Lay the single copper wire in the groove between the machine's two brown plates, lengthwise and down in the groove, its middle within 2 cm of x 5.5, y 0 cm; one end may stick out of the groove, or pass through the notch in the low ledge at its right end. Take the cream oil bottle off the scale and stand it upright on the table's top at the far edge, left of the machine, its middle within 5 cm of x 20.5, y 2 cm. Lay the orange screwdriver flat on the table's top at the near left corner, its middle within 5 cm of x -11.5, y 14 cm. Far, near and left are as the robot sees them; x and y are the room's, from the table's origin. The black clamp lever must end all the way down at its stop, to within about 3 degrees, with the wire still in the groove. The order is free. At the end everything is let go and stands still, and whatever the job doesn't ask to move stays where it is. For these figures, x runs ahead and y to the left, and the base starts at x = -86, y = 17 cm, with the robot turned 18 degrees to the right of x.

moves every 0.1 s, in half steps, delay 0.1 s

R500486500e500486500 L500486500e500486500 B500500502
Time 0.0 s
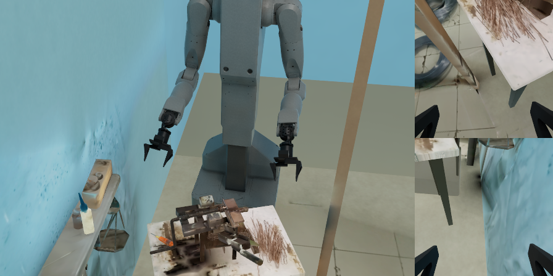C535 R434843688471561427404481521089e477811834 L582843656493562422404516522089e605811806 E500540

R498468500e500472500 L500468498e500472498
R498456498e498460500 L500456498e500460498
R498452500e498454500 L500452498e500454498
R498450500e500454500 L500452498e500454498
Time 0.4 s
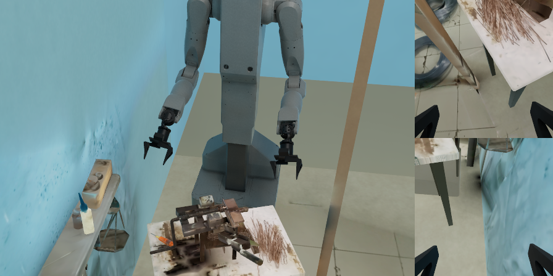C535 R434839688471561427404481521089e477807834 L582839656493562422404516522089e605807806 E500540

R500450500e500454500 L500450498e500454498
R498452500e500454500 L498450498e500454498
R498452500e498454500 L498452498e500454498
R498452500e500454500 L500452498e500454498
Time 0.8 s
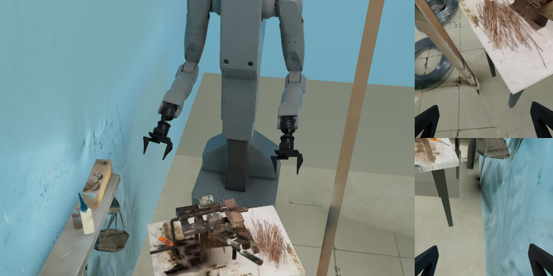C535 R434833688471561427404481521089e477801834 L582832656493562422404516522089e605801806 E500540

R498452500e500454500 L500452498e500454498
R500452500e500454500 L500450498e500454498
R498452500e498452500 L500450498e500452498
R498452500e498452500 L500452498e500452498
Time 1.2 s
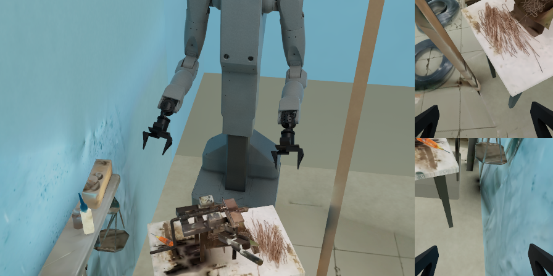C535 R434825688471561427404481521089e477793834 L582825656493562422404516522089e605793806 E500540

R498450500e500454500 L500452498e500454498
R500452500e500454500 L500452498e500454498
R500452500e500454500 L500452498e500454500
R498452500e500454500 L500452500e500454500
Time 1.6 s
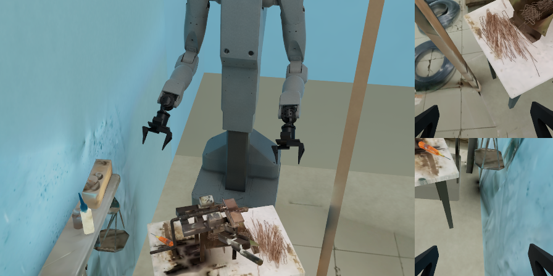C535 R434818688471561427404481521089e477786834 L582818656493562422404516522089e605786806 E500540

R498452500e500454500 L500452500e500454500
R498452500e498454500 L498454500e500454500
R498452500e498454500 L498454498e500454500
R498450500e500454500 L500452498e500454498
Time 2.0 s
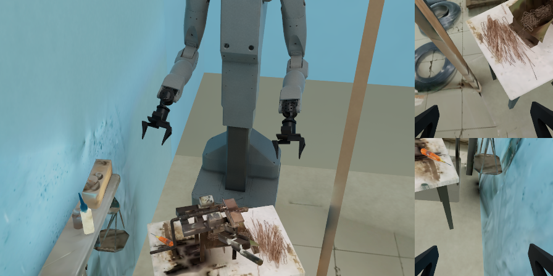C535 R434811688471561427404481521089e477779834 L582811656493562422404516522089e605779806 E500540

R498452500e500454500 L500452500e500454500
R498452500e500454500 L500452500e500454500
R498452500e498454500 L500454500e500454500
R498452500e498454500 L500452498e500454500
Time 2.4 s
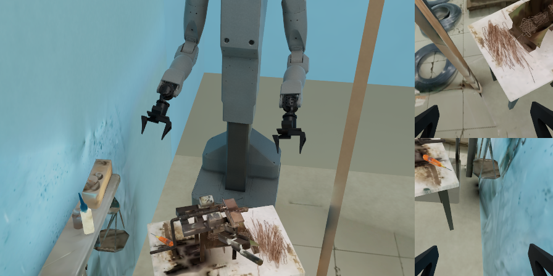C535 R434804688471561427404481521089e477772834 L582804656493562422404516522089e605772806 E500540

R498458500e500458500 L500458498e500458498
R500472500e500472500 L500472498e500472500
R500482500e500486500 L500484500e500486500
R498490500e500494500 L500492500e500494500
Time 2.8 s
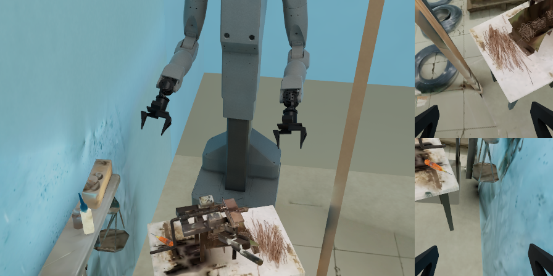C535 R434799688471561427404481521089e477768834 L582799656493562422404516522089e605768806 E500540

R498494500e500496500 L500496500e500496500
R498494500e498498500 Le500498500
R498494500
R498496500
hold
hold
R500496500 L500496500
hold
hold
hold
L500496500
R500496500
hold
L500496500
hold
hold
hold
L500496498
L500496498
hold
L500496500
L500496500
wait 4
L500496500
R504500507500498500494 L500500508500500500485
R507502515500498498494 L499502516500500502485
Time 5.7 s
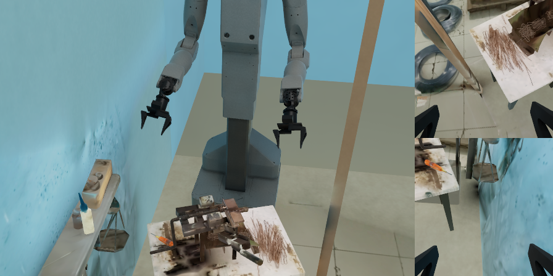C535 R435799688471562427404481521087e477767835 L582799656493562422404516522082e605767807 E500540

R520508535501494496489 L500510537503500504477
R529512549501490496493 L502518557505498505486
R531516561501490496489 L502522569506498507477
R532522567503490493493 L500526576506500507485
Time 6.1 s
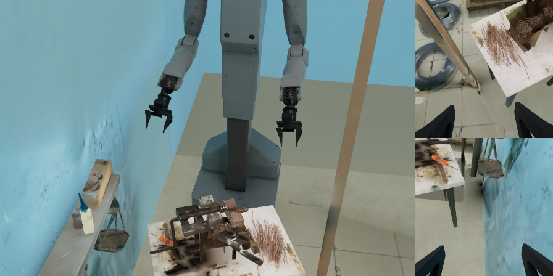C535 R438801695475562426403482517074e477767841 L582800663492563422403514521055e605767812 E500540

R533518558503490493500 L501522565505500505492
R531516559501490496493 L503520565505498505486
R533514560501488496493 L502520567504498507486
R536516562503488493500 L498516566504500507492
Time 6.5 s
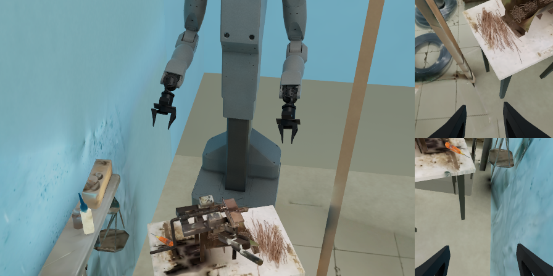C535 R444805706483564425402486511064e477765854 L582805675490564424403510521032e605766824 E500540

R534520564503490493493 L501524571506500507493
R534518564501490494493 L502522569505498505493
R534516564501488494500 L503520565505498505500
R534518564503488493493 L500516557505500505500
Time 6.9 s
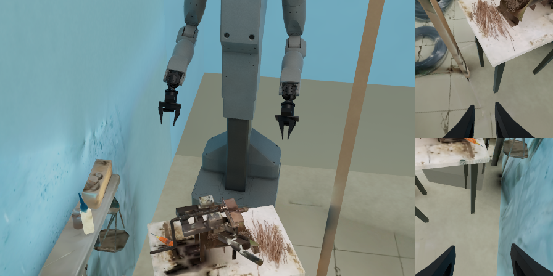C535 R451810720492566425400490502055e476760867 L582809689487566426402505521020e605763836 E500540

R534518564503490493493 L500514549503500505500
R533516560501490494500 L502510540
R536516564503488493500 L501508533503498504500
R533516560503488495500 L501504522
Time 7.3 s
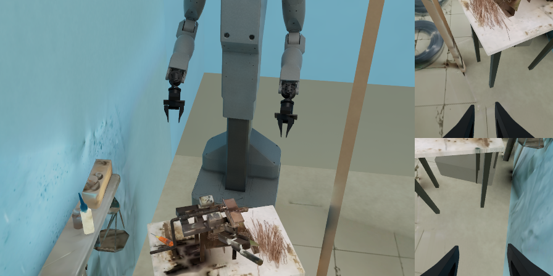C535 R458814732500567426400495495048e476756878 L582812697486567427402502520020e605761843 E500540

R529512551501490496500 L499500515
R522506534501494496500 L502498508
R518504527 L501496506e513494503
R515500523499496496500 L501498504e513494501
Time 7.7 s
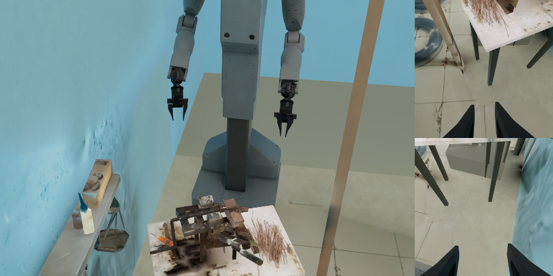C535 R461817740504568427400497491048e475752885 L582813699486567427402500520020e605760845 E500540

R517500521499494496500 L502496502
R513502522 L504496499
R509500514 L502496500
R510498510500496498500 L500496502
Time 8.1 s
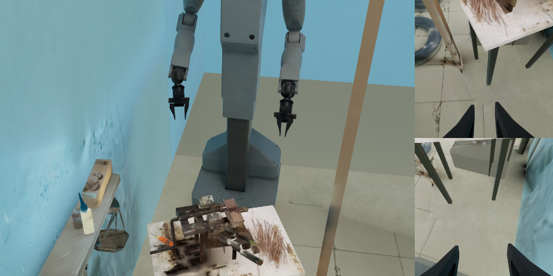C535 R463818744507568427401498489048e475750888 L582813699485567427402500520020e606760846 E500540

R510498508 L502496502
R510498510 L502496500
R511498512500496498500
R508498509
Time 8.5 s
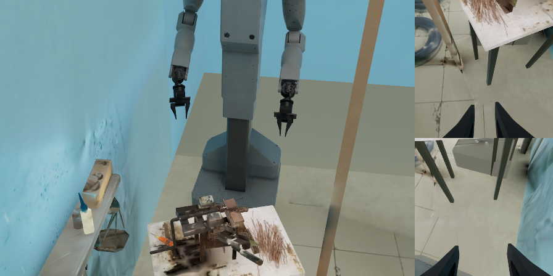C535 R465819746509568427401499487048e475749889 L582813699485567427402500520020e606760846 E500540

R505496503
R502494500
R504494499
R504494499
R502494500
R502494500
R502496500
R502496500
R500496500
R500496500
R500496498
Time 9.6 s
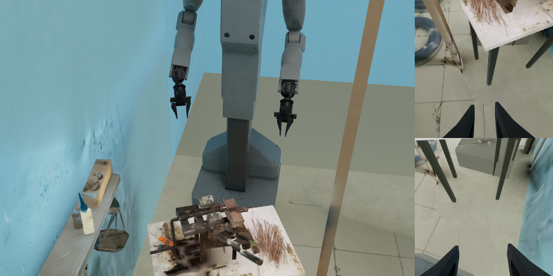C535 R466819747510568427401499486048e474749890 L582813699485567427402500520020e606760846 E499542

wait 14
E456587
E456587
E475546
hold
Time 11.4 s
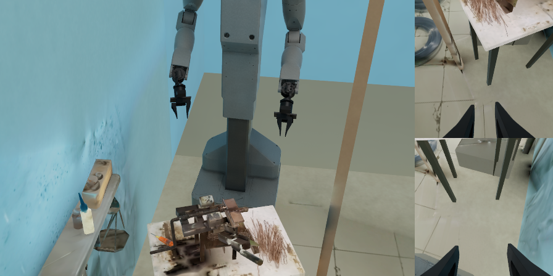C535 R466819747510568427401499486048e474749890 L582813699485567427402500520020e606760846 E491557

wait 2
L500496500 B505501499
B510502498
B515503497
B518504497
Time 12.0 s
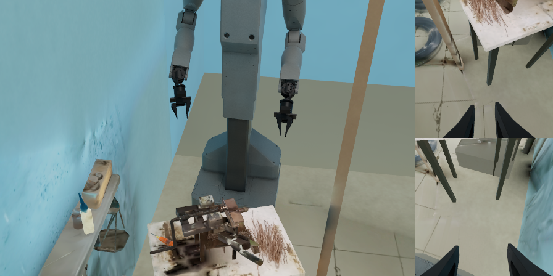C535 R465819746510568427401499486048e474749888 L582813698485567427402500520020e606760844 E491557

B519505496
B519505497
B519505497
B519505496
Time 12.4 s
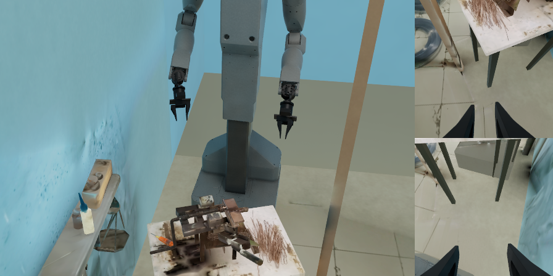C535 R465819741510568427401499486048e474749884 L581813693485567427402500520020e606760839 E491557

B520505496
B520506496
B520506496
L500496500 B520506496
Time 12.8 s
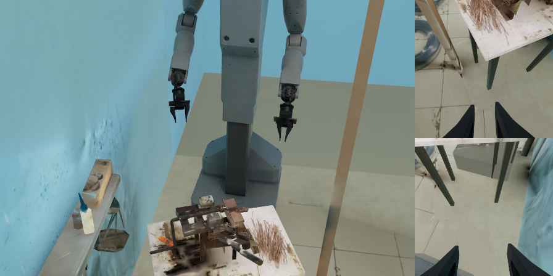C535 R464819737509568427401499487048e475749879 L580813688485567427402500521020e606760834 E491557

B519506496
B519505496
B519505497
B519505497
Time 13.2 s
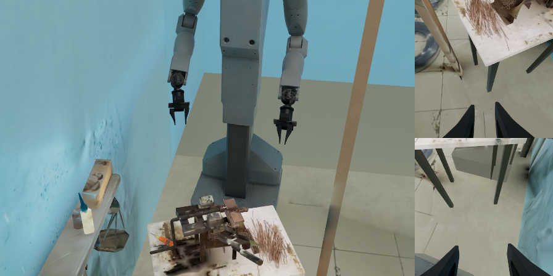C535 R464819732508568427401499488048e475749875 L579813682484567428402500522020e606760828 E491557

B520505496
B520506496
B520506496
B520506496
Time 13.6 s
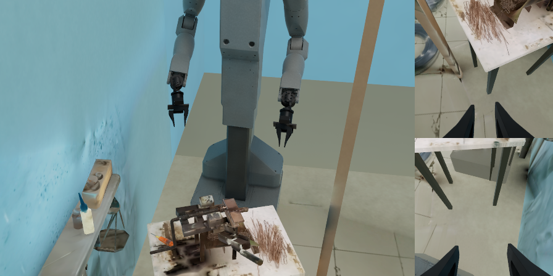C535 R463819728508568427401499489048e476749870 L578813677483567428403500523020e606760823 E491557

B519505496
B519505496
B519505496
B519505497
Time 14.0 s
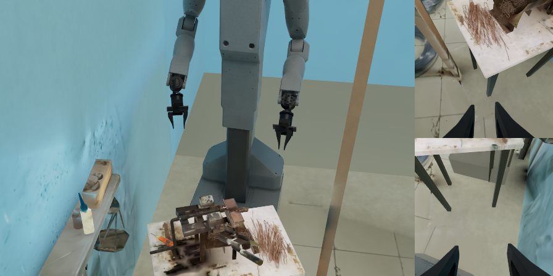C535 R462819724507568427401499489048e476749867 L577813672483567428403500523020e606760818 E491557

B520506496
B520506496
B520506496
B520506496
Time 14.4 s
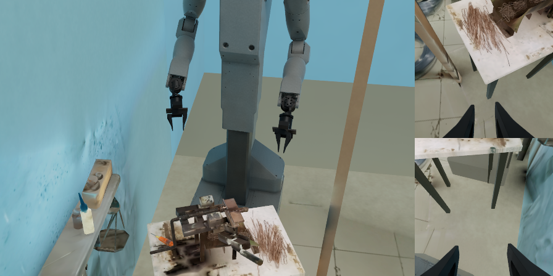C535 R462819720507568427400499490048e476749862 L576813667482567428403500524020e606760812 E491557

B519505496
B519505496
B519505497
B519505497
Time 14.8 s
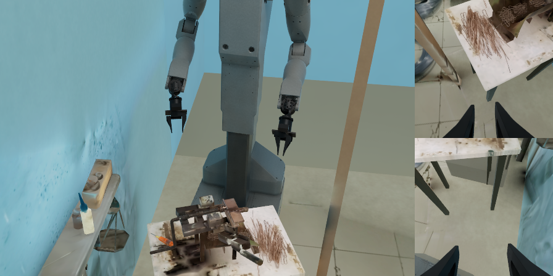C535 R461819715506568427400499491048e477749858 L575813662482567428403500525020e606760807 E491557

B520506496
B520506496
B520506496
B519506496
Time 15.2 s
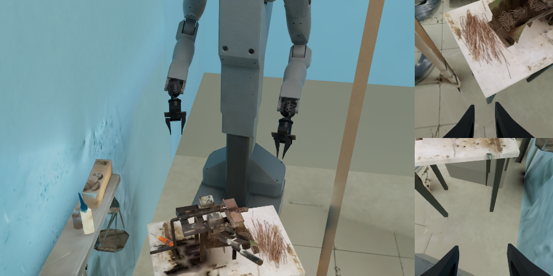C535 R460819710506568427400499492048e477749852 L573813656481567428403500526020e606760800 E491557

B519505496
B519505496
B519505496
B520505496
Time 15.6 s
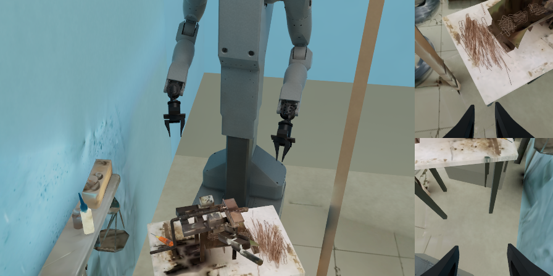C535 R459819706505568427400499493048e477749848 L572813651480567428404500527020e606760795 E491557

B520506496
B520506496
B520506496
B519506496
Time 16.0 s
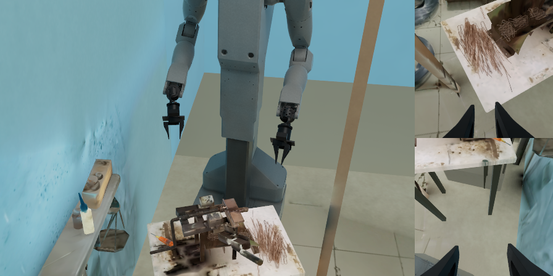C535 R458819702504568427400499493048e478749844 L571813646480567429404500527020e606760790 E491557

B519505496
B519505497
B519505497
B519505496
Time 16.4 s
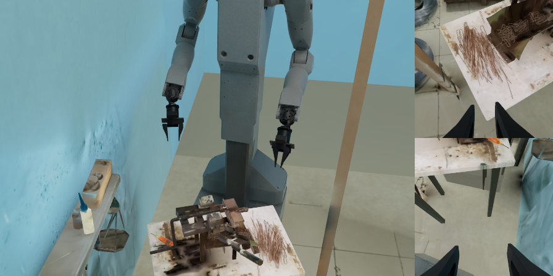C535 R457819697504568427400499494048e478749839 L569813640479567429404500528020e605760784 E491557

B520506496
B520506496
B520506496
B520506496
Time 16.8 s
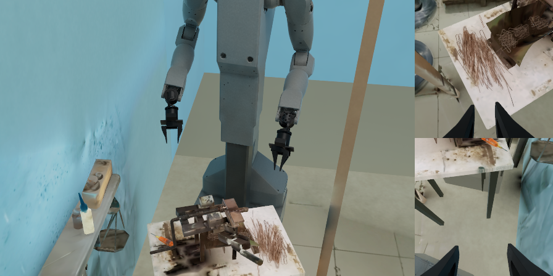C535 R456819694503568427400499495048e478749835 L568813635479567429404500529020e605760779 E491557

B519505496
B519505496
B519505496
B519506497
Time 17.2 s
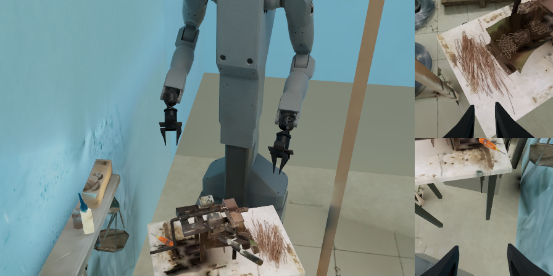C535 R455819689503568426400499496048e478749830 L566813630478567429405500530020e605760773 E491557

B519506497
B519506496
B520506496
B520505496
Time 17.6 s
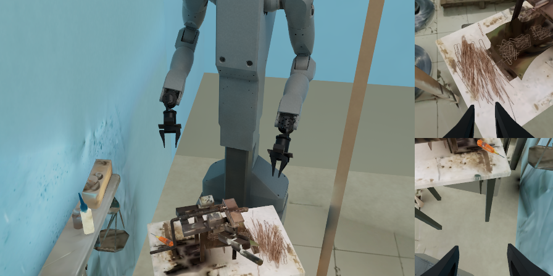C535 R454819685502568426400499497048e478749826 L565813625478567429405500530020e604760768 E491557

B520505496
B520505496
B519506496
B519506496
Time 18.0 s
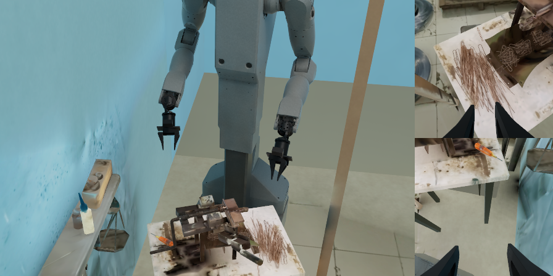C535 R453819680501568426400499498048e478749821 L563813619477567429405500531020e604760762 E491557

B519506496
B519505496
B519505496
B519505496
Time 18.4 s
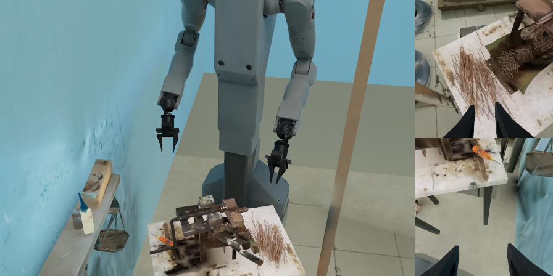C535 R452819676501568426400499498048e479749816 L562813614476567430405500532020e604760756 E491557

B519506496
B520506497
B520506497
L500496500 B520506496
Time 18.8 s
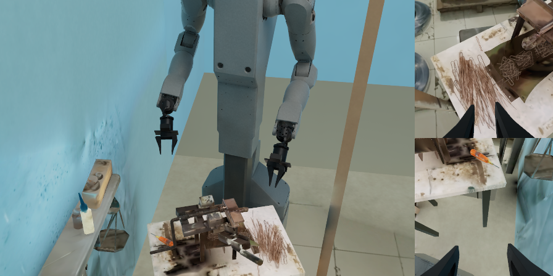C535 R451819672500568426400499499048e478749812 L560813609476567430406500533020e603760751 E491557

B520505496
B519505496
B519505496
B519506496
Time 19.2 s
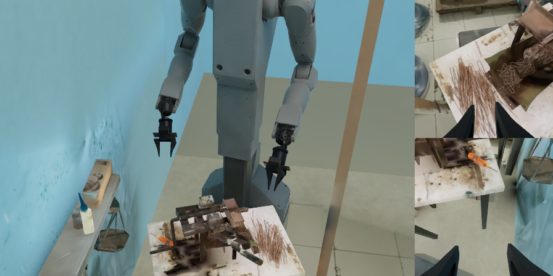C535 R450819668500568426400499500048e478749808 L558813604475567430406500533020e603760746 E491557

B519506496
B519506496
B519506496
B519505496
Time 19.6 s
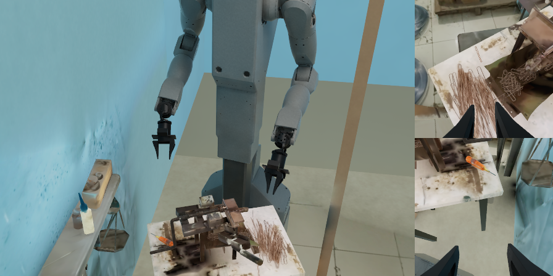C535 R449819663499568426400499501048e478749803 L557813598475567430406500534020e602760740 E491557

B520505497
B520505497
B520506496
B519506496
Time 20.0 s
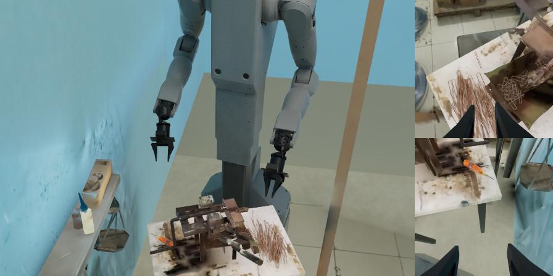C535 R447819659498568426400499502048e478749798 L555813593474567430406500535020e601760734 E491557

B519506496
B519506496
B514504497
B510503499
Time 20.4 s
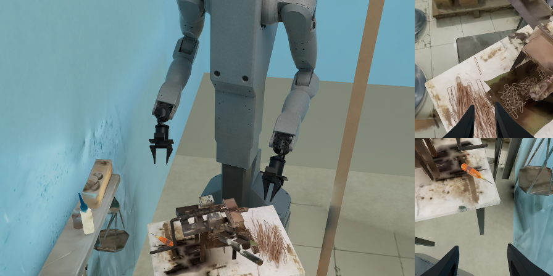C535 R446819655498568426400499502048e478749794 L553813588474567431407500536020e601760729 E491557

B505502499
hold
hold
hold
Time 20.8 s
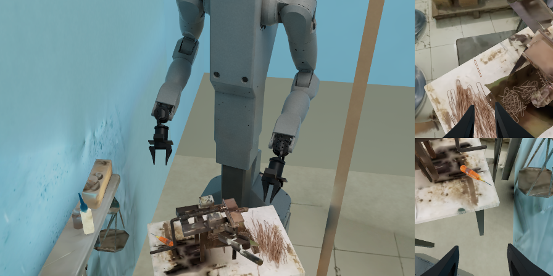C535 R446819654498568426400499502048e478749793 L553813587474567431407500536020e600761727 E491557

L498502492503498501500
L497510483504496500500
L493522465509490499500
L490530448512486497500
L483532436513484499500
L481532432513482499500
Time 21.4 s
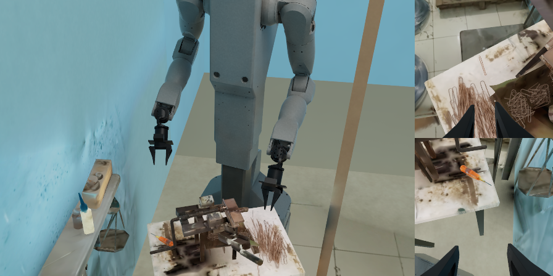C535 R446819654498568426400499502048e478749793 L552820580481573434404500528020e593764719 E491557

L485532435513482499500e451516424
L481534439513484499500e459512422
L484538440515486498500
L491538436516484495500
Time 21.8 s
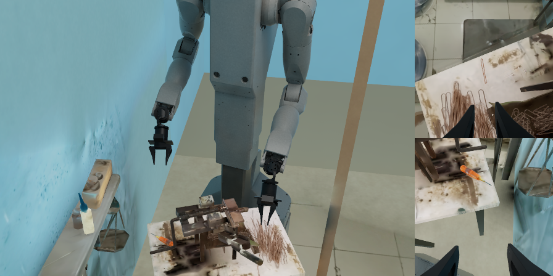C535 R446819654498568426400499502048e478749793 L551829569489580441401499517020e583767705 E491557

L484540440517486497500
L473544446518488499500e459496413
L479540457515490498500e475494422
L487546461518492494500
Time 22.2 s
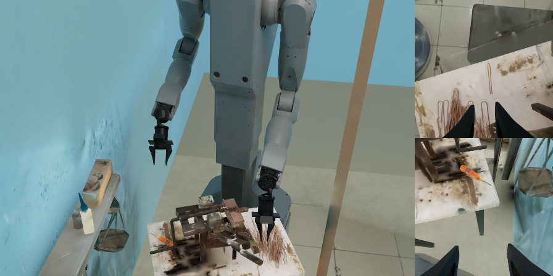C535 R446819654498568426400499503048e478749793 L547839559495587450400499507020e574767690 E491557

L498554462521492492500
L493546472519494496500
L483536475515496498500e491486433
L482536481514498496500e497486435
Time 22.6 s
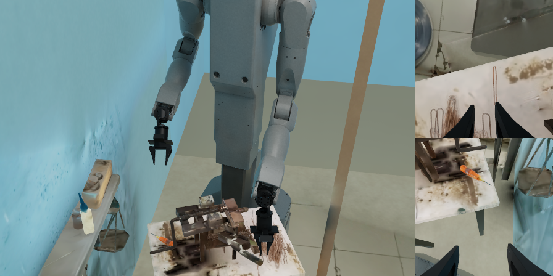C535 R446819654498568426400499503048e478749793 L548848554502591460400503503020e570766677 E491557

L492544486516500495500
L511522482510498494500
L503514482508498498500
L496512489508498498500
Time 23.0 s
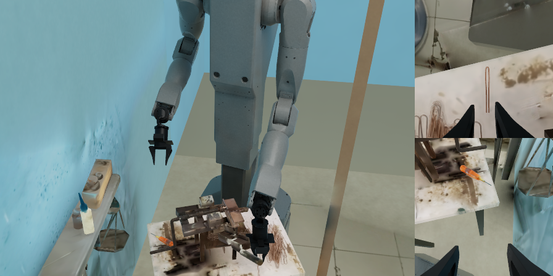C535 R446819654498568426400499503048e478749793 L546856552504595469400505502020e568764667 E491557

L495516491508498498500e507488464
L496510493e511490468
L503508489504500500500
L512504488
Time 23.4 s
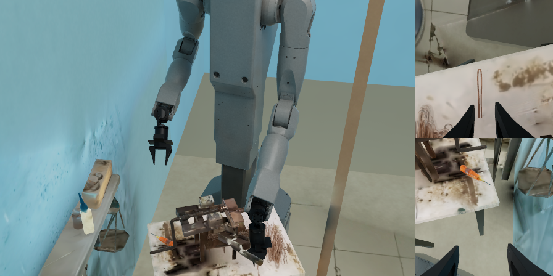C535 R446819654498568426400499503048e478749793 L544860552504596473400505502020e568763662 E491557

L502504492503500498500
L496506493503500498500
L495506491
L496498493e508492482
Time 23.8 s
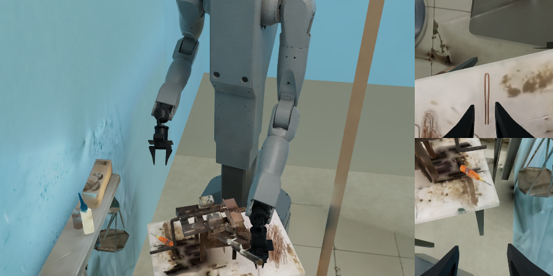C535 R446819654498568426400499503048e478749793 L546863551506597476400507501020e568761659 E491557

L497494495e510494489
L504496495
L508494493
L502494496
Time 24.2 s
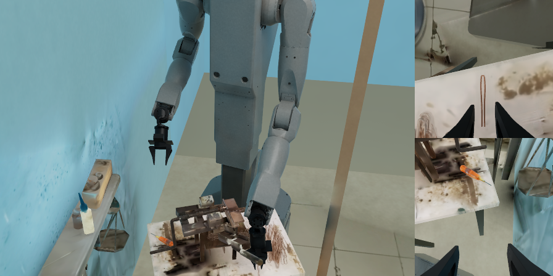C535 R446819654498568426400499503048e478749793 L545863551506597476400507502020e569761657 E491557

L499494498
L499494498
L499496498
hold
L499494498
hold
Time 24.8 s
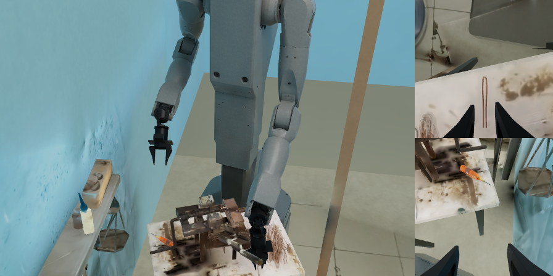C535 R446819654498568426400499503048e478749793 L545862550506597475400507502020e569761657 E491557

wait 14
L500504500502498499500
L502508499
L501510497
L499508494
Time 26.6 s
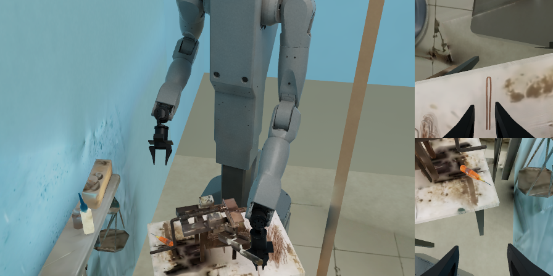C535 R446819654498568426400499503048e478749793 L546864551507597477400508500020e569760656 E491557

L500506496
L496506498e510492485
L496506498e511492487
L502506496
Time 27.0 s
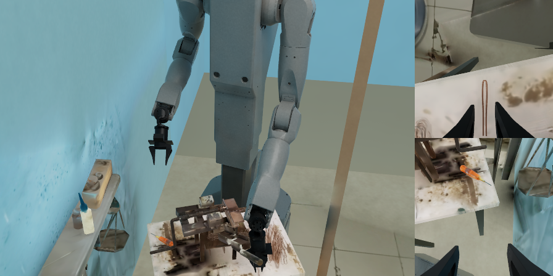C535 R446819654498568426400499503048e478749793 L544867551506597477400506501020e569760654 E491557

L508504493
L503504494
L498506497
L499506498
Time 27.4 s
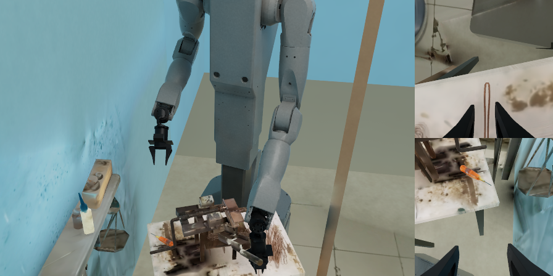C535 R446819654498568426400499503048e478749793 L546869551507597477400508500020e569759652 E491557

L499506498
L499506498
L499506498
L500500500500500500500
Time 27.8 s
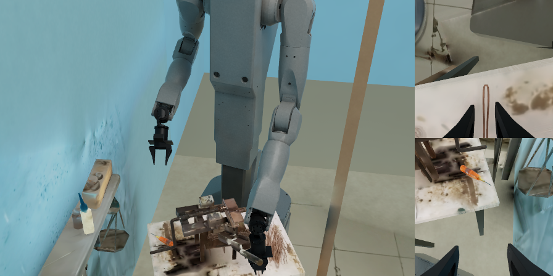C535 R446819654498568426400499503048e478749793 L545870551508597478400508501020e568758651 E491557

L500500500
hold
hold
L500500504502500499486
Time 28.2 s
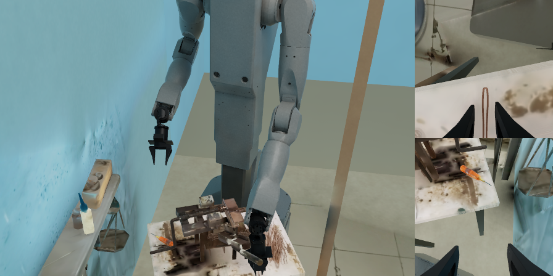C535 R446819654498568426400499503048e478748793 L545870550508597477400508501020e568758650 E491557

L500500504502500499486
L499500503502500499494
hold
hold
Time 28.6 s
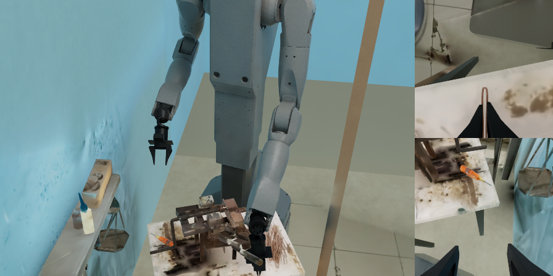C535 R446819654498568426400499503048e478748793 L545870550508597477400508501005e568758650 E491557

hold
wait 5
L503492501497502502500
L501486502495504503500
L504470507487508505500
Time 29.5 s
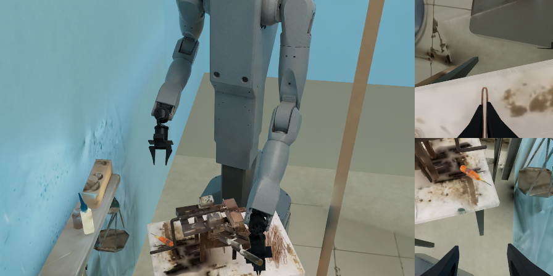C535 R446819654498568426400499503048e478748793 L545869550507597475400507501005e570759653 E491557

L505456509483512507500
L507442517480518509500
L511436523479522508500
L514428531479528508500
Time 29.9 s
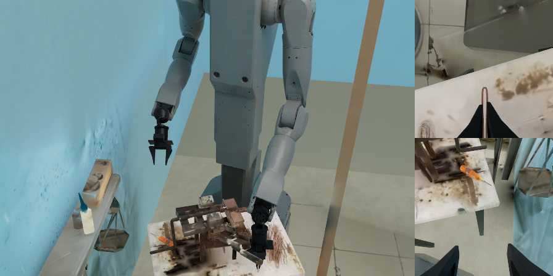C535 R446819654498568426400499503048e478748793 L544860551498593464401502510005e580764663 E491557

L515424533479530508500e619502561
L515420530479530508500e625492548
L519418528479532508500
L517418525481532504500
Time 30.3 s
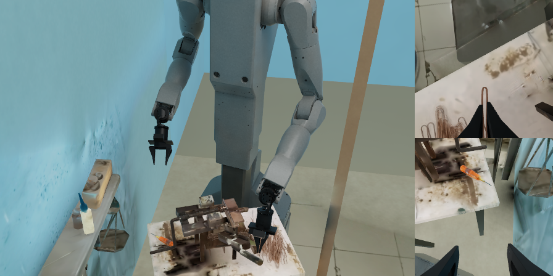C535 R446819654498568426400499503048e478748793 L545844559481586452406498534005e603764676 E491557

L510426529484532505500
L498432532489536504500
L492436535492538502500
L491440536496538500500
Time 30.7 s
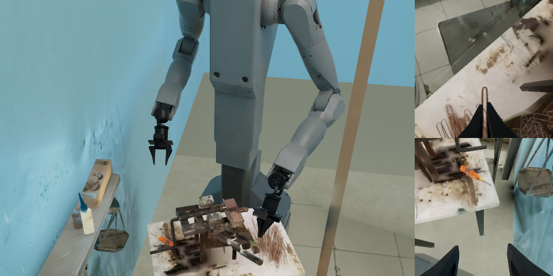C535 R446819654498568426400499503048e478748793 L544832566466581452417498556005e621759678 E491557

L492440530497536499500
L490442531497538499500e580448458
L487442533497538499500e577444453
L486440531497540499500
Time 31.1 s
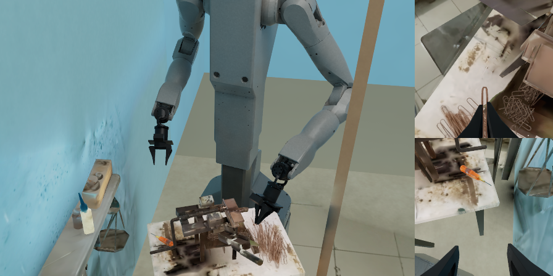C535 R446819654498568426400499503048e478748793 L541823574455581462434499576005e635751673 E491557

L485438525497538499500
L474450522498534497500
L463464528499532494500
L454480529502526492500
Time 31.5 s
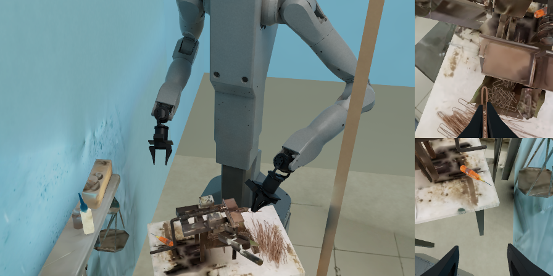C535 R446819654498568426400499503048e478748793 L536815581449582474455500589005e643744664 E491557

L455488526503522489500
L460490514502516492500
L474488503501508497500
L479490503501506497500e494490474
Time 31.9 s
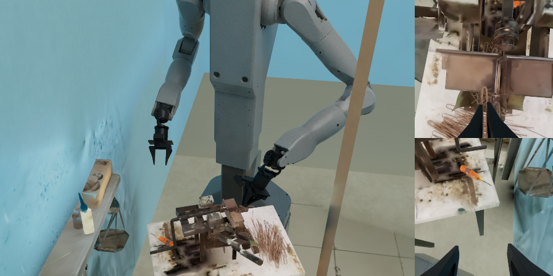C535 R446819654498568426400499503048e478748793 L530815586451585482466500594005e642743659 E491557

L478496510501508495500e495488471
L477496509501508495500
L484488496498504497500
L484490500501504497500
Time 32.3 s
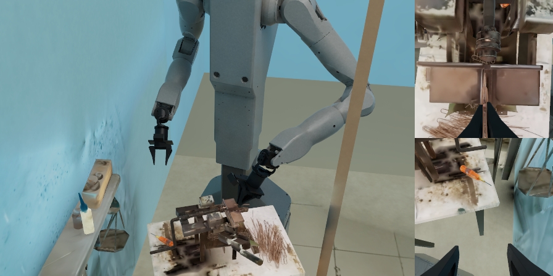C535 R446819654498568426400499503048e478748793 L526815588453587485470501595005e640743655 E491557

L487496505
L485496506502506499500
L485496506501506497500e496488477
L486494504e497486474
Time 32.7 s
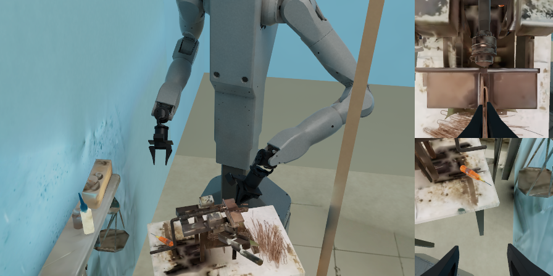C535 R446819654498568426400499503048e478748793 L523817590454588488474500597005e639742653 E491557

L490488494
L502488487
L501492495
L499492498
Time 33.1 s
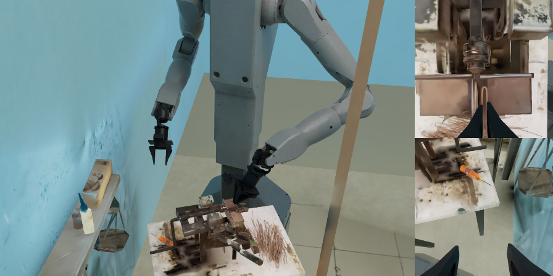C535 R446819654498568426400499503048e478748793 L522816590454588488474500597005e638742650 E491557

L498492497
L498492497
L499494498
L499494498
L499494498
L499494498
L499496498
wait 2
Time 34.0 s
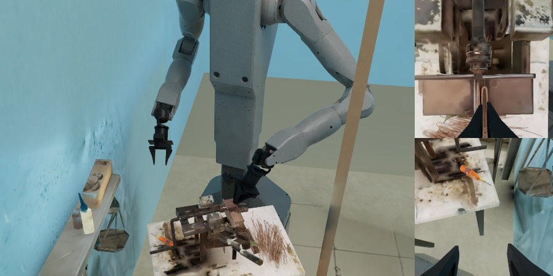C535 R446819654498568426400499503048e478748793 L522816590454588488474500597005e638742650 E491557

hold
L498502497
L496504493502496499500
L496502493
L496506498
L495510499e497494490
L498510497e499492487
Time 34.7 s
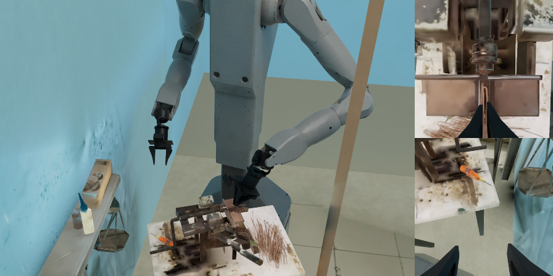C535 R446819654498568426400499503048e478748793 L523817588455588487473500596005e637742650 E491557

L498504497
L499500494
hold
hold
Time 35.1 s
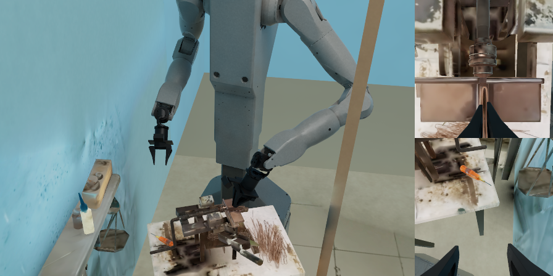C535 R446819654498568426400499503048e478748793 L522819589455588488473499596005e637742648 E491557

hold
hold
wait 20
L500496500500500500509
L500496500500498500509
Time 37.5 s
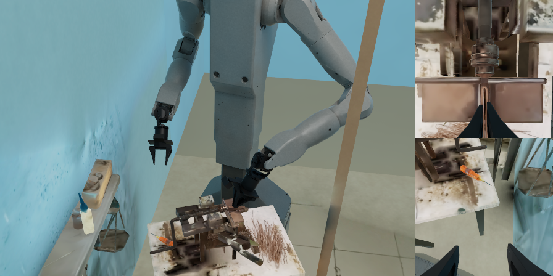C535 R446819654498568426400499503048e478748793 L522819588455588487473500596006e637742648 E491557

L501498502500500500507
L502498503
hold
hold
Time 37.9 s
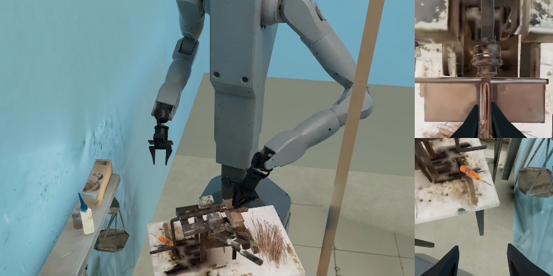C535 R446819654498568426400499502048e477749792 L522819588455588487472500596013e637742648 E491557

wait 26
R500500493500498500500 L502492499
R500504484500494500500 L504486500
R499510463500486500500 L512478505500498500500
R495514447500480500500 L517468509499496503500
R490516432498476501500 L526468517498494504500
R488516424498474504500 L534470522497490506500e549470520
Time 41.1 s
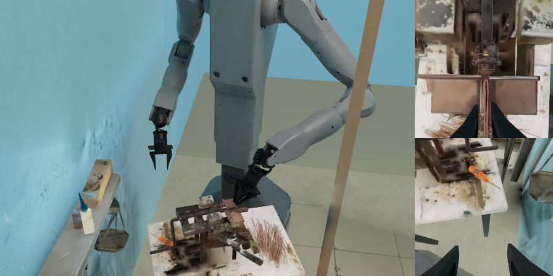C535 R448823645508568427401502490048e470752786 L524813588453587485470501595013e641739650 E491557

R488514435498478504500 L530480524499492505500e544470516
R488514435499478503500 L536480525498490508500
R490518432499474503500 L539476523493484511500
R490520436499476503500 L537480536495484512500
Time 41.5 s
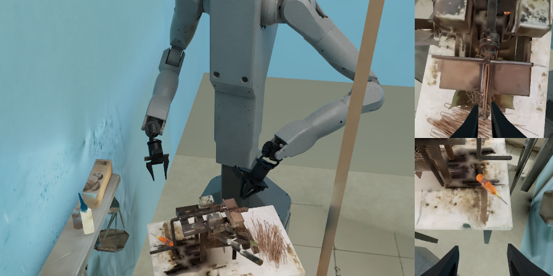C535 R448828634521568430404502473048e459756773 L530807590448582476461502592013e650735656 E491557

R484510428497478502500 L541492550496484514500
R487516426498474501500 L543490546495482515500e555464554
R488518433499476503500 L542486540495482515500e551464547
R485512427498476504500 L539490542495482512500
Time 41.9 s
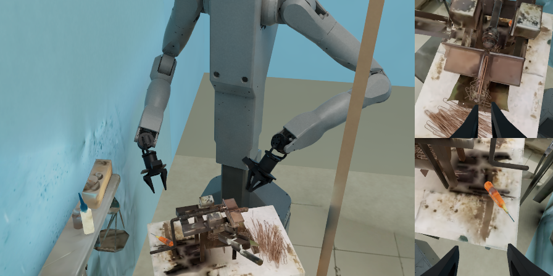C535 R448832622532568434410501457048e450759759 L537804598443575467451501587013e658731666 E491557

R487516426498476501500 L534492538493478511500
R487516431499478503500 L525496539495480512500
R491516429500478504500 L519502549497480511506
R500522428500474504500 L521502543494474510506
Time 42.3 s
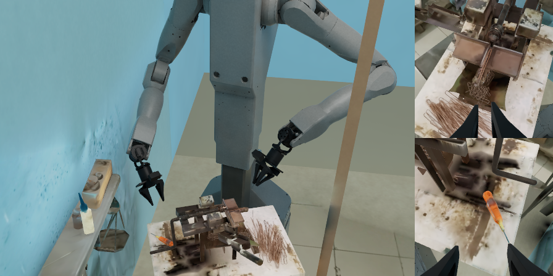C535 R447837610542568440418500443048e444760742 L543802603444569454438502578015e664727675 E491557

R502522441502478503500 L513498534495478507500
R508522442503480505500 L505502541498480508500
R511526452504482507500 L505500532495478507500
R514526457505484504500 L504500527495480507500
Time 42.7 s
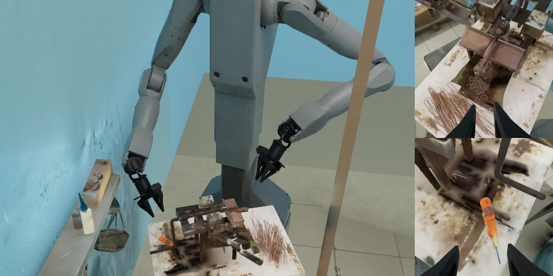C535 R448844601548572449428500431048e442760727 L546802608449563442426501567018e665728684 E491557

R510510469501490502500 L501502522498488504500
R507510477502492503500 L502500515498490504500
R513512483503492505500 L502496511498490504500
R513518490505492504500 L502496511498490504500
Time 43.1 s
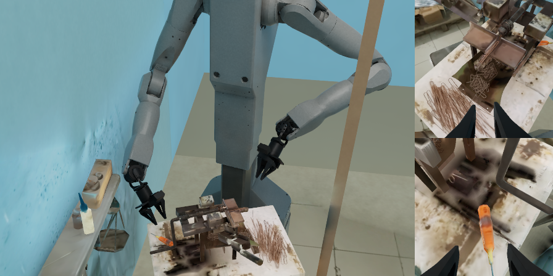C535 R450848597549574454432500426048e443759717 L546803611452560436420501561018e664730690 E491557

R514510487502494503500 L501500513499492503500
R511506487502494503500 L502498511498494501500
R506504490 L501498506
R507504492501496502500 L500496504498496501500
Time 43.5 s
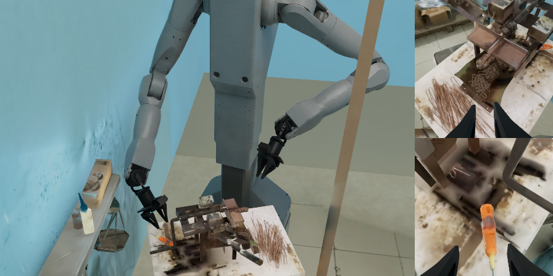C535 R453851595549576457435500424048e443759713 L547803613454559434418500557018e663731693 E491557

R508506493501496502500 L500496504497494502500
R509508492504494502500 L501498509498492504500
R508502493 L501500509
R505496493 L501500506
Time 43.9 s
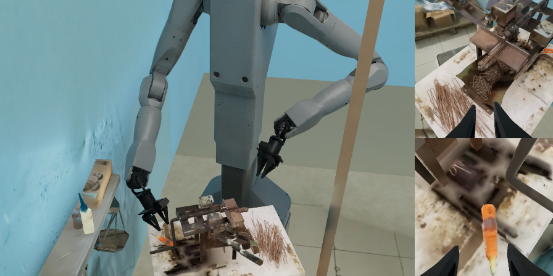C535 R454853594549577460437500422048e444759710 L547803614455557431416499554018e663731695 E491557

R500494496
R501496497
hold
R500496500
R499496498
hold
R500496500
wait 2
R501512497499500498500
R500524493
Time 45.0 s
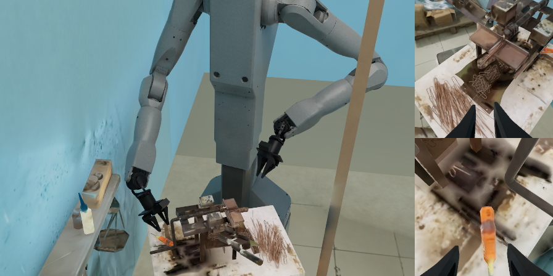C535 R454853594550577460437500422048e445758708 L547803614455557431416499554018e663731695 E491557

R502534487498502497500
R503534482
R505530481496502498500
R504516484
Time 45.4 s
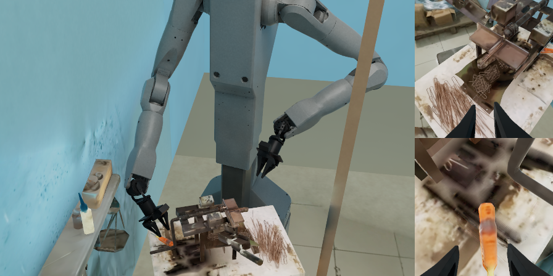C535 R454860593551576459437501422048e448758703 L547803614455557431416499554018e663731695 E491557

R502512487
R499514491
R499514494
R500512493
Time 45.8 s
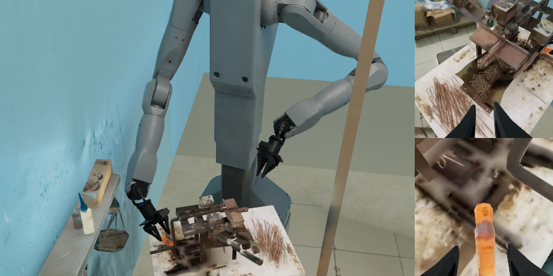C535 R454864591552575459437501422048e450757697 L547803614455557431416499554018e663731695 E491557

R502506492
R500506493
R500508493
R500508496
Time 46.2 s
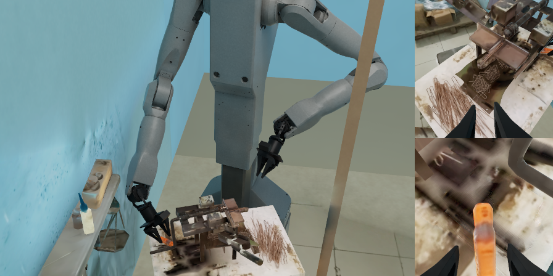C535 R455866591552575459437501422048e452756694 L547803614455557431416499554018e663731695 E491557

R501502495
R500496493
R497496495
R498496497
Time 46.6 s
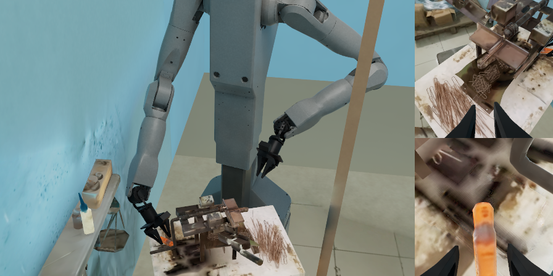C535 R455867590552575459437501422048e453755691 L547803614455557431416499554018e663731695 E491557

R498498497
hold
hold
R500496500
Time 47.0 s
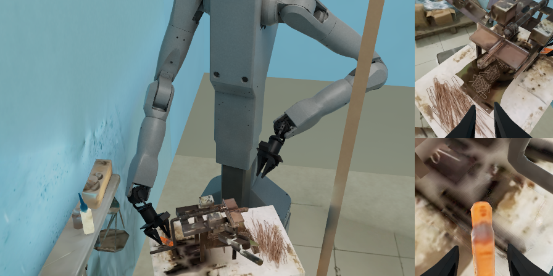C535 R455867590551575458437500422048e453755691 L547803614455557431416499554018e663731695 E491557

R500496500
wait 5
R500496500
R502496499
hold
hold
hold
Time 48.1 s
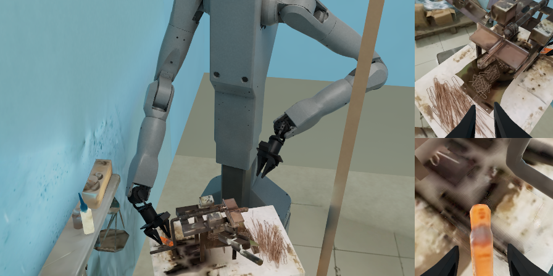C535 R455867590551575458437500422048e453755691 L547803614455557431416499554018e663731695 E491557

hold
R500498500500500500468
R500498500500500500468
R500496500500500500481
R500496500500500500495
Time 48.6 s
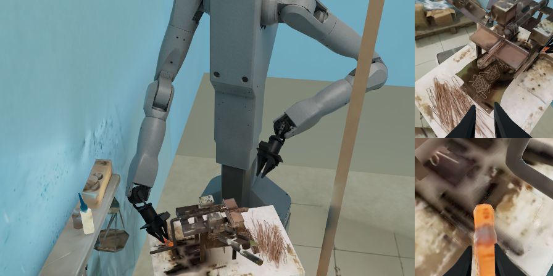C535 R455867590551575458437500422022e452755691 L547803614455557431416499554018e663731695 E491557

R498498501500500500494
R500498500500500500494
R499492503500500500504
R499484503
R501470513
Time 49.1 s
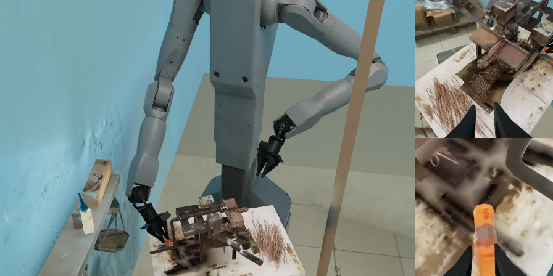C535 R455866589551575458437499422022e452756693 L547803614455557431416499554018e663731695 E491557

R497462527
R500458551499496498500
R502460571
R509470583501494497500
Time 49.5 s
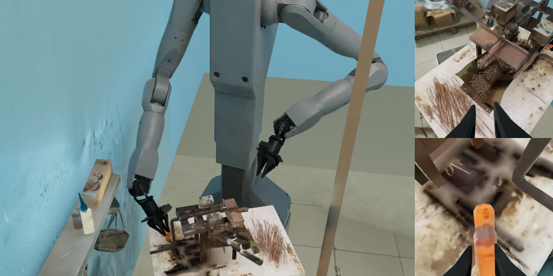C535 R456857595552574458438498421022e447759708 L547803614455557431416500554018e663731695 E491557

R514480587502494496500
R513484574501494497500
R515484573500494496500
R517486576500492496500
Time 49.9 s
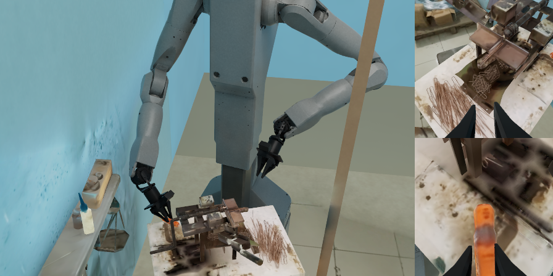C535 R459855609554574460441499419022e443760724 L547803614455557431416500554018e663731695 E491557

R517484576498492497500
R517488580500492496500
R520486581500492496500
R519484579498492497500
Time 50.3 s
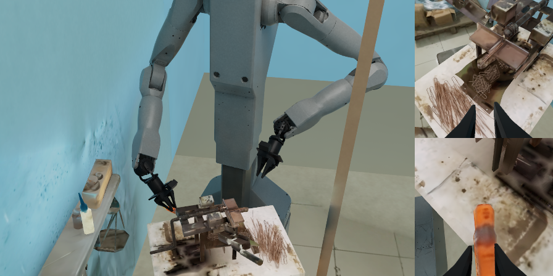C535 R463852624558572462446500416022e440759739 L547803614455557431416500554018e663731695 E491557

R518482578498492497500
R518484578500492496500
R515486573498494497500
R509488548
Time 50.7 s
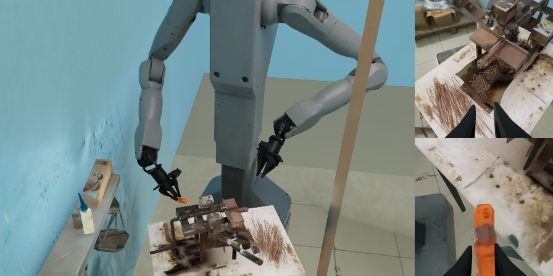C535 R467850639562570465450500413022e438757751 L547803614455557431416500554018e663731695 E491557

R507490540499496498500
R507488533
R507484528498496497500
R506490526
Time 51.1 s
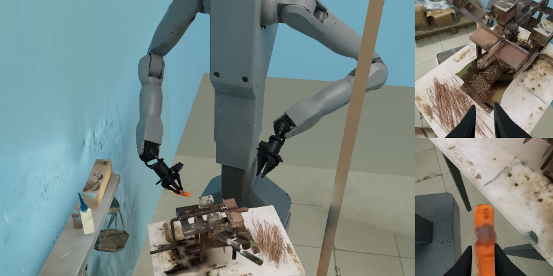C535 R469848645563569466452500412022e437754757 L547803614455557431416500554018e663731695 E491557

R503494526
R503492517
R503490512497498499500
R502490511
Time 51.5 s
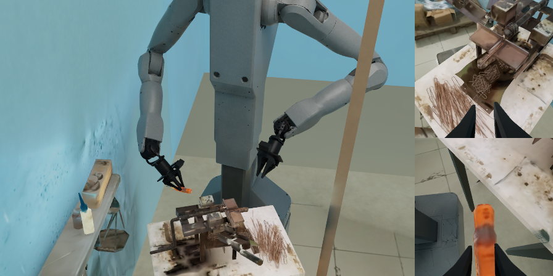C535 R470848650564569467453501412022e436753761 L547803614455557431416500554018e663731695 E491557

R501490513
R502492515
R501494509
R499494503
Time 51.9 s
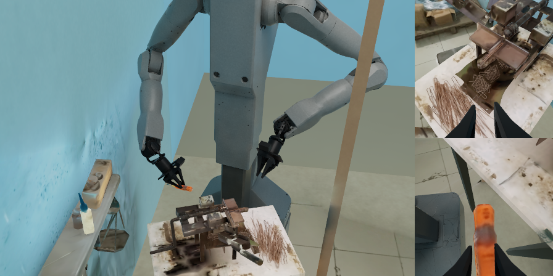C535 R470848652564569467454501411022e436752762 L547803614455557431416500554018e663731695 E491557

R498494497
R498494497
R498494497
R498494497
R499494498
R499494498
R499496498
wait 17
B500506506
B499510512
B498514517
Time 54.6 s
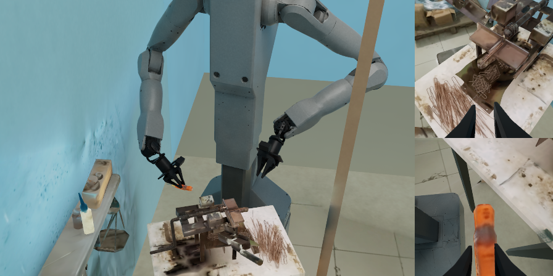C535 R471847652564569466454500411022e436752762 L547803614455557431416500554018e664731696 E491557

B497517517
B496517519
B496517519
B496517519
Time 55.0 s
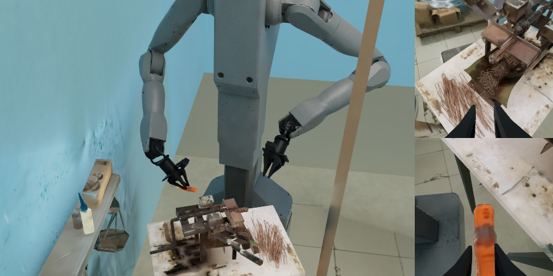C535 R477847649566569469457500410022e438752758 L555803613458557430414500551018e668731700 E491557

B495517519
B495517519
B495517519
B495517519
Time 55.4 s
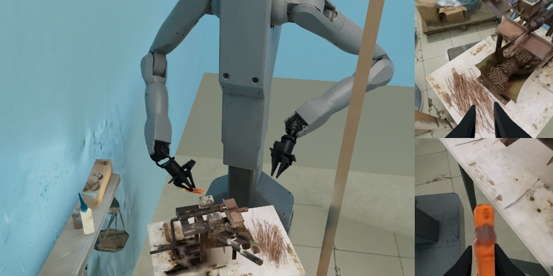C535 R484847646567569472461500408022e441752754 L563803614461557428412500547018e672731704 E491557

B495517519
B495517519
B495517519
B495517519
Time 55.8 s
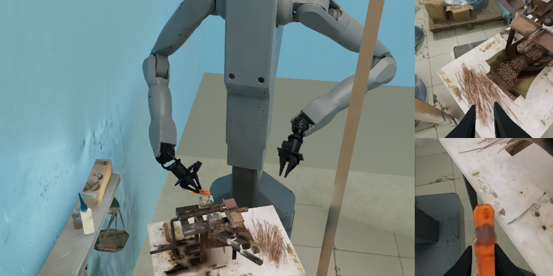C535 R491847643568569474465500406022e443752749 L572803615464557426410500544018e677731709 E491557

B495517519
B494518519
B494518519
B494518519
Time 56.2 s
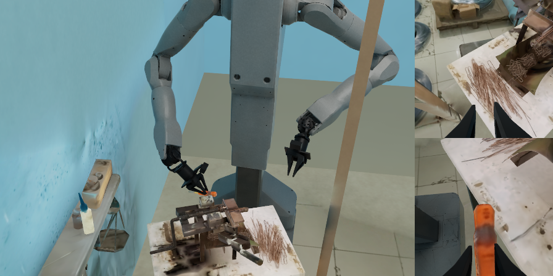C535 R498847641569569477468500405022e446752745 L580803616467557425408500540018e681731714 E491557

B495517519
B495517519
B495517519
B495517519
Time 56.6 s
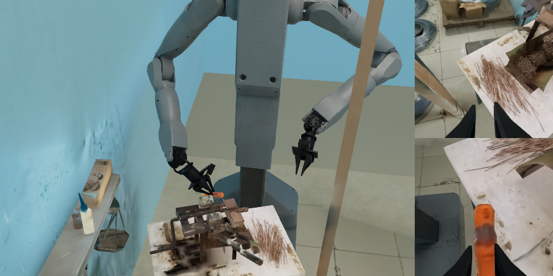C535 R505847640570569480472500404022e449752741 L588803617470557424407500536018e685731720 E491557

B495517519
B495517519
B495517519
B495517519
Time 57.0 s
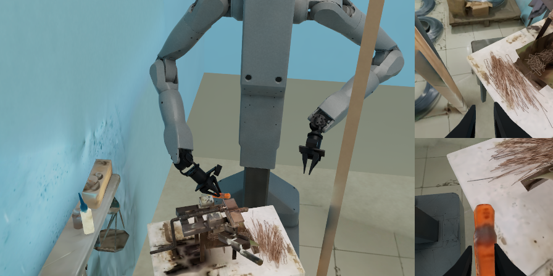C535 R512847638570569483476500403022e452752737 L596803619473557423405500533018e689731725 E491557

B495517519
B495517519
B495517519
B495518519
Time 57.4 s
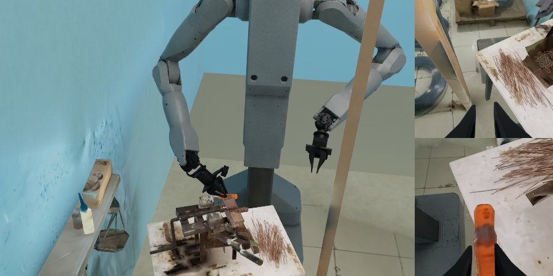C535 R519847637571569485480500402022e456752734 L604803621476557422404500529018e693731731 E491557

B495518519
B495518519
B495517519
B495517519
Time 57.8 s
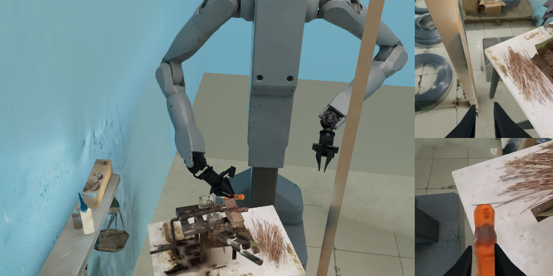C535 R527847636572569488484500401022e459752730 L612803623479557421403500525018e696731737 E491557

B495517519
B495517519
B495518519
B495518519
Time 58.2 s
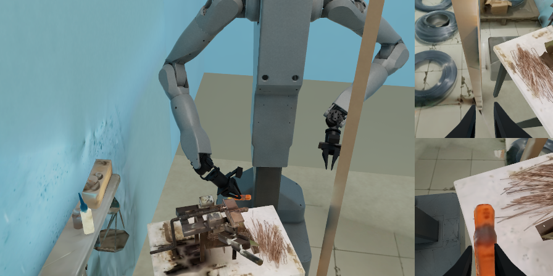C535 R534847635572569491488500401022e463752727 L620803626482557420402500521018e699731743 E491557

B495518519
B495517519
B495517519
B495517519
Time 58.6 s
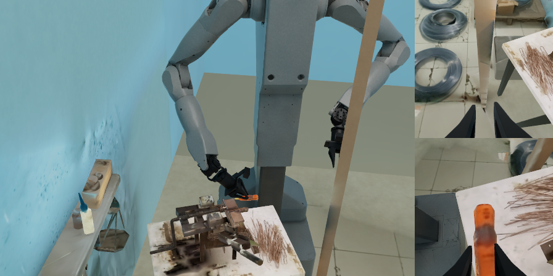C535 R541847635572569494492500400022e467752723 L627803629486557419401500517018e702731749 E491557

B495517519
B495518519
B495518519
B495518519
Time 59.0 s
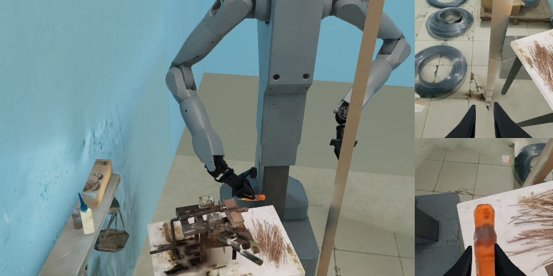C535 R548847635573569496495500400022e470752721 L634803632488557419401500514018e704731755 E491557

B495517519
B495517519
B495517519
B497513514
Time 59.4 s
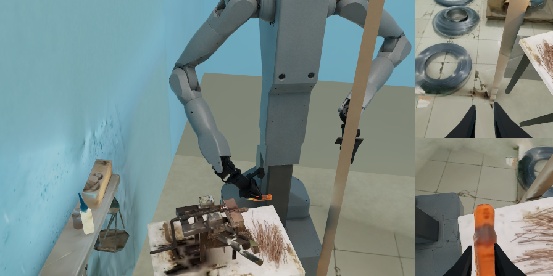C535 R556847635573569500500500400022e474752718 L642803636492557418400500509018e707731761 E491557

B498509508
B499505504
hold
hold
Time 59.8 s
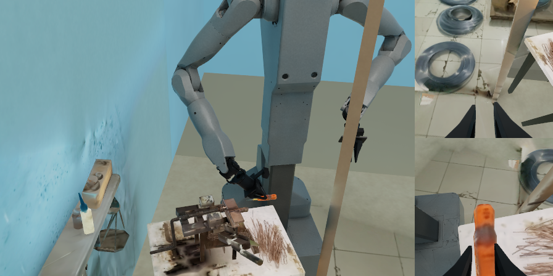C535 R559847635573569501501500400022e476752716 L645803638493557418400499508018e708731764 E491557

hold
R498514500500498502500
R496534500500498506500
R492552496500500508500
R500552498500500508500
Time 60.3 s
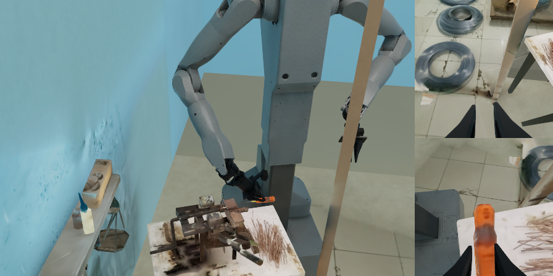C535 R557853635571571501501500400022e478753715 L645803638493557418400499508018e708731764 E491557

R502544498500500506500
R502534496500500506500
R502526494
R502522494
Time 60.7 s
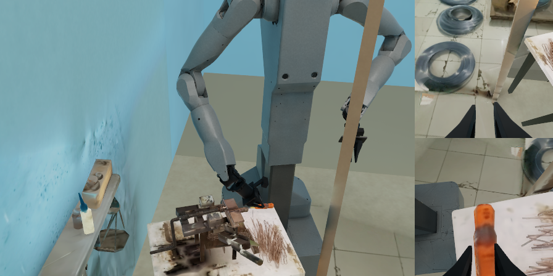C535 R557860635568573501501501400022e482755713 L645803638493557418400499508018e708731764 E491557

R502516496
R502514498498498502500
R502514500
R502510498
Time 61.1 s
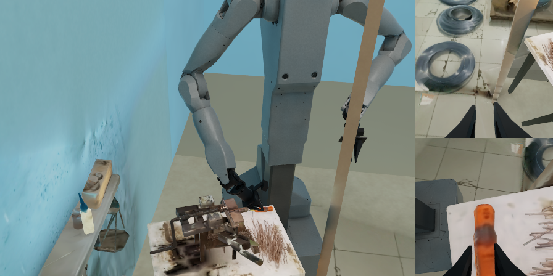C535 R557865635567574501502500400022e484757711 L645803638493557418400499508018e708731764 E491557

R502508498
R502510498
R504506498
R504502500
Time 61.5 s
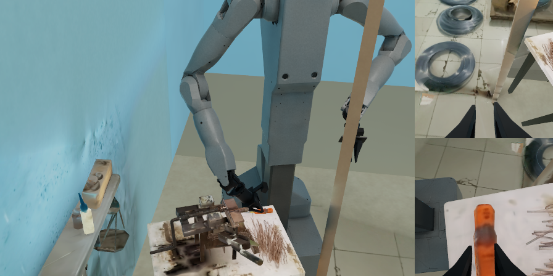C535 R557866634567574501502500400022e485757711 L645803638493557418400499508018e708731764 E491557

hold
hold
hold
R502500500500500502521
R500500500500500502521
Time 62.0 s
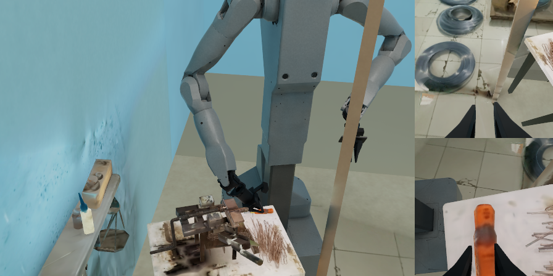C535 R557867634567574501502500400028e486757710 L645803638493557418400499508018e708731764 E491557

R500498500500500502514
hold
hold
hold
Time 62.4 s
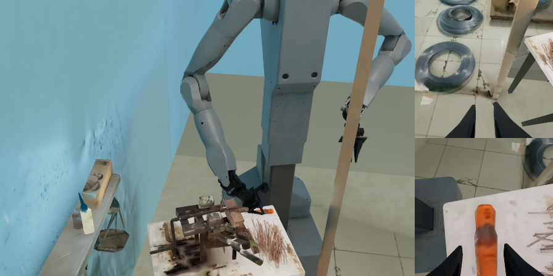C535 R557867635567574501502500400041e486757711 L645803638493557418400499508018e708731764 E491557

hold
R498486500500502498500
R496476500500504496500
R492452498500508490500
R480438501502514488500
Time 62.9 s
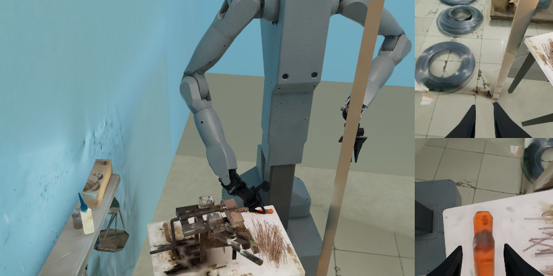C535 R558862633569572499500499400041e483756713 L645803638493557418400499508018e708731764 E491557

R466418499500518486500
R462406499499522484500
R456398493497526484500
R452398492498528486500
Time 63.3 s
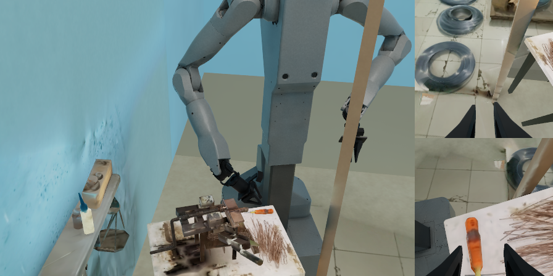C535 R553847630575565488486499401041e476751720 L645803638493557418400499508018e708731764 E491557

R448398488498530488500
R448400488498532490500
R448402488498530490500
R450400488498530488500
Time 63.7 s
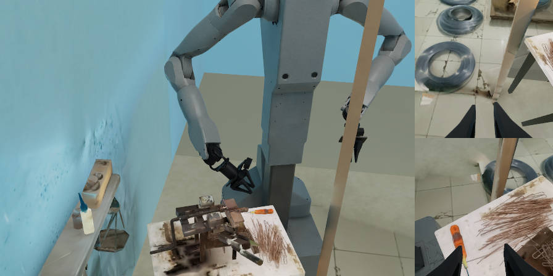C535 R541823623575557466461497408041e467743732 L645803638493557418400499508018e708731764 E491557

R451402482498530490500
R451404480498530490500
R459414467498528490500
R462424453498528492500
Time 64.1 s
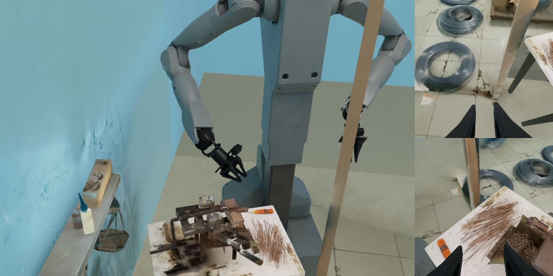C535 R530804616569551449442498419041e464738740 L645803638493557418400499508018e708731764 E491557

R474442443498524494500
R484452441498520494500
R482460437498518496500
R484462433498516498500
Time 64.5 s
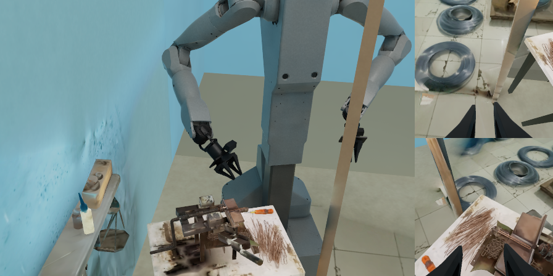C535 R525796605562549439430500429041e466740739 L645803638493557418400499508018e708731764 E491557

R482464427498516500500
R483466423498516498500
R486476446498512498500
R486478448498512498500
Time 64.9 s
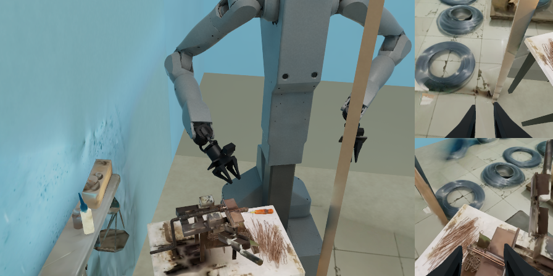C535 R523791593556548433424499435041e469744734 L645803638493557418400499508018e708731764 E491557

R486476440500514498500
R484472427500516498500
R492472444496510498500
R494478446498508500500
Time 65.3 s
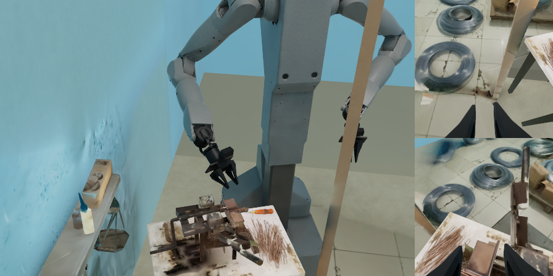C535 R520787581550548428418498442041e472748727 L645803638493557418400499508018e708731764 E491557

R492486440502510500500
R491484424502514500500
R501478416500510502500
R507488420504508502500
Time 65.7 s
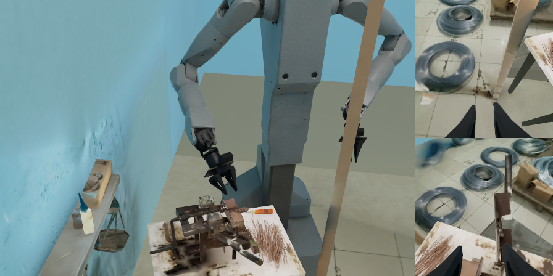C535 R518786570544549425414498449041e476752718 L645803638493557418400499508018e708731764 E491557

R509494422506506504500
R511496422506506506500
R517500421506504506500
R521502421508502506500
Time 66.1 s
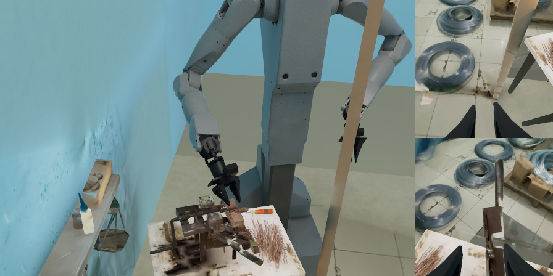C535 R521787553539555426412498452041e481754702 L645803638493557418400499508018e708731764 E491557

R512500448
R510498446504502504500
R514508442508502506500
R522514429510502506500
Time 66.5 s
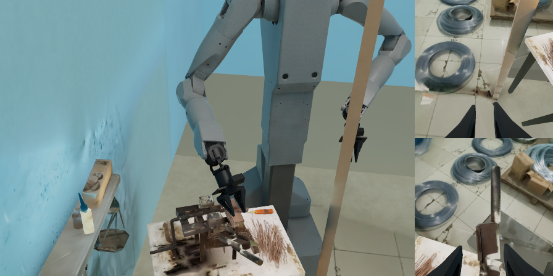C535 R524791543535562430412497453041e485754689 L645803638493557418400499508018e708731765 E491557

R520494445
R516494443504500502500
R518510443508500506500
R516514439510500506500
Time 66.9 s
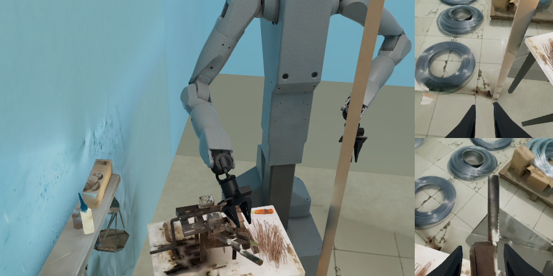C535 R527794532532566433412496454041e490753677 L645803638493557418400499508018e708731765 E491557

R518492449
R517492459504500500500
R511500468506500502500
R511508476506500502500
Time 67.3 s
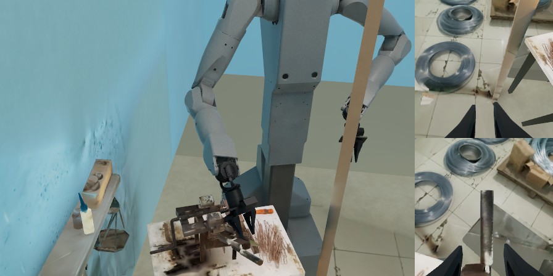C535 R530794523531569434411495454041e495751667 L645803638494557418400499508018e708731765 E491557

R513502478
R509498480502500500500
R508500486
R508498488502498500500
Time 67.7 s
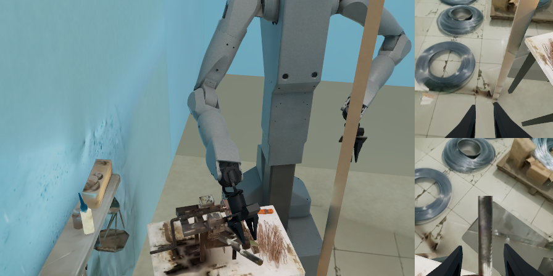C535 R531795520530570435411495454041e497750663 L645803638494557418400499508018e708731765 E491557

R508500488504498502500e499486482
R508500486
R504496486
R500494492
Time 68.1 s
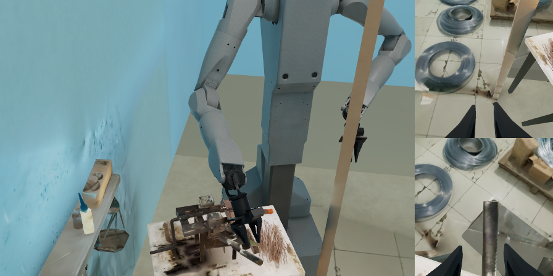C535 R534796518530572437412494452041e498748659 L645803638494557418400499508018e708731765 E491557

hold
hold
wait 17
R502504494
R504510488
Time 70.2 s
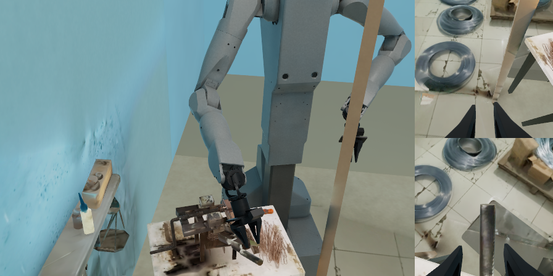C535 R533796517529572437412495453041e499748658 L645803638494557418400499508018e708731765 E491557

R505522478
R515524469
R517518475
R515512479500500498500
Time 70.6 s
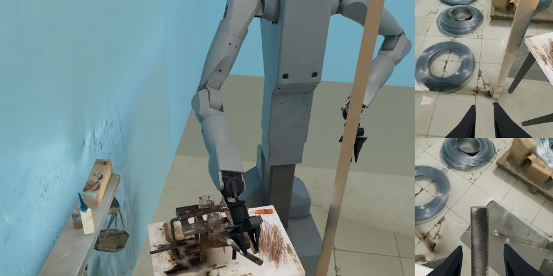C535 R533802513529572437411496454041e502747654 L645803638493557418400499508018e708731765 E491557

R509512482
R507512484
R510510488
R512506488
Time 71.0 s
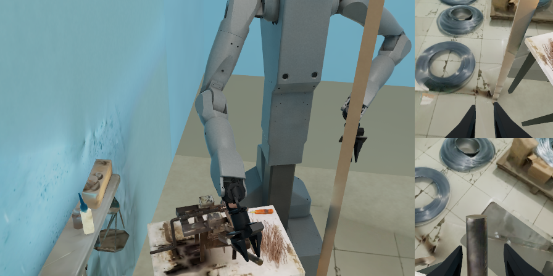C535 R534804510529572437411496455041e505745651 L645803638493557418400499508018e708731765 E491557

R510504492
R508502490
R508504490
R508506490
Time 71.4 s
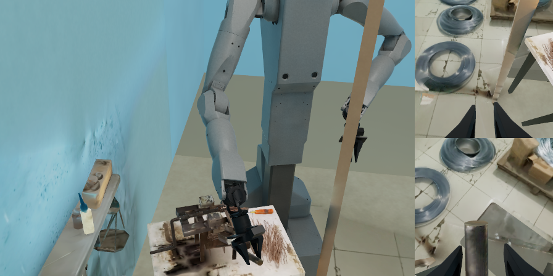C535 R534806508529572437411496455041e507744649 L645803638493557418400499508018e708731765 E491557

R510502494
R508498498
R506496500
R504496500
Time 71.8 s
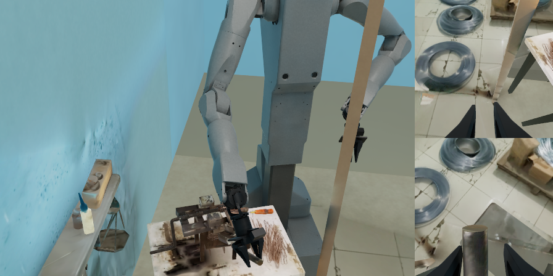C535 R535807507530572437411496454041e508744648 L645803638493557418400499508018e708731765 E491557

R504496500
R504496500
R504496500
R502496500
R502496500
R502496500
R502496500
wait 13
R500498500500500500466
R500498500500500500466
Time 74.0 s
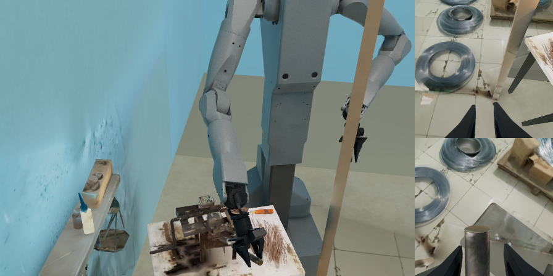C535 R535807507530572437412496454028e509744648 L645803638493557418400499508018e708731765 E491557

R498496500500502500479
R494496496498502502487
R494498498500502502487
R494498498500502502487
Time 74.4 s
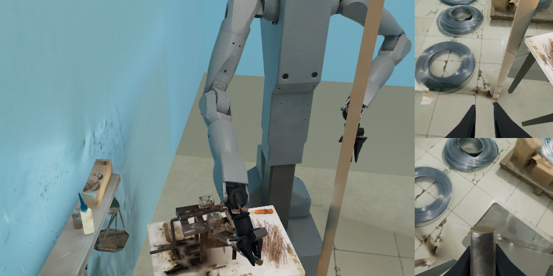C535 R536807508531572438412497453021e509744648 L645803638493557418400499508018e708731765 E491557

R494490498
R496486500498502500490
R496480504496502500490
R502468508494500496490
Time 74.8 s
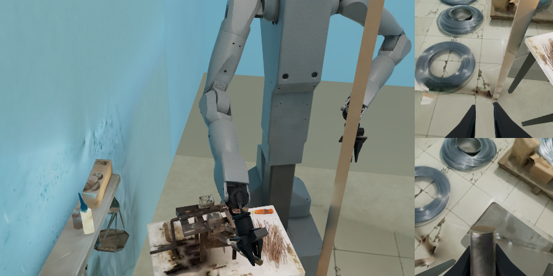C535 R536807508528572436411495455021e508745649 L645803638494557418400499507018e708731765 E491557

R502456510494496494490
R506454514496494494490
R508450514496494494490
R508450516496496492490
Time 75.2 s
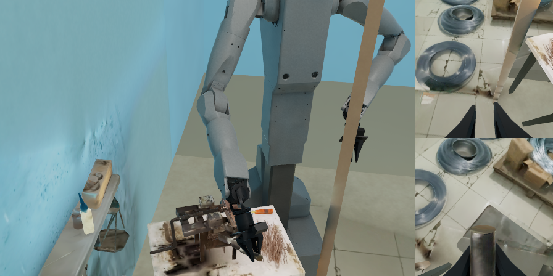C535 R535802509527569433411492456022e506747652 L646803638494557418400499507018e708731766 E491557

R506448518496494492490
R506446520496494490490
R505446522496494490490
R505446524494494492490
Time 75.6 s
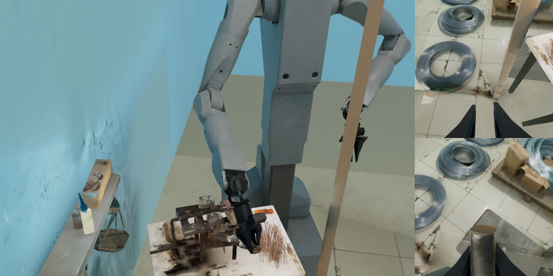C535 R534795511528566430410492456021e502748657 L646803638494557418400499507018e708731766 E491557

R505446526494494492490
R503446528494494492490
R501446530496494492490
R501446532494494492490
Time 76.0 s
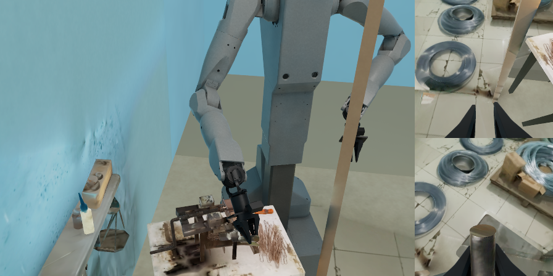C535 R533787515529562427410491457021e498750663 L646803638494557418400499507018e708731766 E491557

R499448534494494492490
R499446536492494492490
R497448538492494494490
R495448540492494494490
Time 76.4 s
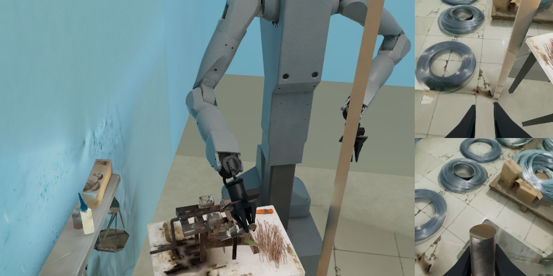C535 R531781519530557424409492458021e495752668 L646803638494557418400499507018e708731766 E491557

R495448544492492494490
R493448546492492494490
R491450548492494492490
R491452552490494492490
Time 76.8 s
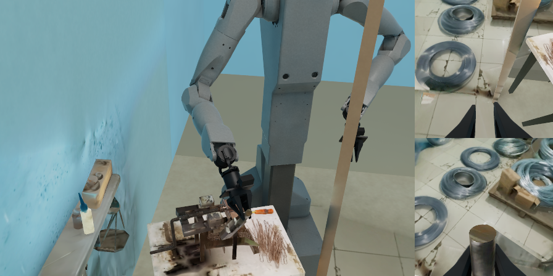C535 R527772527532551420409492459021e490753678 L646803638494557418400500507018e708731766 E491557

R489456554492494494490
R487458556494494496490
R485462558496494498490
R485466560496496498490
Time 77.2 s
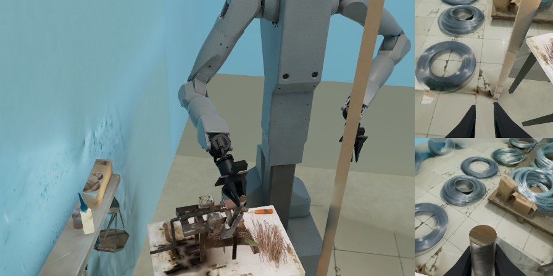C535 R524766535533546418409492460021e486754686 L646803638494557418400499507018e708731766 E491557

R485470562
R484474564
R484478566500496498490
R482482566
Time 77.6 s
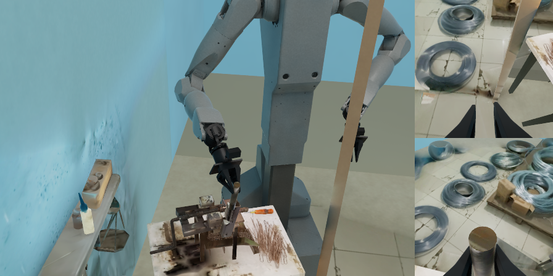C535 R519761544532544416408493461021e482754696 L646803638494557418400499507018e708731766 E491557

R482486568
R482492568502496500490
R482498568504498502490
R482502568506498502490
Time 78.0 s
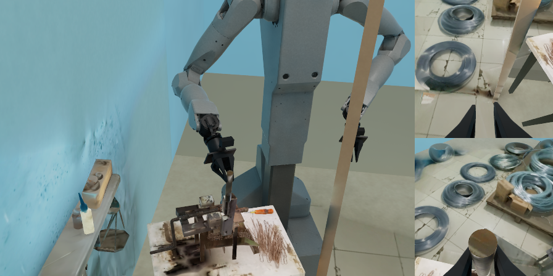C535 R514758556532542415408493462022e478753708 L646803638494557418400500507018e708731766 E491557

R482506566510498504490
R482510566512496504490
R481516564512496504490
R481518564512498504490
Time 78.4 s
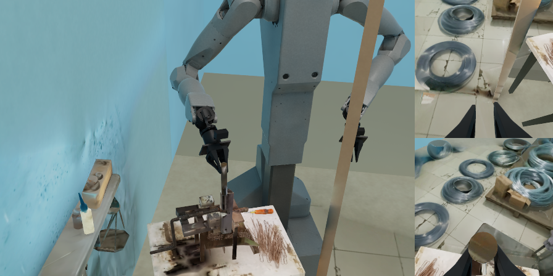C535 R510758566531545416407493463021e475751718 L646803638494557418400499507018e708731766 E491557

R481524562514498506490
R481528562514498506490e475472551
R481530560516498504490e473470549
R481534560518498504490
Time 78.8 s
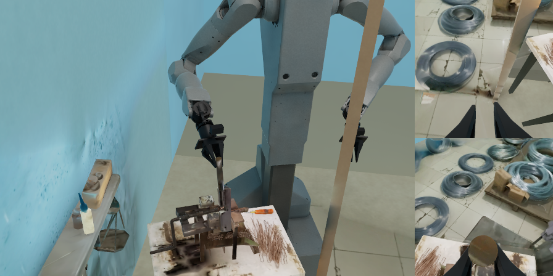C535 R506759574529548417407493463022e473749725 L646803638494557418400500507018e708731766 E491557

R483538558518498506490
R481542558518500506490
R481544558520500506490
R483548560522500505490e479470541
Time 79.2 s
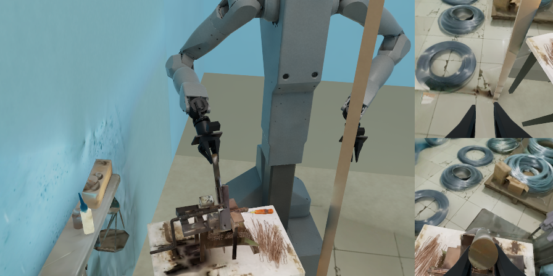C535 R503761581528552419407493464021e470745732 L646803638494557418400500507018e708731766 E491557

R483552560522500505490e477466541
R479554560522498505490
R479558560522500503490
R487552554516500500500
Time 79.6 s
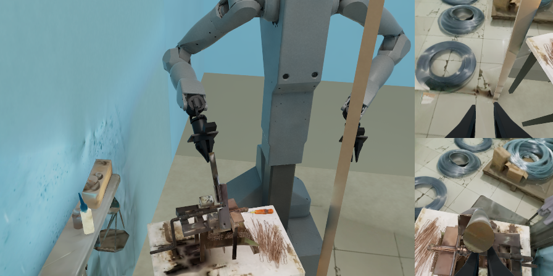C535 R497769591523562425407493465003e466740739 L646803638494557418400499507018e708731766 E491557

R493536544512498500500
R500500500500500500500
R500500500500500500500
hold
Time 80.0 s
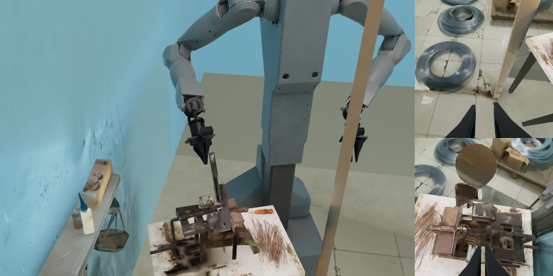C535 R495773595521565427406493466004e466739743 L646803638494557418400500507018e708731765 E491557

R504504508
R506504508
R506502506
R504500504
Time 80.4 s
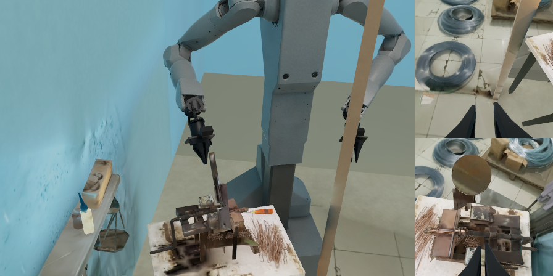C535 R495772595521564426406493467004e467739743 L646803638494557418400499507018e708731765 E491557

R504498504
hold
hold
hold
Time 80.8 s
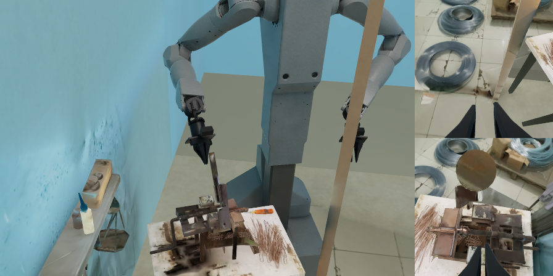C535 R495773595522565427406493466004e467739743 L646803638494557418400499507018e708731765 E491557

hold
R500486500502500500500
R498474502504500502500
R498448502510498504505
R500426502512496504505e451464471
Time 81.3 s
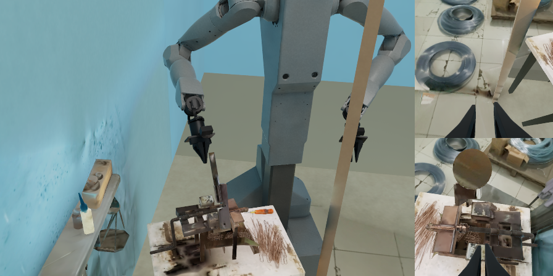C535 R495771597521569430406494466006e464737741 L646803638494557418400500507018e708731765 E491557

R506412492512496506500e441460454
R510410484512496510500
R519420473512496508500
R525424463514496508500e377366389
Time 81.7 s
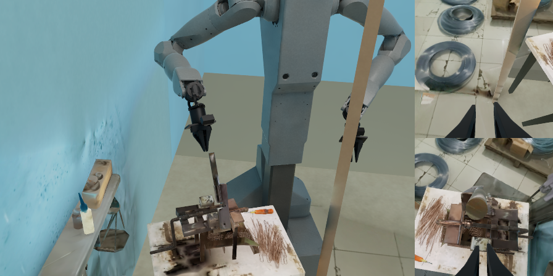C535 R496758596521574436407495464008e455731734 L646803638494557418400499507018e708731765 E491557

R529444451516496510500e380354367
R538460441518496510500e398362349
R538482435516496510500e414374348
R528492429512498510500e430382356
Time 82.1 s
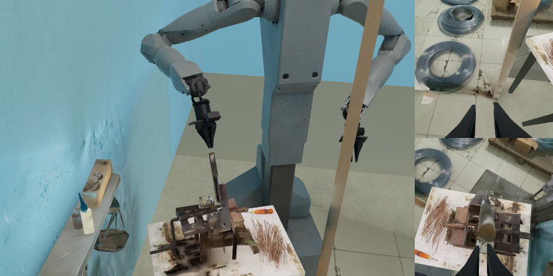C535 R500752591521578441408497462008e443718722 L646803638494557418400499507018e708731765 E491557

R516498436508500510500e443390375
R506504444504500508500e455400397
R501508454500502506500e464410419
R493514462e474426443
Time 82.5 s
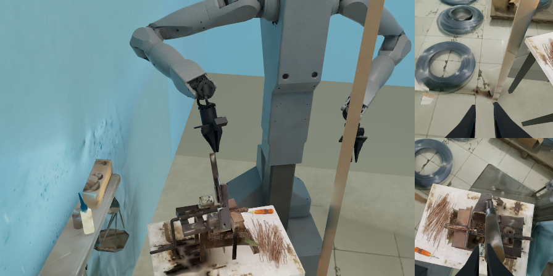C535 R505752585520581446409496460008e435705707 L645803638493557418400500508018e708731765 E491557

R500500500500500500500 B500500500
R500500500500500500500
R492490506
R494492504
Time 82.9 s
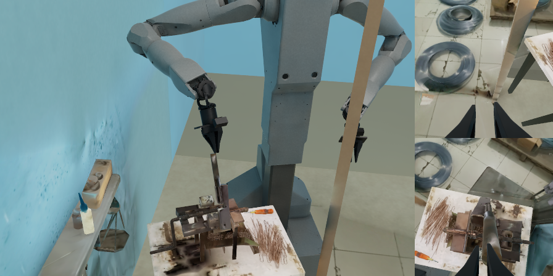C535 R504752584520581444408495460008e433701705 L645803638493557418400500508018e708731764 E491557

R500494504
R504498504e506516506
Re506516506
R502498500
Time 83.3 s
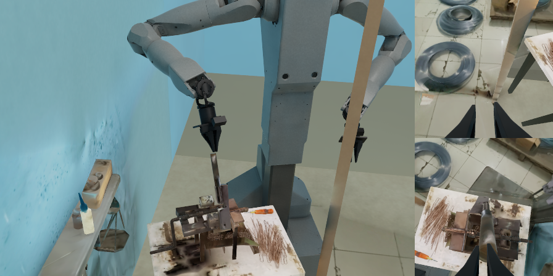C535 R504751584520581444408496461008e434702706 L645803638493557418400500508018e708731764 E491557

R502496500
R500494498
R500494500
R500494500
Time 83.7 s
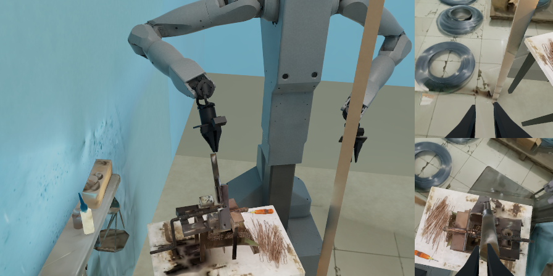C535 R504751585520581444408496461008e434703706 L645803638493557418400500508018e708731764 E491557

R502492496
R502490490500502502500
R501486480500504504500e485448461
R499486472500504506500e480430449
R493494466498502506500e480428445
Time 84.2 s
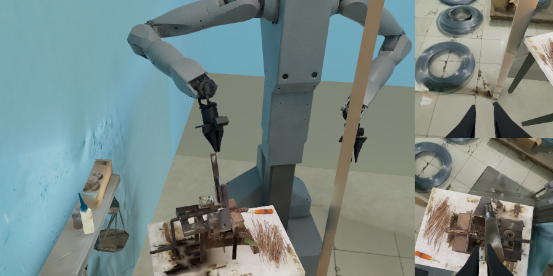C535 R506751584519581445408496461008e434701703 L645803638493557418400500508018e708731764 E491557

R489498460496502504500
R489498470
R497504480e497478478
R500508486e495472478
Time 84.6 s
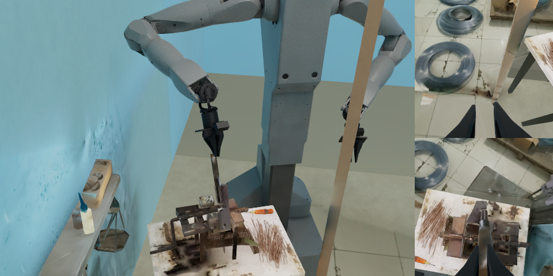C535 R505753579518581445408494462008e432694696 L645803638493557418400500508018e708731764 E491557

R493502484
R491500482
R498502490
R502510496e500490488
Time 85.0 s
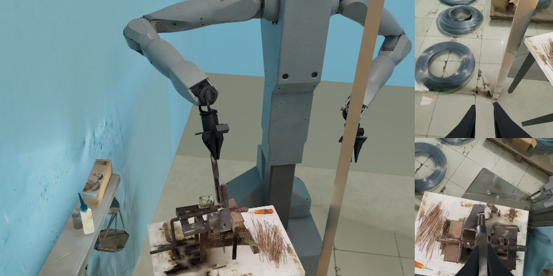C535 R505754576517581444408493462008e432692694 L645803638493557418400500508018e708731764 E491557

R500510494e499488486
R496500488
R494500492
hold
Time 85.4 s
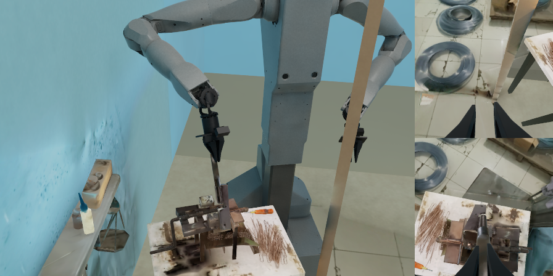C535 R505756576518581444408494462008e432692692 L645803638493557418400500508018e709731764 E491557

hold
R496500500
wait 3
R496502502
R494504504500502502500
R492506508
R489512514
R485514525e486442501
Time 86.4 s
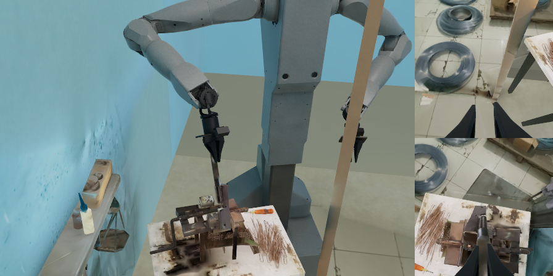C535 R505756575518579442407494463008e431690692 L645803638493557418400500508018e708731764 E491557

R481518533e484430499
R477522539506500506500
R479526543506500506500
R479530547508502506500
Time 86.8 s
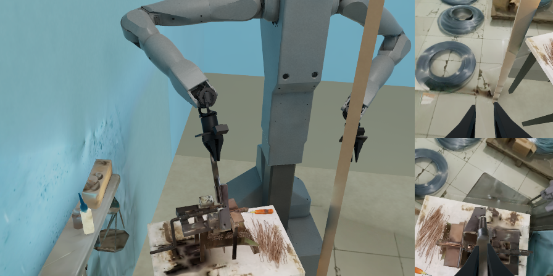C535 R505755577519578440408493463008e429679691 L646803638494557418400500507018e708731765 E491557

R477534549508502506500
R477536551508500506500
R475540553510500506500
R475542555512500506500
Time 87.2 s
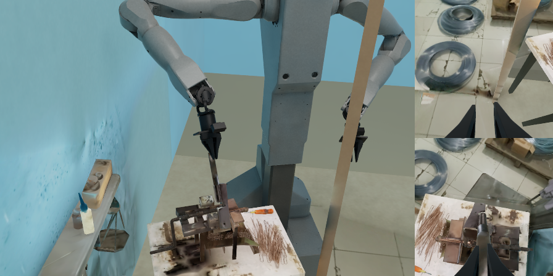C535 R503757582519577439407493463008e428668689 L646803638494557418400500507018e708731765 E491557

R475544555510502504500
R473546557510502504500
R473548557512502504500
R471550557512502504500
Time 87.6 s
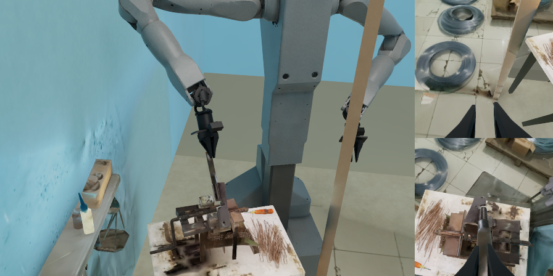C535 R501760587519577439408493462009e428659688 L646803638494557418400500507018e708731765 E491557

R472552557512502504500
R470556561512502506500
R470558561512504506500
R470560561512504504500
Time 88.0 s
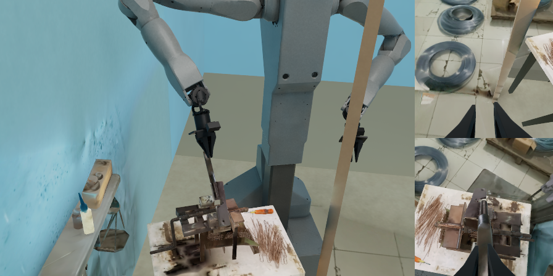C535 R498763592519577439408493463009e428654688 L646803638494557418400500507018e708731765 E491557

R470562561512504504500
R468566563514504502500
R500500500500500500500
R500500500
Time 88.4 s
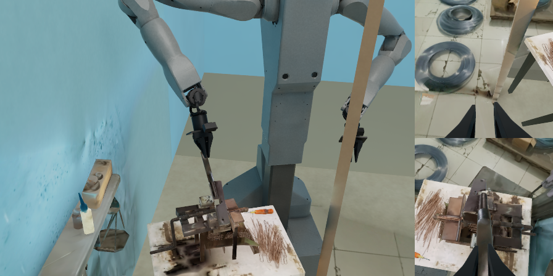C535 R496767597519577439407494463010e428653689 L645803638493557418400500508018e708731764 E491557

R498498500
R496500502
R496498502
hold
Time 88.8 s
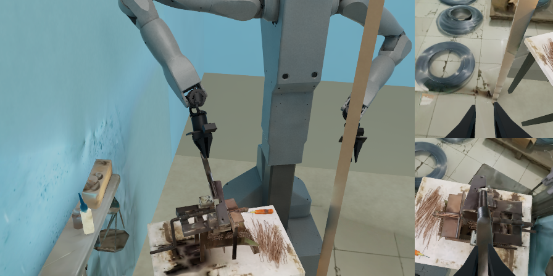C535 R496767597519578440407494464010e428654689 L645803638493557418400500508018e709731764 E491557

R496502504
R494506508502502500500
R492510510506502500500
R491514514508502502500
R487518518510502502500
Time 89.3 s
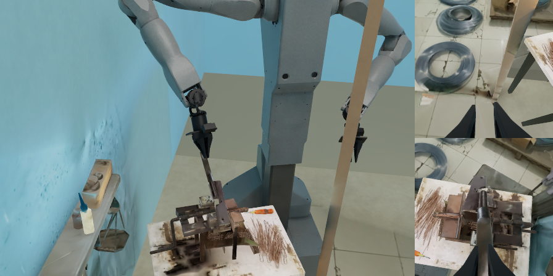C535 R496767597519577440407495464010e428654689 L645803638493557418400500508018e708731764 E491557

R485524523510502504500
R483528527510502504500
R479530531508502504500
R479534535508502502500
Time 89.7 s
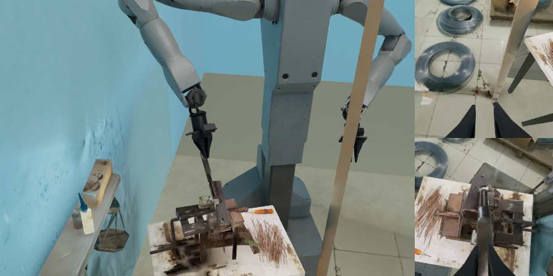C535 R496768598519578440407495464010e428653689 L645803638493557418400500508018e708731764 E491557

R479536535508502502500
R481532531508502502500
R481530529506502502500
R483530529506502502500
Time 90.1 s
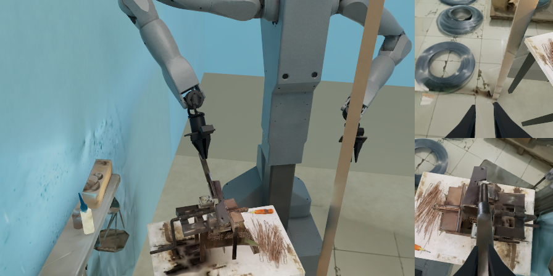C535 R494771601519578441407496464010e428653689 L645803638493557418400500508018e708731764 E491557

R481532531506502504500
R481532529506502504500
R481534529506502502500
R481534529506504502500
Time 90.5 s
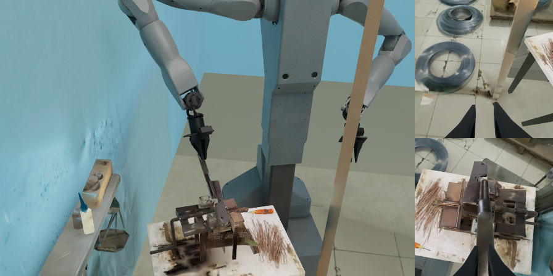C535 R493774603520579441407496463010e428654689 L645803638493557418400500508018e708731764 E491557

R481532529506504502500
R483532529506502502500
R483532529506502504500
R481534529508502502500
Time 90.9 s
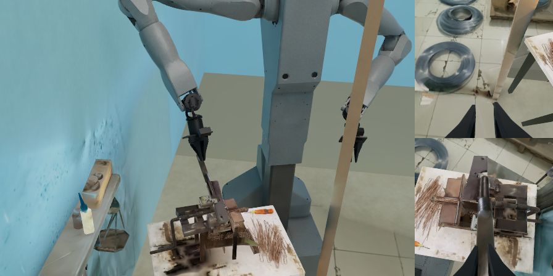C535 R492777605520578441407496464010e428655690 L645803638493557418400500508018e708731764 E491557

R483534527506504502500
R483532527506504502500
R485532525506502502500
R485530525
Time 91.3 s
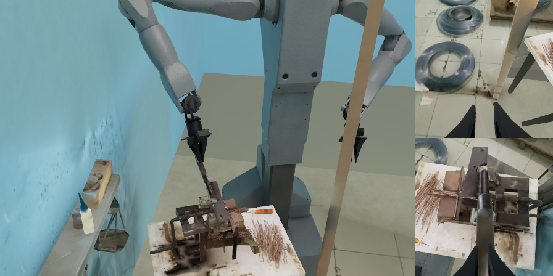C535 R491781608520579442407497464010e428657690 L645803638493557418400500508018e708731764 E491557

R485530525
R485530523
R485530523
R487530522
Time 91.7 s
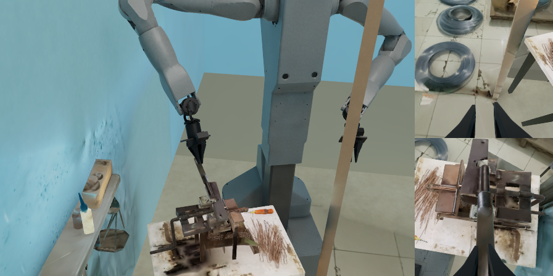C535 R490784610520579443407497464010e427659691 L645803638493557418400500508018e708731764 E491557

R487528520
R487528520
R489528518504504500500
R489526518
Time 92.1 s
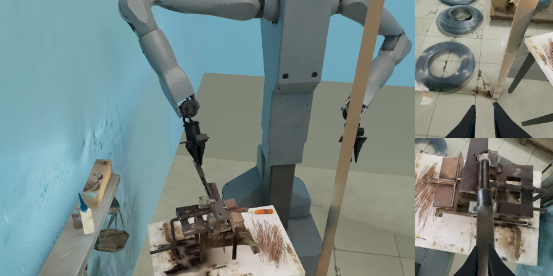C535 R489788612520580443407497464010e427662692 L645803638493557418400500508018e708731764 E491557

R489526516
R491524516
R491524516
R490524514
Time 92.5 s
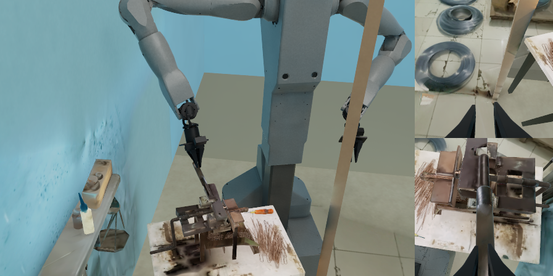C535 R488792614519580443406498465010e427665693 L645803638493557418400500508018e708731764 E491557

R490524514
R490522514
R492518512
R492518510
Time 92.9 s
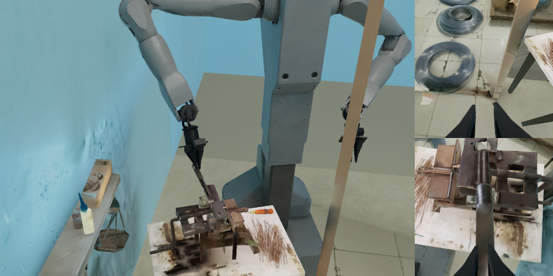C535 R488795615519580443406498465010e427667695 L645803638493557418400500508018e708731764 E491557

R492518510
R492518512502500500500
R492518512
R492518510
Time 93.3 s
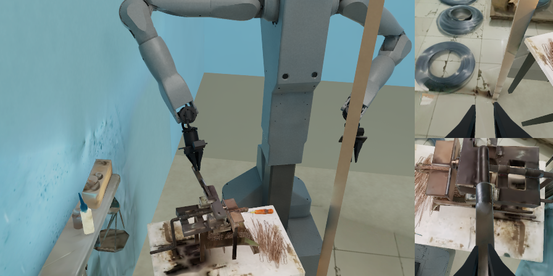C535 R487797616520580443406498465010e427669695 L645803638493557418400500508018e708731764 E491557

R492518510
R492518510
R492518510
R494518510504502500500
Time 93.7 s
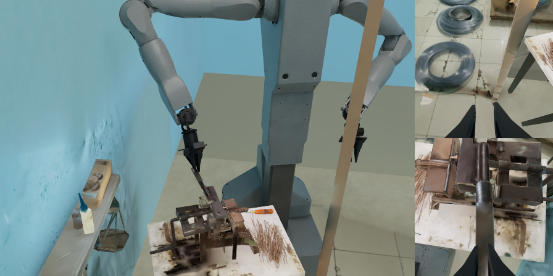C535 R487800616520580443406499465010e427672697 L645803638493557418400500508018e708731764 E491557

R494518510
R494518510
R494516508
R494516508
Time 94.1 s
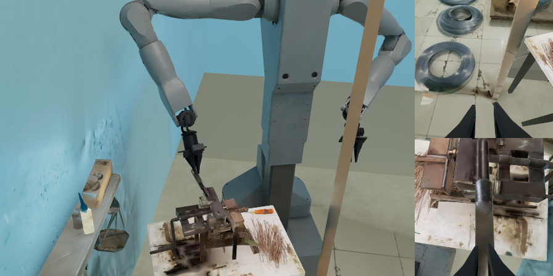C535 R486802617520580444406499466010e427674698 L645803638493557418400500508018e708731764 E491557

R494516508
R494520510
R500500500500500500500
hold
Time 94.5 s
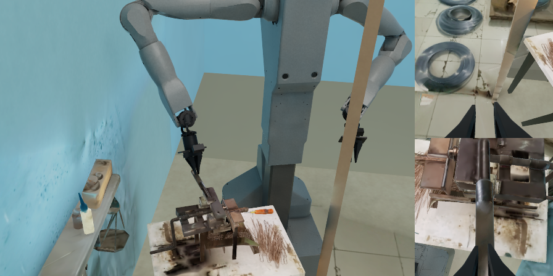C535 R486802617520580443406498465010e427675698 L645803638493557418400500508018e709731764 E491557

R498502502
R498504502
R498498502
R498492504498502500500
R496478504496504498505
R498466506494504496505
R492450498490506496512
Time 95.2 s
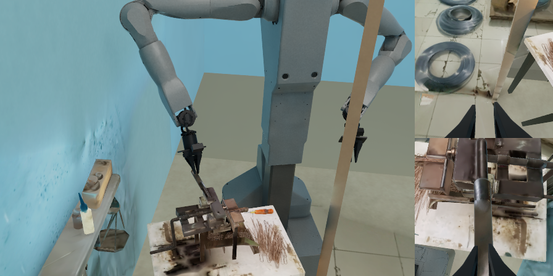C535 R485800618519579441406499467013e427671697 L645803638493557418400500508018e709731764 E491557

R488440492486510497510
R480436491482514497514
R473434487478516495509
R463434479476520495514
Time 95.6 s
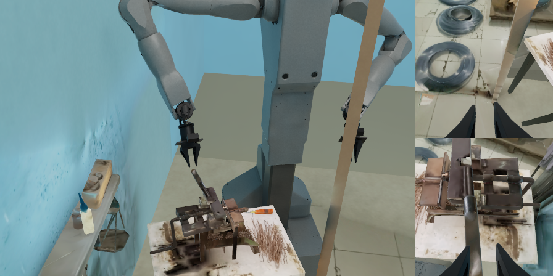C535 R482791616516571432403498475028e427662694 L645803638493557418400500508018e709731764 E491557

R457436474474524497510
R455436464472526497508
R454436458472526495500
R450438452474528497500
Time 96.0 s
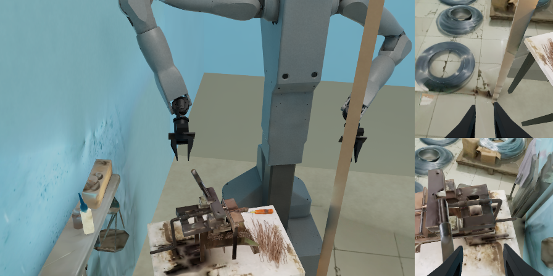C535 R471779611503556417400498495041e427654692 L645803638493557418400500508018e709731764 E491557

R446438444476530499500
R454444440482526499500
R458450440486524501500
R464452441488522500500
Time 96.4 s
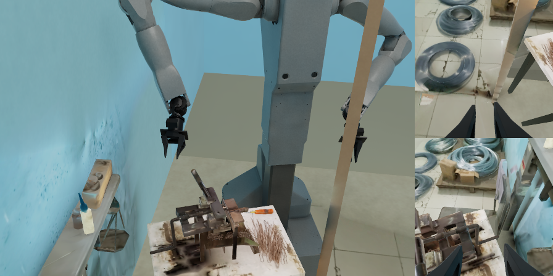C535 R460770601486547413401498515041e427654692 L645803638493557418400500508018e709731764 E491557

R466456441490522500500
R464462443492524500500e496520512
R464462439492524500500e496528512
R478468453492516498500
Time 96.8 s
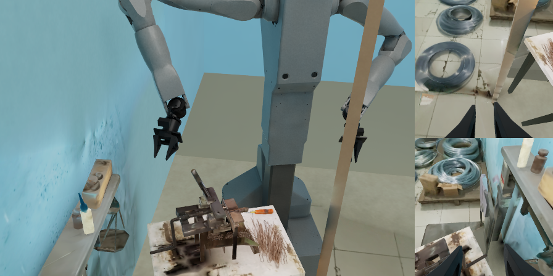C535 R452763591471542414405497531041e427656692 L645803638493557418400500508018e709731764 E491557

R476472453494516498508
R470474447496520500508
R462468435494524500505
R480476457494514498500
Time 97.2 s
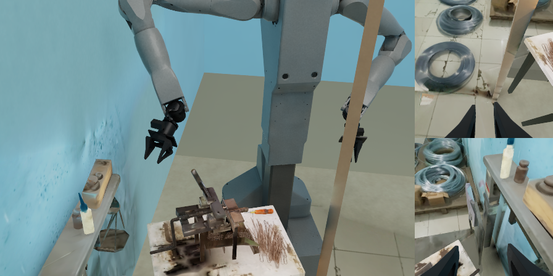C535 R445759581459539418410497543048e427662693 L645803638493557418400500508018e709731764 E491557

R479484461496512498507
R466488451500518498507
R458482436498522498500
R480480453494514498500
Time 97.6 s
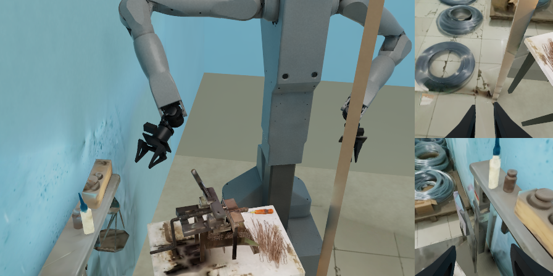C535 R438757572450539423415497553054e427671693 L645803638493557418400500508018e709731764 E491557

R480490459496512496507
R470496451500516496507
R458490435500520498505
R478484449496512498500
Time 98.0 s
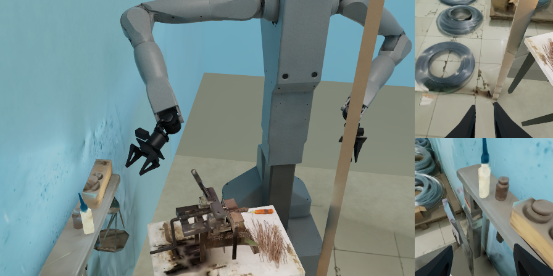C535 R431757563442540429422497562061e430683692 L645803638493557418400500508018e708731764 E491557

R480490453496512496500
R474492453500514498500
R470494451500514496500
R487488460498508496500
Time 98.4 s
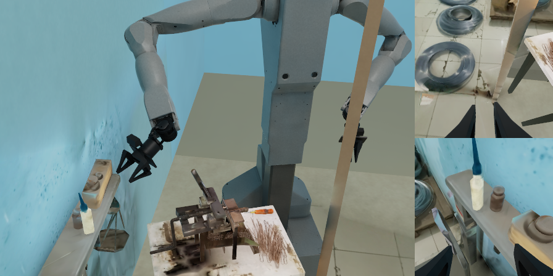C535 R426758555436541435428497569061e433695689 L645803638493557418400500508018e708731764 E491557

R489488468496506498500
R485488473498508498500
R485488475498508498500
R493490476
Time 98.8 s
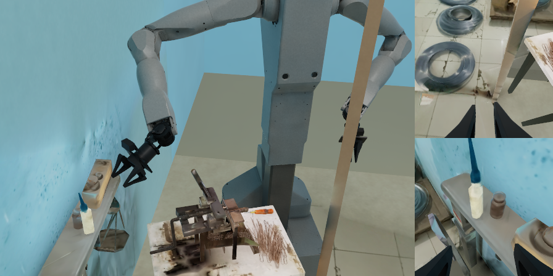C535 R423757551434541437430498572061e436701686 L645803638493557418400500508018e708731764 E491557

R493490480498504500500
R495490486
R497490486498504498500
R495490486
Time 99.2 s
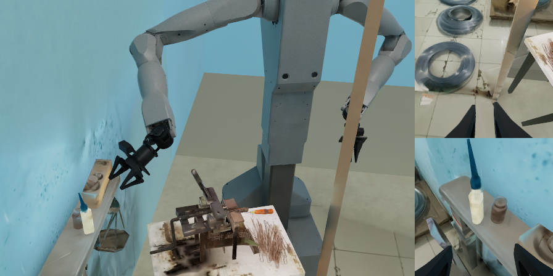C535 R421756548433541439432498573061e438704684 L645803638493557418400500508018e708731764 E491557

R493490484498504500500
R496490488
R502492492
R504494498
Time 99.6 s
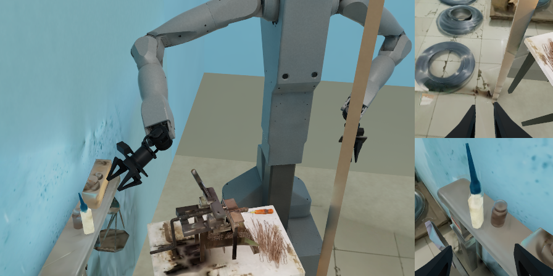C535 R420756546431541440434499575061e440706682 L645803638493557418400500508018e708731764 E491557

R502494498
R502492498
R502492498
R502492498
R500492498
R500494498
R500496498
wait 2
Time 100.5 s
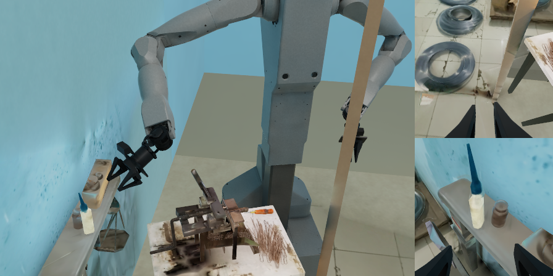C535 R420756546431541440434499575061e440706682 L645803638493557418400500508018e708731764 E491557

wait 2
R496502494502500498500
R492506488504500496500
R479512475506500492500
R473518463508498490500
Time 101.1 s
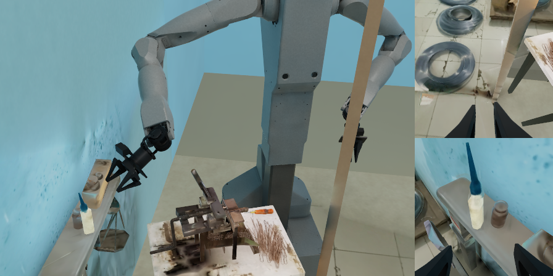C535 R419756544432543441434498575061e441707681 L645803638493557418400500508018e708731764 E491557

R466522457508500488500
R468524455508500488500
R470522457506500490500
R473518461506500492500
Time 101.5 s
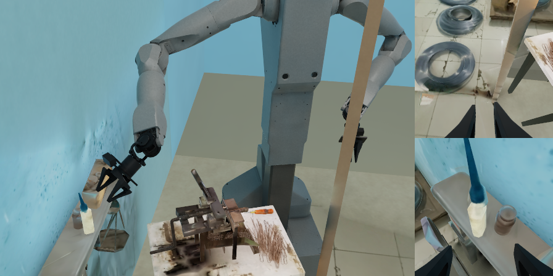C535 R412761537435551443434498575061e445711674 L645803638493557418400500508018e708731764 E491557

R473514467
R473510469
R475510471
R479510477
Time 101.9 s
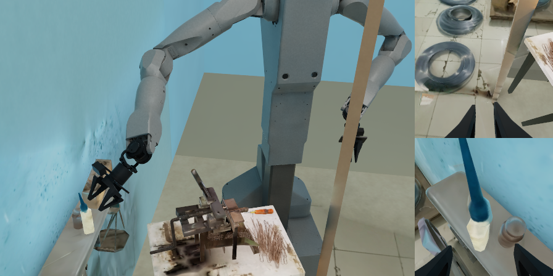C535 R405765530436554445434498575061e450714667 L645803638493557418400500508018e708731764 E491557

R487506480
R487504484
R489504486
R490504488e515508485
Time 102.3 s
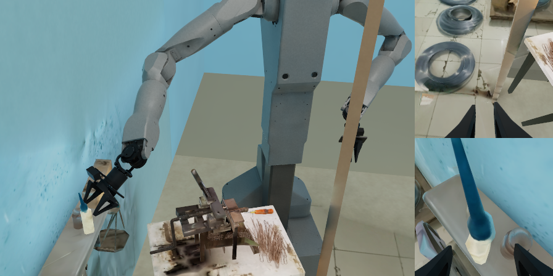C535 R402766527436554445434499575061e454715662 L645803638493557418400500508018e708731764 E491557

R492504488e515508485
R496506492
R494506492
R492504490
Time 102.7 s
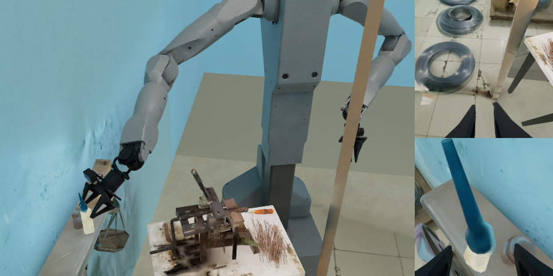C535 R400767525436554445434499575061e456716660 L645803638493557418400500508018e708731764 E491557

R496502492
R502500496
hold
hold
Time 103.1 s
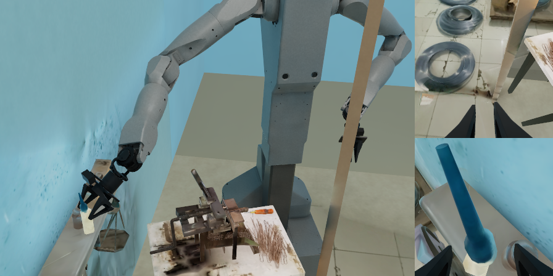C535 R400767524436554445434499575061e457716659 L645803638493557418400500508018e708731764 E491557

hold
R502500500500498500460
R500500500500500500460
R500500500500500500474
R500498500500500500487
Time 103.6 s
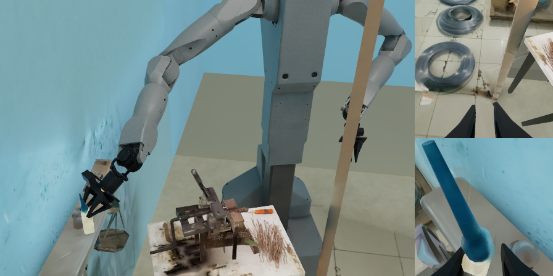C535 R400767524437554445434499575035e456716659 L645803638493557418400500508018e708731764 E491557

R500498500500500500487
R500500500500500500487
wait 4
R500492500
R500488502
R506472502
R512458502
R522436503
R526420505
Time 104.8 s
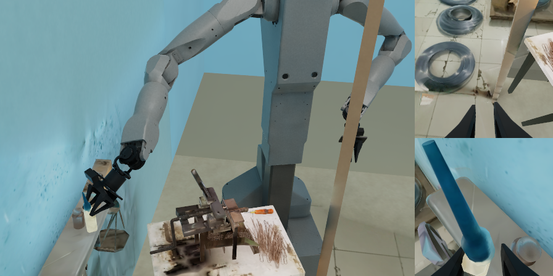C535 R404763524437554445433498574035e454714661 L645803638493557418400500508018e708731764 E491557

R548420504498498500490
R564430508498494502490
R574458509498490502490
R574482511498490502490e493510528
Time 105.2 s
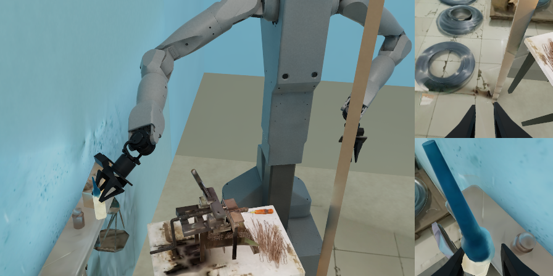C535 R416750525439553441430499572035e451712665 L645803638493557418400500508018e708731764 E491557

R560490512498492502490e499514522
R562502512498490502490
R572514509498488502490
R572514509498488502490
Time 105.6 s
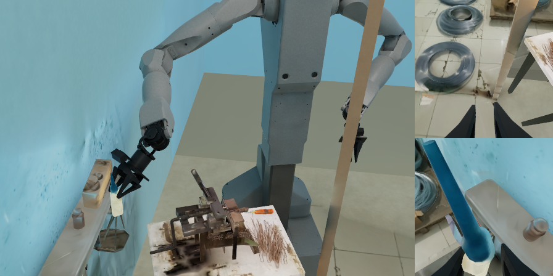C535 R426750526442552437426500568035e450714669 L645803638493557418400500508018e708731764 E491557

R544506508498492502490
R544504506498492502490
R556506508496490502490
R572510507496488502490
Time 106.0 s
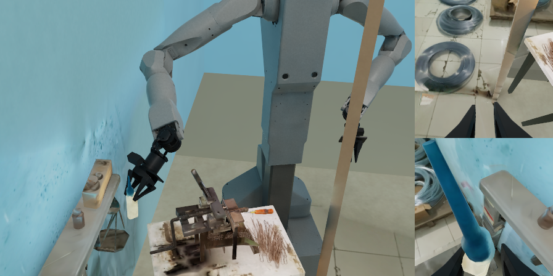C535 R439753528447551432421500562035e450716671 L645803638493557418400500508018e708731764 E491557

R550508506498492502490e508520512
R546508506498492502490e510522512
R560512508498488502490
R576514509496486502490
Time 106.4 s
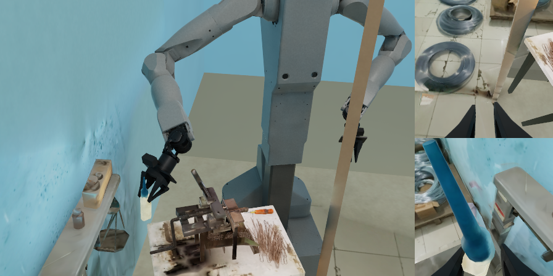C535 R450756529451550428417499556035e451720673 L645803638493557418400500508018e708731764 E491557

R550508506496490500490
R550508506498490500490
R560510506498490502490e516524509
R572510505496488502490e522530509
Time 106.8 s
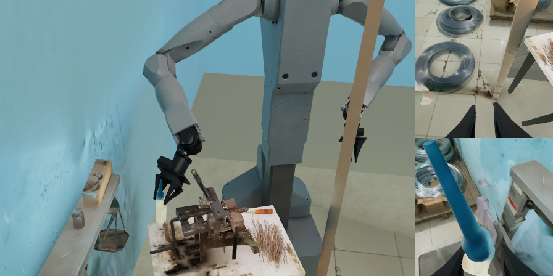C535 R459760530455549425414499551035e452722675 L645803638493557418400500508018e708731764 E491557

R556512506498492498490
R556518506500490498490
R558518506498490500490
R568516504496490502490
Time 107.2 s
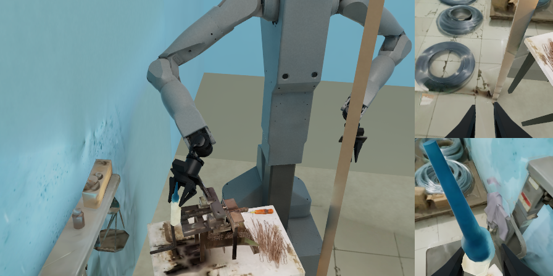C535 R471764531460548422411499545035e456727676 L645803638493557418400500508018e708731764 E491557

R550508502496494500490e526528505
R554516502500494498490e532534505
R558524504500494498490
R568530504500492498490
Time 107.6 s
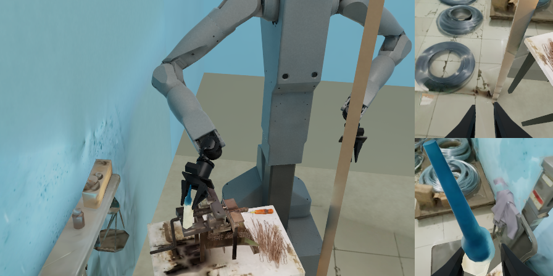C535 R482769532464547419408499540035e461733676 L645803638493557418400500508018e708731764 E491557

R546516502
R546514500e534530503
R552516498498498500490e544538502
R562528500500496500490
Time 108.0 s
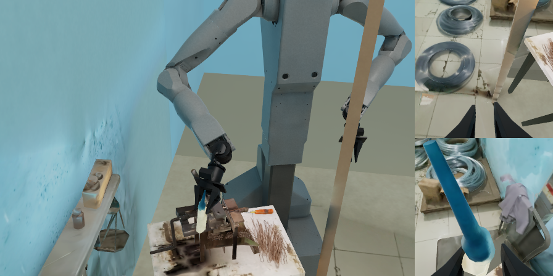C535 R492773532467547418407499537035e465737676 L645803638493557418400500508018e708731764 E491557

R550528504
R546526502500496498490
R548520498498496500490e542530504
R556524498498496500490e554536504
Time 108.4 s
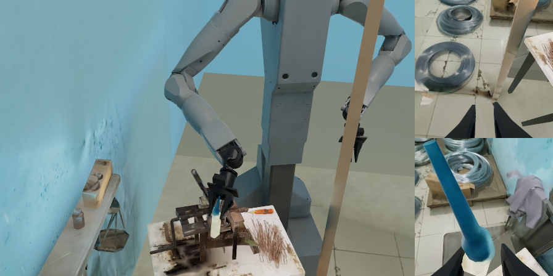C535 R503780533469547417406498534035e474743676 L645803638493557418400500508018e708731764 E491557

R550522502
R554528506502496496490
R552528502500496500490
R556530500500496500490e552528504
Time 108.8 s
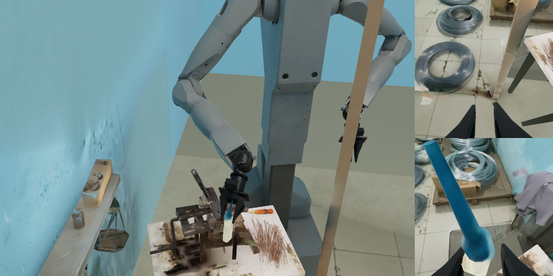C535 R513786534472548417405499531035e481748677 L645803638493557418400500508018e708731764 E491557

R542514496e546526506
R552522502500496496490
R554532506500496498490
R552536504500496500490
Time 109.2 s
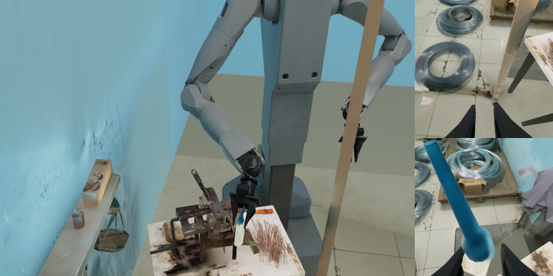C535 R523793534475549416404499528035e491753677 L645803638493557418400500508018e708731764 E491557

R552546506502498500490e558524508
R554546506e566528510
R546548510502502496490
R537558515
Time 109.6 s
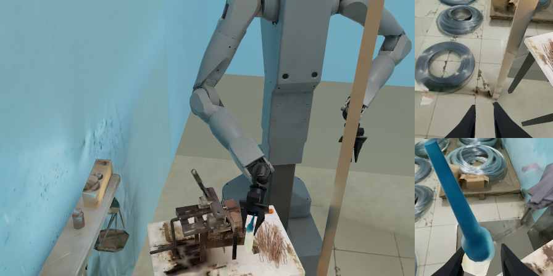C535 R534802536477550416404500527035e499757678 L645803638493557418400500508018e708731764 E491557

R519564517504504498490
R511564518504506500490e547516514
R509562518502506500490e553516516
R513568522502508496490
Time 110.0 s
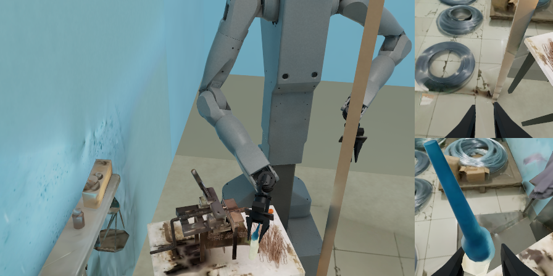C535 R536814538474551418404498529035e506759679 L645803638493557418400500508018e708731764 E491557

R513562522504506496490
R501560520502510500490
R497556516500510500490
R494542510500508500490e540506505
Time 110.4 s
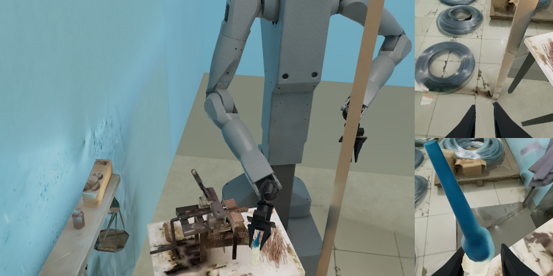C535 R537830543470554421406499535035e515762681 L645803638493557418400500508018e708731764 E491557

R496532506500508500490e540504503
R500526506498510498490
R500524506498508498490
R496516502500506500490
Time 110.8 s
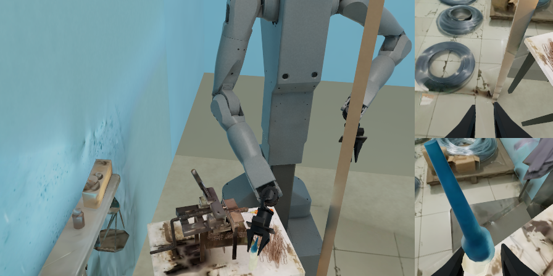C535 R537837546467554423408499539035e521763681 L645803638493557418400500508018e708731764 E491557

R494508498498506500490
R494504494496506500490
R494504496
R494504498498504500490e522500501
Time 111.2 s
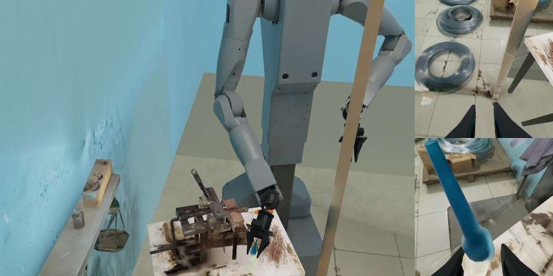C535 R537840547465554424409499541035e523763680 L645803638493557418400500508018e708731764 E491557

R494502496e522500501
R498506500500504498490
R502508504
hold
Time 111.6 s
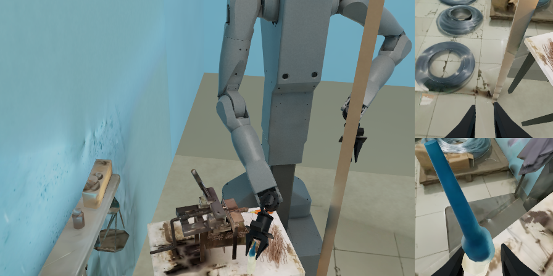C535 R536843547463554424410499543035e526763680 L645803638493557418400500508018e708731764 E491557

R496496496
R496494496
R496492496
R498490494
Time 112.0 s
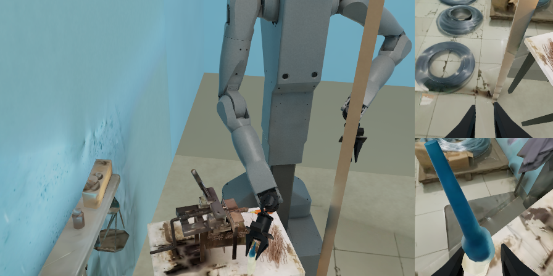C535 R536844547463554425410499543035e527763680 L645803638493557418400500508018e708731764 E491557

R496492496
R498492496
R498494496
R500494496
R500494498
R498496500
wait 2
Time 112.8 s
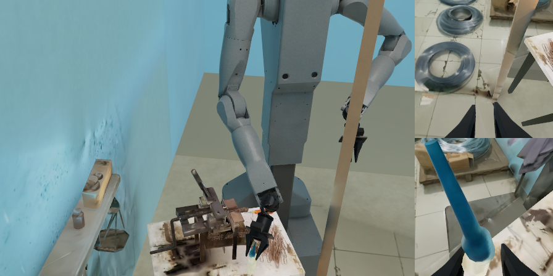C535 R536843547463554424410499543035e527763680 L645803638493557418400500508018e708731764 E491557

hold
R500502502500502500490
R498508504500504500490
R496512506
R500516506500504502490
R498510504
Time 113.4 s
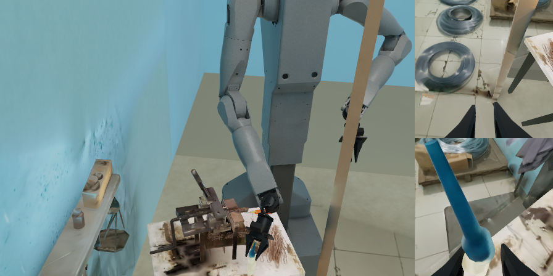C535 R535845547461553425411500545035e528763680 L645803638493557418400500508018e708731764 E491557

R500510502
R500508502
R500510500
R500510500e520496495
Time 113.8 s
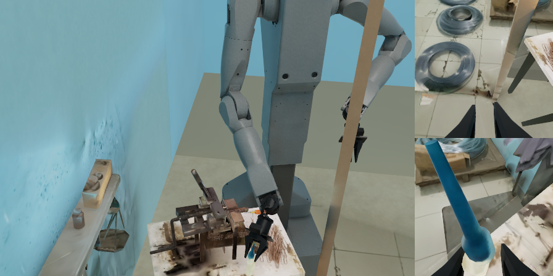C535 R535847548460553425412499547035e530763679 L645803638493557418400500508018e708731764 E491557

R502510498e520496495
R506512502
R508512502
R506516504
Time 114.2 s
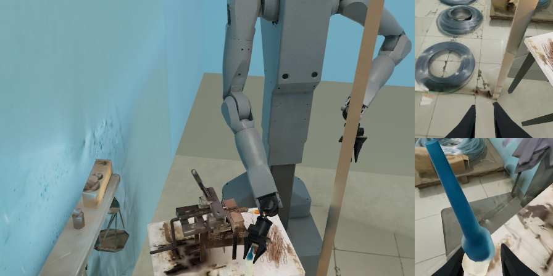C535 R534848547460552425412500547035e532762678 L645803638493557418400500508018e708731764 E491557

R500500500500500500490
R500500500
hold
R500504504
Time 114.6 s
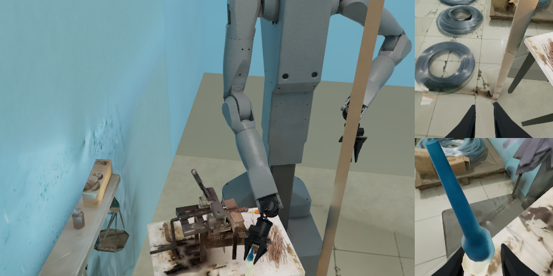C535 R534848546460551424412500547035e532762677 L645803638493557418400500508018e708731764 E491557

R500504504502500500520
R500504504502500500520
R500502502500500500515
hold
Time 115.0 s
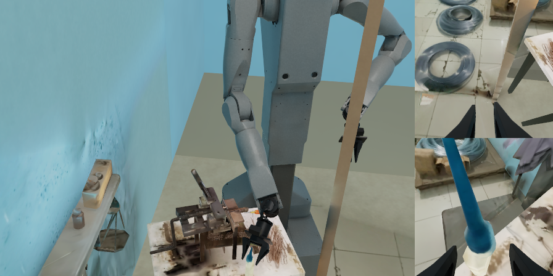C535 R534848546460551424412500547053e532762677 L645803638493557418400500508018e708731764 E491557

hold
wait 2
R502492504
R504488506
R507474514
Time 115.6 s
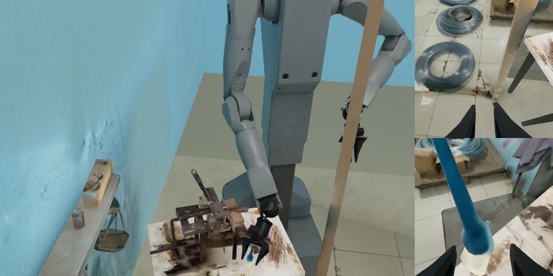C535 R535847546460551424412501547053e532763678 L645803638493557418400500508018e708731764 E491557

R507466522
R511446528502496502500
R511432534504494502500
R513412534504492502500e479514573
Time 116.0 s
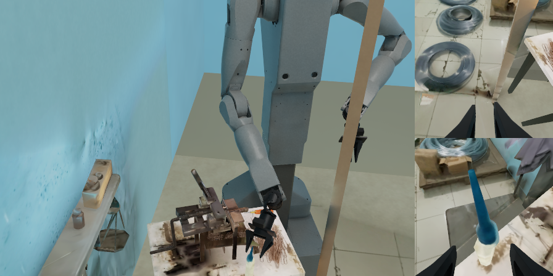C535 R539837550462552424411501545053e528765686 L645803638493557418400500508018e708731764 E491557

R515402533504490500500e487510573
R521398535504492498500
R527396533504490500500
R521406529504490500500
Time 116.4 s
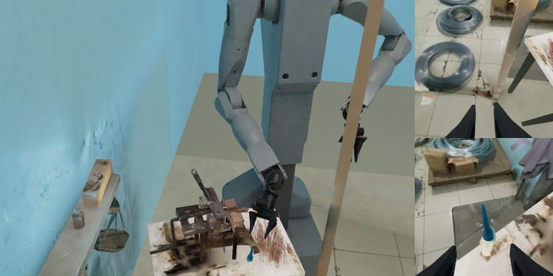C535 R544818556468555423408500538053e525767698 L645803638493557418400500508018e708731764 E491557

R513416526504492500500e518502543
R505442520e535502537
R511464518502498500500
R520486511
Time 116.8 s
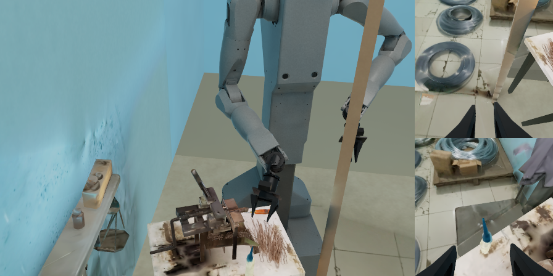C535 R543805558469556423407499536053e526767704 L645803638493557418400500508018e708731764 E491557

R504496506e510498508
R496498502e510498506
R494498502
hold
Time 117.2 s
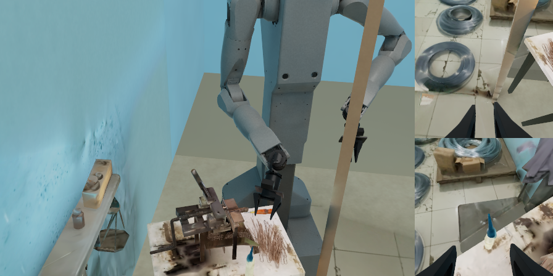C535 R545805559471557423406499535053e528768705 L645803638493557418400500508018e708731764 E491557

hold
hold
hold
hold
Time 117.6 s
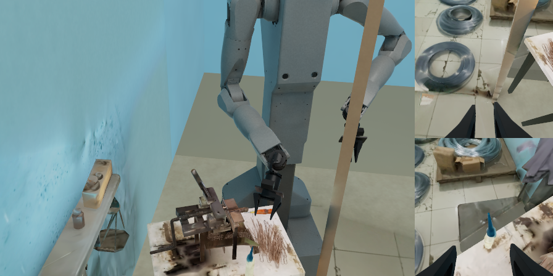C535 R545805560471557423406499535053e528768705 L645803638493557418400500508018e708731764 E491557

hold
hold
hold
hold
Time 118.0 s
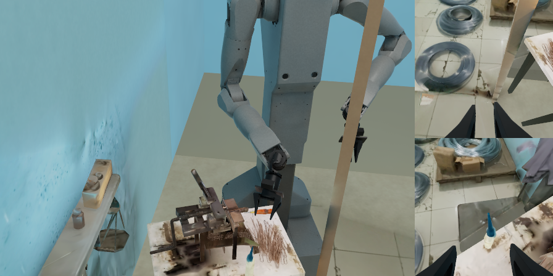C535 R545805560471557423406499535053e528768705 L645803638493557418400500508018e708731764 E491557

hold
hold
hold
hold
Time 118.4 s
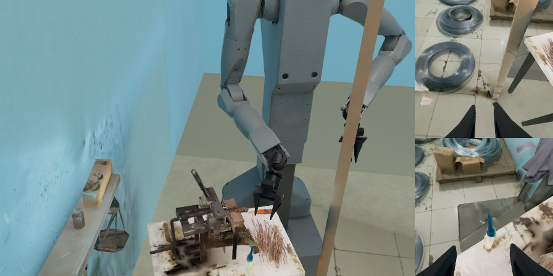C535 R545805560471557423406499534053e528768705 L645803638493557418400500508018e708731764 E491557

done
